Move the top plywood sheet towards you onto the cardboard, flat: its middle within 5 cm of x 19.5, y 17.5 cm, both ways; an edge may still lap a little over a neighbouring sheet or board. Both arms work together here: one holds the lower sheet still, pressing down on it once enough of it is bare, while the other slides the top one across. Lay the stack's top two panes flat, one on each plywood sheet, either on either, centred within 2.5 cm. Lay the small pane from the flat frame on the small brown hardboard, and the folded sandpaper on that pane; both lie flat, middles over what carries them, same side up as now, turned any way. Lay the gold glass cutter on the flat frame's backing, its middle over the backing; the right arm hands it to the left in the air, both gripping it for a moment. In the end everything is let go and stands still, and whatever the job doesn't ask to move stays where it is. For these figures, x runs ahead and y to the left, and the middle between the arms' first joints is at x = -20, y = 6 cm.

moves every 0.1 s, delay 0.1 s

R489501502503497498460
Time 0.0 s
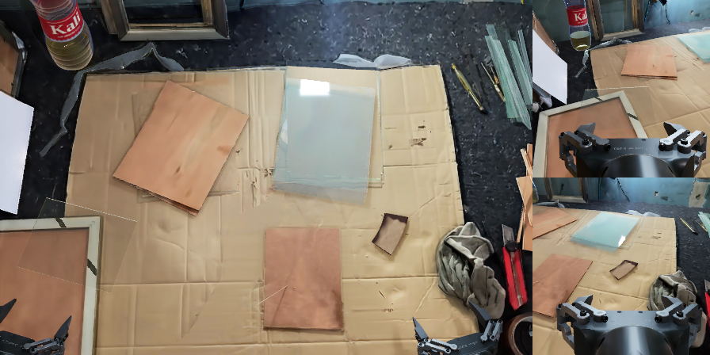C567 R585776307476559577596501529102e583734161 L415773304520559578597502474102e417724156

R479503503505493496460
R470505503506491496460e511489497
R469504504507490496460e515489498
R467506502506489496462
R469506502506490496474
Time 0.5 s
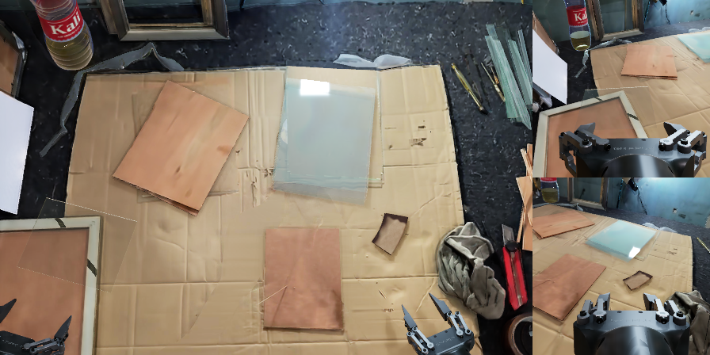C567 R573777309469552580590489542036e586732161 L415773304520559578597502474102e417724156

R469506503506491495488
R469506504507491495500
R468504505507490496500
R469505504506490496500
R469505505507490496500
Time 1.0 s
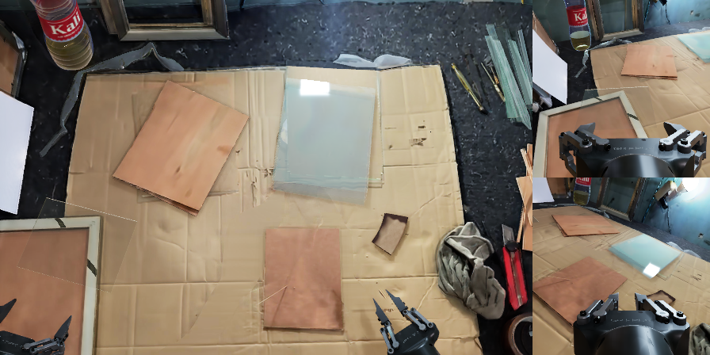C567 R557779312460546579580475555024e589733163 L415773304520559578597502474102e417724156

R469505504507490496500
R469506504507490495500
R469505505507490495500
R469504505507490496500
R469504505507491496500
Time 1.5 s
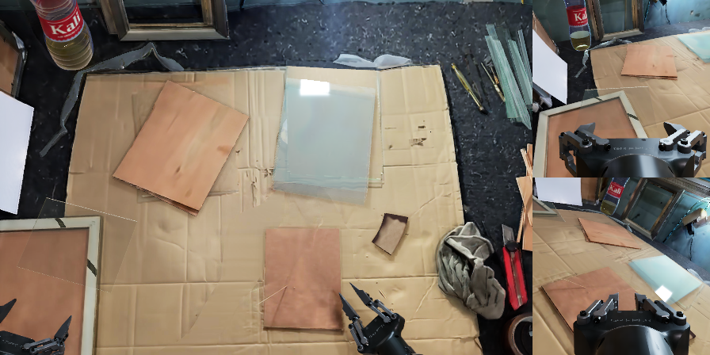C567 R542781315450540577566460563024e593738169 L415773304520559578597502474102e417724156

R469505504507491495500
R469505504507490495500
R469504505507490495500
R469505505507490496500
R469504504507490496500
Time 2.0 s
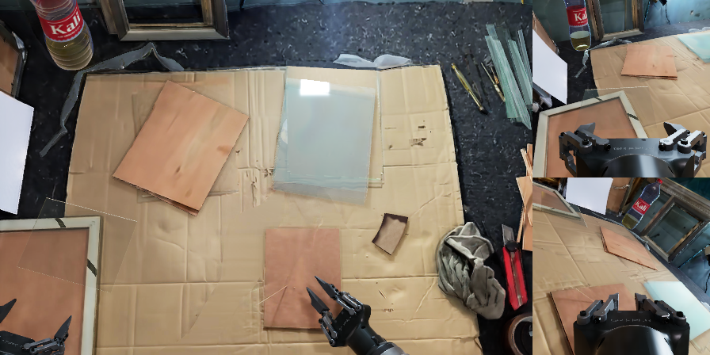C567 R527783318441535572550446567024e596744177 L415773304520559578597502474102e417724156

R470505505507490495500
R469504505507490495500
R469505505507490495500
R469505504507490495500
R470505504507490495500
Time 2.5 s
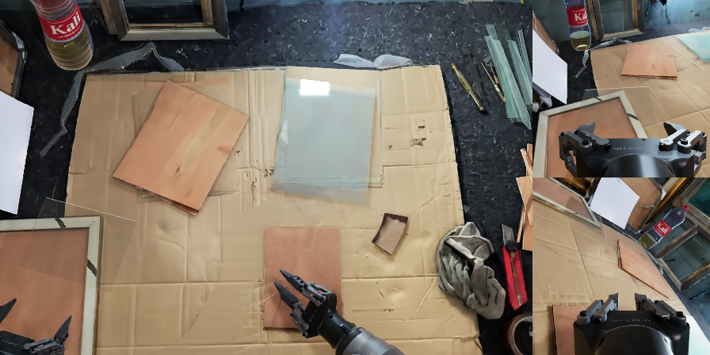C567 R512785321432533566533433567024e596751188 L415773304520559578597502474102e417724156

R469505504507490496500
R469505505507490496500
R469505505507491495500
R470504505507491495500
R468504504507490495500
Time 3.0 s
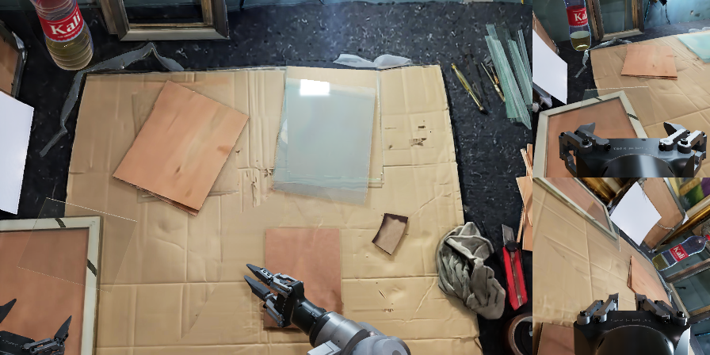C567 R496788323425532558515423562024e595758200 L415773304520559578597502474102e417724156

R469505505507490495500
R469504505507490496500
R470505505507490495500
R469505505507490495500
R469504504507490495500
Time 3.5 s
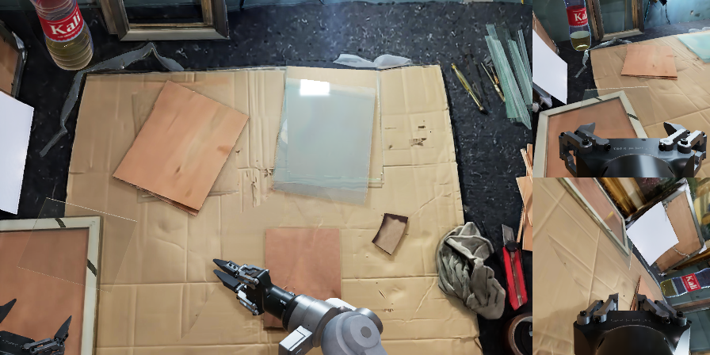C567 R481790326418533548497415553024e591764214 L415773304520559578597502474102e417724156

R469505504507490495500
R469505505507490495500
R469505505507491495500
R469505505507491495500
R469505504507490495500
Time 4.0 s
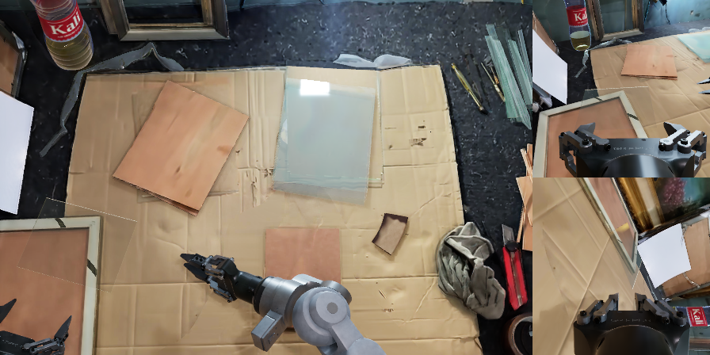C567 R466792328414536538480410540024e585767229 L415773304520559578597502474102e417724156

R470505505507490495500
R470505505507490495500e491499537
R469506505507490495500e492497539
R470508505508490494500
R472508504507491495500
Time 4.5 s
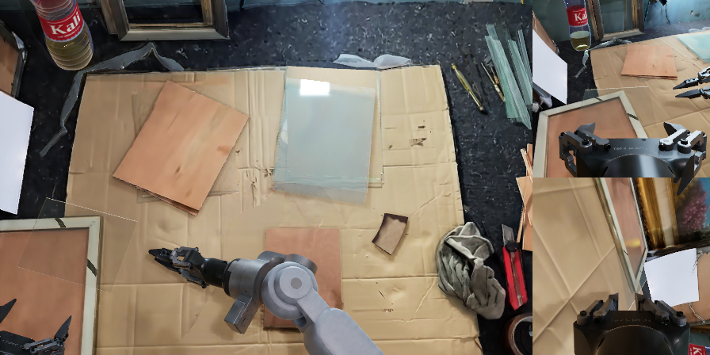C567 R451795331412540527466409523024e580767245 L415773304520559578597502474102e417724156

R482505502504494497500
R487508503503495498500e501492526
R488510503504495497500e503491528
R490512503504495496500
R491509502503496497500
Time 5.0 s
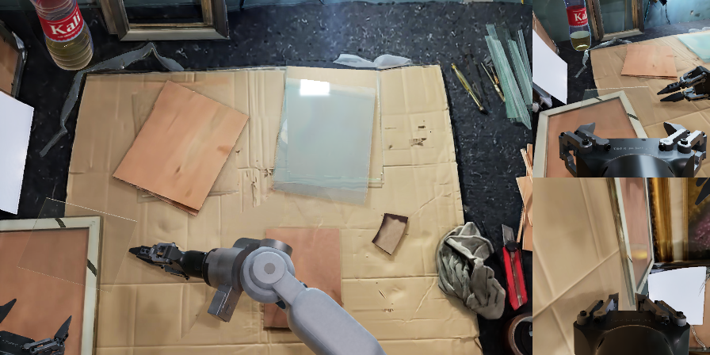C567 R443798333412543521459410513024e578765256 L415773304520559578597502474102e417724156

R494505501502498499500
R497505501e505493513
R499507500500499499500e508492514
R501510501
R500508501
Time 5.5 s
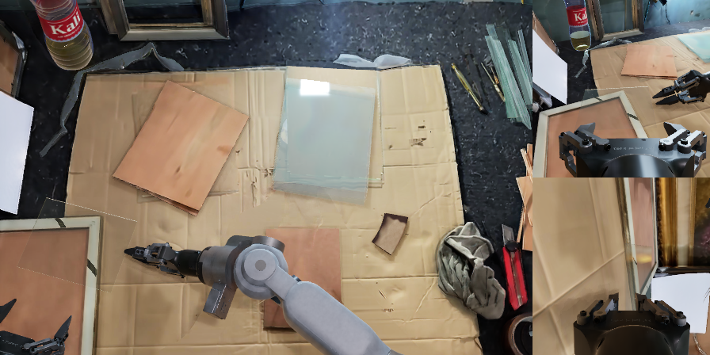C567 R441801333412543520458410511024e578763261 L415773304520559578597502474102e417724156

R500508500501499499500
R499507500e503496508
R499505500e503496507
R501504500
R502504500
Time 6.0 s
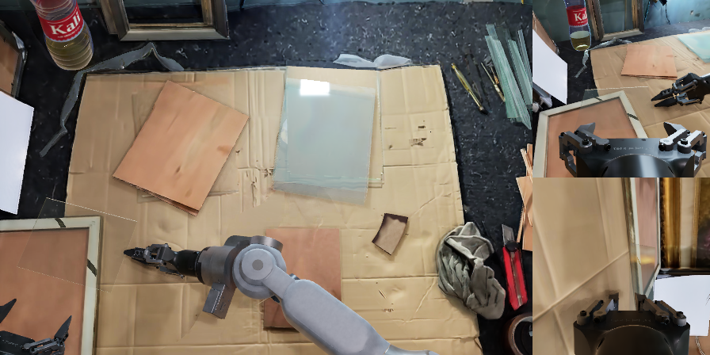C567 R441802333412543519458410509024e578762264 L415773304520559578597502474102e417724156

R502504500
R502504500
R502504500
R502504501
R502503501
R502503500
R502503500
R502503500
R502503500
R502503500
R502503500
R502503500
R501503500
R501502500
R501502500
R501502500
R501502500
R494502502
R487501503
R482500503
R481499502
R481498502e488495514
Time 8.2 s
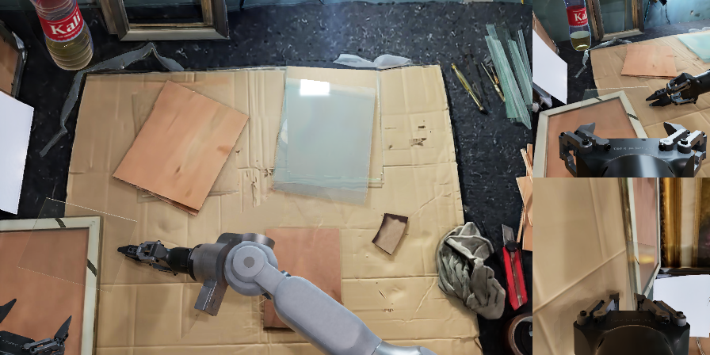C567 R436802335412544520457410510023e575762266 L415773304520559578597502474102e417724156

R480498503e489494516
R487498501500499500477
R493498499500500501477
R496495499500500502485
R496495499500500501485e503495509
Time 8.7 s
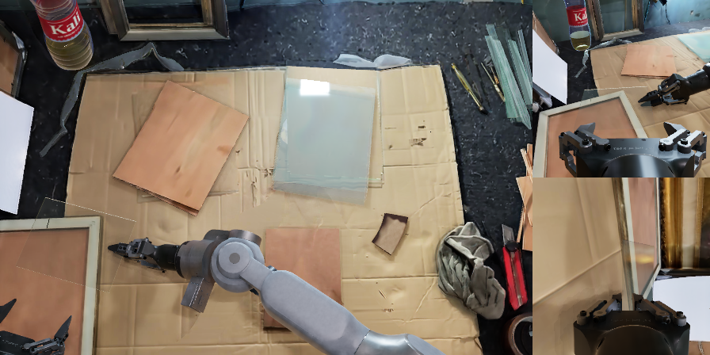C567 R431803336413544520457410510016e572760270 L415773304520559578597502474102e417724156

R497495500500500501485e504493511
R498496500
R497490499501499504490
R497484499502499506490
R497478499502500510490
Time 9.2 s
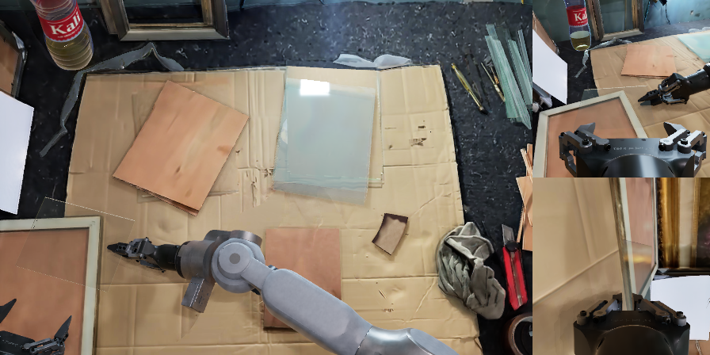C567 R431801336411541520460409509013e574759271 L415773304520559578597502474102e417724156

R497474499503500515488
R498473499503500516491e509499498
R499476500502500515495e507498500
R499474500502499511500
R497467500502499509500
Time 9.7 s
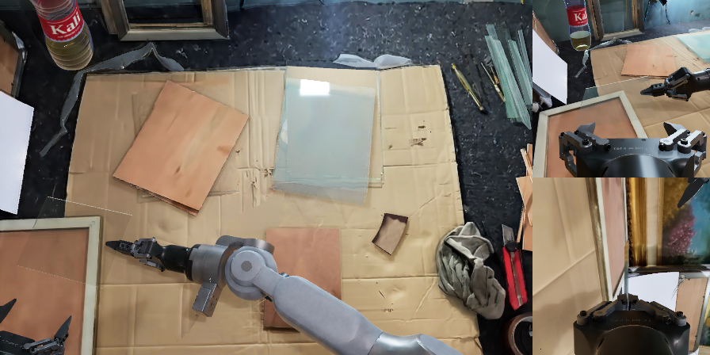C567 R432792335405520522480402505002e578759270 L415773304520559578597502474102e417724156

R494470500502500507500
R494479500501500505499
R495486499500499503499
R495486500500499503499
R496486501501500503499
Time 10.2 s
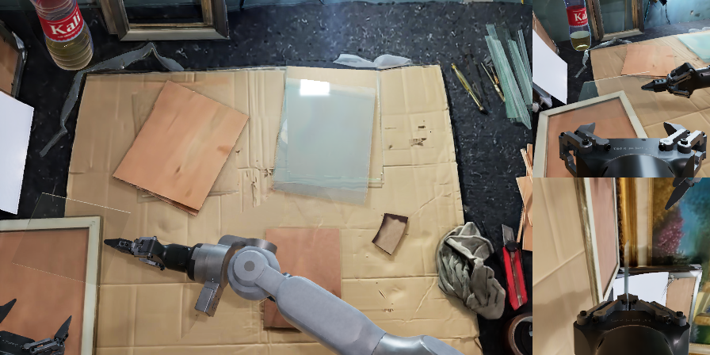C567 R432788335404517521483401504002e579759269 L415773304520559578597502474102e417724156

R496486501501500503499
R495486501501500504499
R495485500501500504499
R495487500
R495487500
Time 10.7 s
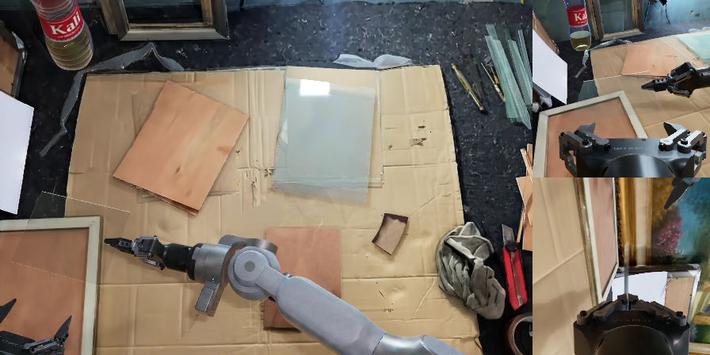C567 R432788335404516522484401503002e580759269 L415773304520559578597502474102e417724156

R495487500
R495487500
R495487500
R506487500
R516487499500498503499
R526491499
R528491500501499501499
R527489498501498502499
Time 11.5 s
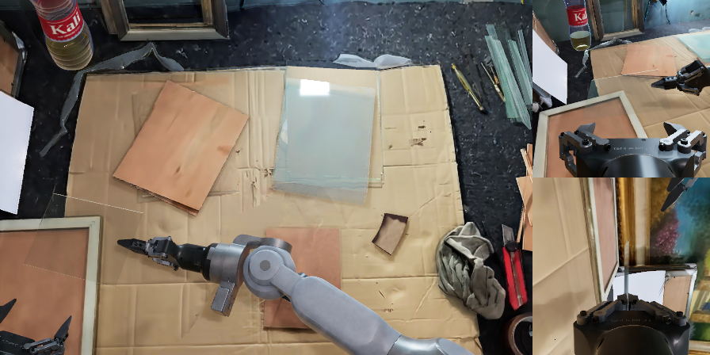C567 R441787335403516521484401503002e586757267 L415773304520559578597502474102e417724156

R527489497500498502499
R528491499
R528491498500498502499
R527490498501498502499
R528491500501498502499
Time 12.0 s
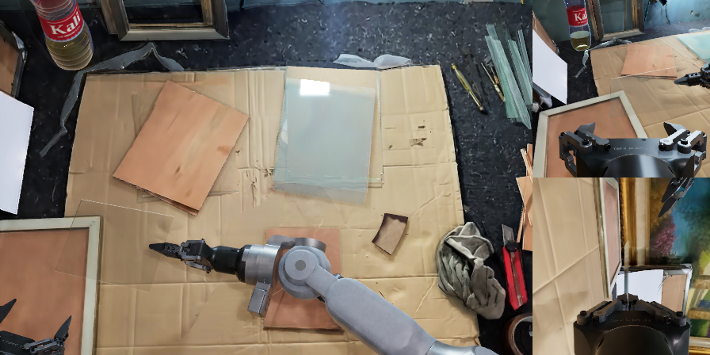C567 R456787333403516518484401503002e598753264 L415773304520559578597502474102e417724156

R527491498
R528492499
R527491498500498502499
R527491498e522483501
R527491500501498501499e522481502
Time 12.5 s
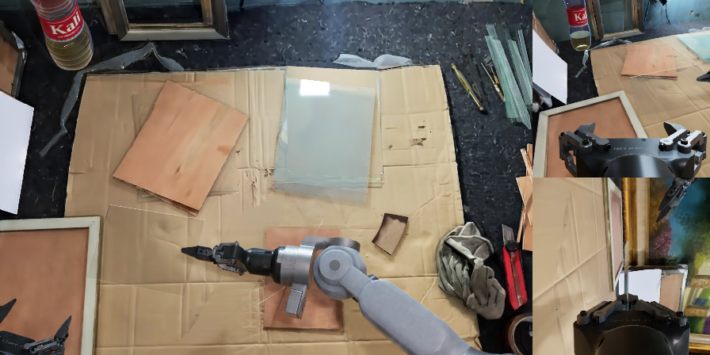C567 R472786331402516515485401503002e609748261 L415773304520559578597502474102e417724156

R528492499
R527492498500498502499
R527493497
R528494499500498501499e518481501
R529494499e518478503
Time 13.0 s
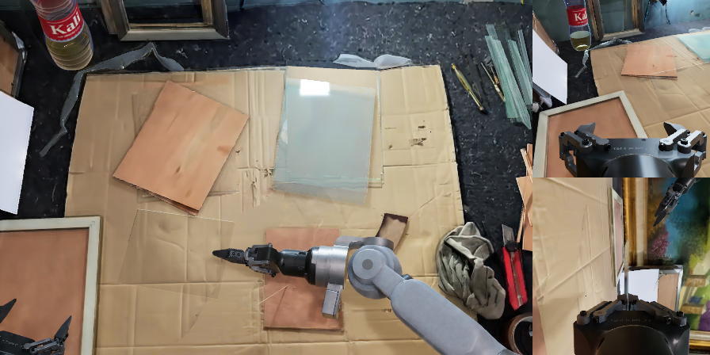C567 R487786329402516512485401503002e618740259 L415773304520559578597502474102e417724156

R528494500
R527495499501498501499
R527495498
R528495500500499501499e513481501
R529495500500498501499e513479503
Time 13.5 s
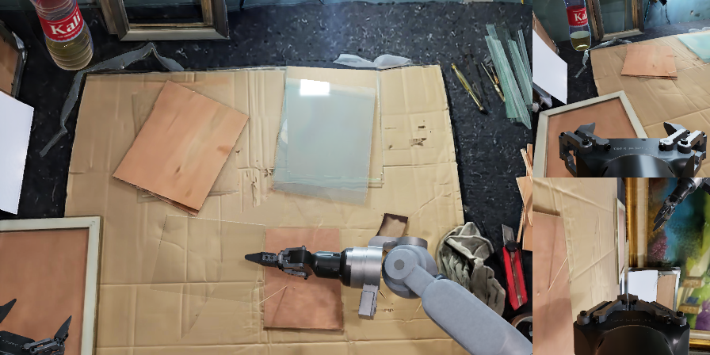C567 R502785328402516510484401502002e626731257 L415773304520559578597502474102e417724156

R529495500
R529496501
R528496499500498501499
R528496499e508482503
R528495501e508480504
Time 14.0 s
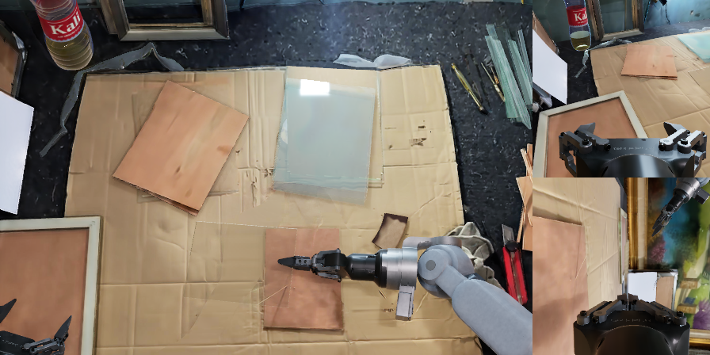C567 R517785326401516507484401501002e631724256 L415773304520559578597502474102e417724156

R529496501500498500499
R528496500
R528495502
R529496500500499501499
R529497500e504486506
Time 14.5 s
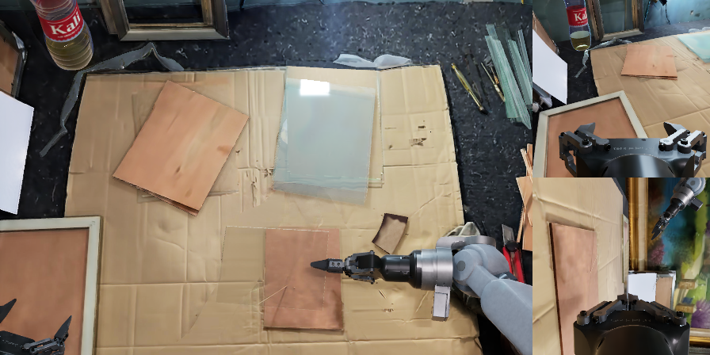C567 R532785325401516504484401501002e634717256 L415773304520559578597502474102e417724156

R528498502500499501499e503485508
R526505501501498500499
R524510501
R514516501500499501499
R505518502e490507516
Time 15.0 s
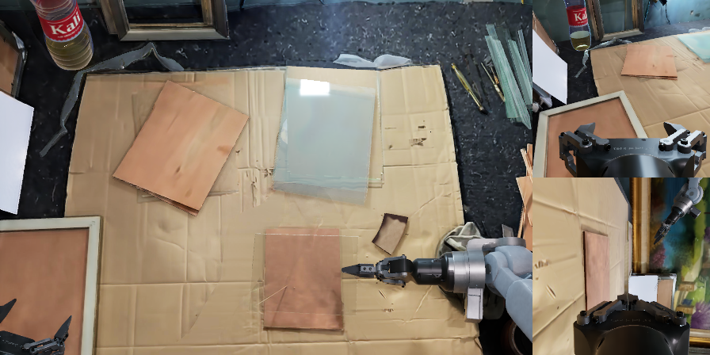C567 R546790324401517502483401500002e635714258 L415773304520559578597502474102e417724156

R499514501e491503516
R499510502500499495499
R498509502500500489499
R496501501500500493498
R498505498500499493498
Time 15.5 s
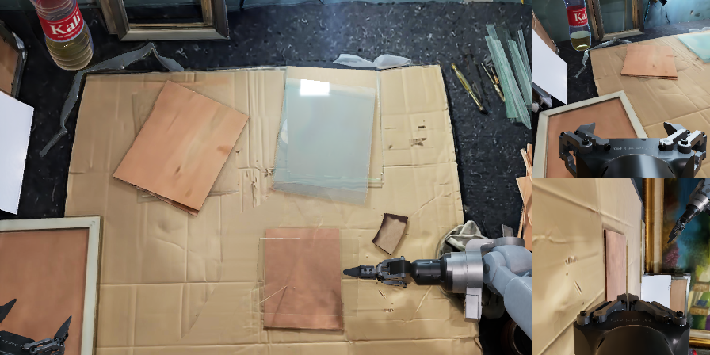C567 R546796325403525502475403501003e634712261 L415773304520559578597502474102e417724156

R499509498500499491497e503485505
R499509498500499491496e503484506
R500507496500498493495
R500508496500499493504
R500510496500499492500
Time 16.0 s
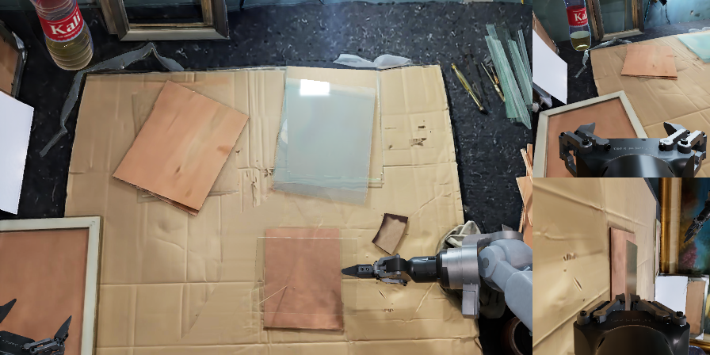C567 R546799325407538502462407501009e635707261 L415773304520559578597502474102e417724156

R499508496500499493500e501489505
R496502498500499495500e500488507
R497500498500499497506
R497499498500499500505
R497497499
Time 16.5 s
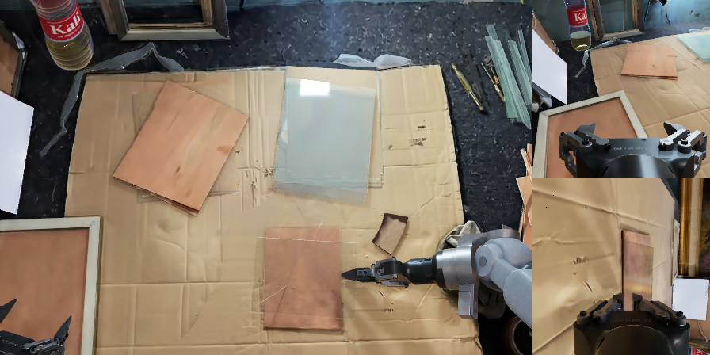C567 R547803324411546501454411501016e636704262 L415773304520559578597502474102e417724156

R496497500
R496497500
R496497500
R496497500
R496497500
R496498500
R497498500
R498498500
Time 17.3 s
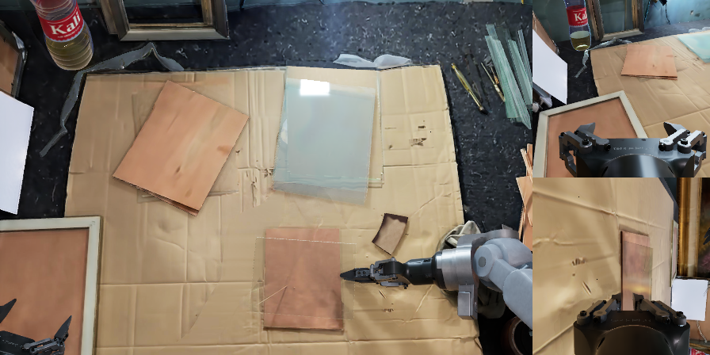C567 R546802324411545501455411501017e636704262 L415773304520559578597502474102e417724156

hold
hold
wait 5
R507500501 L504502510499500500483
R514500501 L508504519499501500483
R521502501 L511504526499502501488e468510522
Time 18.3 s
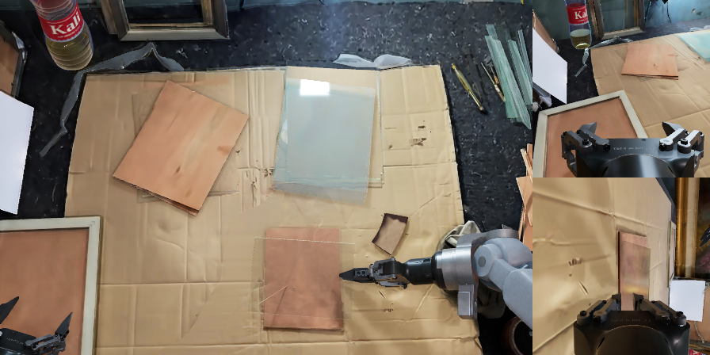C567 R547801324410544501456410500017e636703262 L417773307520559578596502474088e413727159

R522503501 L510506527e463507525
R514494502498503498500e504487499 L512506527498502500500
R507486502496505498500e506481495 L512507526497502500500
R504484502492509498500 L511506528
R505490503488513497500 L512506528499501500500e456493534
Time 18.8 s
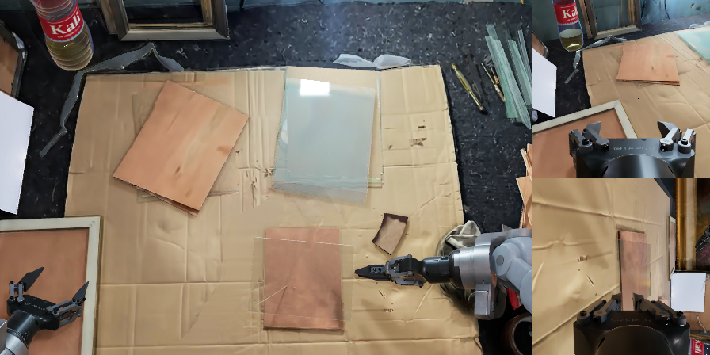C567 R553797326412546506454412510017e638698259 L422776321521562576596502472085e398732175

R506493503487514496500 L511507526498502500500e450484537
R506493504488514497500 L510508525497502501500
R507494505488514497500 L510507526
R509497506487515497500 L511507527498501501500e468491544
R508497508488515497500e503488494 L510507527497502501500e469488545
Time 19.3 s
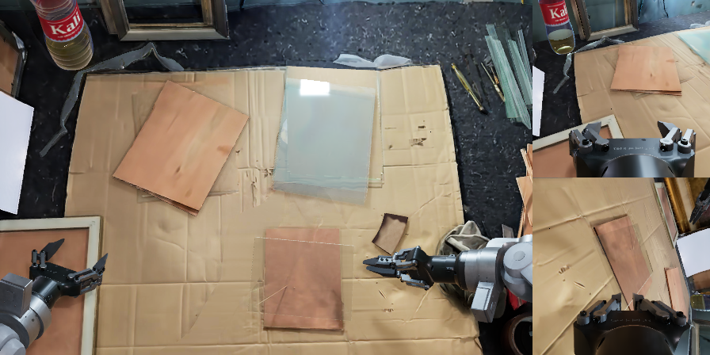C567 R557794329417553518458420543017e641693252 L429779335522565573595501470085e381730194

R509499507488514496500e503489495 L509507527498502501500
R509499507487514496500 L509508527498501501500
R509499508487514497500 L510508527e484493544
R508500507488514497540 L508506528498501501500e485491544
R509500508488515497540 L508508526497501501500
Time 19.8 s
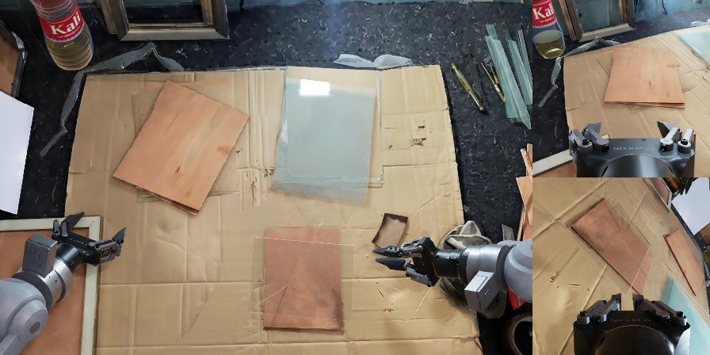C567 R562794334426562526470436571027e642689250 L435781348523567570595502467085e373727217

R508500507488515497540 L508508527498501501500
R509500508488514496540 L509507528498501501500e495495540
R508500508487514497540 L509507528497501501500e495491541
R508499509488514497532 L506506528
R508500510488514497517 L508508527498501501500
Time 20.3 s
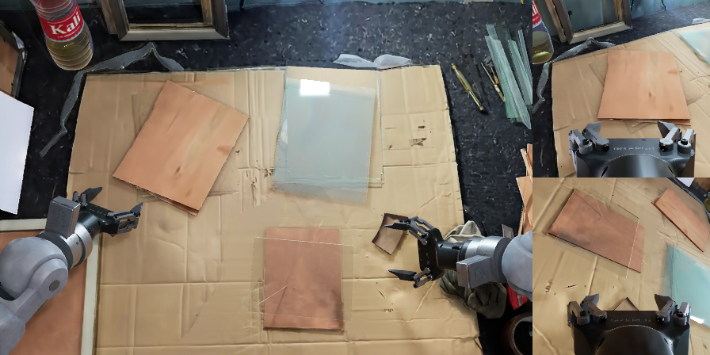C567 R567795338437572529490456589095e643688249 L441784362524570567594502465085e372726237

R507499510488514497506 L509508527e502494537
R508500511488514496500e499504504 L507506528498501501500
R508499511489514497500e498504505 L508508527
R507501510488515498500 L509508528498501500500
R510503509487515496500 L509508527497501501500e506489536
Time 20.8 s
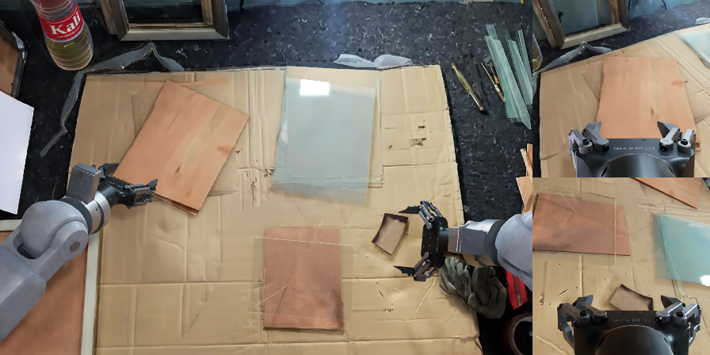C567 R571795342448581526515479597101e642688252 L448787375525572564593501463085e375725253

R509501512488515496500 L507506529e507488536
R508501512489514497500 L507506528498501501500
R506501508494508498500 L503506516
R504503506495507498500 L501504515
R504505504493509498500 L503505515499500501500e505489519
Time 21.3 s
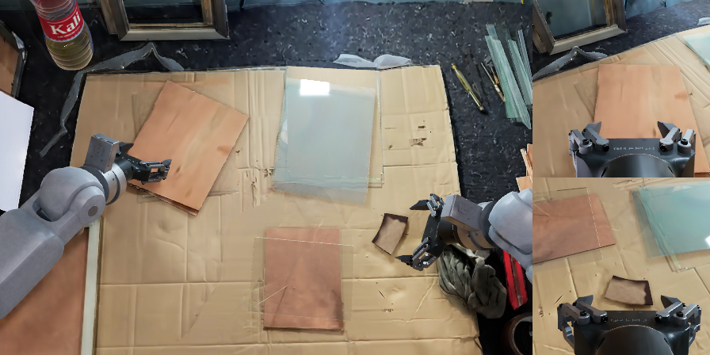C567 R575796345456587521534495594101e640688257 L451790386525574562592501462085e380722266

R503505505494508498500 L506504515e505486522
R504504505496506498500 L500502512
R503502503498503499500 L501504509499500501500
R501501502 L503503508
L502502507e501486513
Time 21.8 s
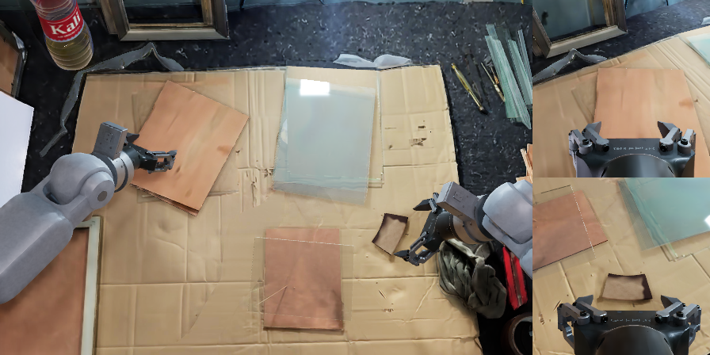C567 R576797346460589519542500591101e639688260 L454791392525575561592501461085e382719273

L501502506499500500500e499481513
R502501500 L498501506
R502501500 L499501506
L502502505
L501502504e500485510
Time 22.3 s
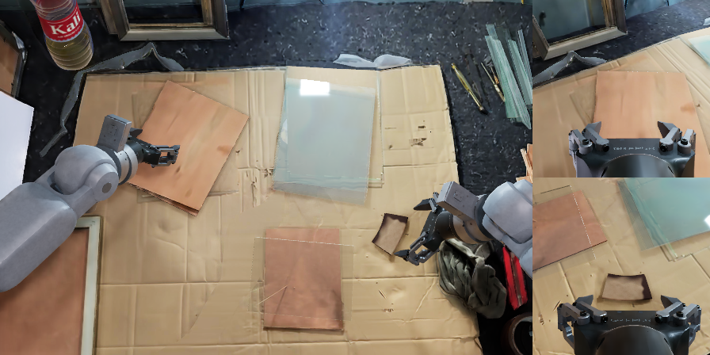C567 R575797346460589519542500591101e639688260 L455791395525576560592501461085e383715277

L500501502e499485508
L497500501
L497501500
hold
hold
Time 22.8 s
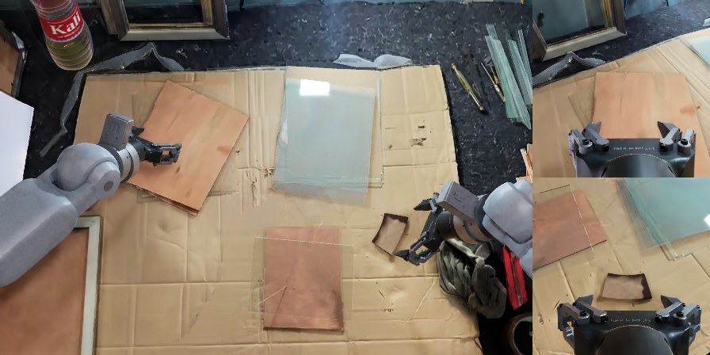C567 R576798346460590519542500591101e639689261 L455792395525576560592501461085e385712281

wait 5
R496506501 L503502510499501500500
R493512502 L507504520498502500500
R490516502500501500500 L510504527498501501500
R490517502 L508505528498500501500e522490528
R491516501 L509506528498501501500e523487529
R492513502 L506506529
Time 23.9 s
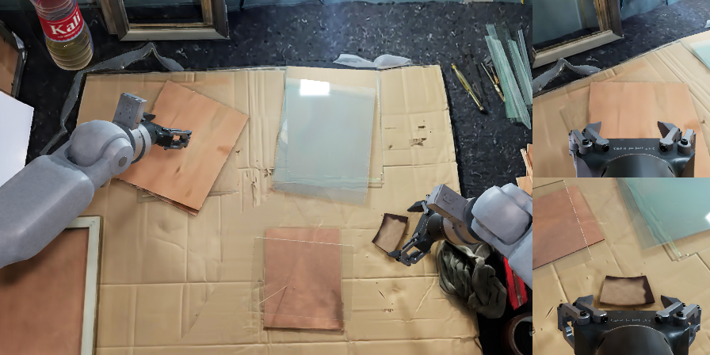C567 R573804348460590520544499590101e637690264 L461794406526578557591500458085e394710290

R496508501499500500473 L507506529498500501500
R498503500499500501473 L508507528497501501500
R499501500500500501480 L507505530e533490526
R499501499500500500492 L504507529498500501500e535489525
R499494499500500500492 L504509528
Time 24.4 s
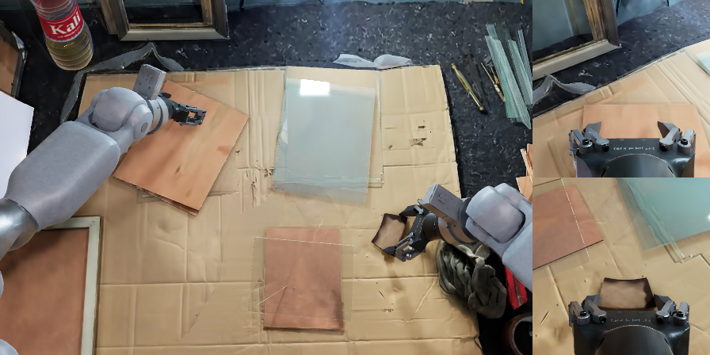C567 R572806348460589519544500590082e637691265 L468797420527580553590499456085e410708302

R499488499500500500492 L503509527499500501500
R499489500 L500507517
R498487501 L497506514499499501500
R498485500 L499508513e531499510
R497484501 L504509512
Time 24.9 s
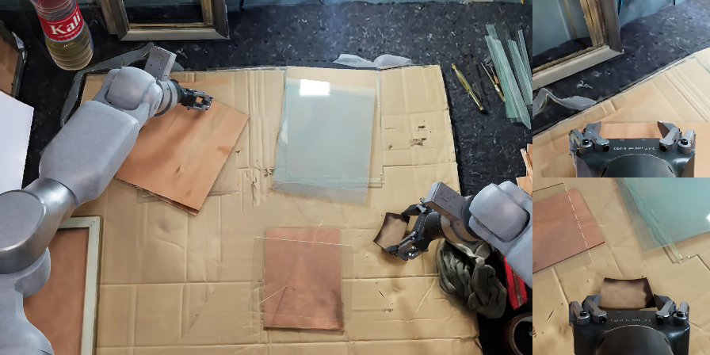C567 R572801348460590519544500590082e637690264 L472801429527581552589499455085e425708308

R497487501 L498507511499500501500
R498492500 L496504507
R498496500 L495505503
R498498500 L496508500
R498498500e499493503 L502509499
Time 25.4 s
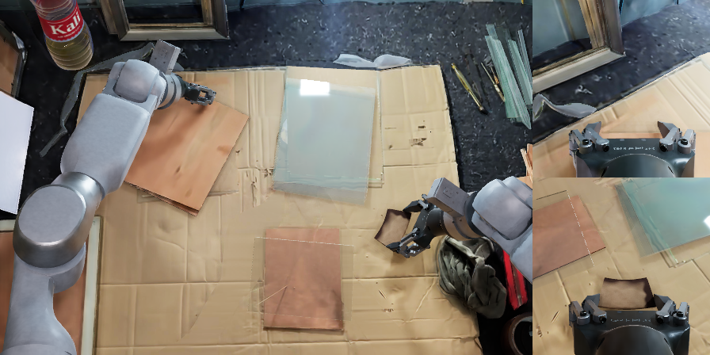C567 R572798348460590519544500590082e638688263 L471804432526582551590499456085e436709310

R498498500e498493504 L503507500
R498499500 L500507501
R497500499 L499507500
R497500499 L499507499
R497500499 L500507497e507503500
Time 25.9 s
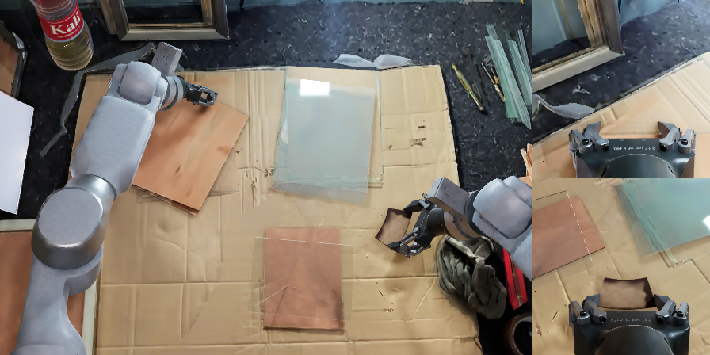C567 R572798348460590520544500590082e638687263 L471805433527581552590499455085e441711310

R497500499 L500507496
R497500499 L500507495
L500507495
L500507495
L500507495
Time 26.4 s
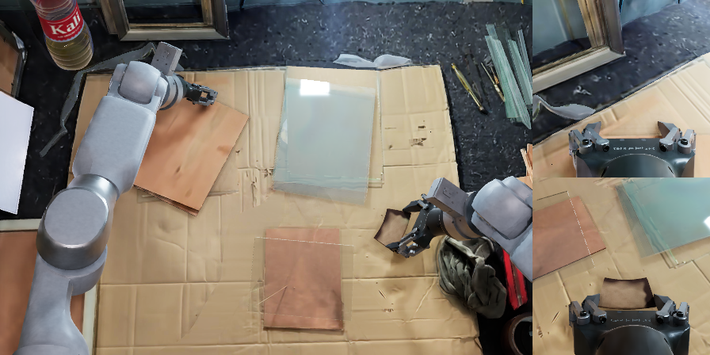C567 R572798348460589519544500590082e638687263 L471805433526581552590499455086e442711310

L500507495
L500507495
L500507495
L500507495
L500507495
L500507495
L501507495
R491500494 L501507495
R482500488 L501507495
R475500483 L501507495
R475500482 L500507495
R474499481 L500507495
R473500481 L501507495
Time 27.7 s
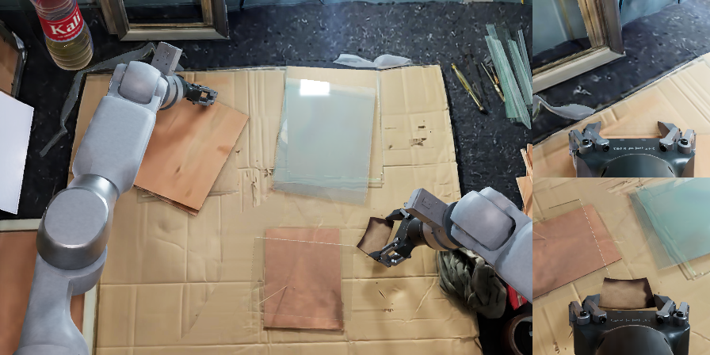C567 R560798342460590520544500590082e638688264 L471805433526581552590499455086e442711310

R473500481 L501507495
R473500481 L501507495
R473500481500498500490 L501507495
R472500481e495498510 L501507495
R472499481e494497512 L501507495
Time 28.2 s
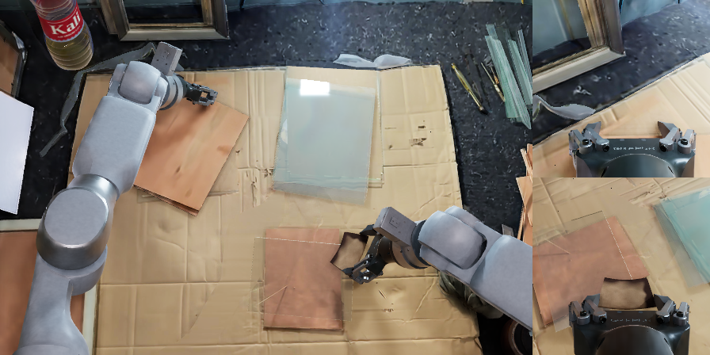C567 R547798334460589520544500590082e637689266 L471805433526581552590499455086e442711310

R474500481 L501507495
R474501481 L500507495
R475502481 L500507495
R483500488 L501507495
R487503491e492492513 L501507495
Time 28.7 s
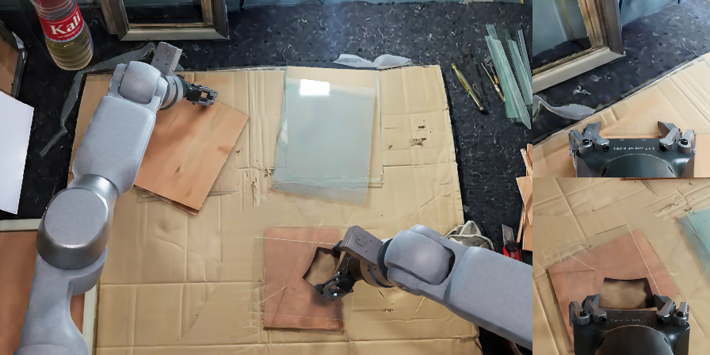C567 R535798326460590519543500590082e634689271 L471805433526581552590499455086e442711310

R489506493e490490516 L501507495
R490508491 L501507495
R492506493 L500507495
R495504495 L500507495
R497505497e493489510 L501507495
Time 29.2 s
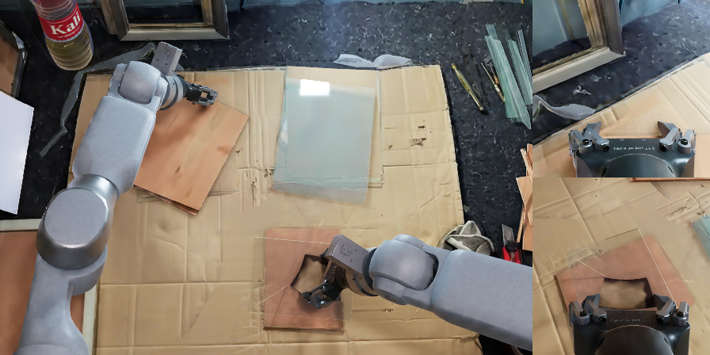C567 R530800324460590519543499590082e631687276 L471805433526581552590499455086e442711310

R499506499e491486512 L501507495
R502507501 L501507495
R502508501 L501507495
R501507501 L501507495
R501508499e492492509 L500507495
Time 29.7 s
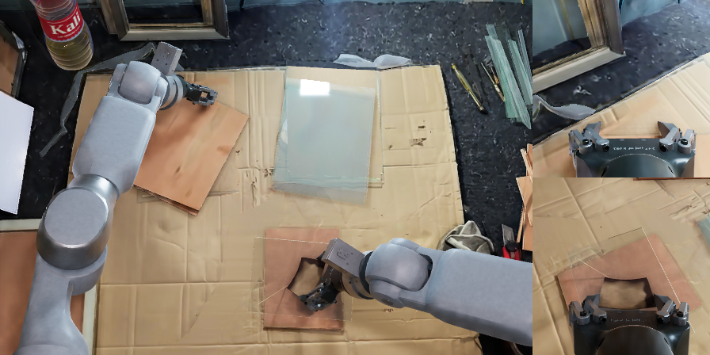C567 R529803323460589519542500591082e628684280 L471805433526581552590499455086e442711310

R501506500499499500521e493491509 L500507495
R503503501500499499521 L501507495
R503501504501500499517 L501507495
R502500502500500500505 L501507495
R501500500 L501507495
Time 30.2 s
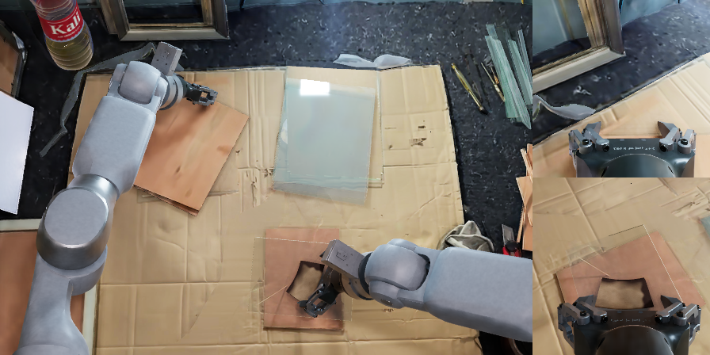C567 R529804323459589518542500591101e627683282 L471805433526581552590499455086e442711310

R502501502 L501507495
R502501502 L500507495
R502501502 L500507495
R502501501 L501507495
R502501501 L501507495
R502501501 L501507495
L501507495
L501507495
L501507495
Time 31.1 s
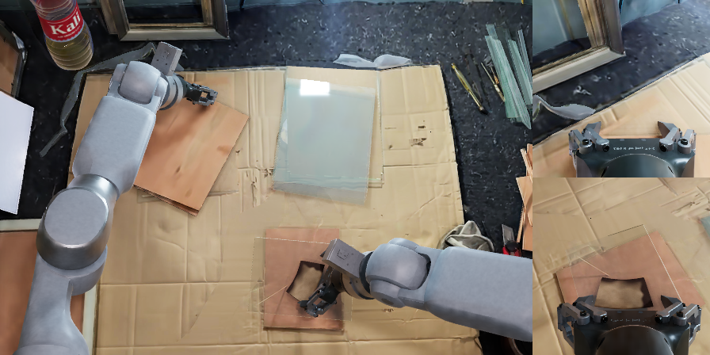C567 R530804323459589518542500591101e627682282 L471805433526581552590499455086e442711310

L501507495
L501507495
L500507495
L500507495
L501507495
L501507495
R499490502 L501507495
R498480505501501501500 L501507495
R491478515502502502500 L501507495
R487482521502503503500e492488509 L500507495
R486488527503503503500e487489514 L500505494498500501500
R489493530503503502500 L500503493497500501500
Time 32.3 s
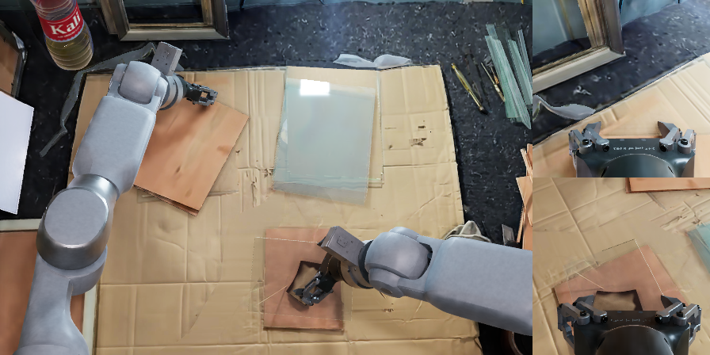C567 R526797330457588522546500589101e626680283 L471805433526581552590500456086e442710310

R488498529502503502460 L500501493497501501500
R486498530502503503460 L501499494497501501500
R491499518501501502460 L501499496
R492499516501501501460 L502500498
R491498517501502501460e489496511 L502501499
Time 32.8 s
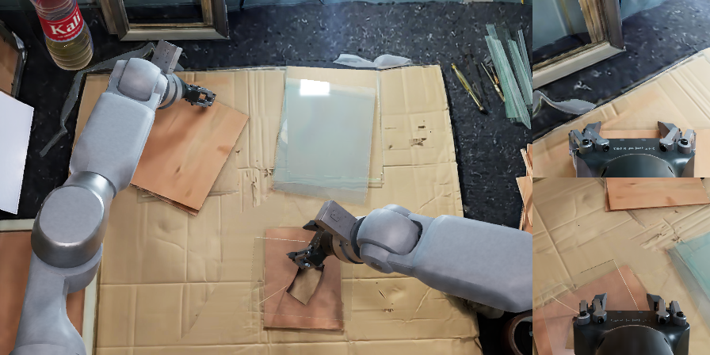C567 R523797341456586525549500587049e621679288 L470805431525584549590499455086e441709310

R490498518502502502460e488496511 L502501499
R495499511502501501466 L502501499
R497500508501501500479 L502501499
R495499509500501501493 L503501499
R494499510 L502501499
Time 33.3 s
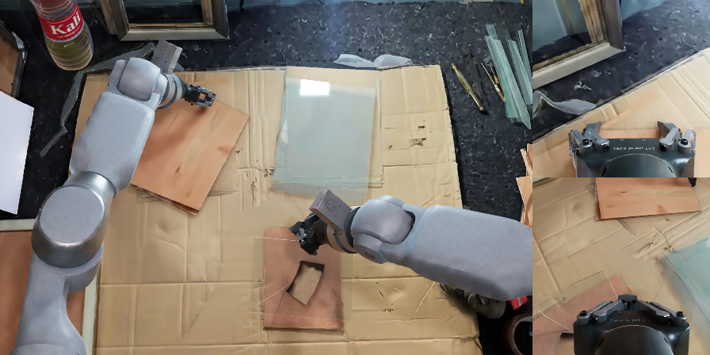C567 R520797347455585528551499586000e618679291 L470805431525584549590499455086e441709310

R495498508 L502501498
R495498506 L502501498
R495498506501501501500 L503501499
R495499506 L504500500
R495499506e493495505 L503500499
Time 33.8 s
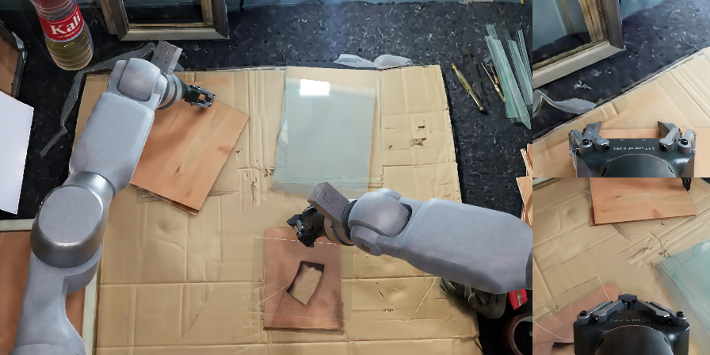C567 R519797350454584529552499585000e616679293 L471805431525584549589499455086e440709310

R496498505e493494505 L501501499
R498498503 L502501499
L503500499
L503501499
L503501499
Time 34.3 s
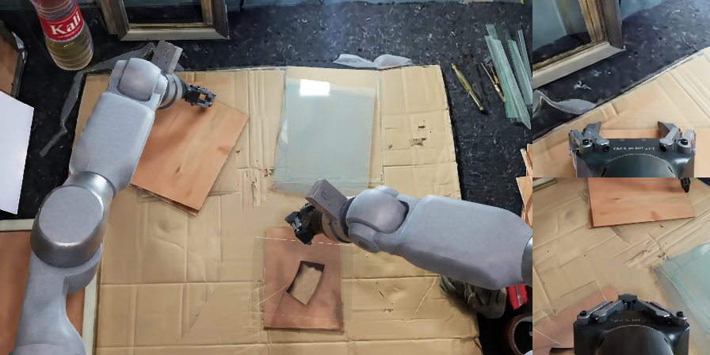C567 R518797351454584529552499585000e615678294 L470805431525584549589500455086e441709310

L503500499
L502501499
L502501499
L502500499
L503501499
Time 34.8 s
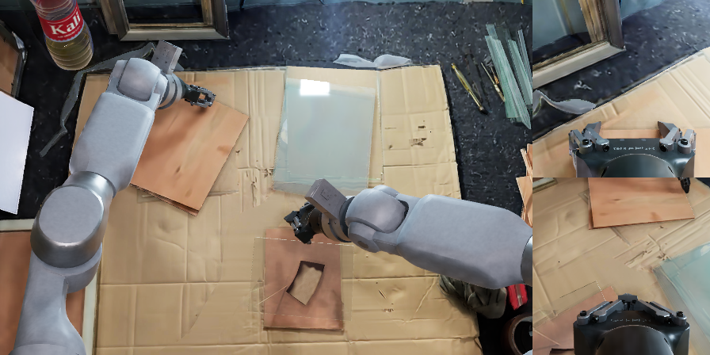C567 R518796352454584529552499585000e615678294 L470805431525584549589500455086e441709310

L503500499
L503500499
L503500499
L503500500
L503500500
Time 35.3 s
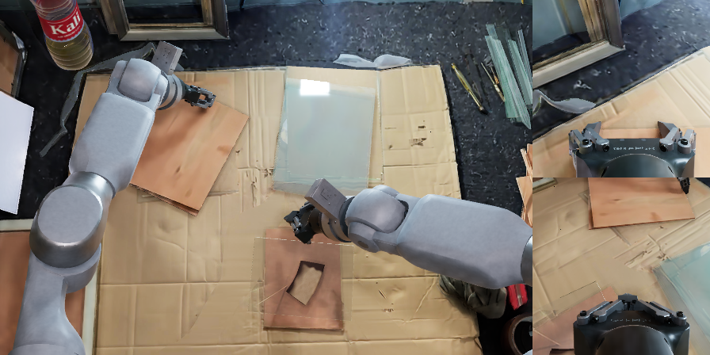C567 R518796352454584529552499585000e615678294 L470805431525584549589500455086e440709310

L502500499
L502501499
L502501499
L503500499
L503501499
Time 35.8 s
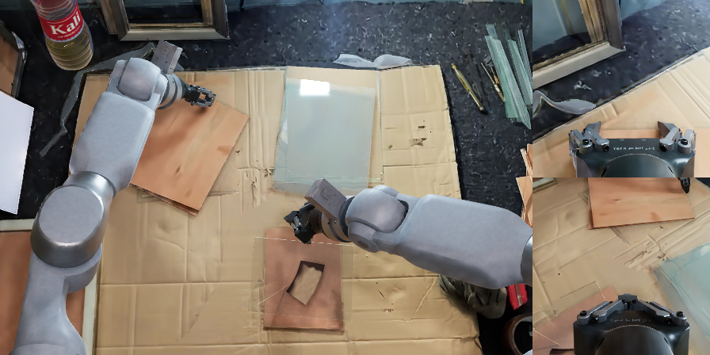C567 R518796352454584529552499585000e615678294 L470805431525584549589500455086e441709310

L503501499
L503500499
L502501499
L503501499
L503500500
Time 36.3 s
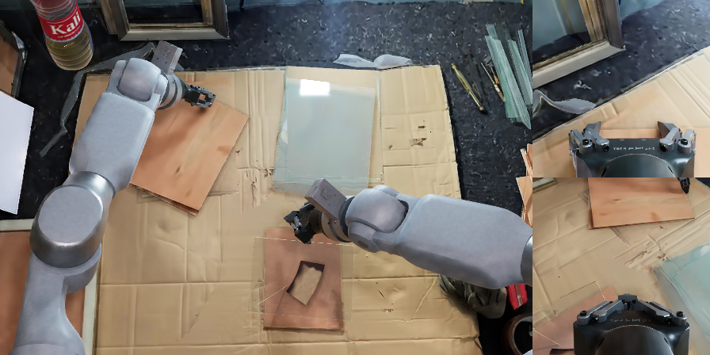C567 R518796352454584529552499585000e615678294 L470805431525584549589500455086e440709310

L503501499
L502501499
L502501499
L502501499
L502501499
L503501498
R496500509501501501500 L503501498
R492500519 L503501499
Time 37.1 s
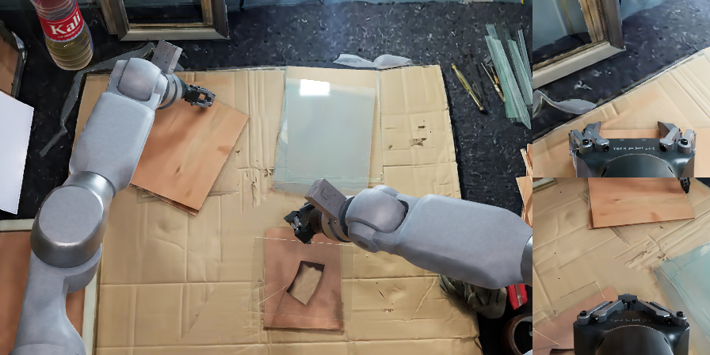C567 R517796353454583530553499585000e614678295 L470805431524584549589500455086e440709310

R488501525501502502500 L503500500
R487500528502503503500 L503500500
R487501527502503503500 L500501495
R487501527501503503500 L498501490499500500500
R487501527501503503500 L497500487496498501500
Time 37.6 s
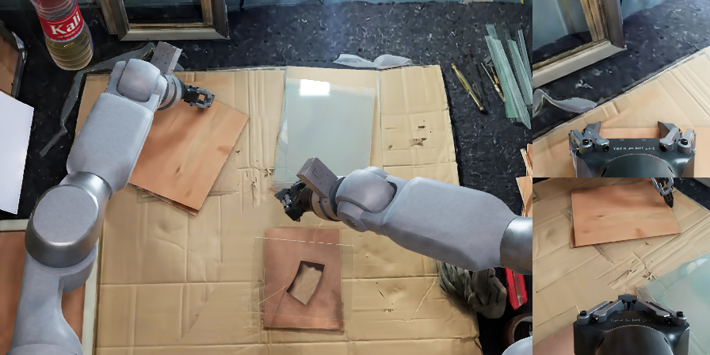C567 R511796366452581534556499583000e608682300 L468805430523584549590500456086e438708310

R488501528502503503500e491517506 L500501487494496501500
R488501528502503503500e491519505 L498501487493494501500
R488501527502504503500 L491502487493492502500
R487501527502504503500 L488502487492492502500
R486501527501503503500 L484503485491493505500
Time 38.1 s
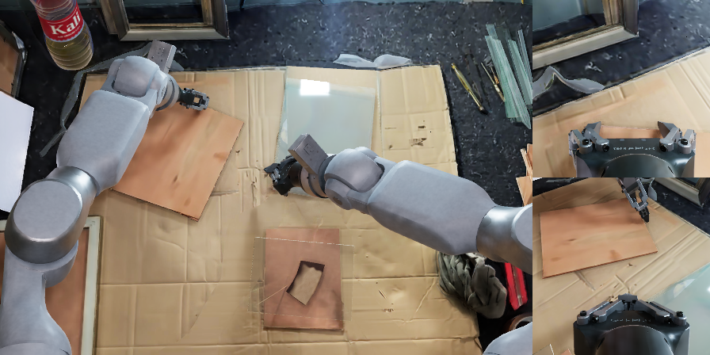C567 R506796380450577540561498579000e603688303 L465804425517589541595496468086e435702311

R487501528501503503500 L480502485492492506500
R488501529502504503500e487517505 L476501484493491506500e515472506
R488502527502504503500e487519504 L478502482494492505500
R487504526502503503500 L484504480495493503500
R486504527502503503500 L491504479497493500500e475485497
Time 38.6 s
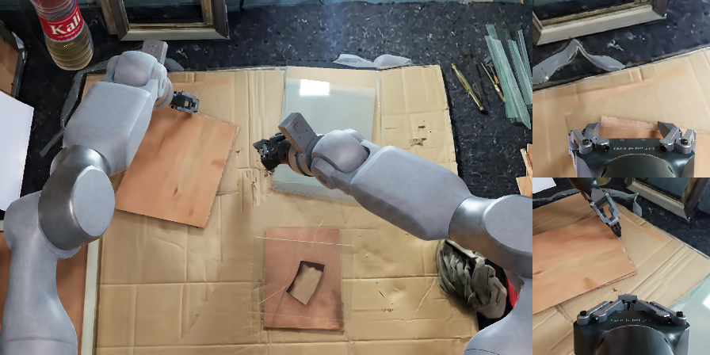C567 R499796394448573546566499575000e594695307 L457804418506594534599500484086e440689314

R486505527502504503500 L492504478499492499500e467486495
R485507525501502502500 L500503477499493498500
R486509522 L505504476498495498500
R492506516e485514502 L505504483498497499500
R496509512e489515500 L502503486499498499500e482501495
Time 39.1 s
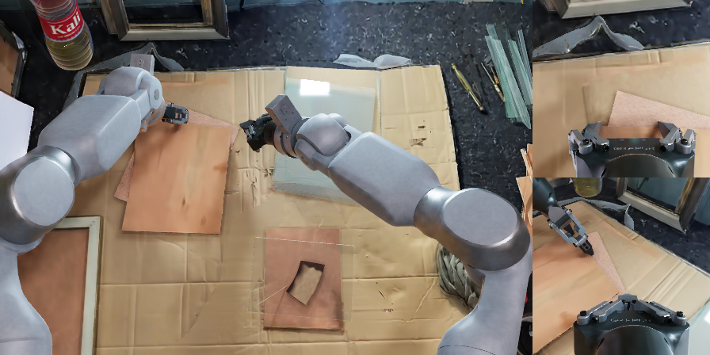C567 R493798406448570548567499574000e584701310 L451804410501594534600500496086e429682312

R495512508 L502502487499498499500e480503494
R495513507 L502503486499497499500
R496510506 L505503489
R499507504 L506503492
R500507501 L503503492499499499500e491504497
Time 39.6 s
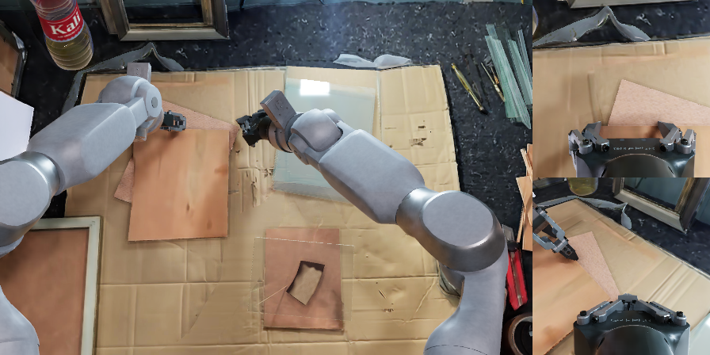C567 R491803410448570548568500574000e579706311 L451804407500594535600500499086e423682311

R500508500 L502503491e488504496
R500509499 L503503490499498499500
R501509499e500511497 L504502491
R501509499e501511497 L504502490
R500508499 L502503490499499499500
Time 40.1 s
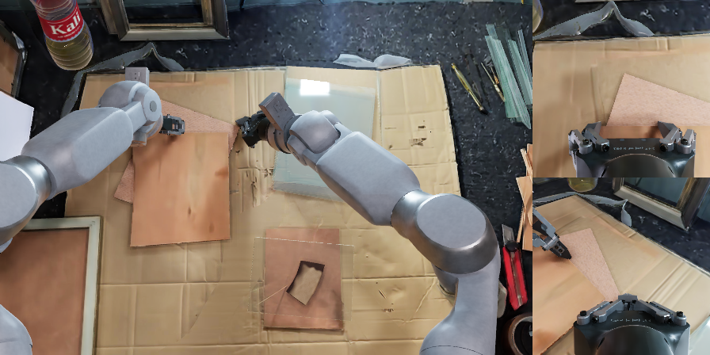C567 R491805410448570549568499574000e577708311 L450804404499594534600500502086e420682310

R502507499 L503502493
R502506497 L503502495
R502506496 L503502496e496504498
R502506496 L503502497e496505498
R502506496 L504502497
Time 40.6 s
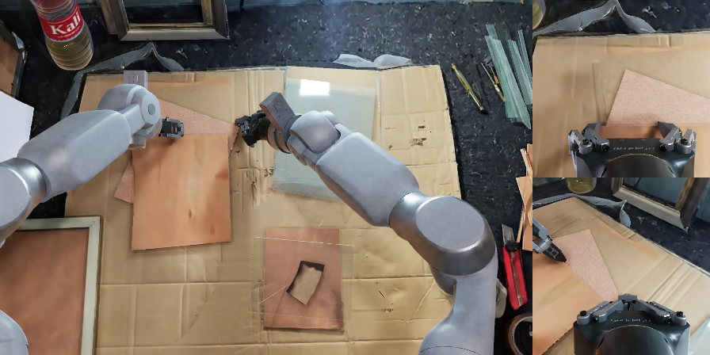C567 R490805411447570549568499574000e577709310 L450805402499594534600500503086e418682309

R502506496 L504502498
R502506496 L503502498
R502506497 L503502498
R501506497 L503502498
R501506497 L503502498
R502506497 L502502498
R502506497 L502502498
R501506497 L501502498
R501506497 L501502498
R502506497 L501502498
R502506497 L501502498
R501506497 L501502498
R501506497 L501501498
R502506497 L501501499
R502506497 L501501499
R501506497 L501501499
R501506497 L501499500
R502506497 L501497500
R500498496 L507498502
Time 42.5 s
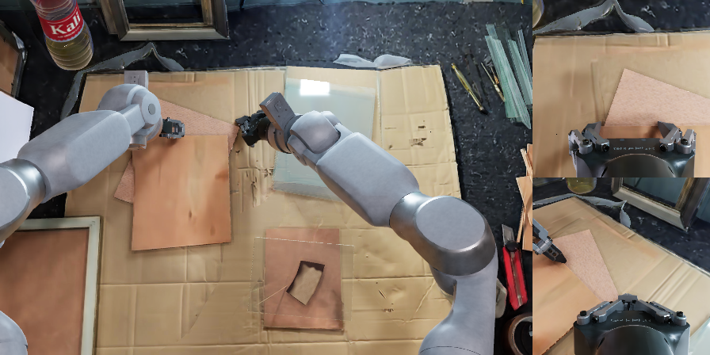C567 R490805411447569549568499574000e577709310 L450805402500594534600499503086e418683309

R498490495 L514498503
R489488493 L518498504
R481487495 L516498504e504508501
R481489496e498504499 L510498504e500508500
R483494497e497507499 L504500503
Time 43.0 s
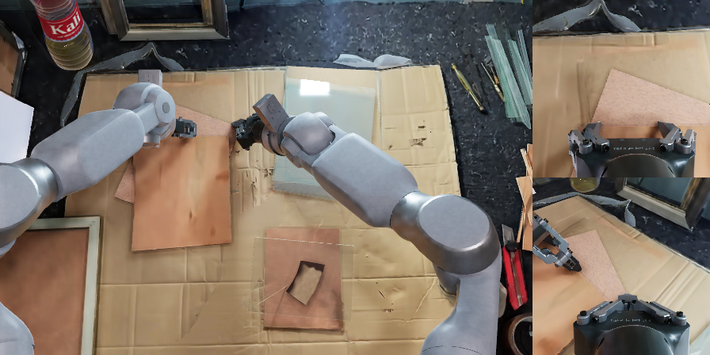C567 R487803407449571548567499574000e578708310 L457804402500594533600499503086e420684310

R487499499 L499501502
R488501498 L499501502
R490500500 L499502502
R494498502 L499502501
R496500501 L498503500
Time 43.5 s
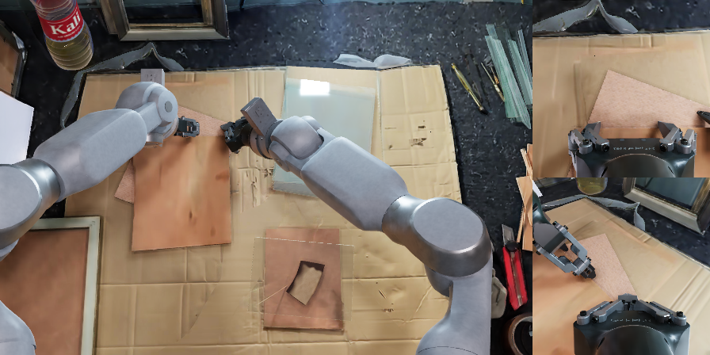C567 R482804406448571548568500574000e576711310 L457805403500594533600499503086e421685310

R498503501 L498503500
R498505501 L498504500
R498507500 L498505500
R499509498 L498505499
R501509497e499509497 L498505499
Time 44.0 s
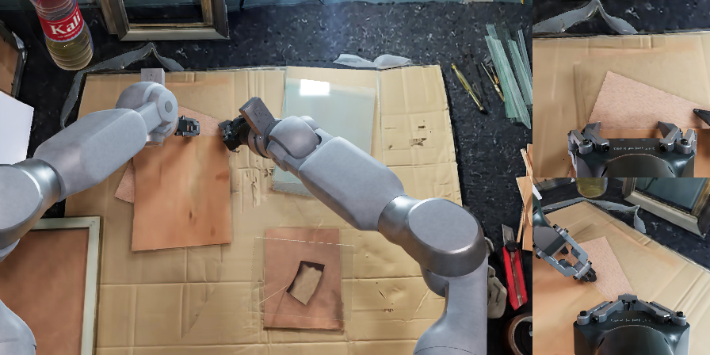C567 R481804408447569549568499574000e574712310 L458805404500594534600499503087e421685310

R501509496e500508497 L498505498
R502509495 L498505498e497506499
R502509495 L498505498e497506499
R502509495 L498505497
R502509495 L498505497
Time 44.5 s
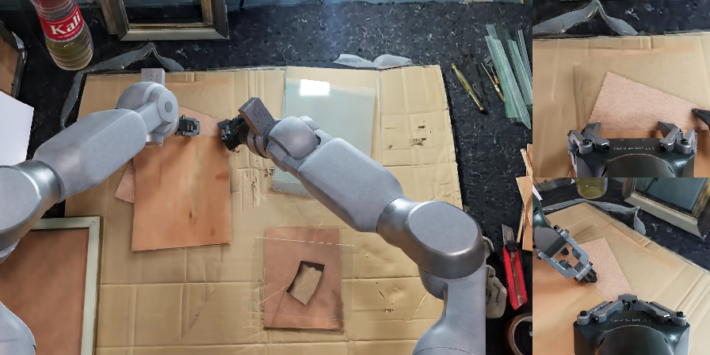C567 R481804408447569550568499574000e574713310 L458805404500594534600499503087e420686310

R502509495 L498505497
R502509495 L498505497
R502509495 L498505497
R502509495 L498505497
R503509495 L498505497
R503509495 L498505497
R502508495 L498505497
R502508495 L498505497
R503509497498502499500 L499505501500501500500
R504509500498503499500 L500505504
R506509503499503499500 L500505507499502500500
R508509505499504499500 L501505508499504500500
R500500500500500500500 L500500500500500500500
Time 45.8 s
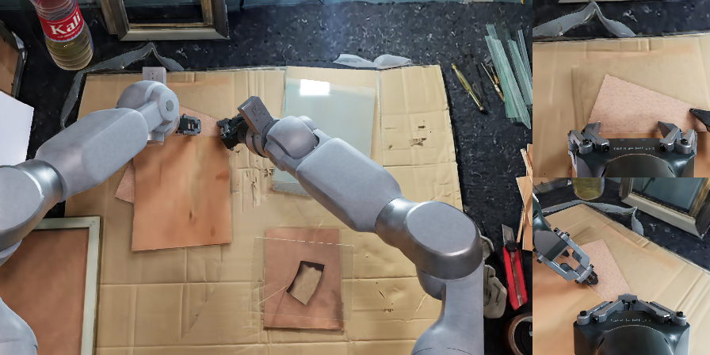C567 R481804409448569551570500571000e574713310 L459805406502594534600499498087e421687310

R500500500500500500500 L500500500500500500500
L500501500
L498501498
L497501497e497499499
L497501498
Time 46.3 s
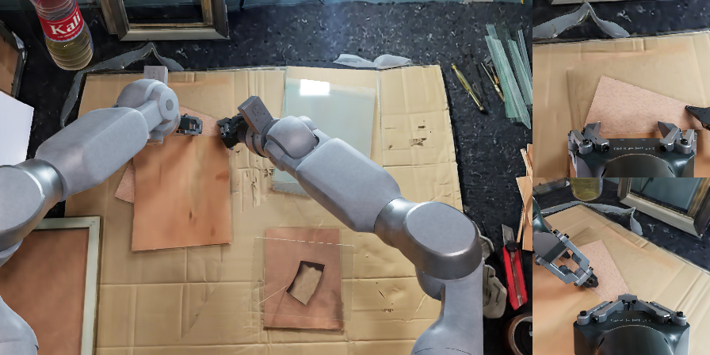C567 R481804409448569551570500571000e574714309 L459804405502594534600498498086e421687310

L497501498
L497501498
R502500497 L497501498
R503499493 L497501499
R504500491 L497501498500498501500
R503501492 L497502497
R502501493 L498502496499498500500
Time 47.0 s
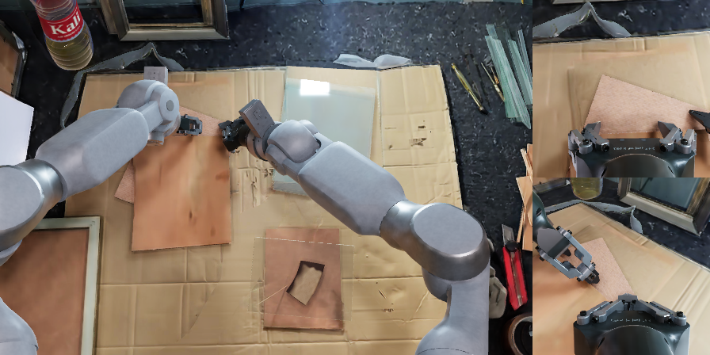C567 R482804407449569551570500571000e576714309 L459805405501594535600499500086e421687310

R501503495 L498502495499497500500
R500506497 L498502495499497500500
R500508498 L499502495499498501500
R500509498 L499502496500498500500
R501509497 L499502497
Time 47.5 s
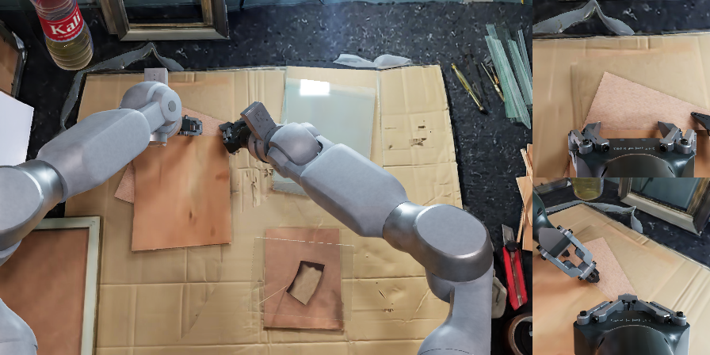C567 R482804407448568552570500571000e577714309 L459805404499594535600500504086e421687310

R502509496 L499502497
R502509495 L499502497
R502509495 L499502497
R502509495 L499502497
R502509495 L499502497
R502509495 L499502497
R502509495 L499502497
R502509495 L499502497
R502509495 L499502497
R502509495 L499502497
R502509495 L499502497
R502509495 L499502497
R502509495 L499502491
R502509495 L500502484499499500500
R502509495 L501502479499498500500
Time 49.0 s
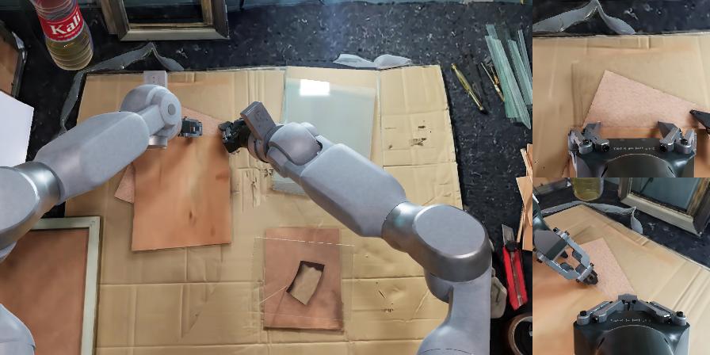C567 R482804407448568552570500571000e577714309 L459804402499594535600499505086e418686309

R502509495 L501502477
R502509495 L502502474498499500500
R502509495 L502502473e481504491
R502509495 L503502472499499500500e479507490
R502509495 L504502473
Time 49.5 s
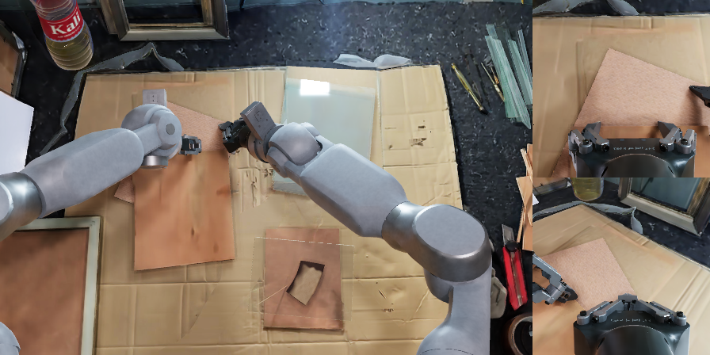C567 R481804407448568552570500571000e577714309 L458805391498594534600500508086e411685306

R502509495 L507502472
R502509495 L507502471
R502509495 L506502471e484506490
R500500500500500500500 L500500500500500500500
L500500500
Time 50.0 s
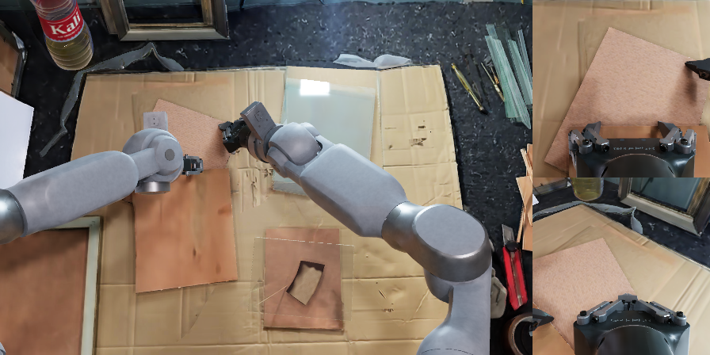C567 R481804407448568552570500571000e577714309 L460805381498594534600500507086e405686303

L498500502
L496500498
L497500499
L497500499
L497500500
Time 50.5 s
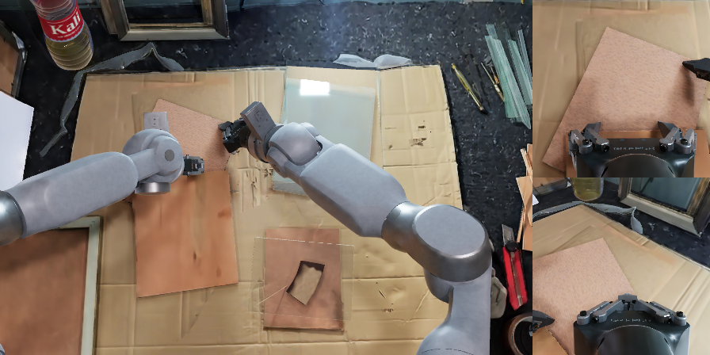C567 R481804407448568552570500571000e577714309 L461804382498594535600499507086e405687303

L497500500
R500502499 L497500500
R501504498 L497500500
R501505497 L497501498499499501500
R501506497 L498501497498498501500
R502507496 L501501494499500501500
R502508495 L504501491
R502508495 L507501485500504500500e492506495
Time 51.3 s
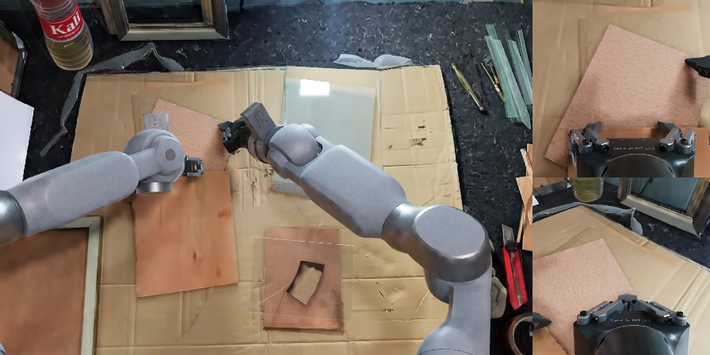C567 R481804407447567552571500571000e577714309 L461805380497594534600500508086e404687303

R502508495 L509501482500505500500e491507494
R502508495 L510501482499504500500
R502508495 L511501483499504500500
R502508495 L509502484500504500500
R502508495 L506501485500503500500
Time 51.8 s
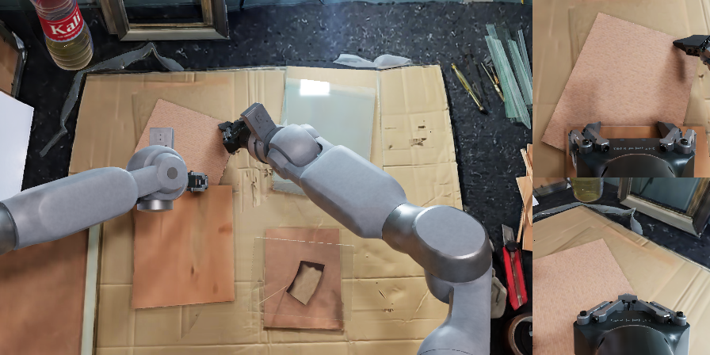C567 R481804407447567553571500571000e577715308 L464805373499594534600500502086e401688301

R502508495e501508497 L505501484
R502508495e502508497 L505501483499503500500
R502508495 L505501483
R502508495 L504501484e493506494
R502508495 L504501485500502500500e493507494
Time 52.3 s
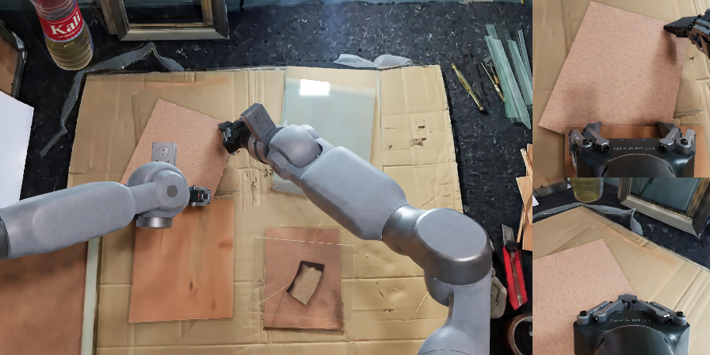C567 R481804407447567553571500571000e577716308 L465805365500594534600500499086e398688299

R502508495 L505501484
R502508495 L505501484
R502508495 L504501484500502500500
R502508495 L503501485
R502508495 L502501484
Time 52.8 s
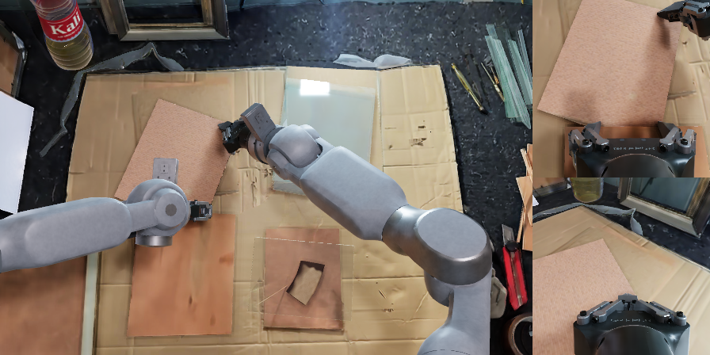C567 R481804407447567553571500571000e577716308 L467805358501594534600500496086e395689297

R502508495 L502501484
R502508495 L502501485499501500500
R502508495 L502501485
R502508495 L502499487e494506494
R502508495 L502496494e495505495
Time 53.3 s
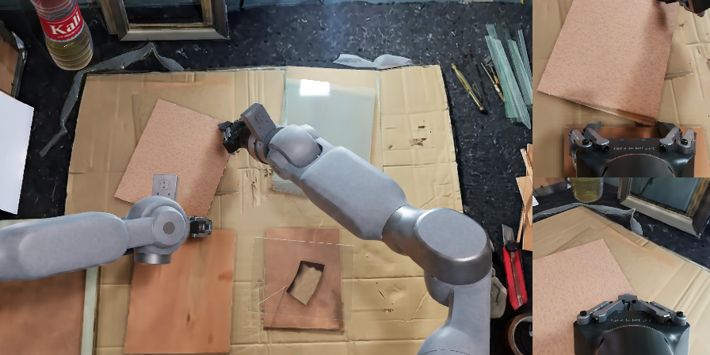C567 R481804407447567553571500571000e577716308 L467805350501594533600500496086e393689295

R502508495 L503494501
R502500495 L502489506
R502493495 L501485508
R502481496e511495499 L496486509498504501460
R500470500e513492500 L491489508494507501460
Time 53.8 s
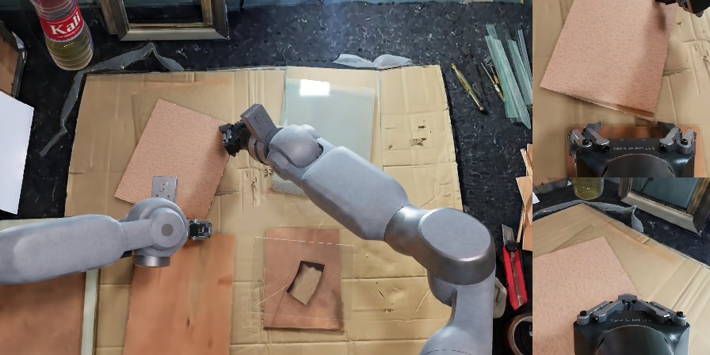C567 R483804405449569551570500571000e579715308 L467803349501596530600501492075e392689294

R496473504 L491492510496504500470
R495484504 L486494511495504501489
R497492502 L484497509491508502500
R497493502 L487496513495505501500
R498493503 L488496512496503501500
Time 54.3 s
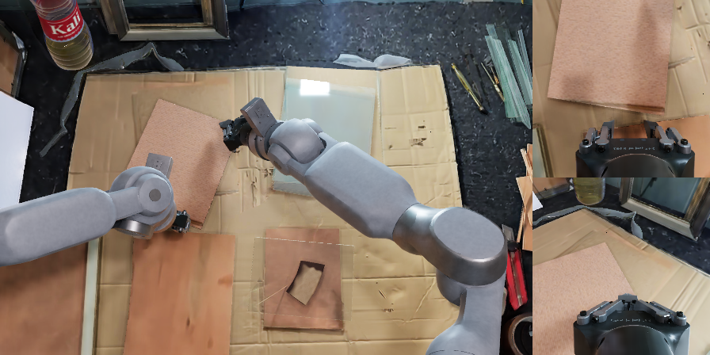C567 R482799405448569551570500571000e581714308 L461801351502599517598501481046e393684295

R498493503 L488497507494505501500e509484508
R498493503 L488496511495505501500e513476511
R498493503 L489496510497503501500
R498493503e499492503 L491497508498502501500
R498493503e499491503 L492497507498503501500
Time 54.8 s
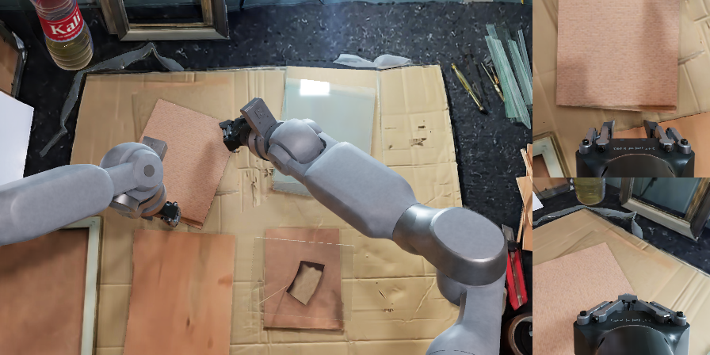C567 R482798405448568551571501571000e581713308 L457802352502600506596500473046e399675299

R499495503 L492496508498503502500e532462515
R498496502 L490496509498502502500e534465513
R497496502 L491496510498503502500
R497495502 L491497509
R498495502 L495496508
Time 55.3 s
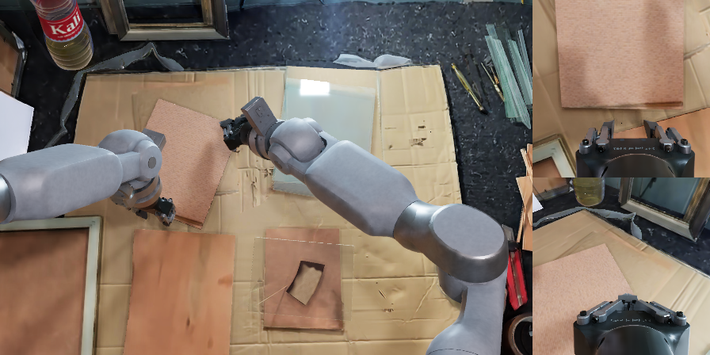C567 R482798405448569551571500571000e581712308 L454802353500600500595500468046e412661304

R498496502 L499497506e508493502
R498496502 L501496506e508493502
R498496502 L501496506
R498496502 L500497505
R498496502 L501497505
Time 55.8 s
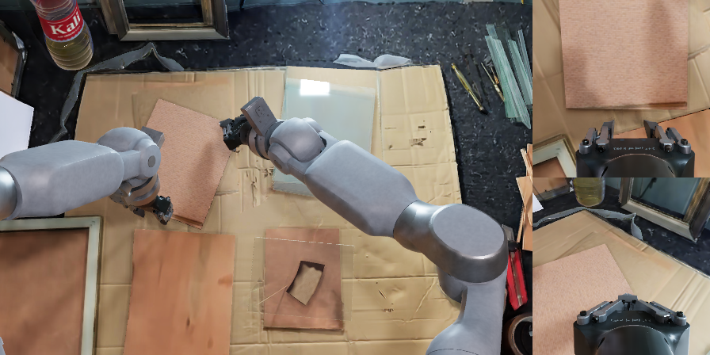C567 R482798405448568551571500571000e581712308 L453801353499600500595501468046e415659304

R498497501 L502497505
R499498501 L502497505
L502497505
L501497505
L501497505
L501498504
L501498504
L501498504
L501498503
L501498502
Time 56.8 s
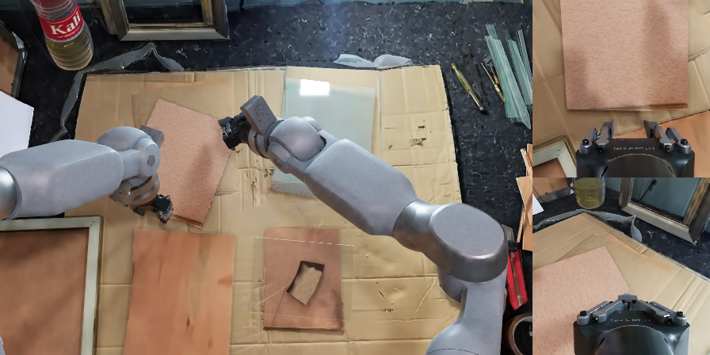C567 R482797406448568552570500571000e581712308 L453801354499600501595501468046e415659304

L501499501
hold
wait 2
L501505502
L501510503
L501510502
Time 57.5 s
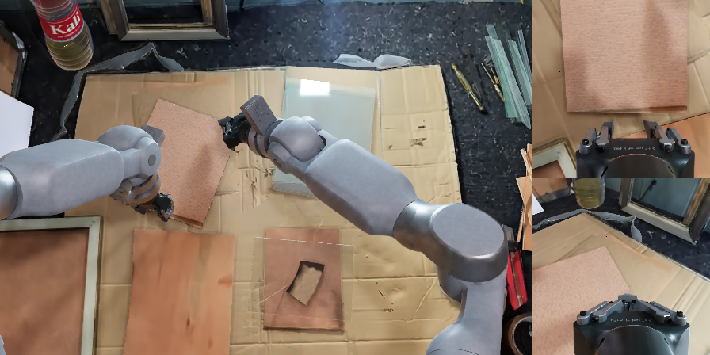C567 R482797406448568552570500571000e581712308 L454803355500600501595501468046e416659305

L500507501e516496506
L500505501e519492506
L497503501
L497502503
L498502504
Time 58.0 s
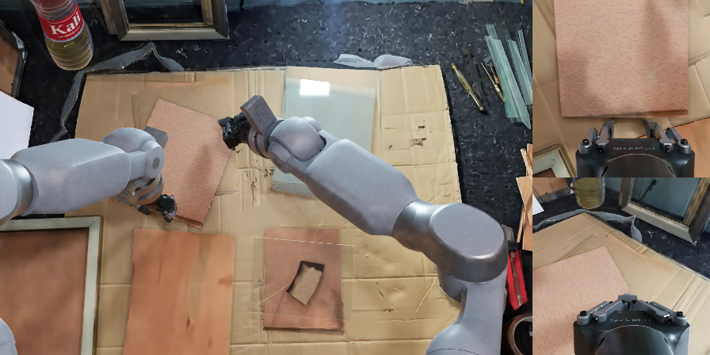C567 R482797406448568552570500571000e581712308 L454804356500600502595501468046e422659306

L498502506499501500500
L498502508e513500504
L497502511500502500500e514499505
L494502511500503501500
L492502510500503501500
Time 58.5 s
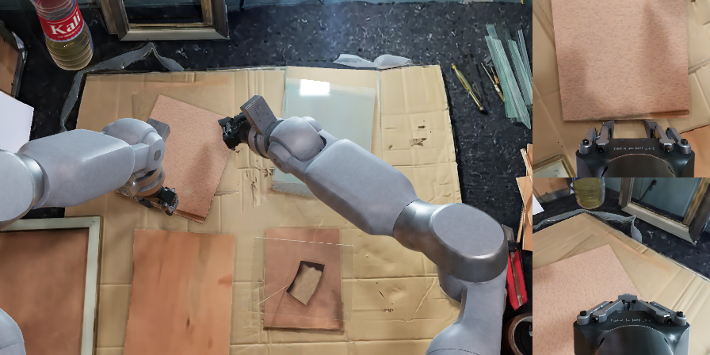C567 R482797406448568552570500571000e581712308 L454804360501600501593500464045e426659308

L493502510
L494502509500502500500
L494502509500503501500e514500504
L495502507e515499504
L495502505
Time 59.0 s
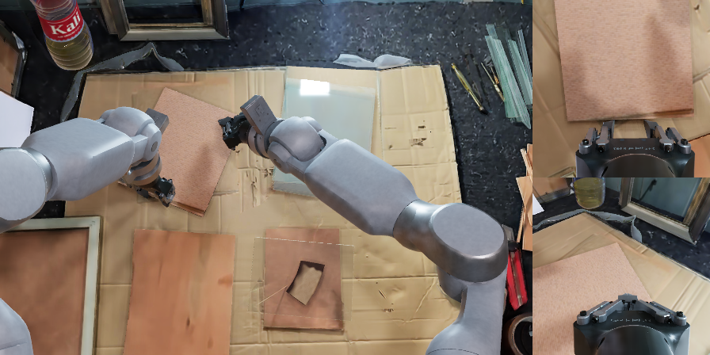C567 R482797406448568552570500571000e581712308 L453804365500600501592500460045e428660309

L495499501
L496496497
L496490496
L497487496e506485496
L498492497e506489498
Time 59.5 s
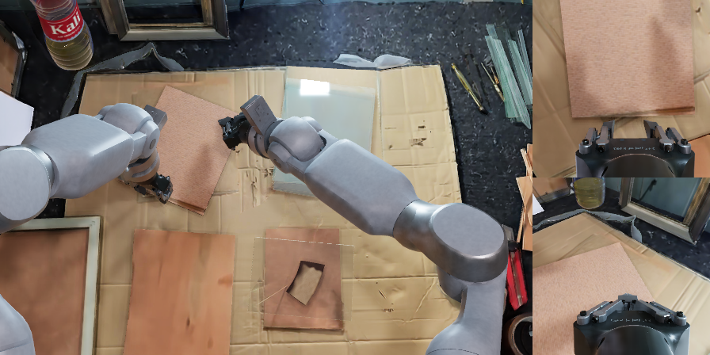C567 R482797406448568552570500571000e581712308 L452801365500600501592501460045e430658308

L499498498
L499501498
L499501498
L499501498
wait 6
L497487498502505498494
L494475497504508496494
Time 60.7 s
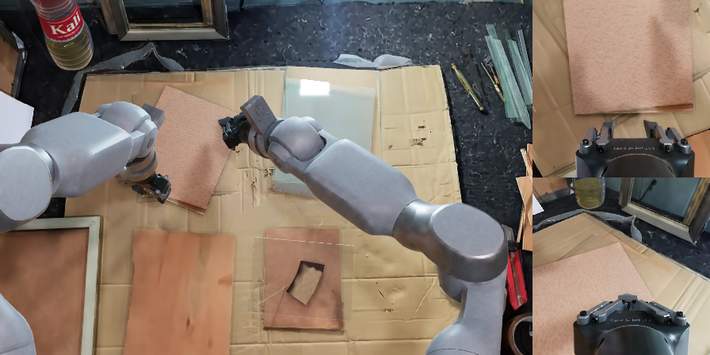C567 R482797406448568552570500571000e582711308 L452799364501600502590500457044e429653306

R505493500499502500526 L486473494505510495500
R510487501499505499526 L484479489505512494500
R518488503498511498521 L481484485505512494500e483476481
R522494502497515498506 L481485486505512494500e488477482
R523499500497516498500 L478486485505512496500
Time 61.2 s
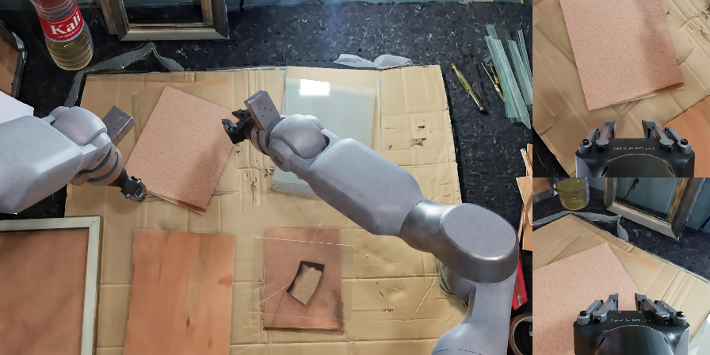C567 R489793407458571557580500559025e584711308 L443788361513599511579496439040e418643297

R524503499496517497500 L477486487506511495500
R523504499496517498500e501500500 L479487486505511494500
R522503500496517498500e499498501 L479487487505512494500
R524504502496516496500 L479486488506512494500
R522504502496516497500 L478486488506511494500e463501470
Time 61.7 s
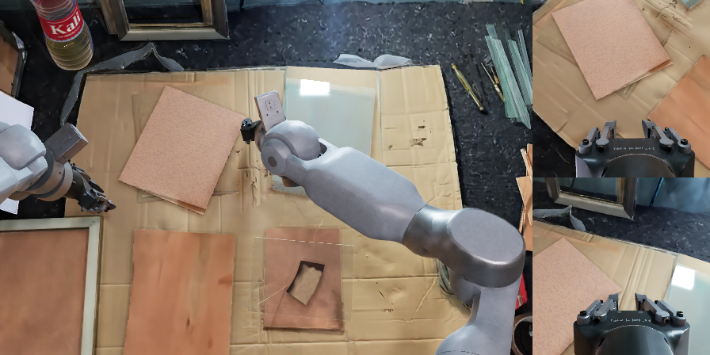C567 R503795408481577561595499531025e585712307 L432780355527595516563495422040e405638287

R522507501497517498500 L477487488506511495500e461505469
R523509501497517498500 L480487490506511494500
R512507500497510498500 L489491495503507496500
R509507501498508499500e490499503 L487493497503505498500
R511509501498510499500e489499503 L488491497504507497500e476509478
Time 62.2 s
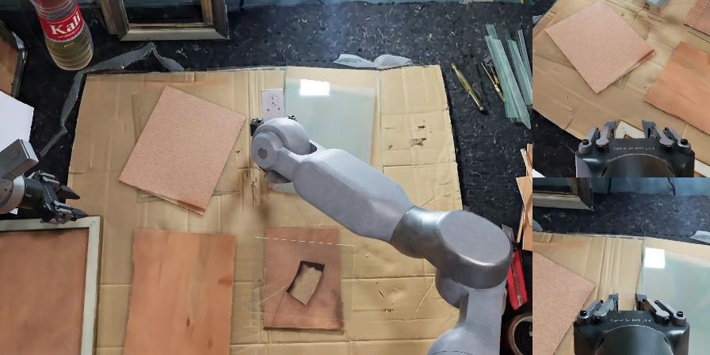C567 R511798408498580560600497507025e581715307 L424775350538591518548497413040e391639276

R512509502498510497500 L485492495504506497500e473513475
R507507501499507498500 L491493499503504498500
R503507500499503500500 L494492501503503498500
R503508499 L493495500502503499500e487509487
R502506500 L491497498502503499500e485511486
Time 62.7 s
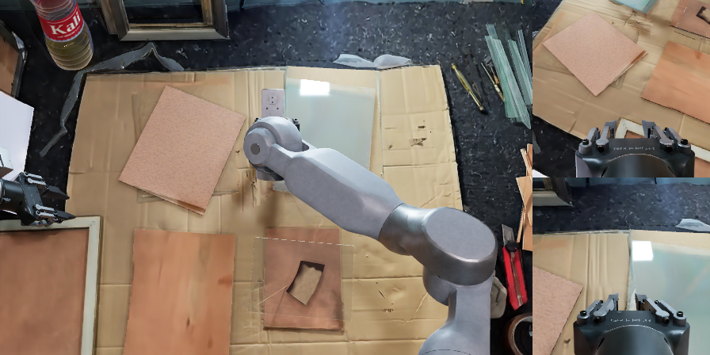C567 R515802408506581558600495497025e577715308 L419773347543589517541498409040e384642269

R500506499 L495495501502502498500
R500506499 L495495501502502499500
R501508498 L494496501502502500500
R501509497 L494496499502502499500e489509489
R502509496 L495498500e490509491
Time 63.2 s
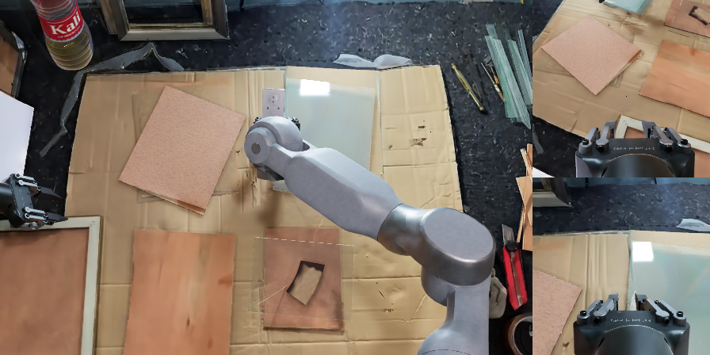C567 R515802409505581559600495497025e577716308 L417771346546587518536500407040e380645265

R502509495 L498498503
R502508495 L500498503
R502508495 L499499502
R502508495 L499499502
R502508495
R502509495
R502508495
R502508495
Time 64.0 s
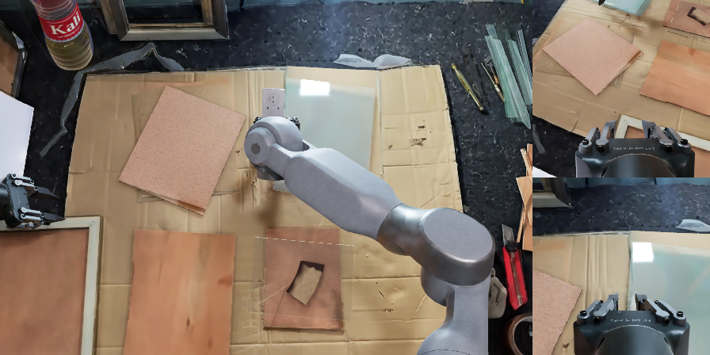C567 R515802410505581559600496497025e577716308 L416771347546587518537500407040e378647263

R502508495
R502508495
R502508495
R502508495
R505509495
R509508495
R515508494
R521509494
R522509494
R522509493
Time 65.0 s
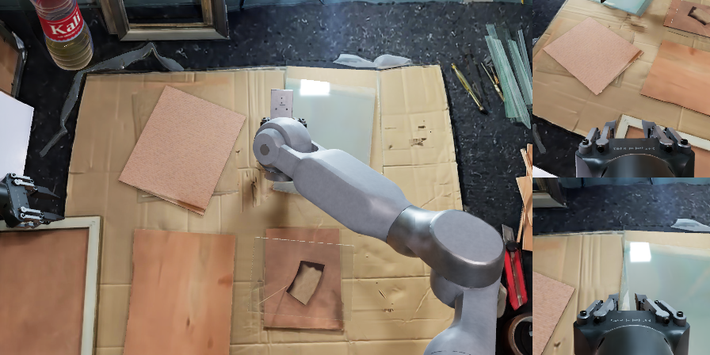C567 R520802409504581559600496497025e581716307 L416771347546587519537500407040e378647263

R523509493
R500500500500500500500
R500500500
R494501497
R502502498
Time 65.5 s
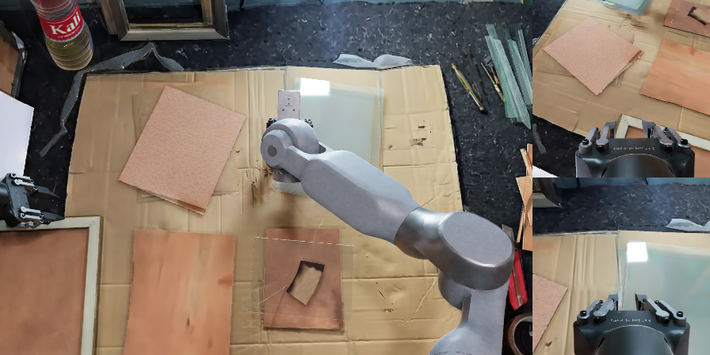C567 R521802409504580559600496497025e583715306 L416771347546587519537500407040e378647263

R502502499
R501502499
R501502499
R501503498499499500494
R501504498499499500494
R503505499
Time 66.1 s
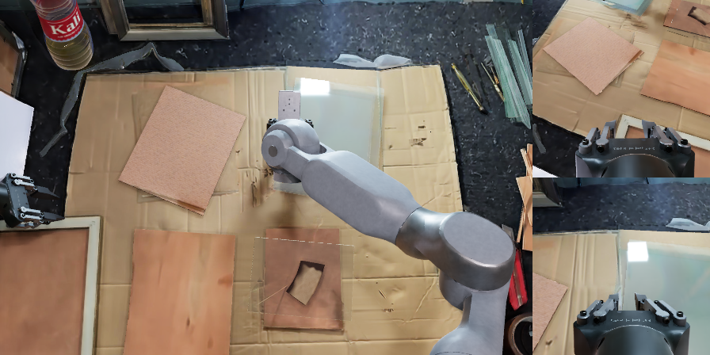C567 R521802409504581559600497498021e583715306 L416771347546587519537500407040e378647263

R503506499
R507505498
R510505497
R512505496
R511505496
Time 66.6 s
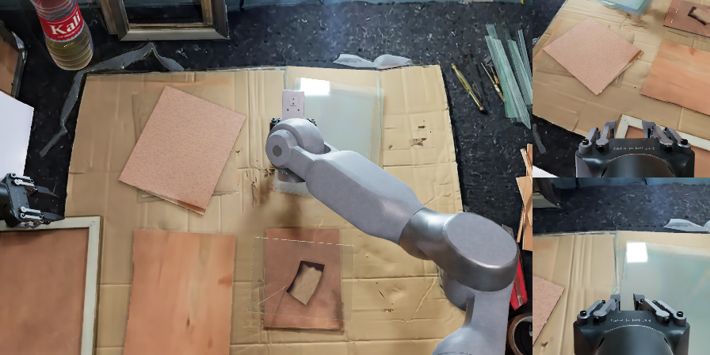C567 R523802409503580559600497498020e585715306 L416771347546587519537500407040e378647263

R512505496
R512505496
R509500497
R504495497
R506489496501498498500
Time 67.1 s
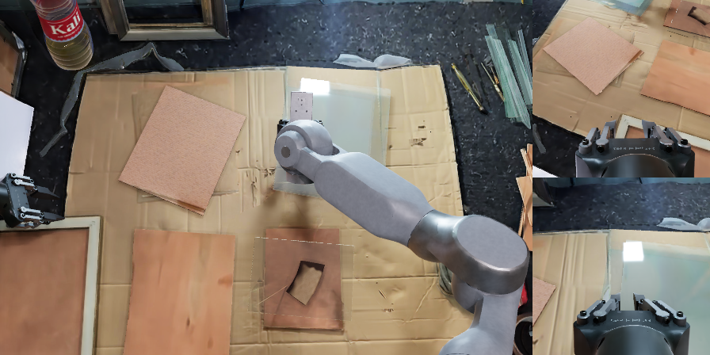C567 R527802408504581558600497498020e589714305 L416771347546587519537500407040e378647263

R508484497503495497500
R512488496506490495500e522485497
R513493494508486493500e525484494
R517497492508484491500
R515498492507484491500
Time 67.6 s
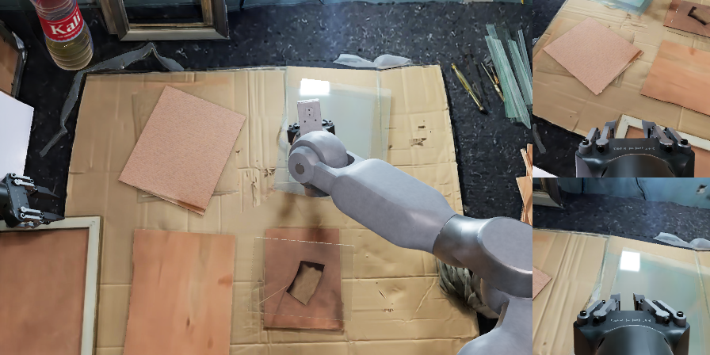C567 R532797406500574567598486516020e598709302 L416771347546587518537500407040e378647263

R516499492508485492500
R515500491508485492500
R516502490507485492500
R515500492508485492500
R517500492508485492500
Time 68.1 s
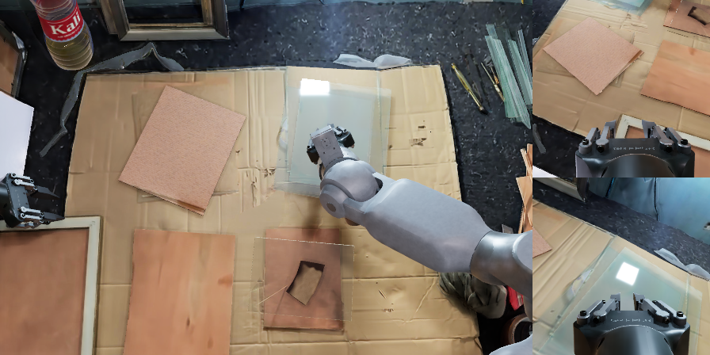C567 R539796403491564576586467538020e609704297 L416771347546587518537500407040e378647263

R517502491508485491500
R517501492508485491500
R516502492507485492500e518496486
R518501493507485492500e518497485
R518503492508486492500
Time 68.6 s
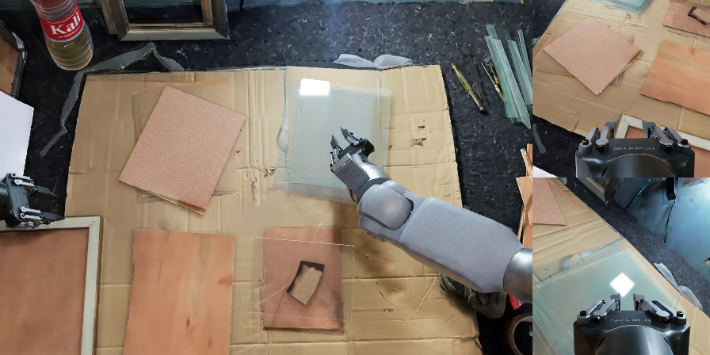C567 R546795400477555580566448554020e617700291 L416771347546587518537500407040e378647263

R518503491508486492500
R517502492507485492500
R520501495508486492500
R521501496508486492500
R520502494508486491500
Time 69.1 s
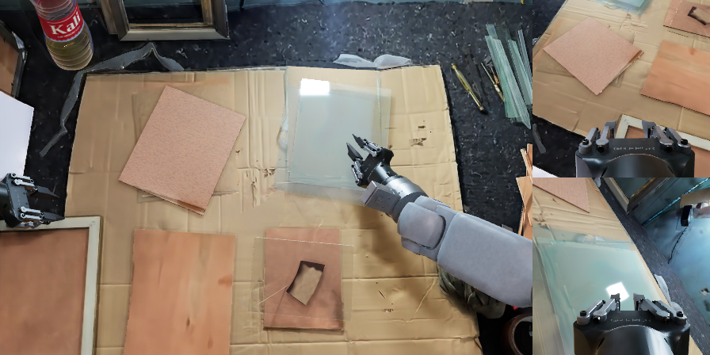C567 R553796396462548579541432561020e623697285 L416771347546587518537500407040e378647263

R521501496509486491500e510499489
R519501495508486492500e509501490
R521503495508487492500
R520502495508486492500
R521502495508486491500
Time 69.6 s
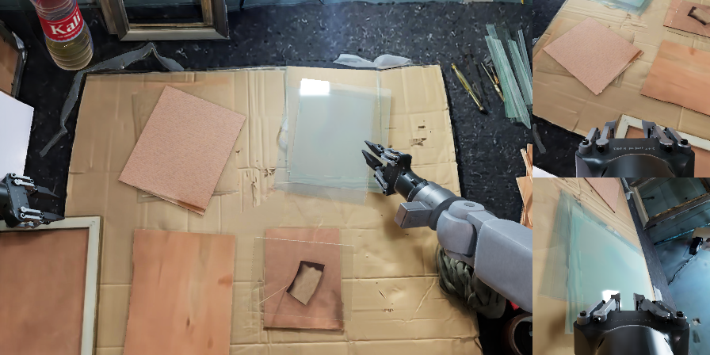C567 R560797392447543573513419557020e626696282 L416771347546587518537500407040e378647263

R521501497509486491500
R520502497509486492500
R520503497508486492500
R519505496508486491500
R518506495508486491500e498508500
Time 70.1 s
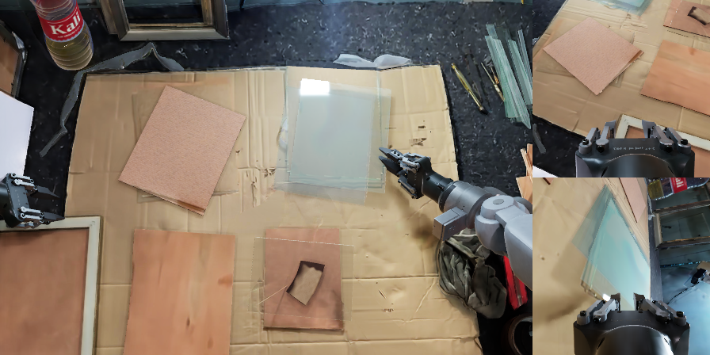C567 R568797389435542563486411544020e626697282 L416771347546587518537500407040e378647263

R518507495508486492500e497510501
R516507498508487493500
R513508500507489493500
R509509498505491495500
R506509499503495497500
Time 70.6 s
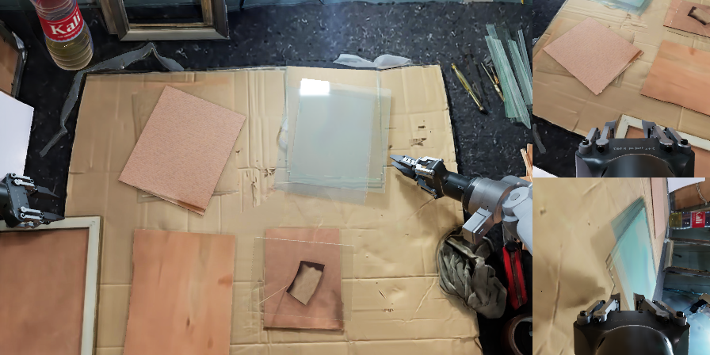C567 R574800386427543552466410527020e623700284 L416771347546587518537500407040e378647263

R504509500
R501508499
R501508498
R501508498500499499500
R501506499
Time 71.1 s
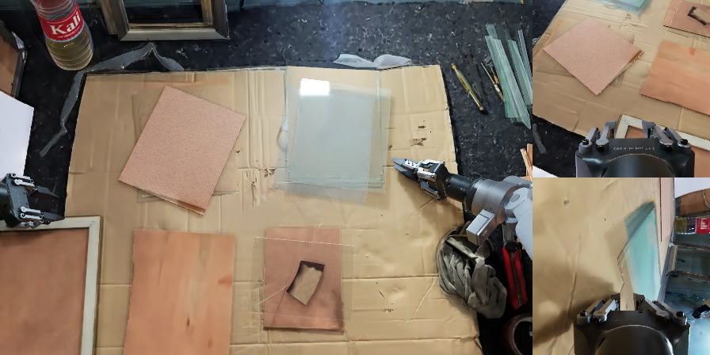C567 R575803386426543552465410525020e621703286 L416771347546587518537500407040e378647263

R501506498
R501505497
R501505496
R501505496
R501505497
R501505497
R501505496
R501505496
R501505496
R500505496
R501505496
R501505496
R501505496
R496505499
R491504501
R486504503
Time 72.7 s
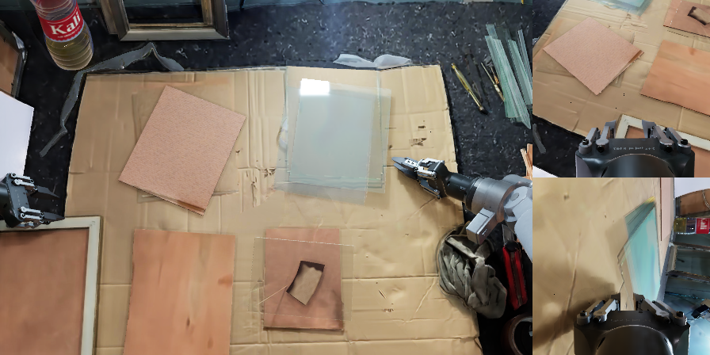C567 R574803388427543552465410525019e620703287 L416771347546587518537500407040e378647263

R484503503
R484503503
R484502503
R489502501500499500481
R494502498500499500482
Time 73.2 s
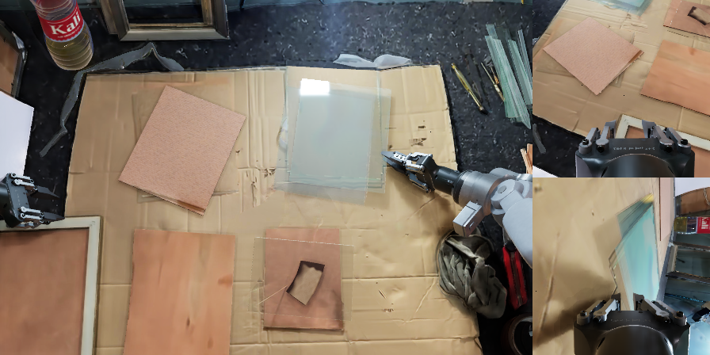C567 R568803390427544552464410525011e618704288 L416771347546587518537500407040e378647263

R498501499500500500489
R499502498500500499490
R499501498499500500490
Re497497504
R500495499501499502490e499496502
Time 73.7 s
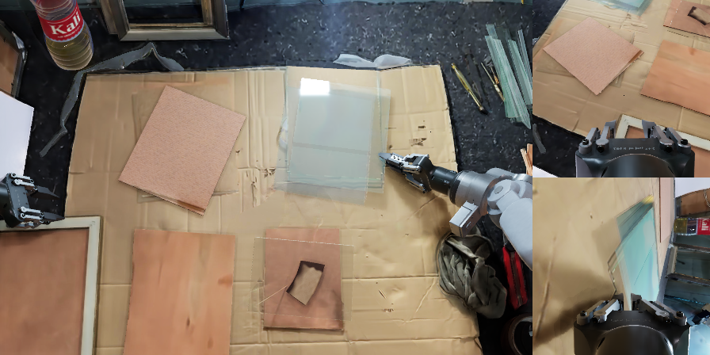C567 R567803390426543552465410525011e618704289 L416771347546587518537500407040e378647263

R500489499503499503490
R501481500505500507490
R501475501507500511491
R501472501508501513493
R502472502508501513495
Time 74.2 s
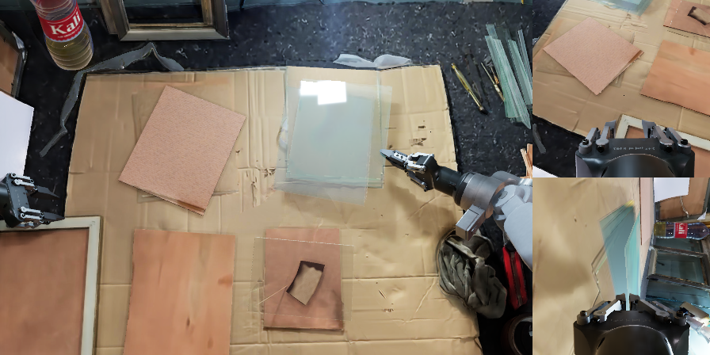C567 R567793390421527555477404515004e619704288 L416771347546587518537500407040e378647263

R502470501507501510500
R502469502505501507500
R500474504504500505500
R499484505502500503500
R499493503
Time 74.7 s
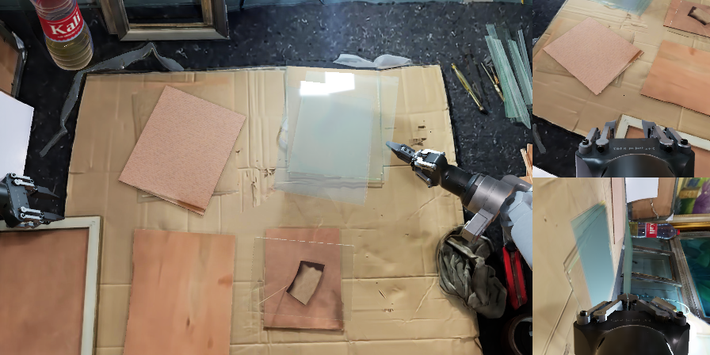C567 R567784389419516556487401509002e621705286 L416771347546587518537500407040e378647263

R499493504
R499492504
R499492503
R499492503
R499492504
R500493504
R500492504
R500492504
R499492504
R500492504
R490492502
R479493500502502501499
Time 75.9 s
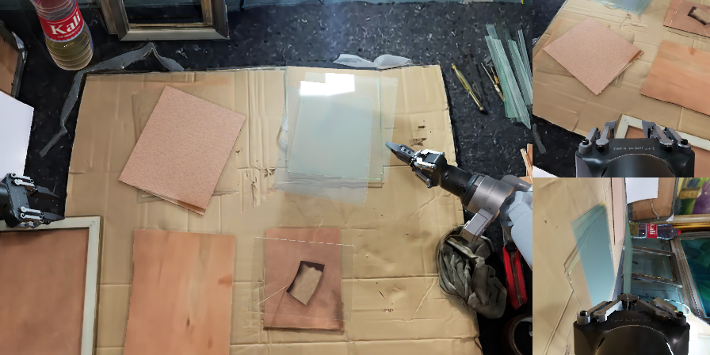C567 R567785389419517556486401509002e621704286 L416771347546587518537500407040e378647263

R470492497501503502499
R468491495501502503499
R468490495501502502499
R468491496
R467489496501502502499
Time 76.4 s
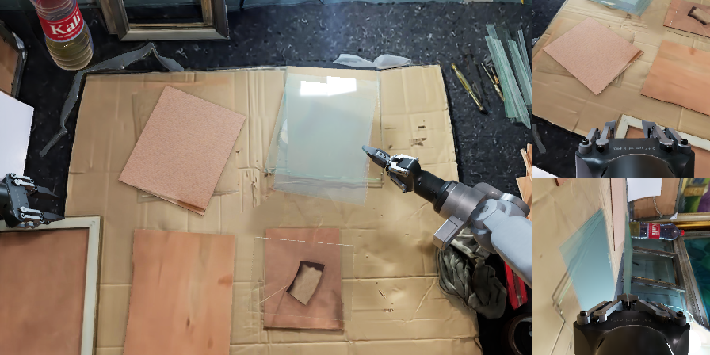C567 R553785386422517560486401510002e622702285 L416771347546587518537500407040e378647263

R468490497501502502499e503502496
R467490495501502503499e502504496
R469491496501503503499
R468493494
R466492494501501502499
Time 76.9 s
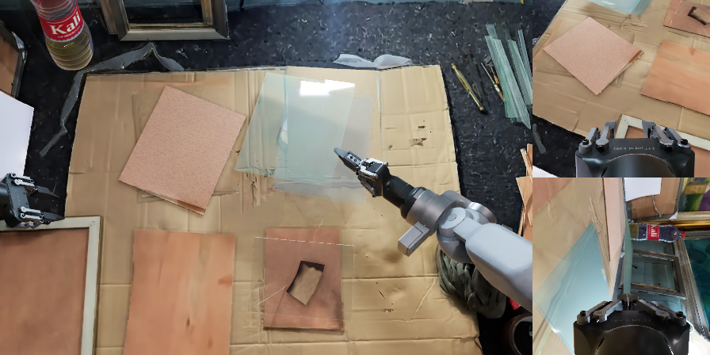C567 R539785384424517563487401510002e623703284 L416771347546587518537500407040e378647263

R466492495501502502499
R466493494500502502499
R466493493500502501499e497509500
R466493494e496510500
R467491494501502503499
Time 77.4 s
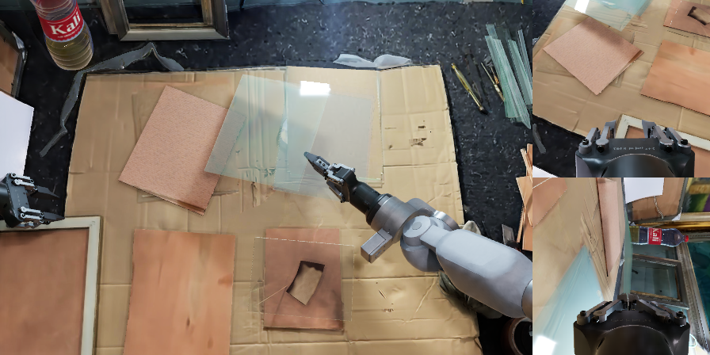C567 R524785382427517566486402511002e620705286 L416771347546587518537500407040e378647263

R467492495501502502499
R466493493500501502499
R466493494501502502499
R467493495
R466493493500501501499
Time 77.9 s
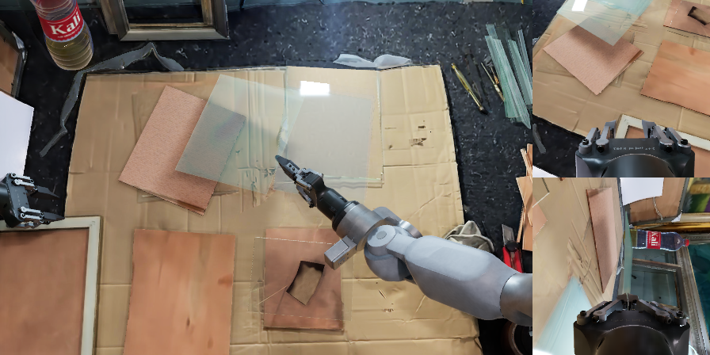C567 R509785380430517569487401511002e616710289 L416771347546587518537500407040e378647263

R467492494500502501499e490513503
R466492494e489516502
R466493493501502502499
R468492495501502502499
R466493493501502502499
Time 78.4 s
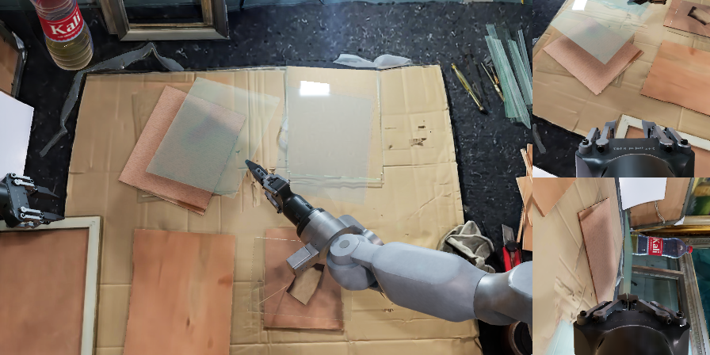C567 R494785377433517572487402512002e609716292 L416771347546587518537500407040e378647263

R467495494
R468501494500501502499
R471505496500502501499
R482513499e484522497
R490517500e488523493
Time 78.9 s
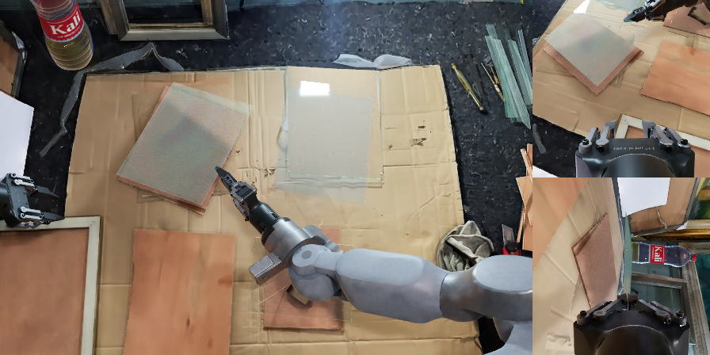C567 R480789374434517573488401512002e601722295 L416771347546587518537500407040e378647263

R499512503
R499508504496502496499
R498508503491501492499
R498505502493500494498
R500507500494500494500
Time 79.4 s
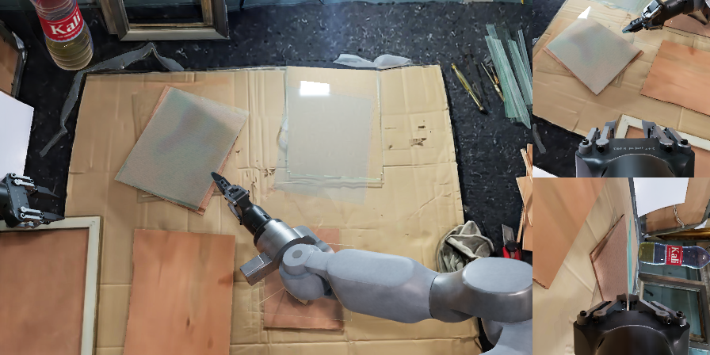C567 R480795375437528572481404520004e598724295 L416771347546587518537500407040e378647263

R500512499492500493500
R499509499492500494500
R499505500495500496494
R500505499496500496504
R500507499496500496500e499499501
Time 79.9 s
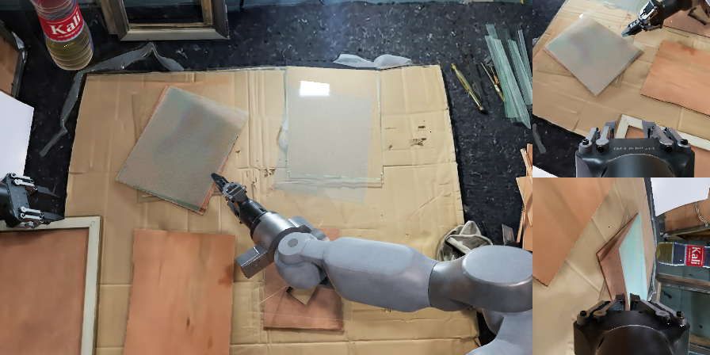C567 R480800375440542569472409531008e597720298 L416771347546587518537500407040e378647263

R499506499496500496500e499500501
R497501501496500497500
R497500502496500497500
R498499502498500498508
R499498502500500500508
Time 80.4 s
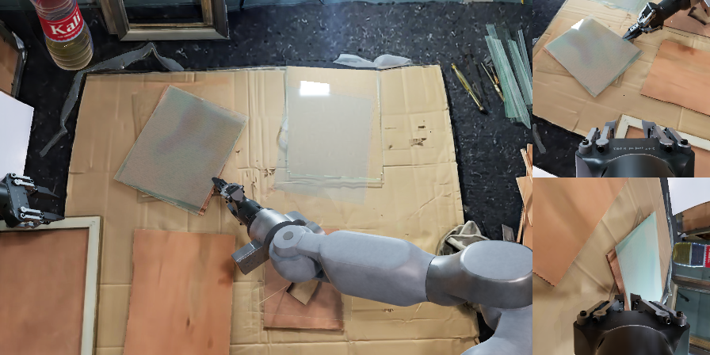C567 R480803375443550565466414538011e596718299 L416771347546587518537500407040e378647263

R500499501500500500506
hold
hold
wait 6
R504501497
R507501493
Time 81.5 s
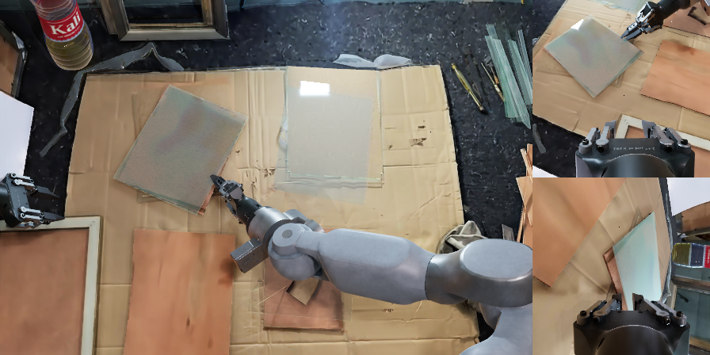C567 R480802375443550565466414537016e597718299 L416771347546587518537500407040e378647263

R509501490
R509501489
R505491494499502502509
R502481500498505504509
R502480507496510508507e508511490
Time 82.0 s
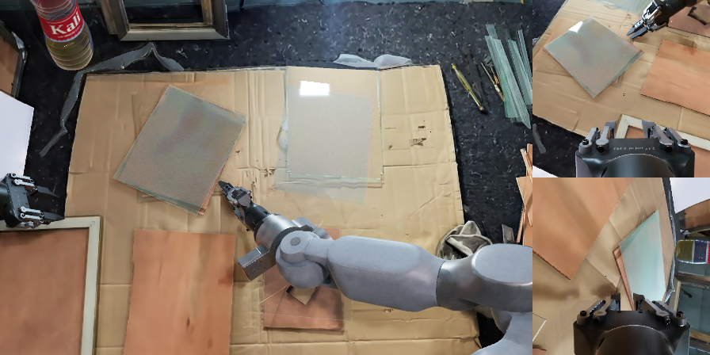C567 R485801371446552566469414542023e600719297 L416771347546587518537500407040e378647263

R504482511495514510500e506518487
R508490512494516510500
R507490513494516511500
R507491514494516511500
R508492514494516510500
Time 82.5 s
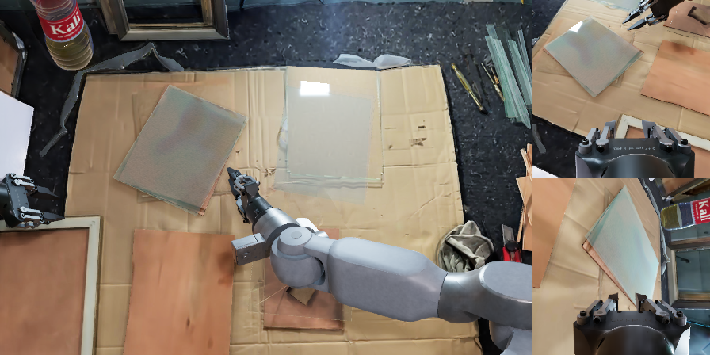C567 R490797377456551574497417556025e601725293 L416771347546587518537500407040e378647263

R508493515494516510500
R508494516495517511500
R509495516495517510500
R509495516495516509500e489478521
R509491519496515508500
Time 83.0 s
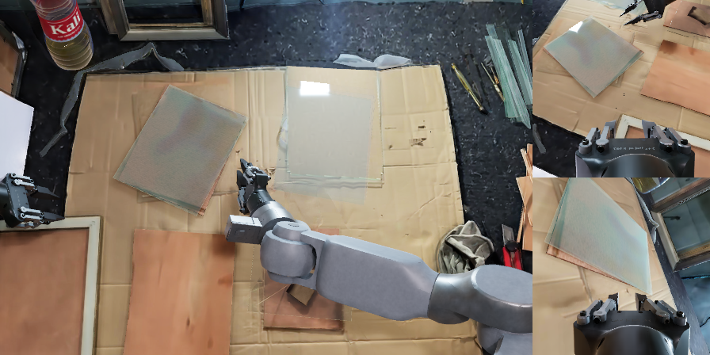C567 R496797383470554578531428562025e598728293 L416771347546587518537500407040e378647263

R509494517495515509500
R509494517495516509500
R510495517494517509500e490499506
R509494518494516509500
R510491520496516510500
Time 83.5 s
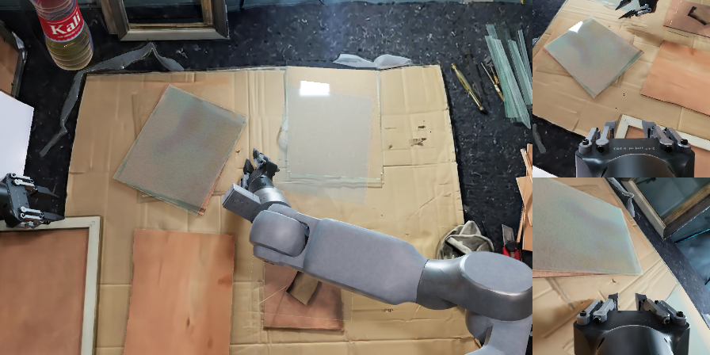C567 R501797390483561578559443557025e593726297 L416771347546587518537500407040e378647263

R511494518495517510500
R511499515494517510500e489501504
R510496517494517509500e489498506
R511494519495516508500
R510494519495516509500
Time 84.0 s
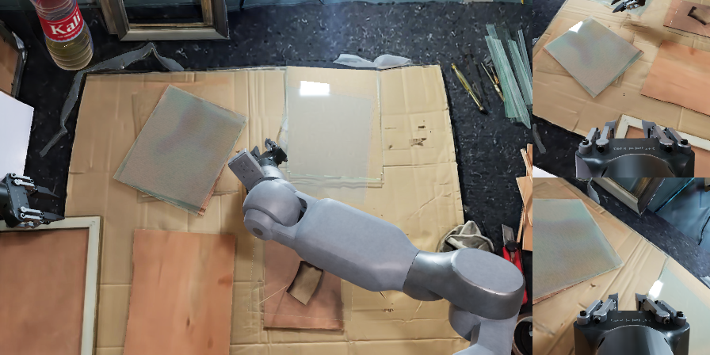C567 R507797396494568574582461542025e588728298 L416771347546587518537500407040e378647263

R512498516494517510500
R512499516494518510500e489493508
R512499517494517509500e489488511
R513497519495516507500
R513500517494517508500
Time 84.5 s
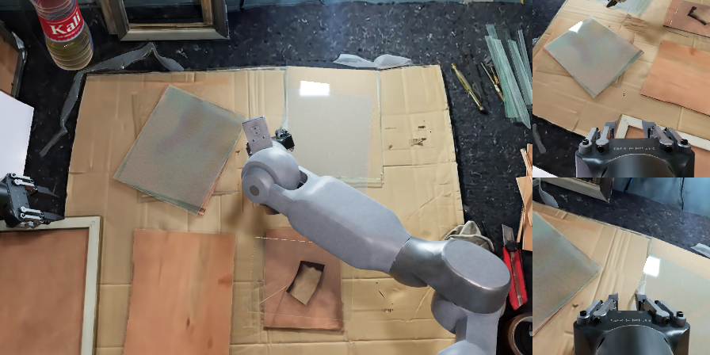C567 R512799402502576565596481519025e583727301 L416771347546587518537500407040e378647263

R510503514494516509500e488493508
R509505511495514507500e491489508
R510501512497511504500
R505500507499506502500
R504501504
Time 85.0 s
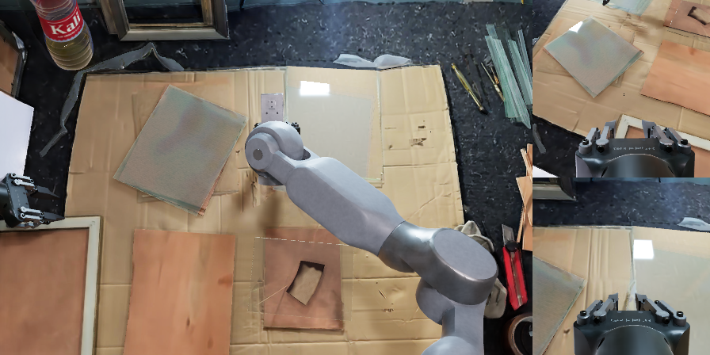C567 R515801406505582557600494500025e578725303 L416771347546587518537500407040e378647263

R502503502e500490505
R502504502500501500500e499489506
R504503504
R505505503500502499500
R504506500
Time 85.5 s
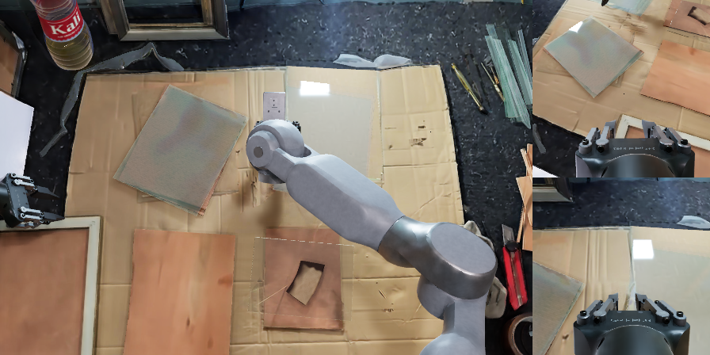C567 R515803408505581558600495498025e578723305 L416771347546587518537500407040e378647263

R503506499e500495502
R503506498e501495502
R504506497
R504506497
R504506497
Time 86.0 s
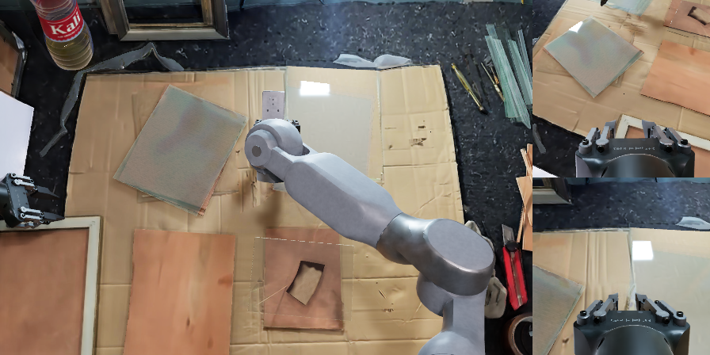C567 R515803408505581558600495498026e578721305 L416771347546587518537500407040e378647263

R504506497
R504506497
R504506497
R504506497
R504506497
R504506497
R504506497
R504506497
R506506497
R508506496
R511506496
R514506496
R515506496e510493501
R515506496e510492501
R516506497
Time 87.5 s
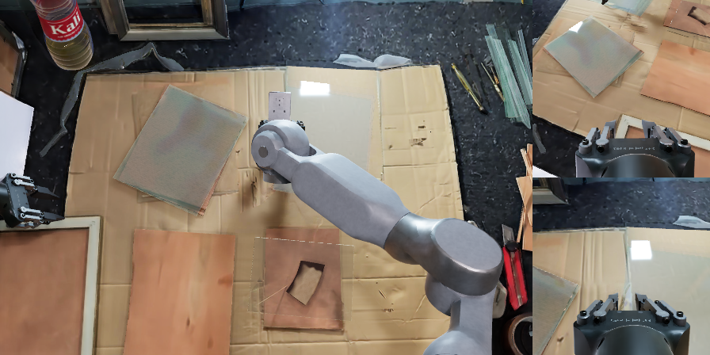C567 R518803408505581558600496498026e581720305 L416771347546587518537500407040e378647263

R516506497
R516506496
R516506496
R516506496
R516506496
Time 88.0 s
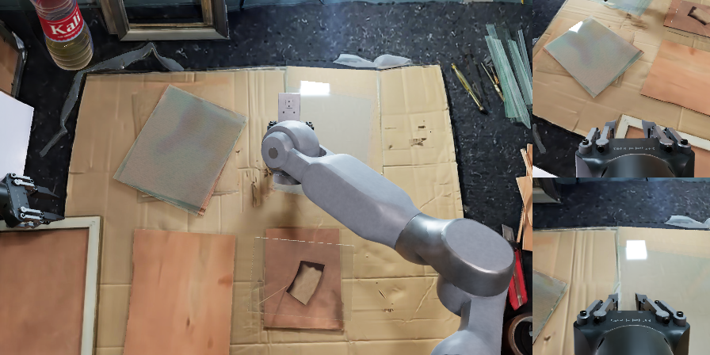C567 R523803407505581558600496498026e584718305 L416771347546587518537500407040e378647263

R516506496e509493500
R515506496e509493500
R512501496
R508496497
R508489496500498498493
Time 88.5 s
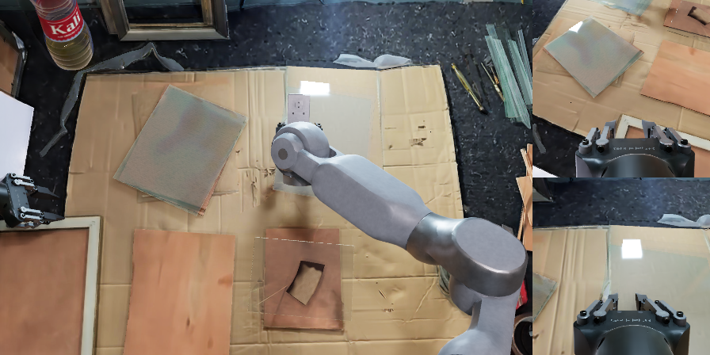C567 R527803406506582557600495498026e589716304 L416771347546587518537500407040e378647263

R509483497503496497493
R513484498506490494495
R512490496508485492500
R516495494509485492500
R516496494509485492500e525483493
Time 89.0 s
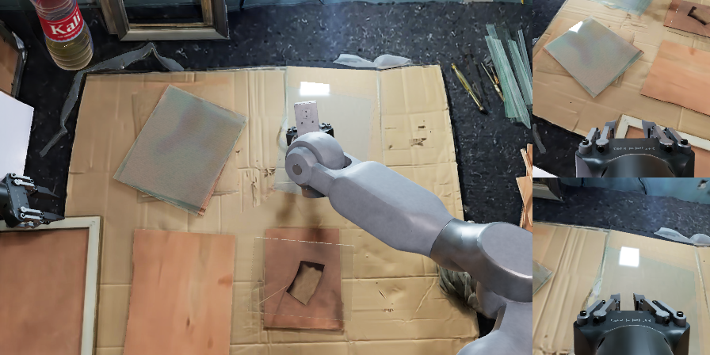C567 R532798404502575566598484515020e598712301 L416771347546587518537500407040e378647263

R515496494508484491500e524482493
R516495495509484491500
R516497494509485492500
R517499493508485492500
R516498494508485492500
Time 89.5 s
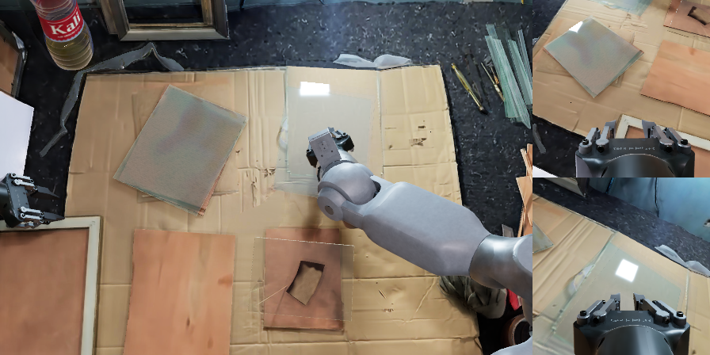C567 R539797401492566575586467538020e609705296 L416771347546587518537500407040e378647263

R516497495509485492500
R516498494509485491500
R516498494509485491500
R516498495508485492500
R516498495508485492500
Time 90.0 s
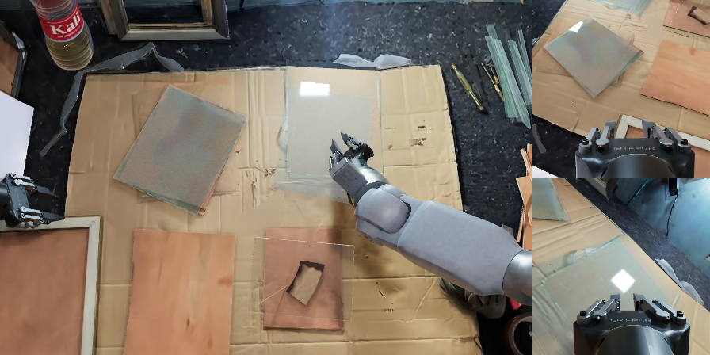C567 R546797398479557580566448554020e618701290 L416771347546587518537500407040e378647263

R517498496509486492500e515496486
R517498495509486492500e515498486
R519500495509486493500
R518500496509485492500
R519499497509486492500
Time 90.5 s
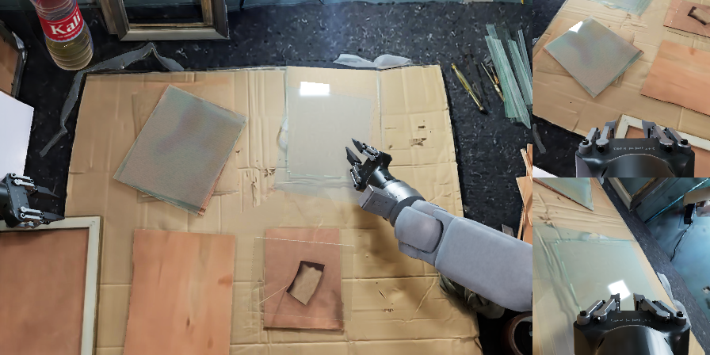C567 R553797394464549579541432561020e623698284 L416771347546587518537500407040e378647263

R518497498509486492500
R519498497509485492500
R519497498509485492500
R520498498509486492500
R518498498509486492500e505502493
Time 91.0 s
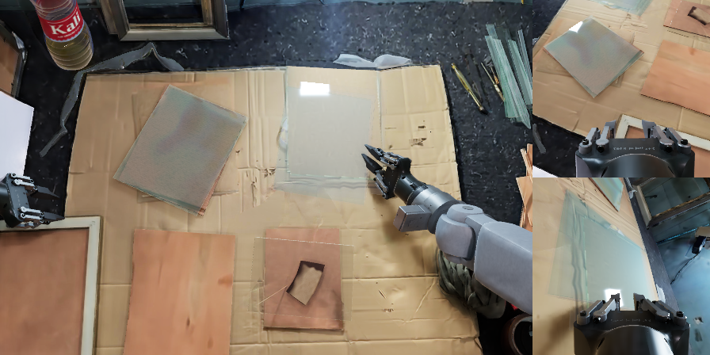C567 R560797390448544573513419558020e626696282 L416771347546587518537500407040e378647263

R518499498509486492500e504504494
R519499498509486492500
R518500498509485492500
R518501498509485492500
R516502499510486493500
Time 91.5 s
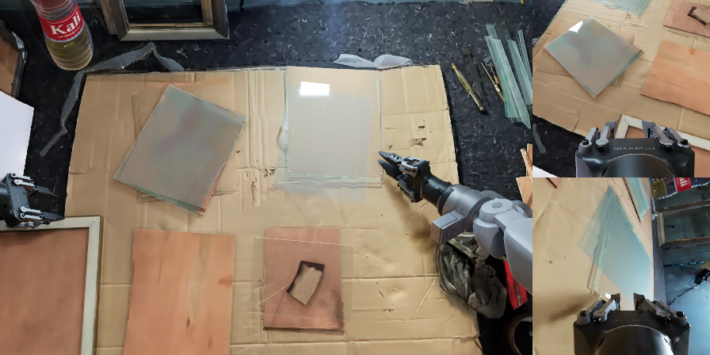C567 R568798387436543563485412544020e627697281 L416771347546587518537500407040e378647263

R515504497509485493500
R513508496508486492500
R511506500507489493500
R507506499505491495500
R504505500503495498500
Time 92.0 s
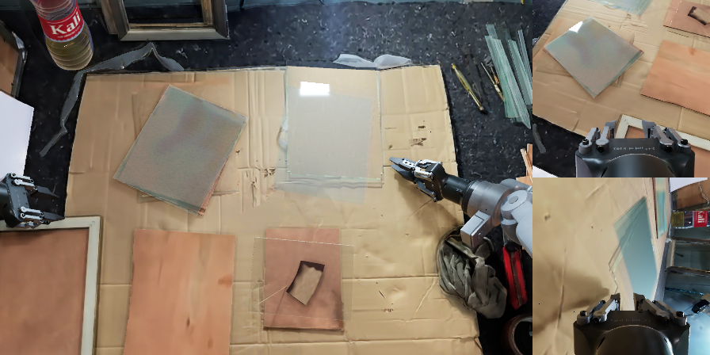C567 R574801385428544553465410528020e624699284 L416771347546587518537500407040e378647263

R501506500
R498506499501498500500
R498506499
R499505500
R499506498500498499500
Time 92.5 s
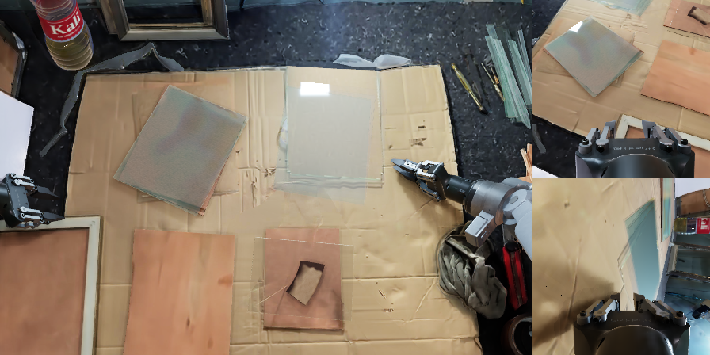C567 R574803386427543553465410525019e621702286 L416771347546587518537500407040e378647263

R499505497
R499505496
R499505496
R499505496
R499505496
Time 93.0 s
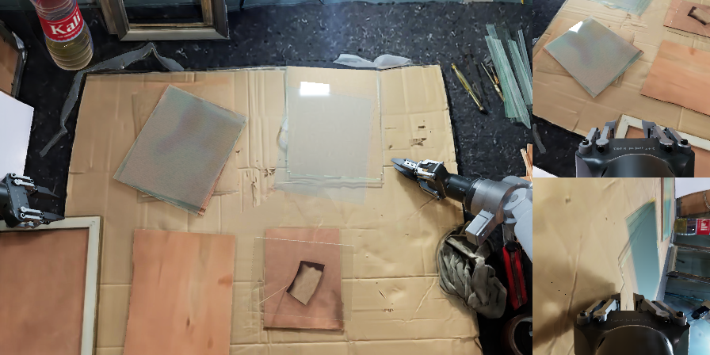C567 R574803386427543552464410524018e621702287 L416771347546587518537500407040e378647263

R499505496
R499505496
R499505496
R499505496
R499505496
R499505496
R499505496
R499505496
R494504498
R489504500
R485503501
R483503501
R483502501
R483502501
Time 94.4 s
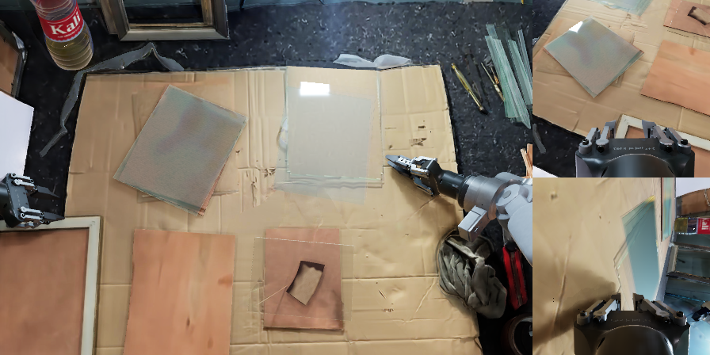C567 R570803389427544552464410525018e620703288 L416771347546587518537500407040e378647263

R487502500500499500482
R492502498500499500482
R495499498500500501490
R497500498499500501493
R497500498499499501493
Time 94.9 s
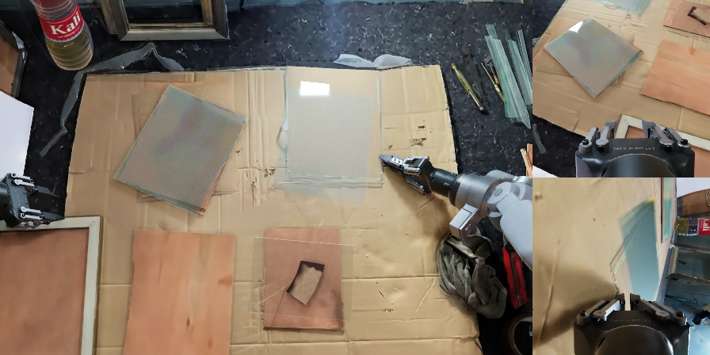C567 R567803389427544552464410525008e619703289 L416771347546587518537500407040e378647263

R498500498500499500493
R498494499501499502492
R498487499503499504492e501496500
R498478500505500508493
R499472502507501511493
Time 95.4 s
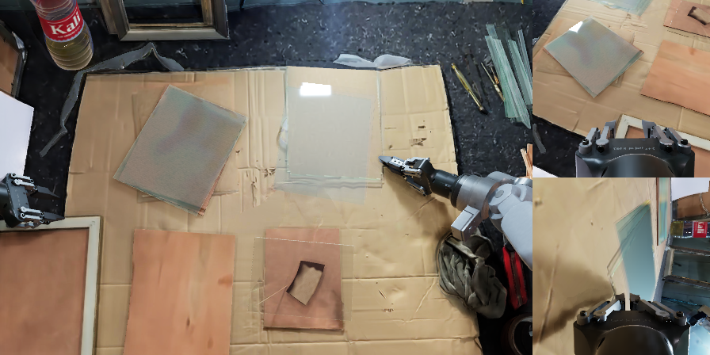C567 R567800388424539553468408521006e619703288 L416771347546587518537500407040e378647263

R499468502509500514494
R500468501509500514500
R501467503507501511500
R500464503506501508500
R499473504504500506500
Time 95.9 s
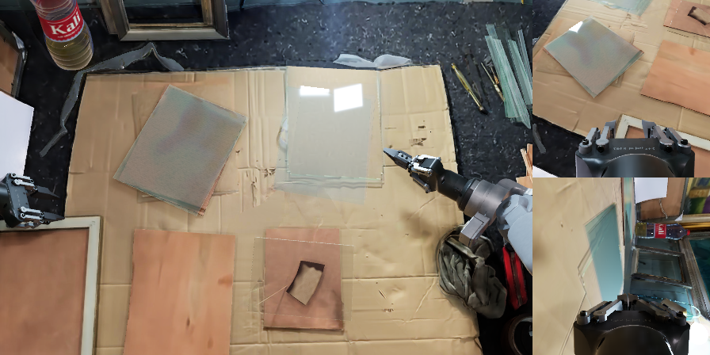C567 R567787387419518556485402510002e620705286 L416771347546587518537500407040e378647263

R497482505503500504499
R497490504
R498491503
R498491503
R498491503
R498491503
R498491503
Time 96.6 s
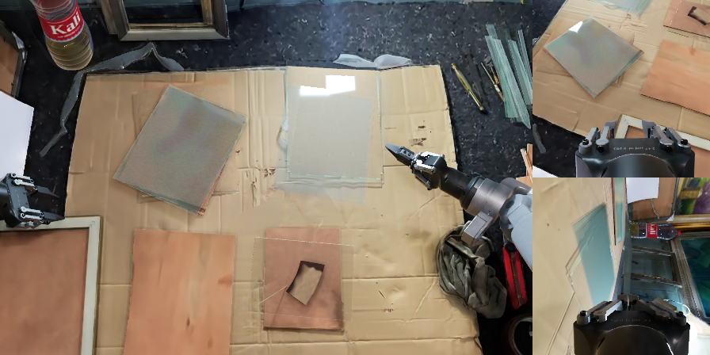C567 R567784388419516557487401508002e621704285 L416771347546587518537500407040e378647263

R498493503
R499495502
R499496502
R500497502
R500497502
R500497502
R500497502
R500497502
R500497502
R500497501
R500498501
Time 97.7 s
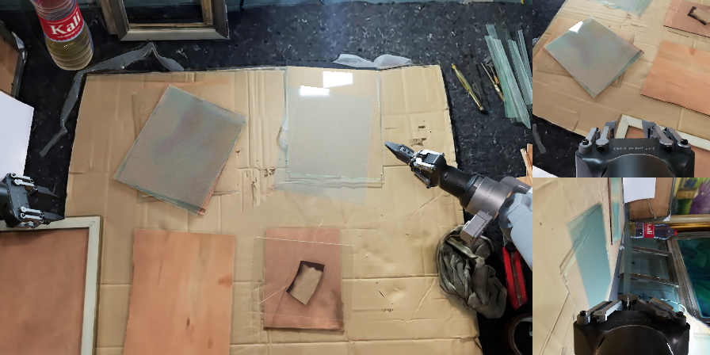C567 R567783388419514557488401508002e622704285 L416771347546587518537500407040e378647263

hold
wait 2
R493500492
R487500484
R481501477499499500499
R479501475
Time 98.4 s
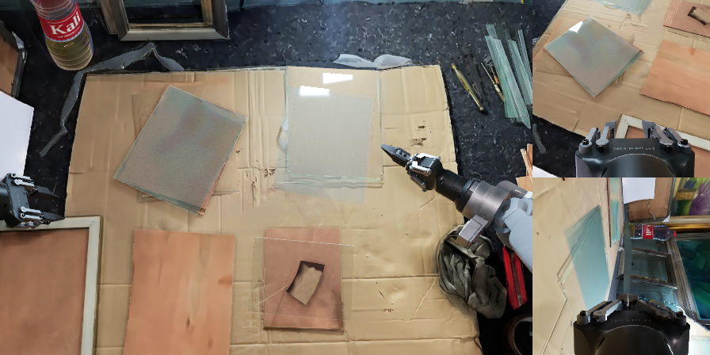C567 R563782384419514557488401507002e624702283 L416771347546587518537500407040e378647263

R479501474499498500499
R479501473
R480502474
R480502473
R479502473499498500499
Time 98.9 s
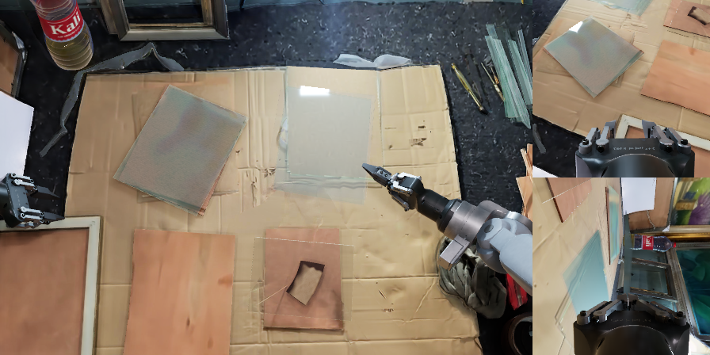C567 R553782373419514556488401507002e628698278 L416771347546587518537500407040e378647263

R479501473
R480501474e509501488
R480502473499498500499e508502487
R479501474
R479501474
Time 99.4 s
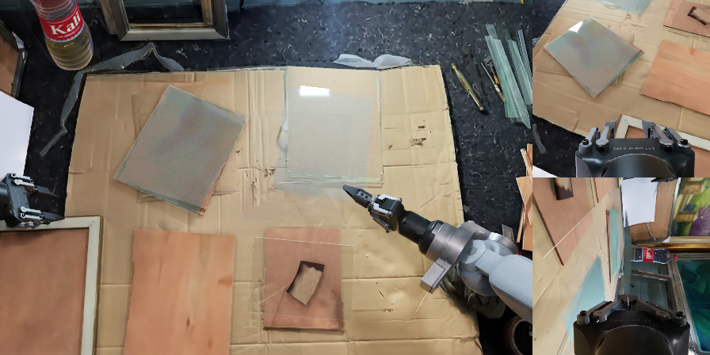C567 R543783362418515555487401507002e631698274 L416771347546587518537500407040e378647263

R479501473
R479502472499498500499
R479503471
R479503472
R479503471
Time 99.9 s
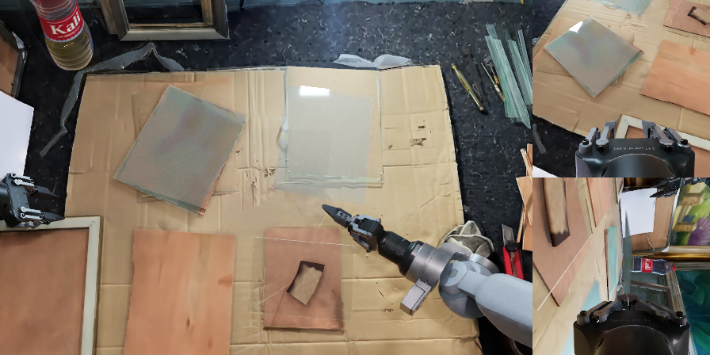C567 R533782352417514554487401507002e633698271 L416771347546587518537500407040e378647263

R479503471499498500499e504506491
R480502471e504507491
R480500474
R479500473499498500499
R478501472
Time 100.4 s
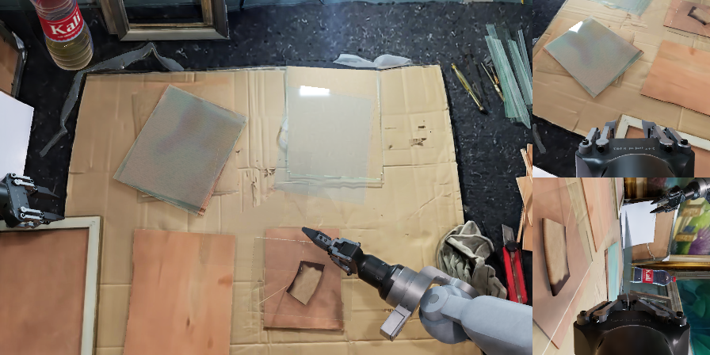C567 R523782340416515553487401507002e634700269 L416771347546587518537500407040e378647263

R479502472
R478502470
R477502470499497500499
R477502470499497500499
R478502471e499511497
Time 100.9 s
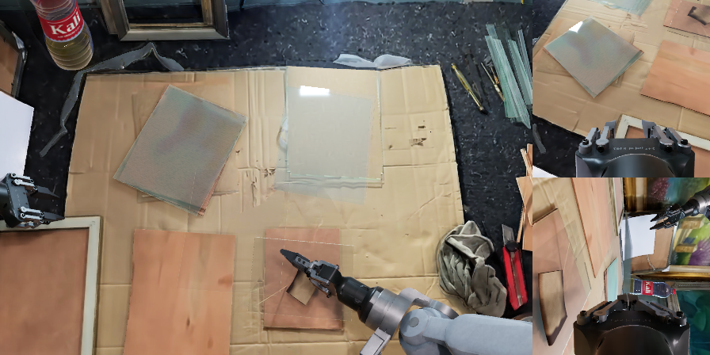C567 R513783330416515552486401506002e633703269 L416771347546587518537500407040e378647263

R478502470e499512496
R479499472
R478499472499498501499
R477499471499497501499
R478501471
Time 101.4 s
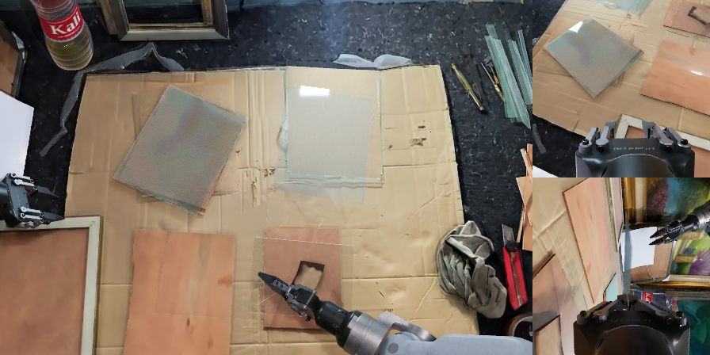C567 R503783318415515551486401507002e631708270 L416771347546587518537500407040e378647263

R479502471
R478503470
R479507471499498500499e493519499
R480511471499497500499e493522497
R487518481
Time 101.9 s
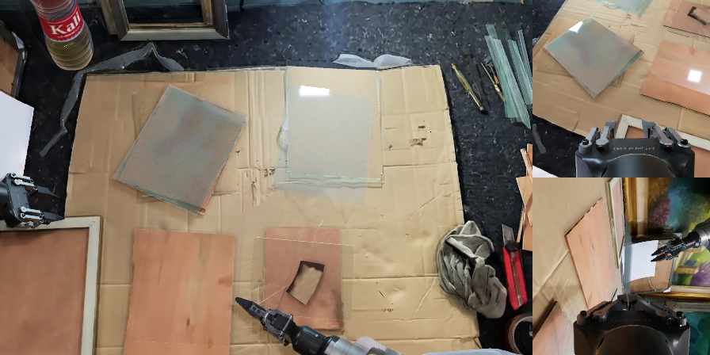C567 R494785307414516549486401507002e628714271 L416771347546587518537500407040e378647263

R492524489
R497517496
R498514497496499493499
R499515498493499487499e505494497
R499508497496500492498e505498494
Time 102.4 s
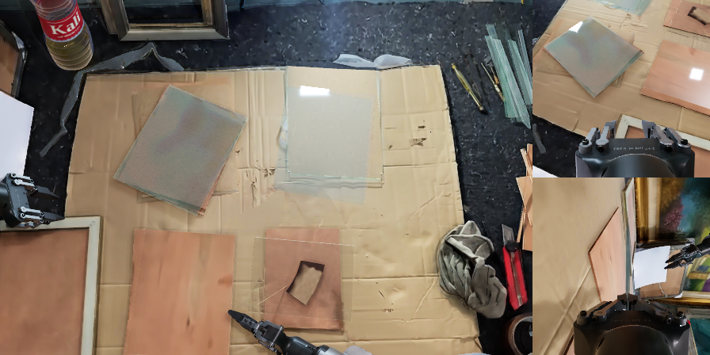C567 R491794305416526547477403512003e625719272 L416771347546587518537500407040e378647263

R500509496496500493498
R501514495495500490498
R500512496495500491497
R500509495496499494496
R500509495496499494514e502502496
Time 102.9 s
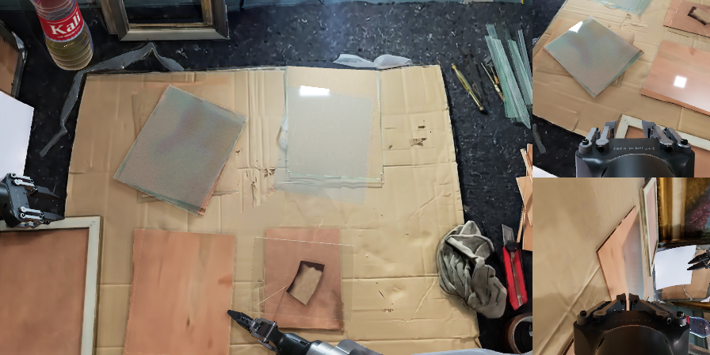C567 R492798305420538546466408518005e626717273 L416771347546587518537500407040e378647263

R500510495496499494505e502503495
R500506495497500495500
R499506496497500495500
R498505496497499495500
R498502497498499497509
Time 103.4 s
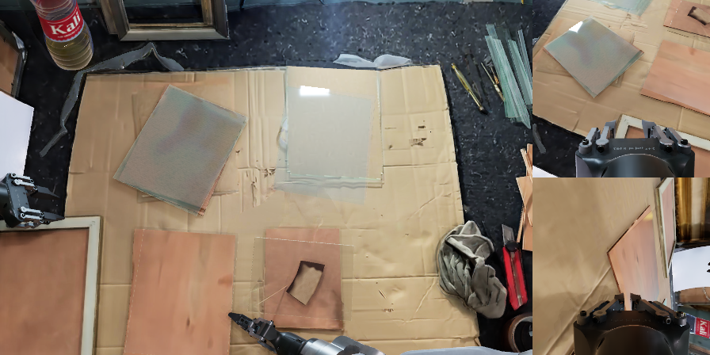C567 R492803304424550543457413524009e626717273 L416771347546587518537500407040e378647263

R498500498500499499509e501503497
R498500497500499500507e501504495
R500502496
R501503496
R501503496
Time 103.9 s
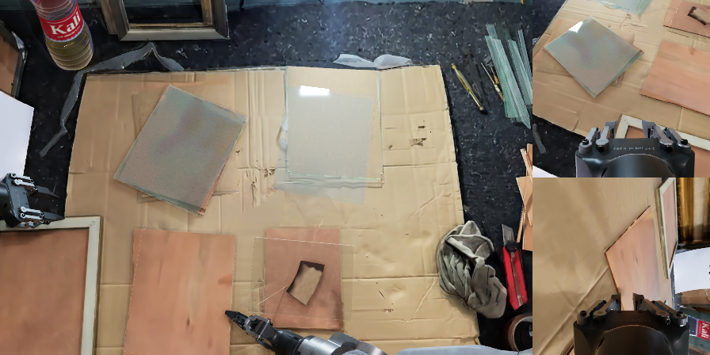C567 R491802305424549542456413524018e626717272 L416771347546587518537500407040e378647263

R501503496
R501503497
R501502497
R501502498
R501502498
R501502498
R501502498
R501502498
R501502498
R501502498
R500502499
R500502499
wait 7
R505501497
R510501495
R513501493
R512498496
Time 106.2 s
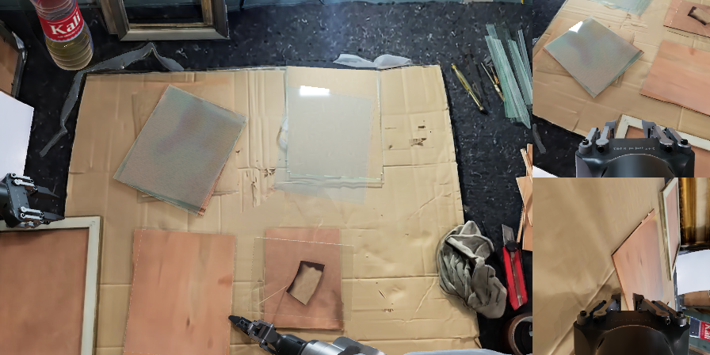C567 R494803302424550541456414524018e628716270 L416771347546587518537500407040e378647263

R508487499500502501500e512496484
R504476502499503502500e513495482
R505468511498506505500
R509467519498508507500
R514475524498509507500
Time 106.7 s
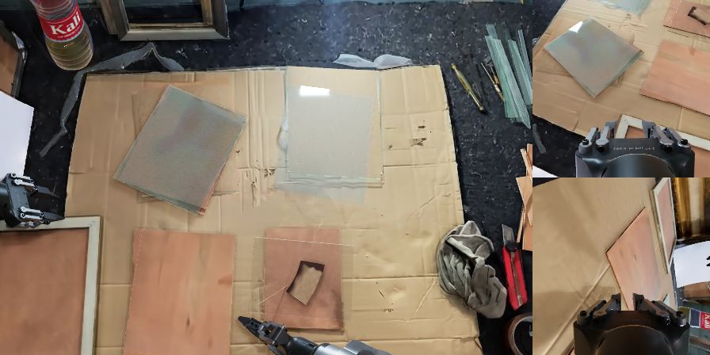C567 R499796303426550544461414532018e633713263 L416771347546587518537500407040e378647263

R516481526498509507500
R518486528499508506500
R520491528499508506500
R521493529498509506500e507496485
R521494529498509505500e507497485
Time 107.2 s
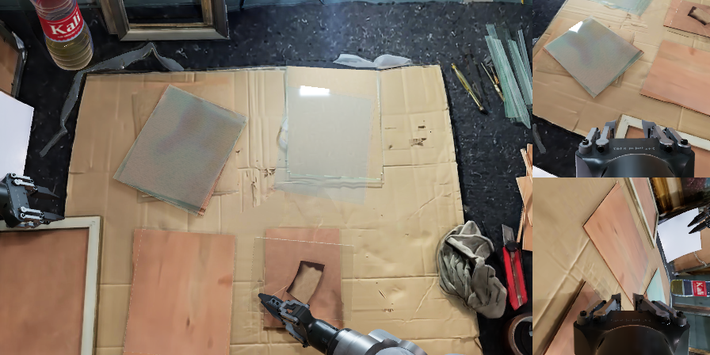C567 R509792313427545552476413543018e637709256 L416771347546587518537500407040e378647263

R521493530498509505500
R521493529498509506500
R521494529499509506500
R522495529499508505500
R521494529498508505500
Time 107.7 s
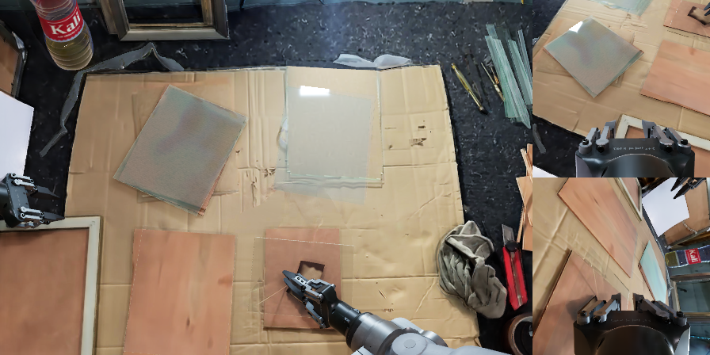C567 R519793324431543559491415551018e639707252 L416771347546587518537500407040e378647263

R522493530498509506500
R521492530499509506500
R522494529499509505500
R522493529498508505500
R522493528498508505500
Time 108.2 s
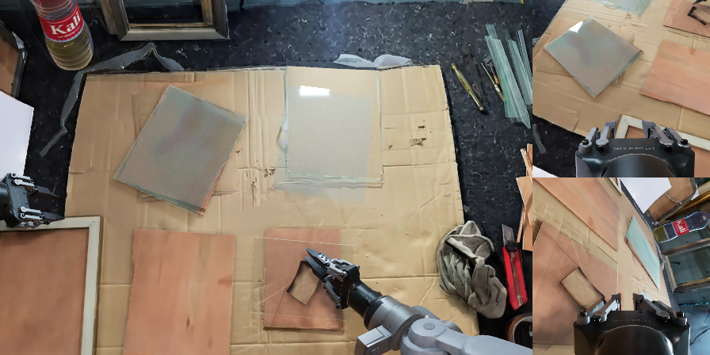C567 R530793335436541566508419558018e640706250 L416771347546587518537500407040e378647263

R522492530499509505500
R521492530499509505500e501502494
R522492529499508505500e501503494
R523493529498509505500
R523494529498509505500
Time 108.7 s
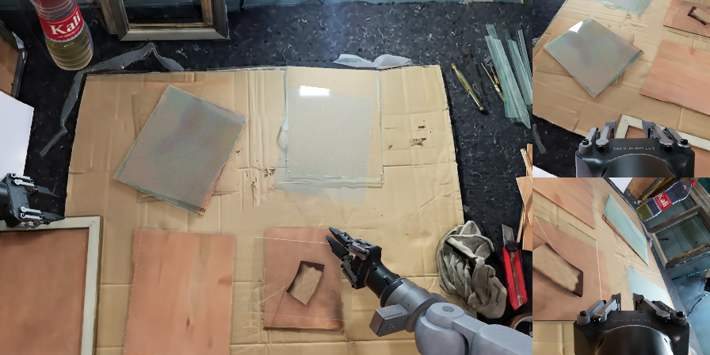C567 R542793347443540572524424561018e640706248 L416771347546587518537500407040e378647263

R521493528498508505500
R521493528498508505500
R521491529499508505500
R521491530499509505500
R521491530499509505500
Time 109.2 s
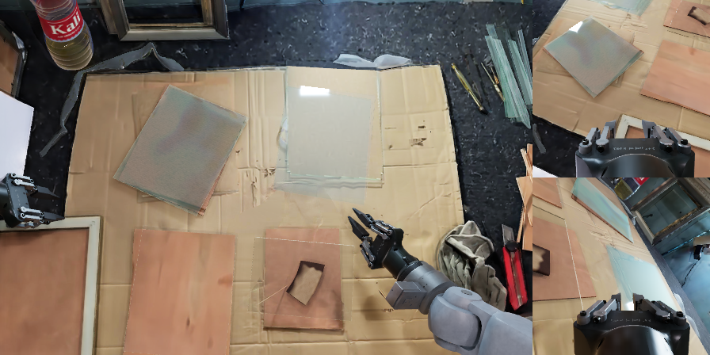C567 R553793357451540577540432561018e640706249 L416771347546587518537500407040e378647263

R520491529499508505516
R521491529498508505516
R521491530498508505512
R521490530499509505500e498506500
R521491530499509505500e498507500
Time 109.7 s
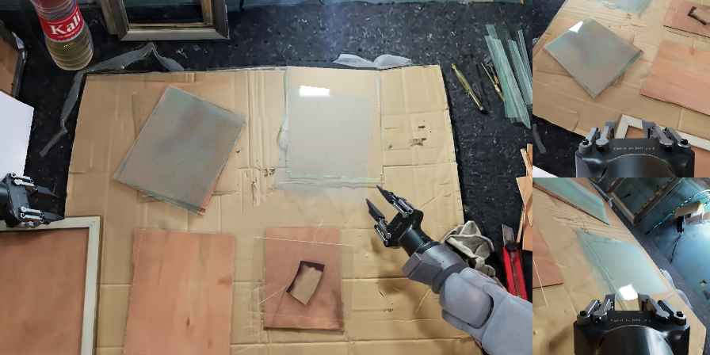C567 R563793369458541581555440559034e639707250 L416771347546587518537500407040e378647263

R521493528498509505500
R522493528498508505500
R522492528498508505500
R523490530499509505500
R522490530499509505500
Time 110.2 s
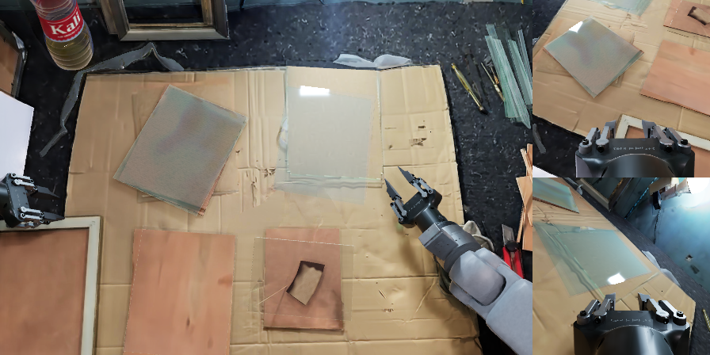C567 R574793379466543584569451553034e638710252 L416771347546587518537500407040e378647263

R522492529498509505500
R523491529498509504500
R522490529498508504500
R522490529498508505500
R523491530498509505500e494510506
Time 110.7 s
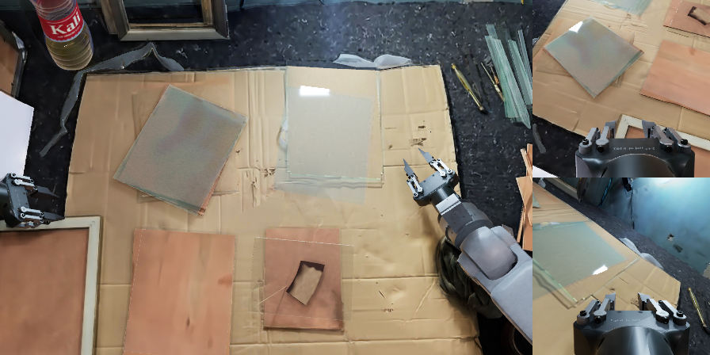C567 R585794390473546585580462546034e636712255 L416771347546587518537500407040e378647263

R523491529498509505500e494511506
R523492528498509505500
R524493527498509504500
R523491528498509505500
R523490529498509505500
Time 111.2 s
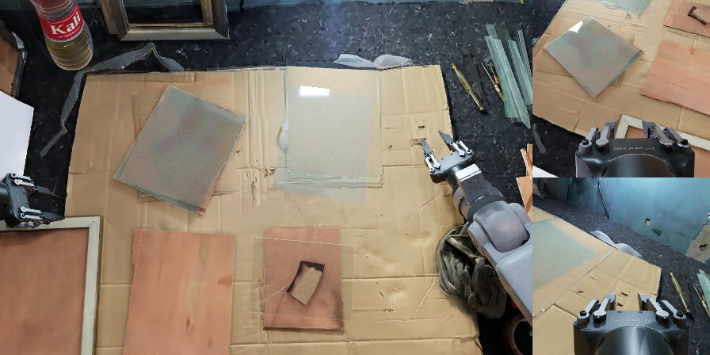C567 R595794401481550585589473536034e633716260 L416771347546587518537500407040e378647263

R524491529498509505500
R524491529497509505500
R524491528497509504500
R524489529498509504500
R524491528498509505500
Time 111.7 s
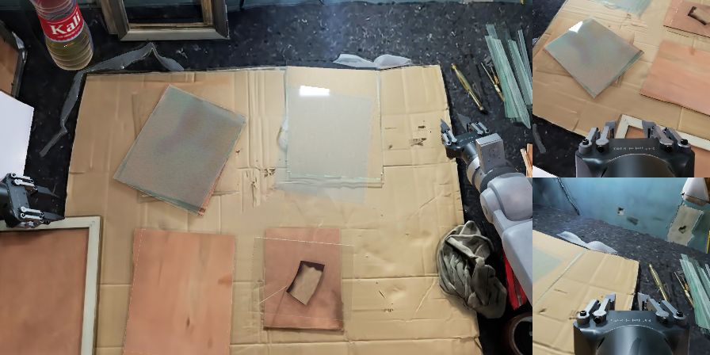C567 R606794412488555583596483524034e628719267 L416771347546587518537500407040e378647263

R525492528498510505500e485508517
R525493528498510505500e483508518
R522494526498509505500
R517493518499506503500
R515494516499505502500
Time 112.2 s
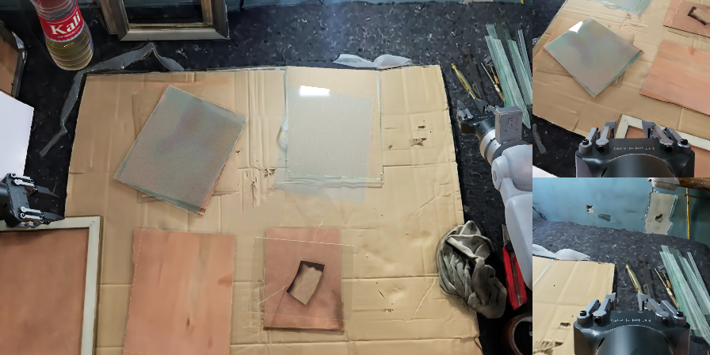C567 R616794422494558581599493512034e622721275 L416771347546587518537500407040e378647263

R514497515498505502500
R512497515499505503500
R511496513500505502500
R509495508500503501500
R505496506500502501500
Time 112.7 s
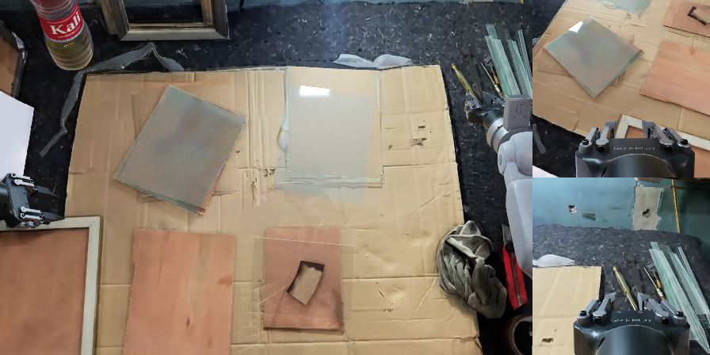C567 R620797426497561579600497506034e617722281 L416771347546587518537500407040e378647263

R505498506500503501500
R503500506
R503499506500503501500
R504498505500503501500
R504498505
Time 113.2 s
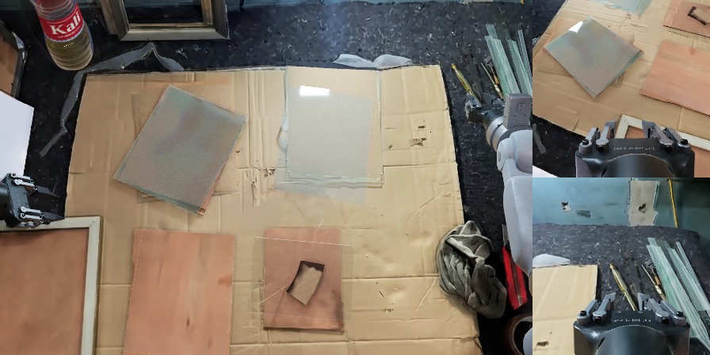C567 R621799427498562579600499503034e615722283 L416771347546587518537500407040e378647263

R503497505501502501500
R503495505
R502493504
R502493503
R502493503
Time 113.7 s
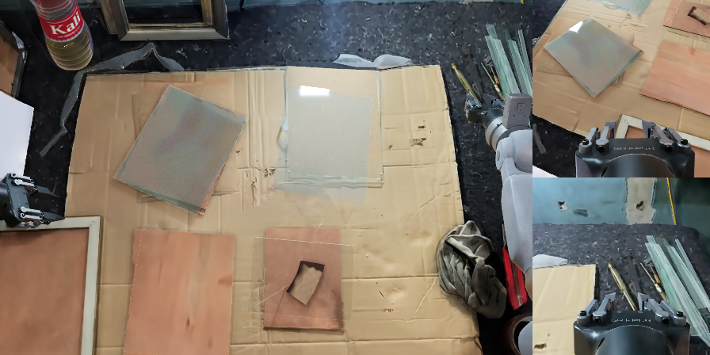C567 R622800427499562579600500502034e614723284 L416771347546587518537500407040e378647263

R502493503
R502494503
R502494503
R502495503
R502495503
R501495502
R500496502
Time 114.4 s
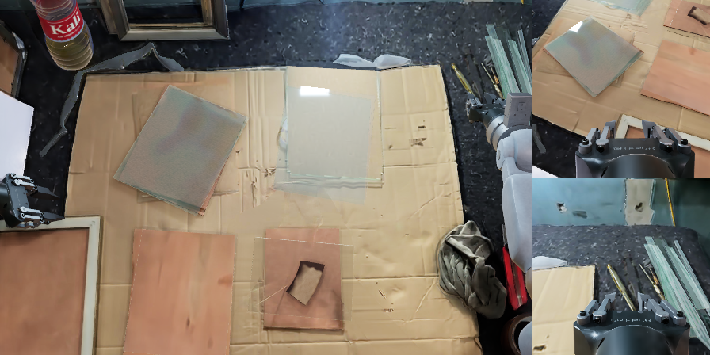C567 R622800428499562579600500501034e614723284 L416771347546587518537500407040e378647263

R501496502
R501496502
R501496502
R501496502
R502496502
R501496502
R501497502
R501497502
R501497502
R501497502
R501497501
R500498501
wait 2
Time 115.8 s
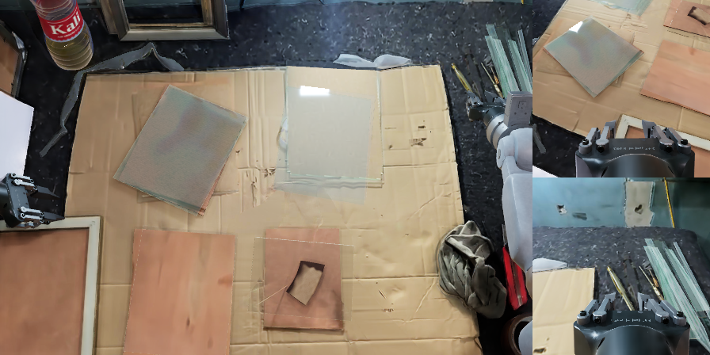C567 R622799428499561579600500501034e612723285 L416771347546587518537500407040e378647263

R499503505
R497507510500499500500
R497512511
R500516509499499499500
R502516504
R503514502
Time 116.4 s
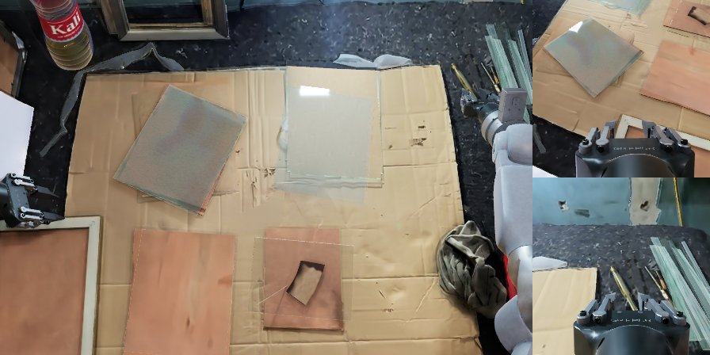C567 R620804433497561579600500503034e605723291 L416771347546587518537500407040e378647263

R504511500
R502508500
R502503500500500500466
R501503498500500500466
R501502498500500499477
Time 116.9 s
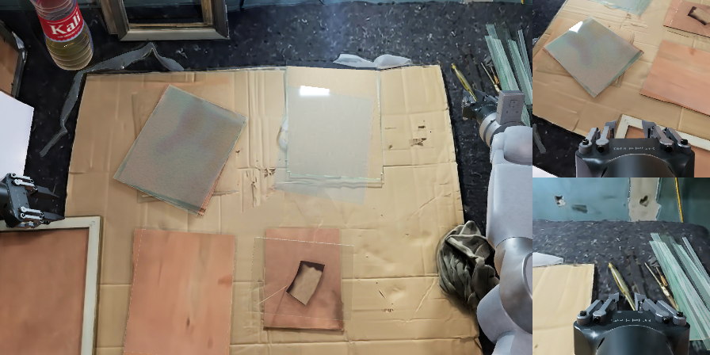C567 R621806433498561579600500503010e600724294 L416771347546587518537500407040e378647263

R500503498499500500491
R501502498499500500490
R501502498500500500490
R501497498
R502491497
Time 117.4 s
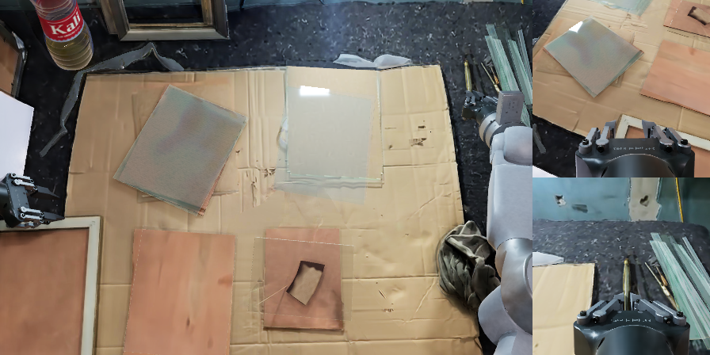C567 R621806432498561579600500503010e603723293 L416771347546587518537500407040e378647263

R502483497
R500479498
R499476498
R499473497
R499482498
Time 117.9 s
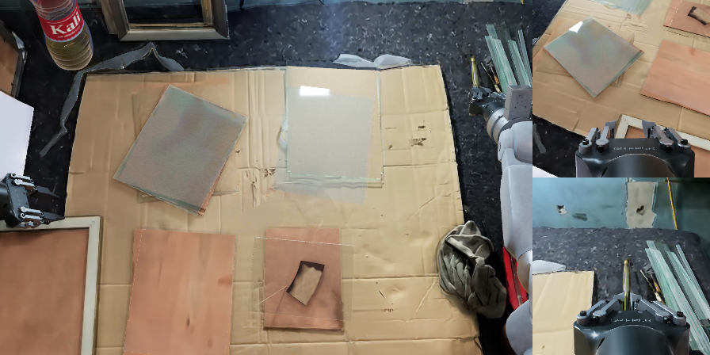C567 R622797431498562579600500503010e610722288 L416771347546587518537500407040e378647263

R498492500
R497499500
hold
hold
hold
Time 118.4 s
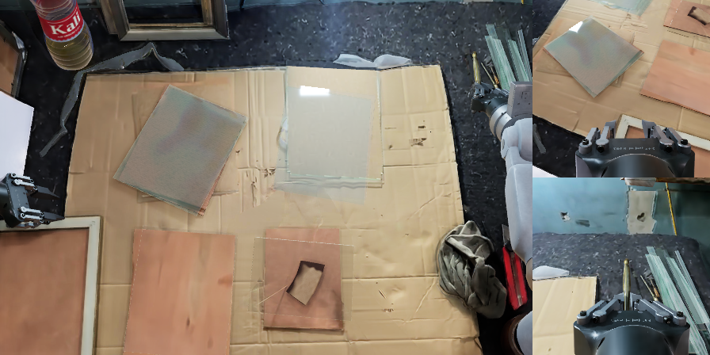C567 R622795431498561579600500503010e614720285 L416771347546587518537500407040e378647263

hold
R492497494500497500490
R483493488500495500490
R477490485500493500490
R473489484500491500490
R473489484500491500490 Le495506496
R474490483500491500490 Le495507495
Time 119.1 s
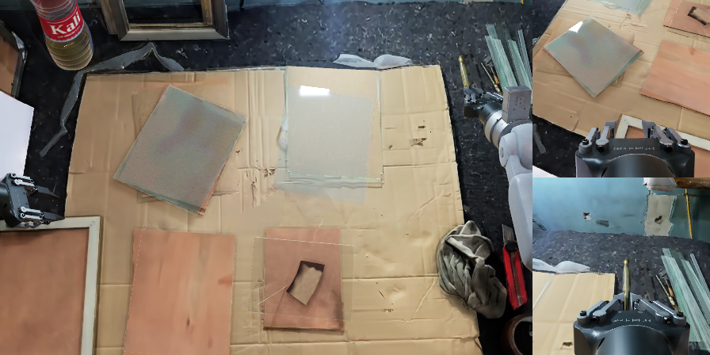C567 R612790424489561578599500514010e620719279 L416771347546587518536501407040e377647263

R473491482500491500490
R474491482500491499490
R474492482500491499490
R473492482500492500490
R474493482499492500490
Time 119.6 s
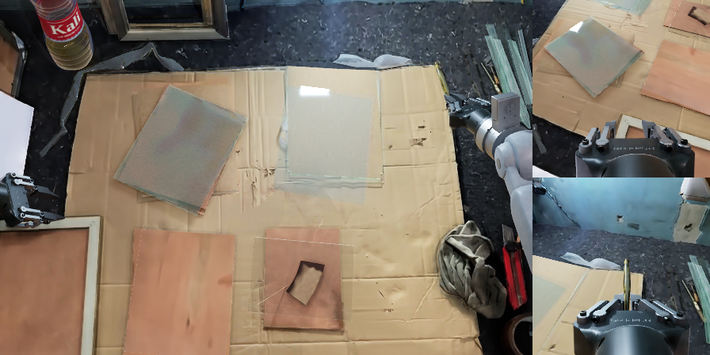C567 R599785416478561576596500528010e626716273 L416771347546587519537501407040e376648262

R473493482499491500490
R474493482500491500490
R474492482500492500490 Le497505497
R474494482500492499490 Le496505497
R473497481500491499490
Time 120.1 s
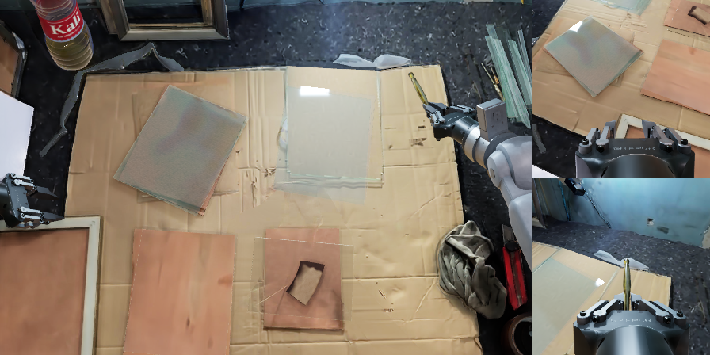C567 R586781408467561572591500542010e629714269 L416771347546587518537500407040e376649262

R473498481500491500490
R473499481500491500490
R473500481500491500490
R473500481500492500490
R474501481500492500490
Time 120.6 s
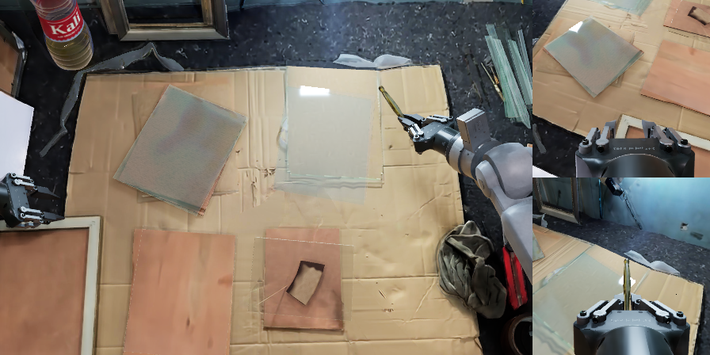C567 R573780400457561566584500555010e631713267 L416771347546587519536500407040e375650261

R473501481500491500490
R474502481500491500490
R474501481500492500490
R473501481500492499490 L510500502500503500500
R473501481500491499490 L520500504500505500500
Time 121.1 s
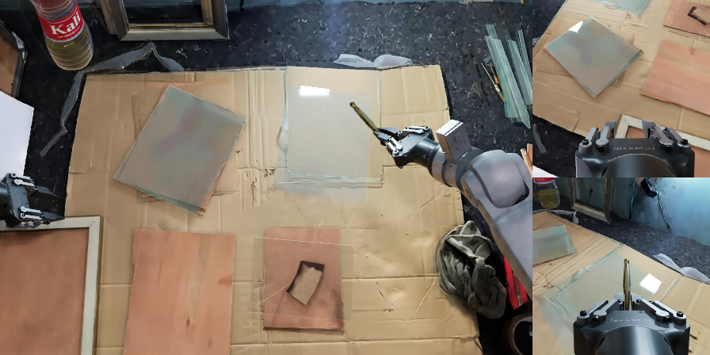C567 R559780391448561560575499566010e632712266 L417771347546587518535500406040e376650263

R473501481500491500490 L527499507500507500500
R473499482500492500490 L529500507500507500500
R471500482500492500490 L529500507500507500500e507504516
R470500481500491500490 L528500508500507500500e506505515
R471500481500491500490 L528500508500507500500
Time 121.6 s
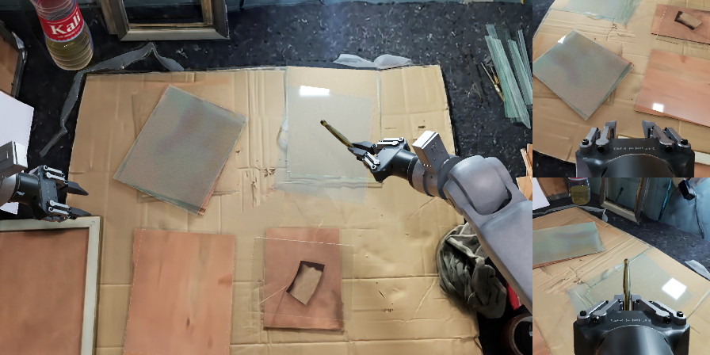C567 R546780383440562551565500576010e631713267 L431771349548587512523500403040e381649271

R472499482500491501490 L528500508500507500500
R472499482500491501490 L528499507500507500500
R473500482500492500490 L528499507500507500500
R472499482500492500490 L528499508501507500500e510505516
R472499481500491500490 L528500508500507500500e509507516
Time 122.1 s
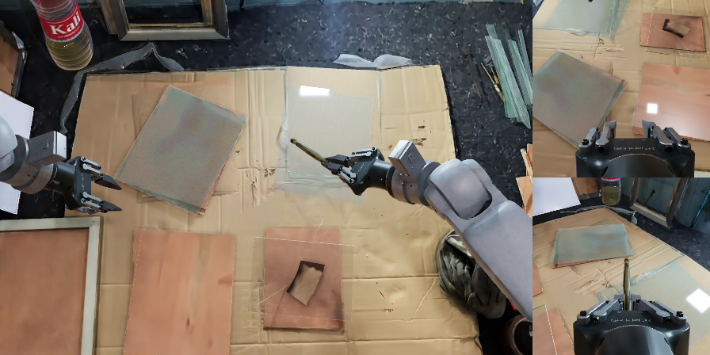C567 R533780374433561542554500584010e630713269 L446771352549587506511500401040e387650280

R472500481500491500490 L528500508500507499500
R472500482501491500490 L528499509501507500500
R472500481501491500490 L527500508500506500500
R472500481500492500490 L529500508500507500500
R472499481500492500490 L527500508500507500500
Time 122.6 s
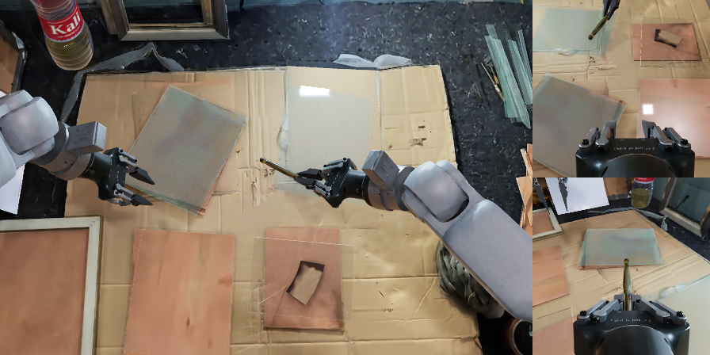C567 R520780366428561533541500591010e627714272 L460771355549587499498500400040e395652288

R472499481500491500490 L528499508500507500500e513508515
R473500481500491500490 L528499509501507500500e512510515
R473500482500491500490 L528500509501507499500
R475500482500492500490 L528500508500507499500
R477499484500493500490 L527501508500506500500
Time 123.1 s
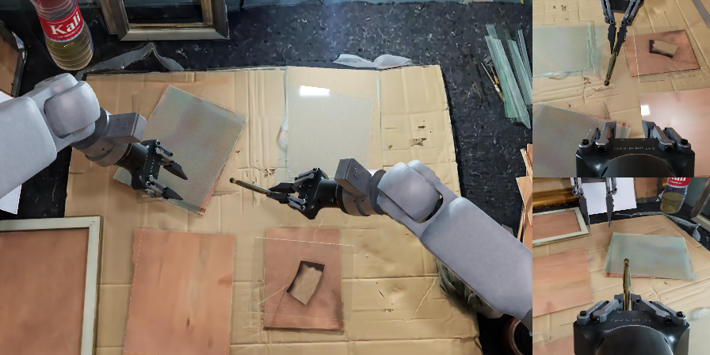C567 R506780358424562522528500596010e624716276 L474771358549587493485500401040e403655296

R486500490500496500490 L528502508500506500500
R494500497 L527504506500506500500
L517503504501504500500e508509508
L513505501e502509505
L512508500
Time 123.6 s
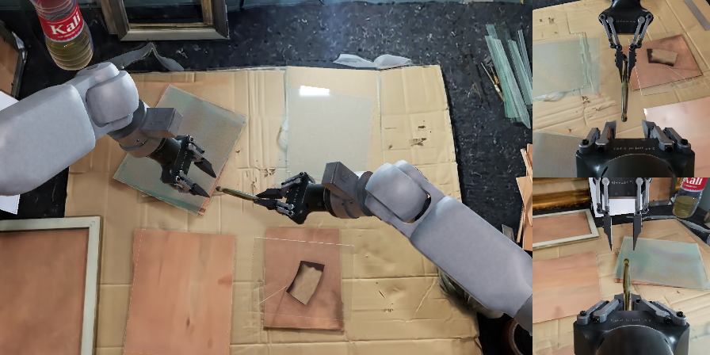C567 R503780355423561519524500597010e622716278 L485773359548587489477501403040e411658302

L513509498499501500500
L510507498
L507506500
L505506501
L505505500
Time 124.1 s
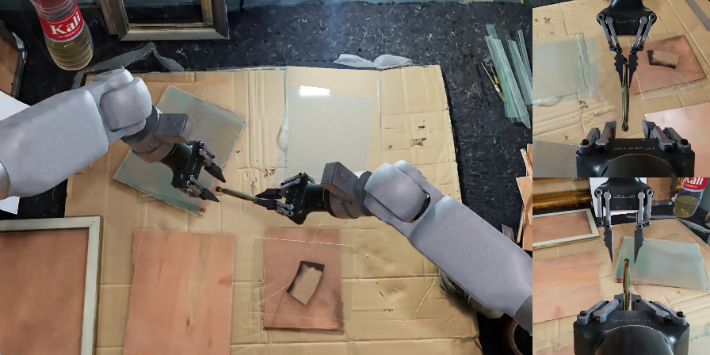C567 R503780355424562519524500597010e622716278 L489777358548587488476499403040e413661304

L504505501
L504505500
L504505500
L504503500
L503501501501500499460
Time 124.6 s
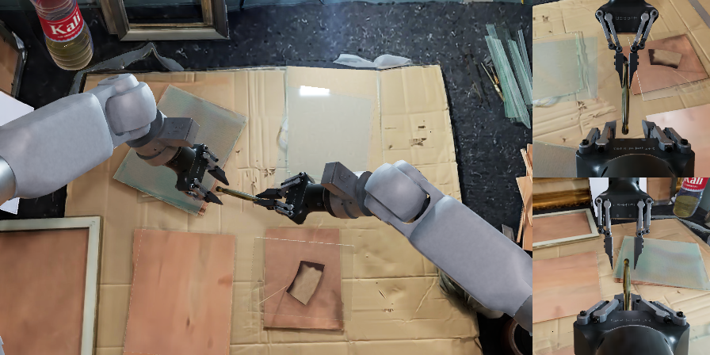C567 R503780355424562519524500597010e622716278 L491780358548587488476499403040e414662304

L502500501501500499460
Re501494502 L501500500500500500472
Re501494502 L501500498499501500489
L501499498500501500489
L501499499500500500489
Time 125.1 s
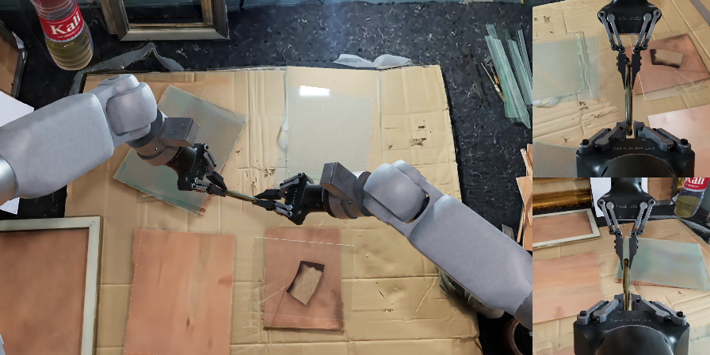C567 R502780355423562519524500597010e622715279 L491780359548587489476500403011e414662304

L502500498
L502500498
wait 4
R501500500500500500530
R500500500500500500530
R500499500500499500525
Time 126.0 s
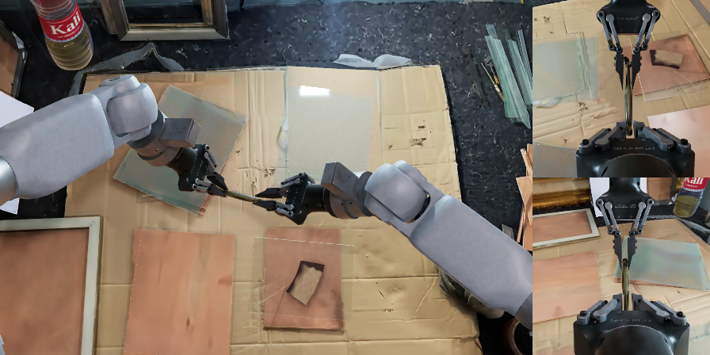C567 R503780356424562520525500597031e623714279 L491779358548587488476500403011e414662304

R498499498500499500509 L499500503
R505494496 L499500503
R513489493 L499500502
R519485493499501500500 L490501496
R519484493499503499500 L481502491
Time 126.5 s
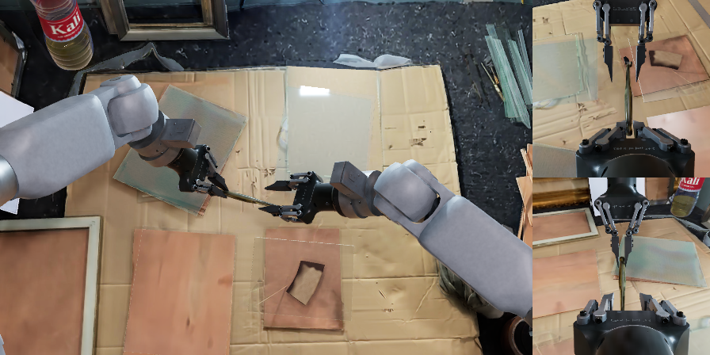C567 R509777355424562520526499597040e626712275 L491779357548587488476500403011e412662303

R520484492498505497500 L473503488500497500490
R520485492498507496500 L474503486500495500490
R521486492498508496500 L474504485500493501490
R521488491498507495500 L475504484500492501490e470501479
R522489492498507495500 L475503484499491501490e469503477
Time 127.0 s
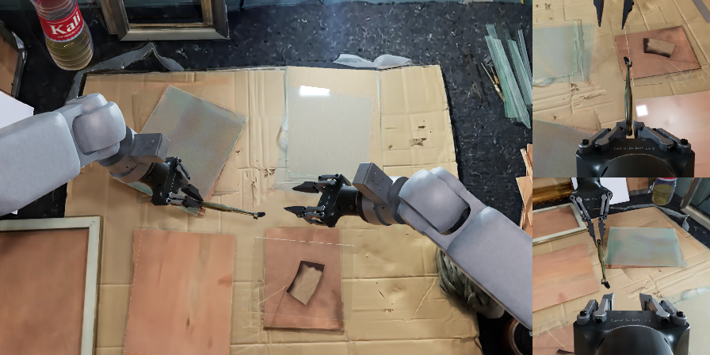C567 R522771353433569528539500592040e633706267 L476781351548588493486500401011e401660296

R521489493498507496500 L477502485499490500490
R522492493498508496500e511482486 L478501486500491500490
R522492493498508496500e511481487 L475503484500491500490
R521495491498506495500 L475504484500491500490
R519495492498506496500 L475504484500491501490
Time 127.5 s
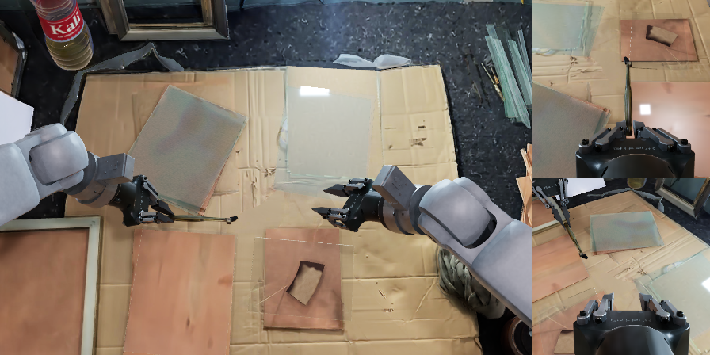C567 R535768351445575536553499585040e638699260 L464782345549587501504499400011e387661285

R508497494498503498500 L475503485500491501490e475508471
R501499495 L476502485500490501490e474510468
R496501496 L477502486500490500490
R496501496 L477502485500491500490
R496501496e500489503 L474504485500491501490
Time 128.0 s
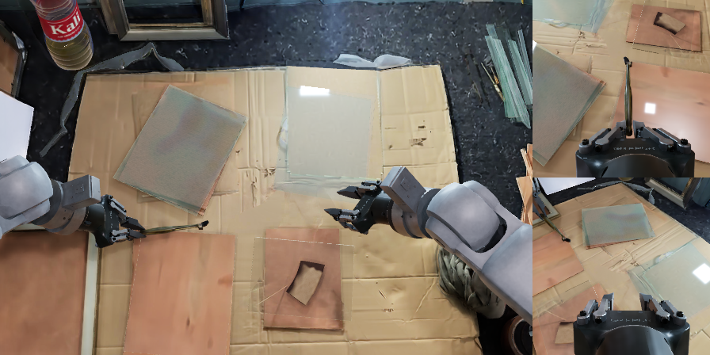C567 R538766350447577537556499583040e639694259 L450784338546588509521499402012e375664270

R496501496e500487503 L475503485500491501490
R497501497 L476502486500490500490
R497500496 L476503486500490500490e483518462
R496500496 L475503486500491501490e484521460
R496501496 L476502487500491500490
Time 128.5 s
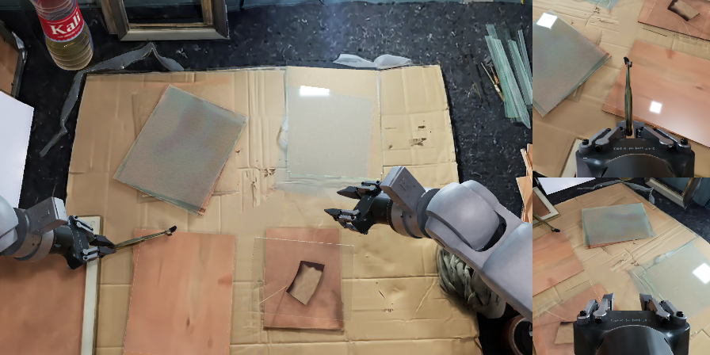C567 R538766350448577537556499583040e639691259 L436786331543589516538499407012e366671252

R496501496e500489503 L477501488500490500490
R496501496e500487503 L475503486500490501490
R497500497 L476502486500491500490
R496501496 L477502486500491500490
R496501496 L475502486500490500490
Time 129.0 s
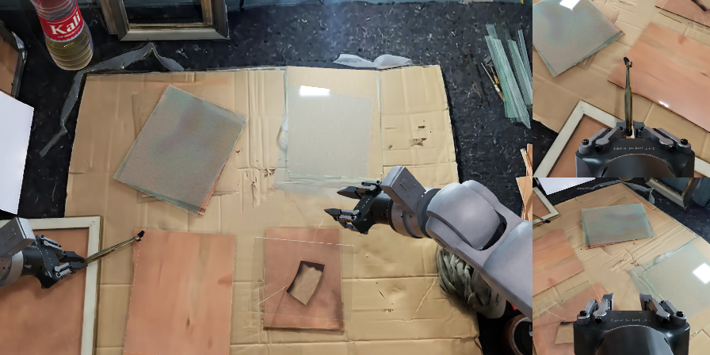C567 R538766350448577537556499583040e639688260 L423787324538589523553499415012e361684231

R496501496 L477502487500490500490
R496501496e499489503 L476501489501490500490
R496501496e499487503 L475501488501490500490
R497501496 L474503486500490500490e507506471
R496501496 L474502487500490501490e505496476
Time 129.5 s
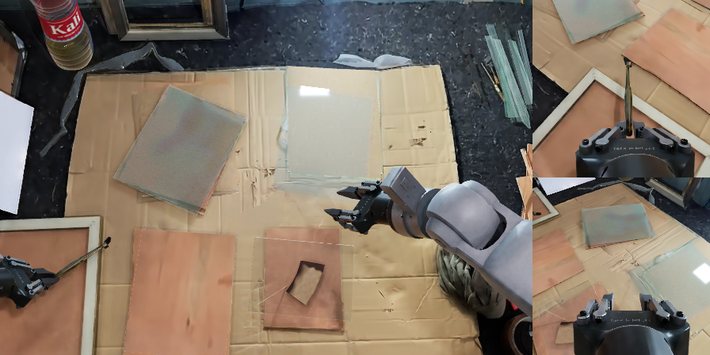C567 R538767350448577537556499583040e639685261 L410788317534589529567499426012e363699211

R495501496 L474505487500490502490
R495500496 L475509486500490501490
R496500496e499490503 L477514488500490501490
R496501496e498488503 L479517491500490501490e502492490
R497501496 L487513493499494500490e498485498
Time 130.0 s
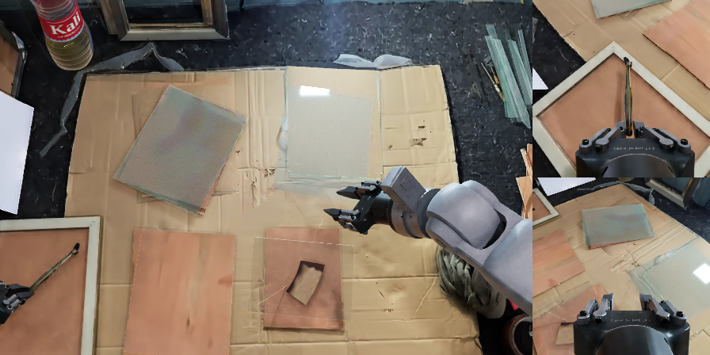C567 R538766350447577537556499583040e639684261 L400793312527590535579500439012e366699201

R496501496 L490513495499496501490
R496501496 L492514499500496501490
R496501496 L495516497499496501490
R496501496e498489503 L495512499500496501490e496488507
R496501496e498487504 L496507499e495484508
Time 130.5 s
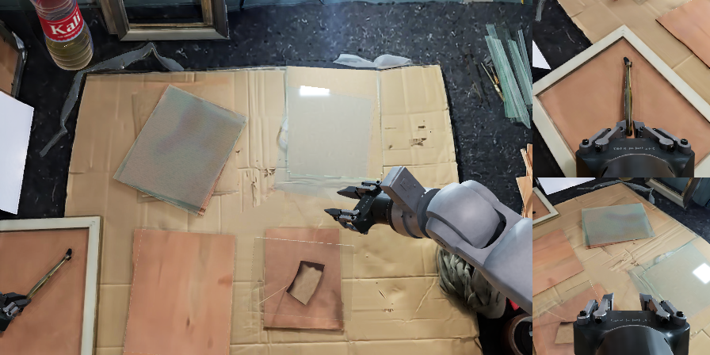C567 R538766350447577537556500583040e638682262 L397800311525590536583500444012e365696202

R497501496 L495507498
R497501496 L496506500
R496501496 L497507499
R496501496 L497507499e497491508
R496501496e498490503 L497508499e496489510
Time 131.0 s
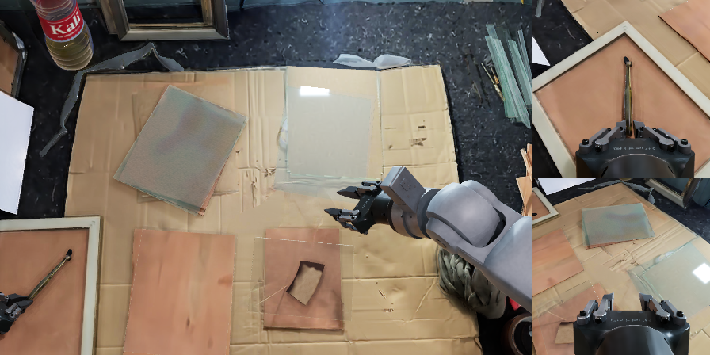C567 R538766350448577537556499583040e638679263 L397802311524590537583500444012e364692205

R496501496e497488504 L496508499
R497501496 L496506498
R497501496 L496504498499500500525
R496501496 L497503498499500500525
R496501496 L497502497499499501521
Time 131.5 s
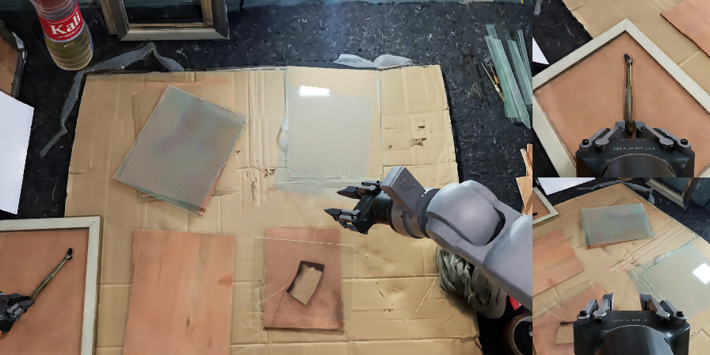C567 R538766350447577537556499583040e637676263 L396803312524590537583501444029e363690207

R496501496e498494502 L501503495499500500507
R496501496e498494502 L502504494e499495502
R497501496 L500504495e499495503
R497501496 L499504495
R497501496 L499503496
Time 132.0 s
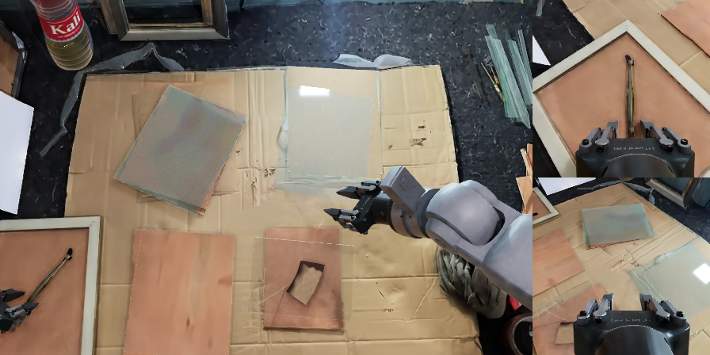C567 R538766350447577537556499583040e637675264 L396803312524590537583501444035e363689208

R497501496 L499503496
R497501496 L499503495
R497500497 L499503495
R497500498 L499504496
R498500498 L499504496
L499503496
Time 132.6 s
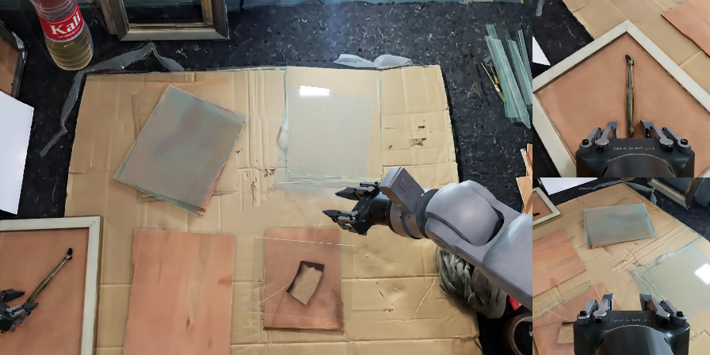C567 R537767349447577536556500583040e637675264 L396803312524590537583501444035e363689207

L499503495
L499503495
L499503496
L499494496
L499484496
L501471502
L504465505e502492492
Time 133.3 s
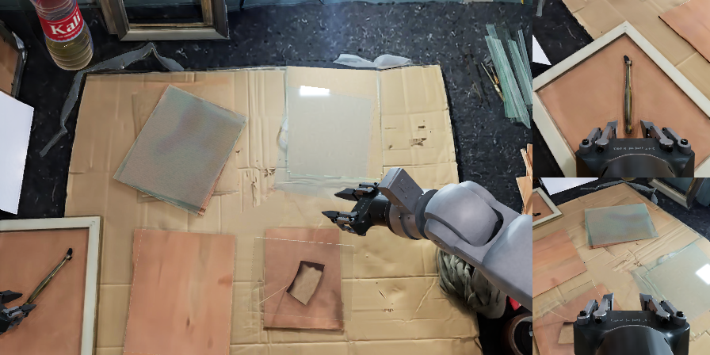C567 R537767349447577536556500583040e637675264 L397798311524590535583500444035e363689205

L508462508e501488496
L510463508
L507478505
L501493502
L498500499
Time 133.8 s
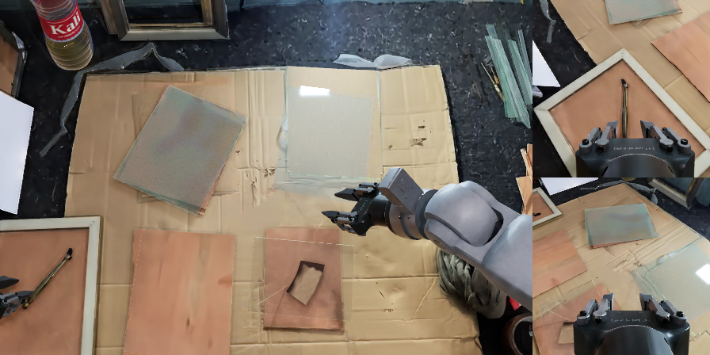C567 R537767349447577536556500583040e637675264 L400784314524590536583500444035e364687203

L498500499
L498500499
L498500500
hold
L498500500
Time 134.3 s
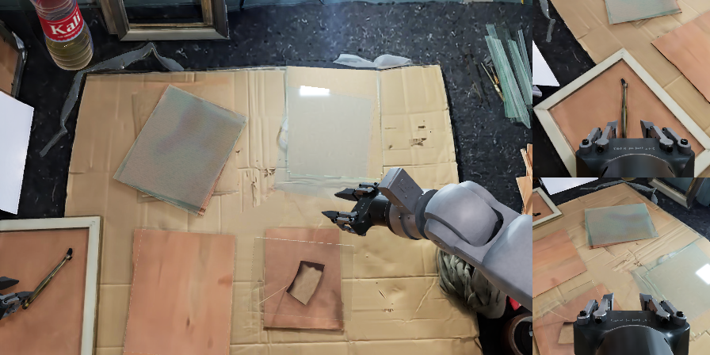C567 R537767349447577536556500583040e637675264 L400784313525590536583500444035e364687202

L498500500
L498500500
hold
hold
hold
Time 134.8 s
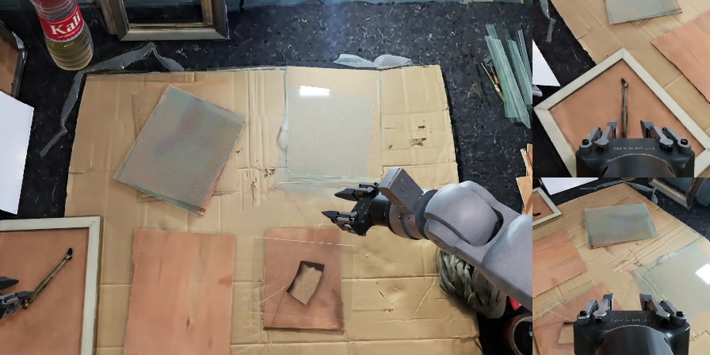C567 R537767349447577536556500583040e637675264 L400784313524590536583500444035e364687202

hold
hold
hold
hold
hold
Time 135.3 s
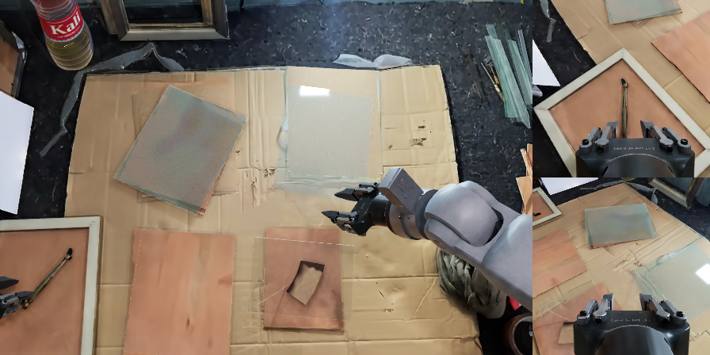C567 R537767349447577536556500583040e637675264 L400784313524590536583500444035e364687202

done
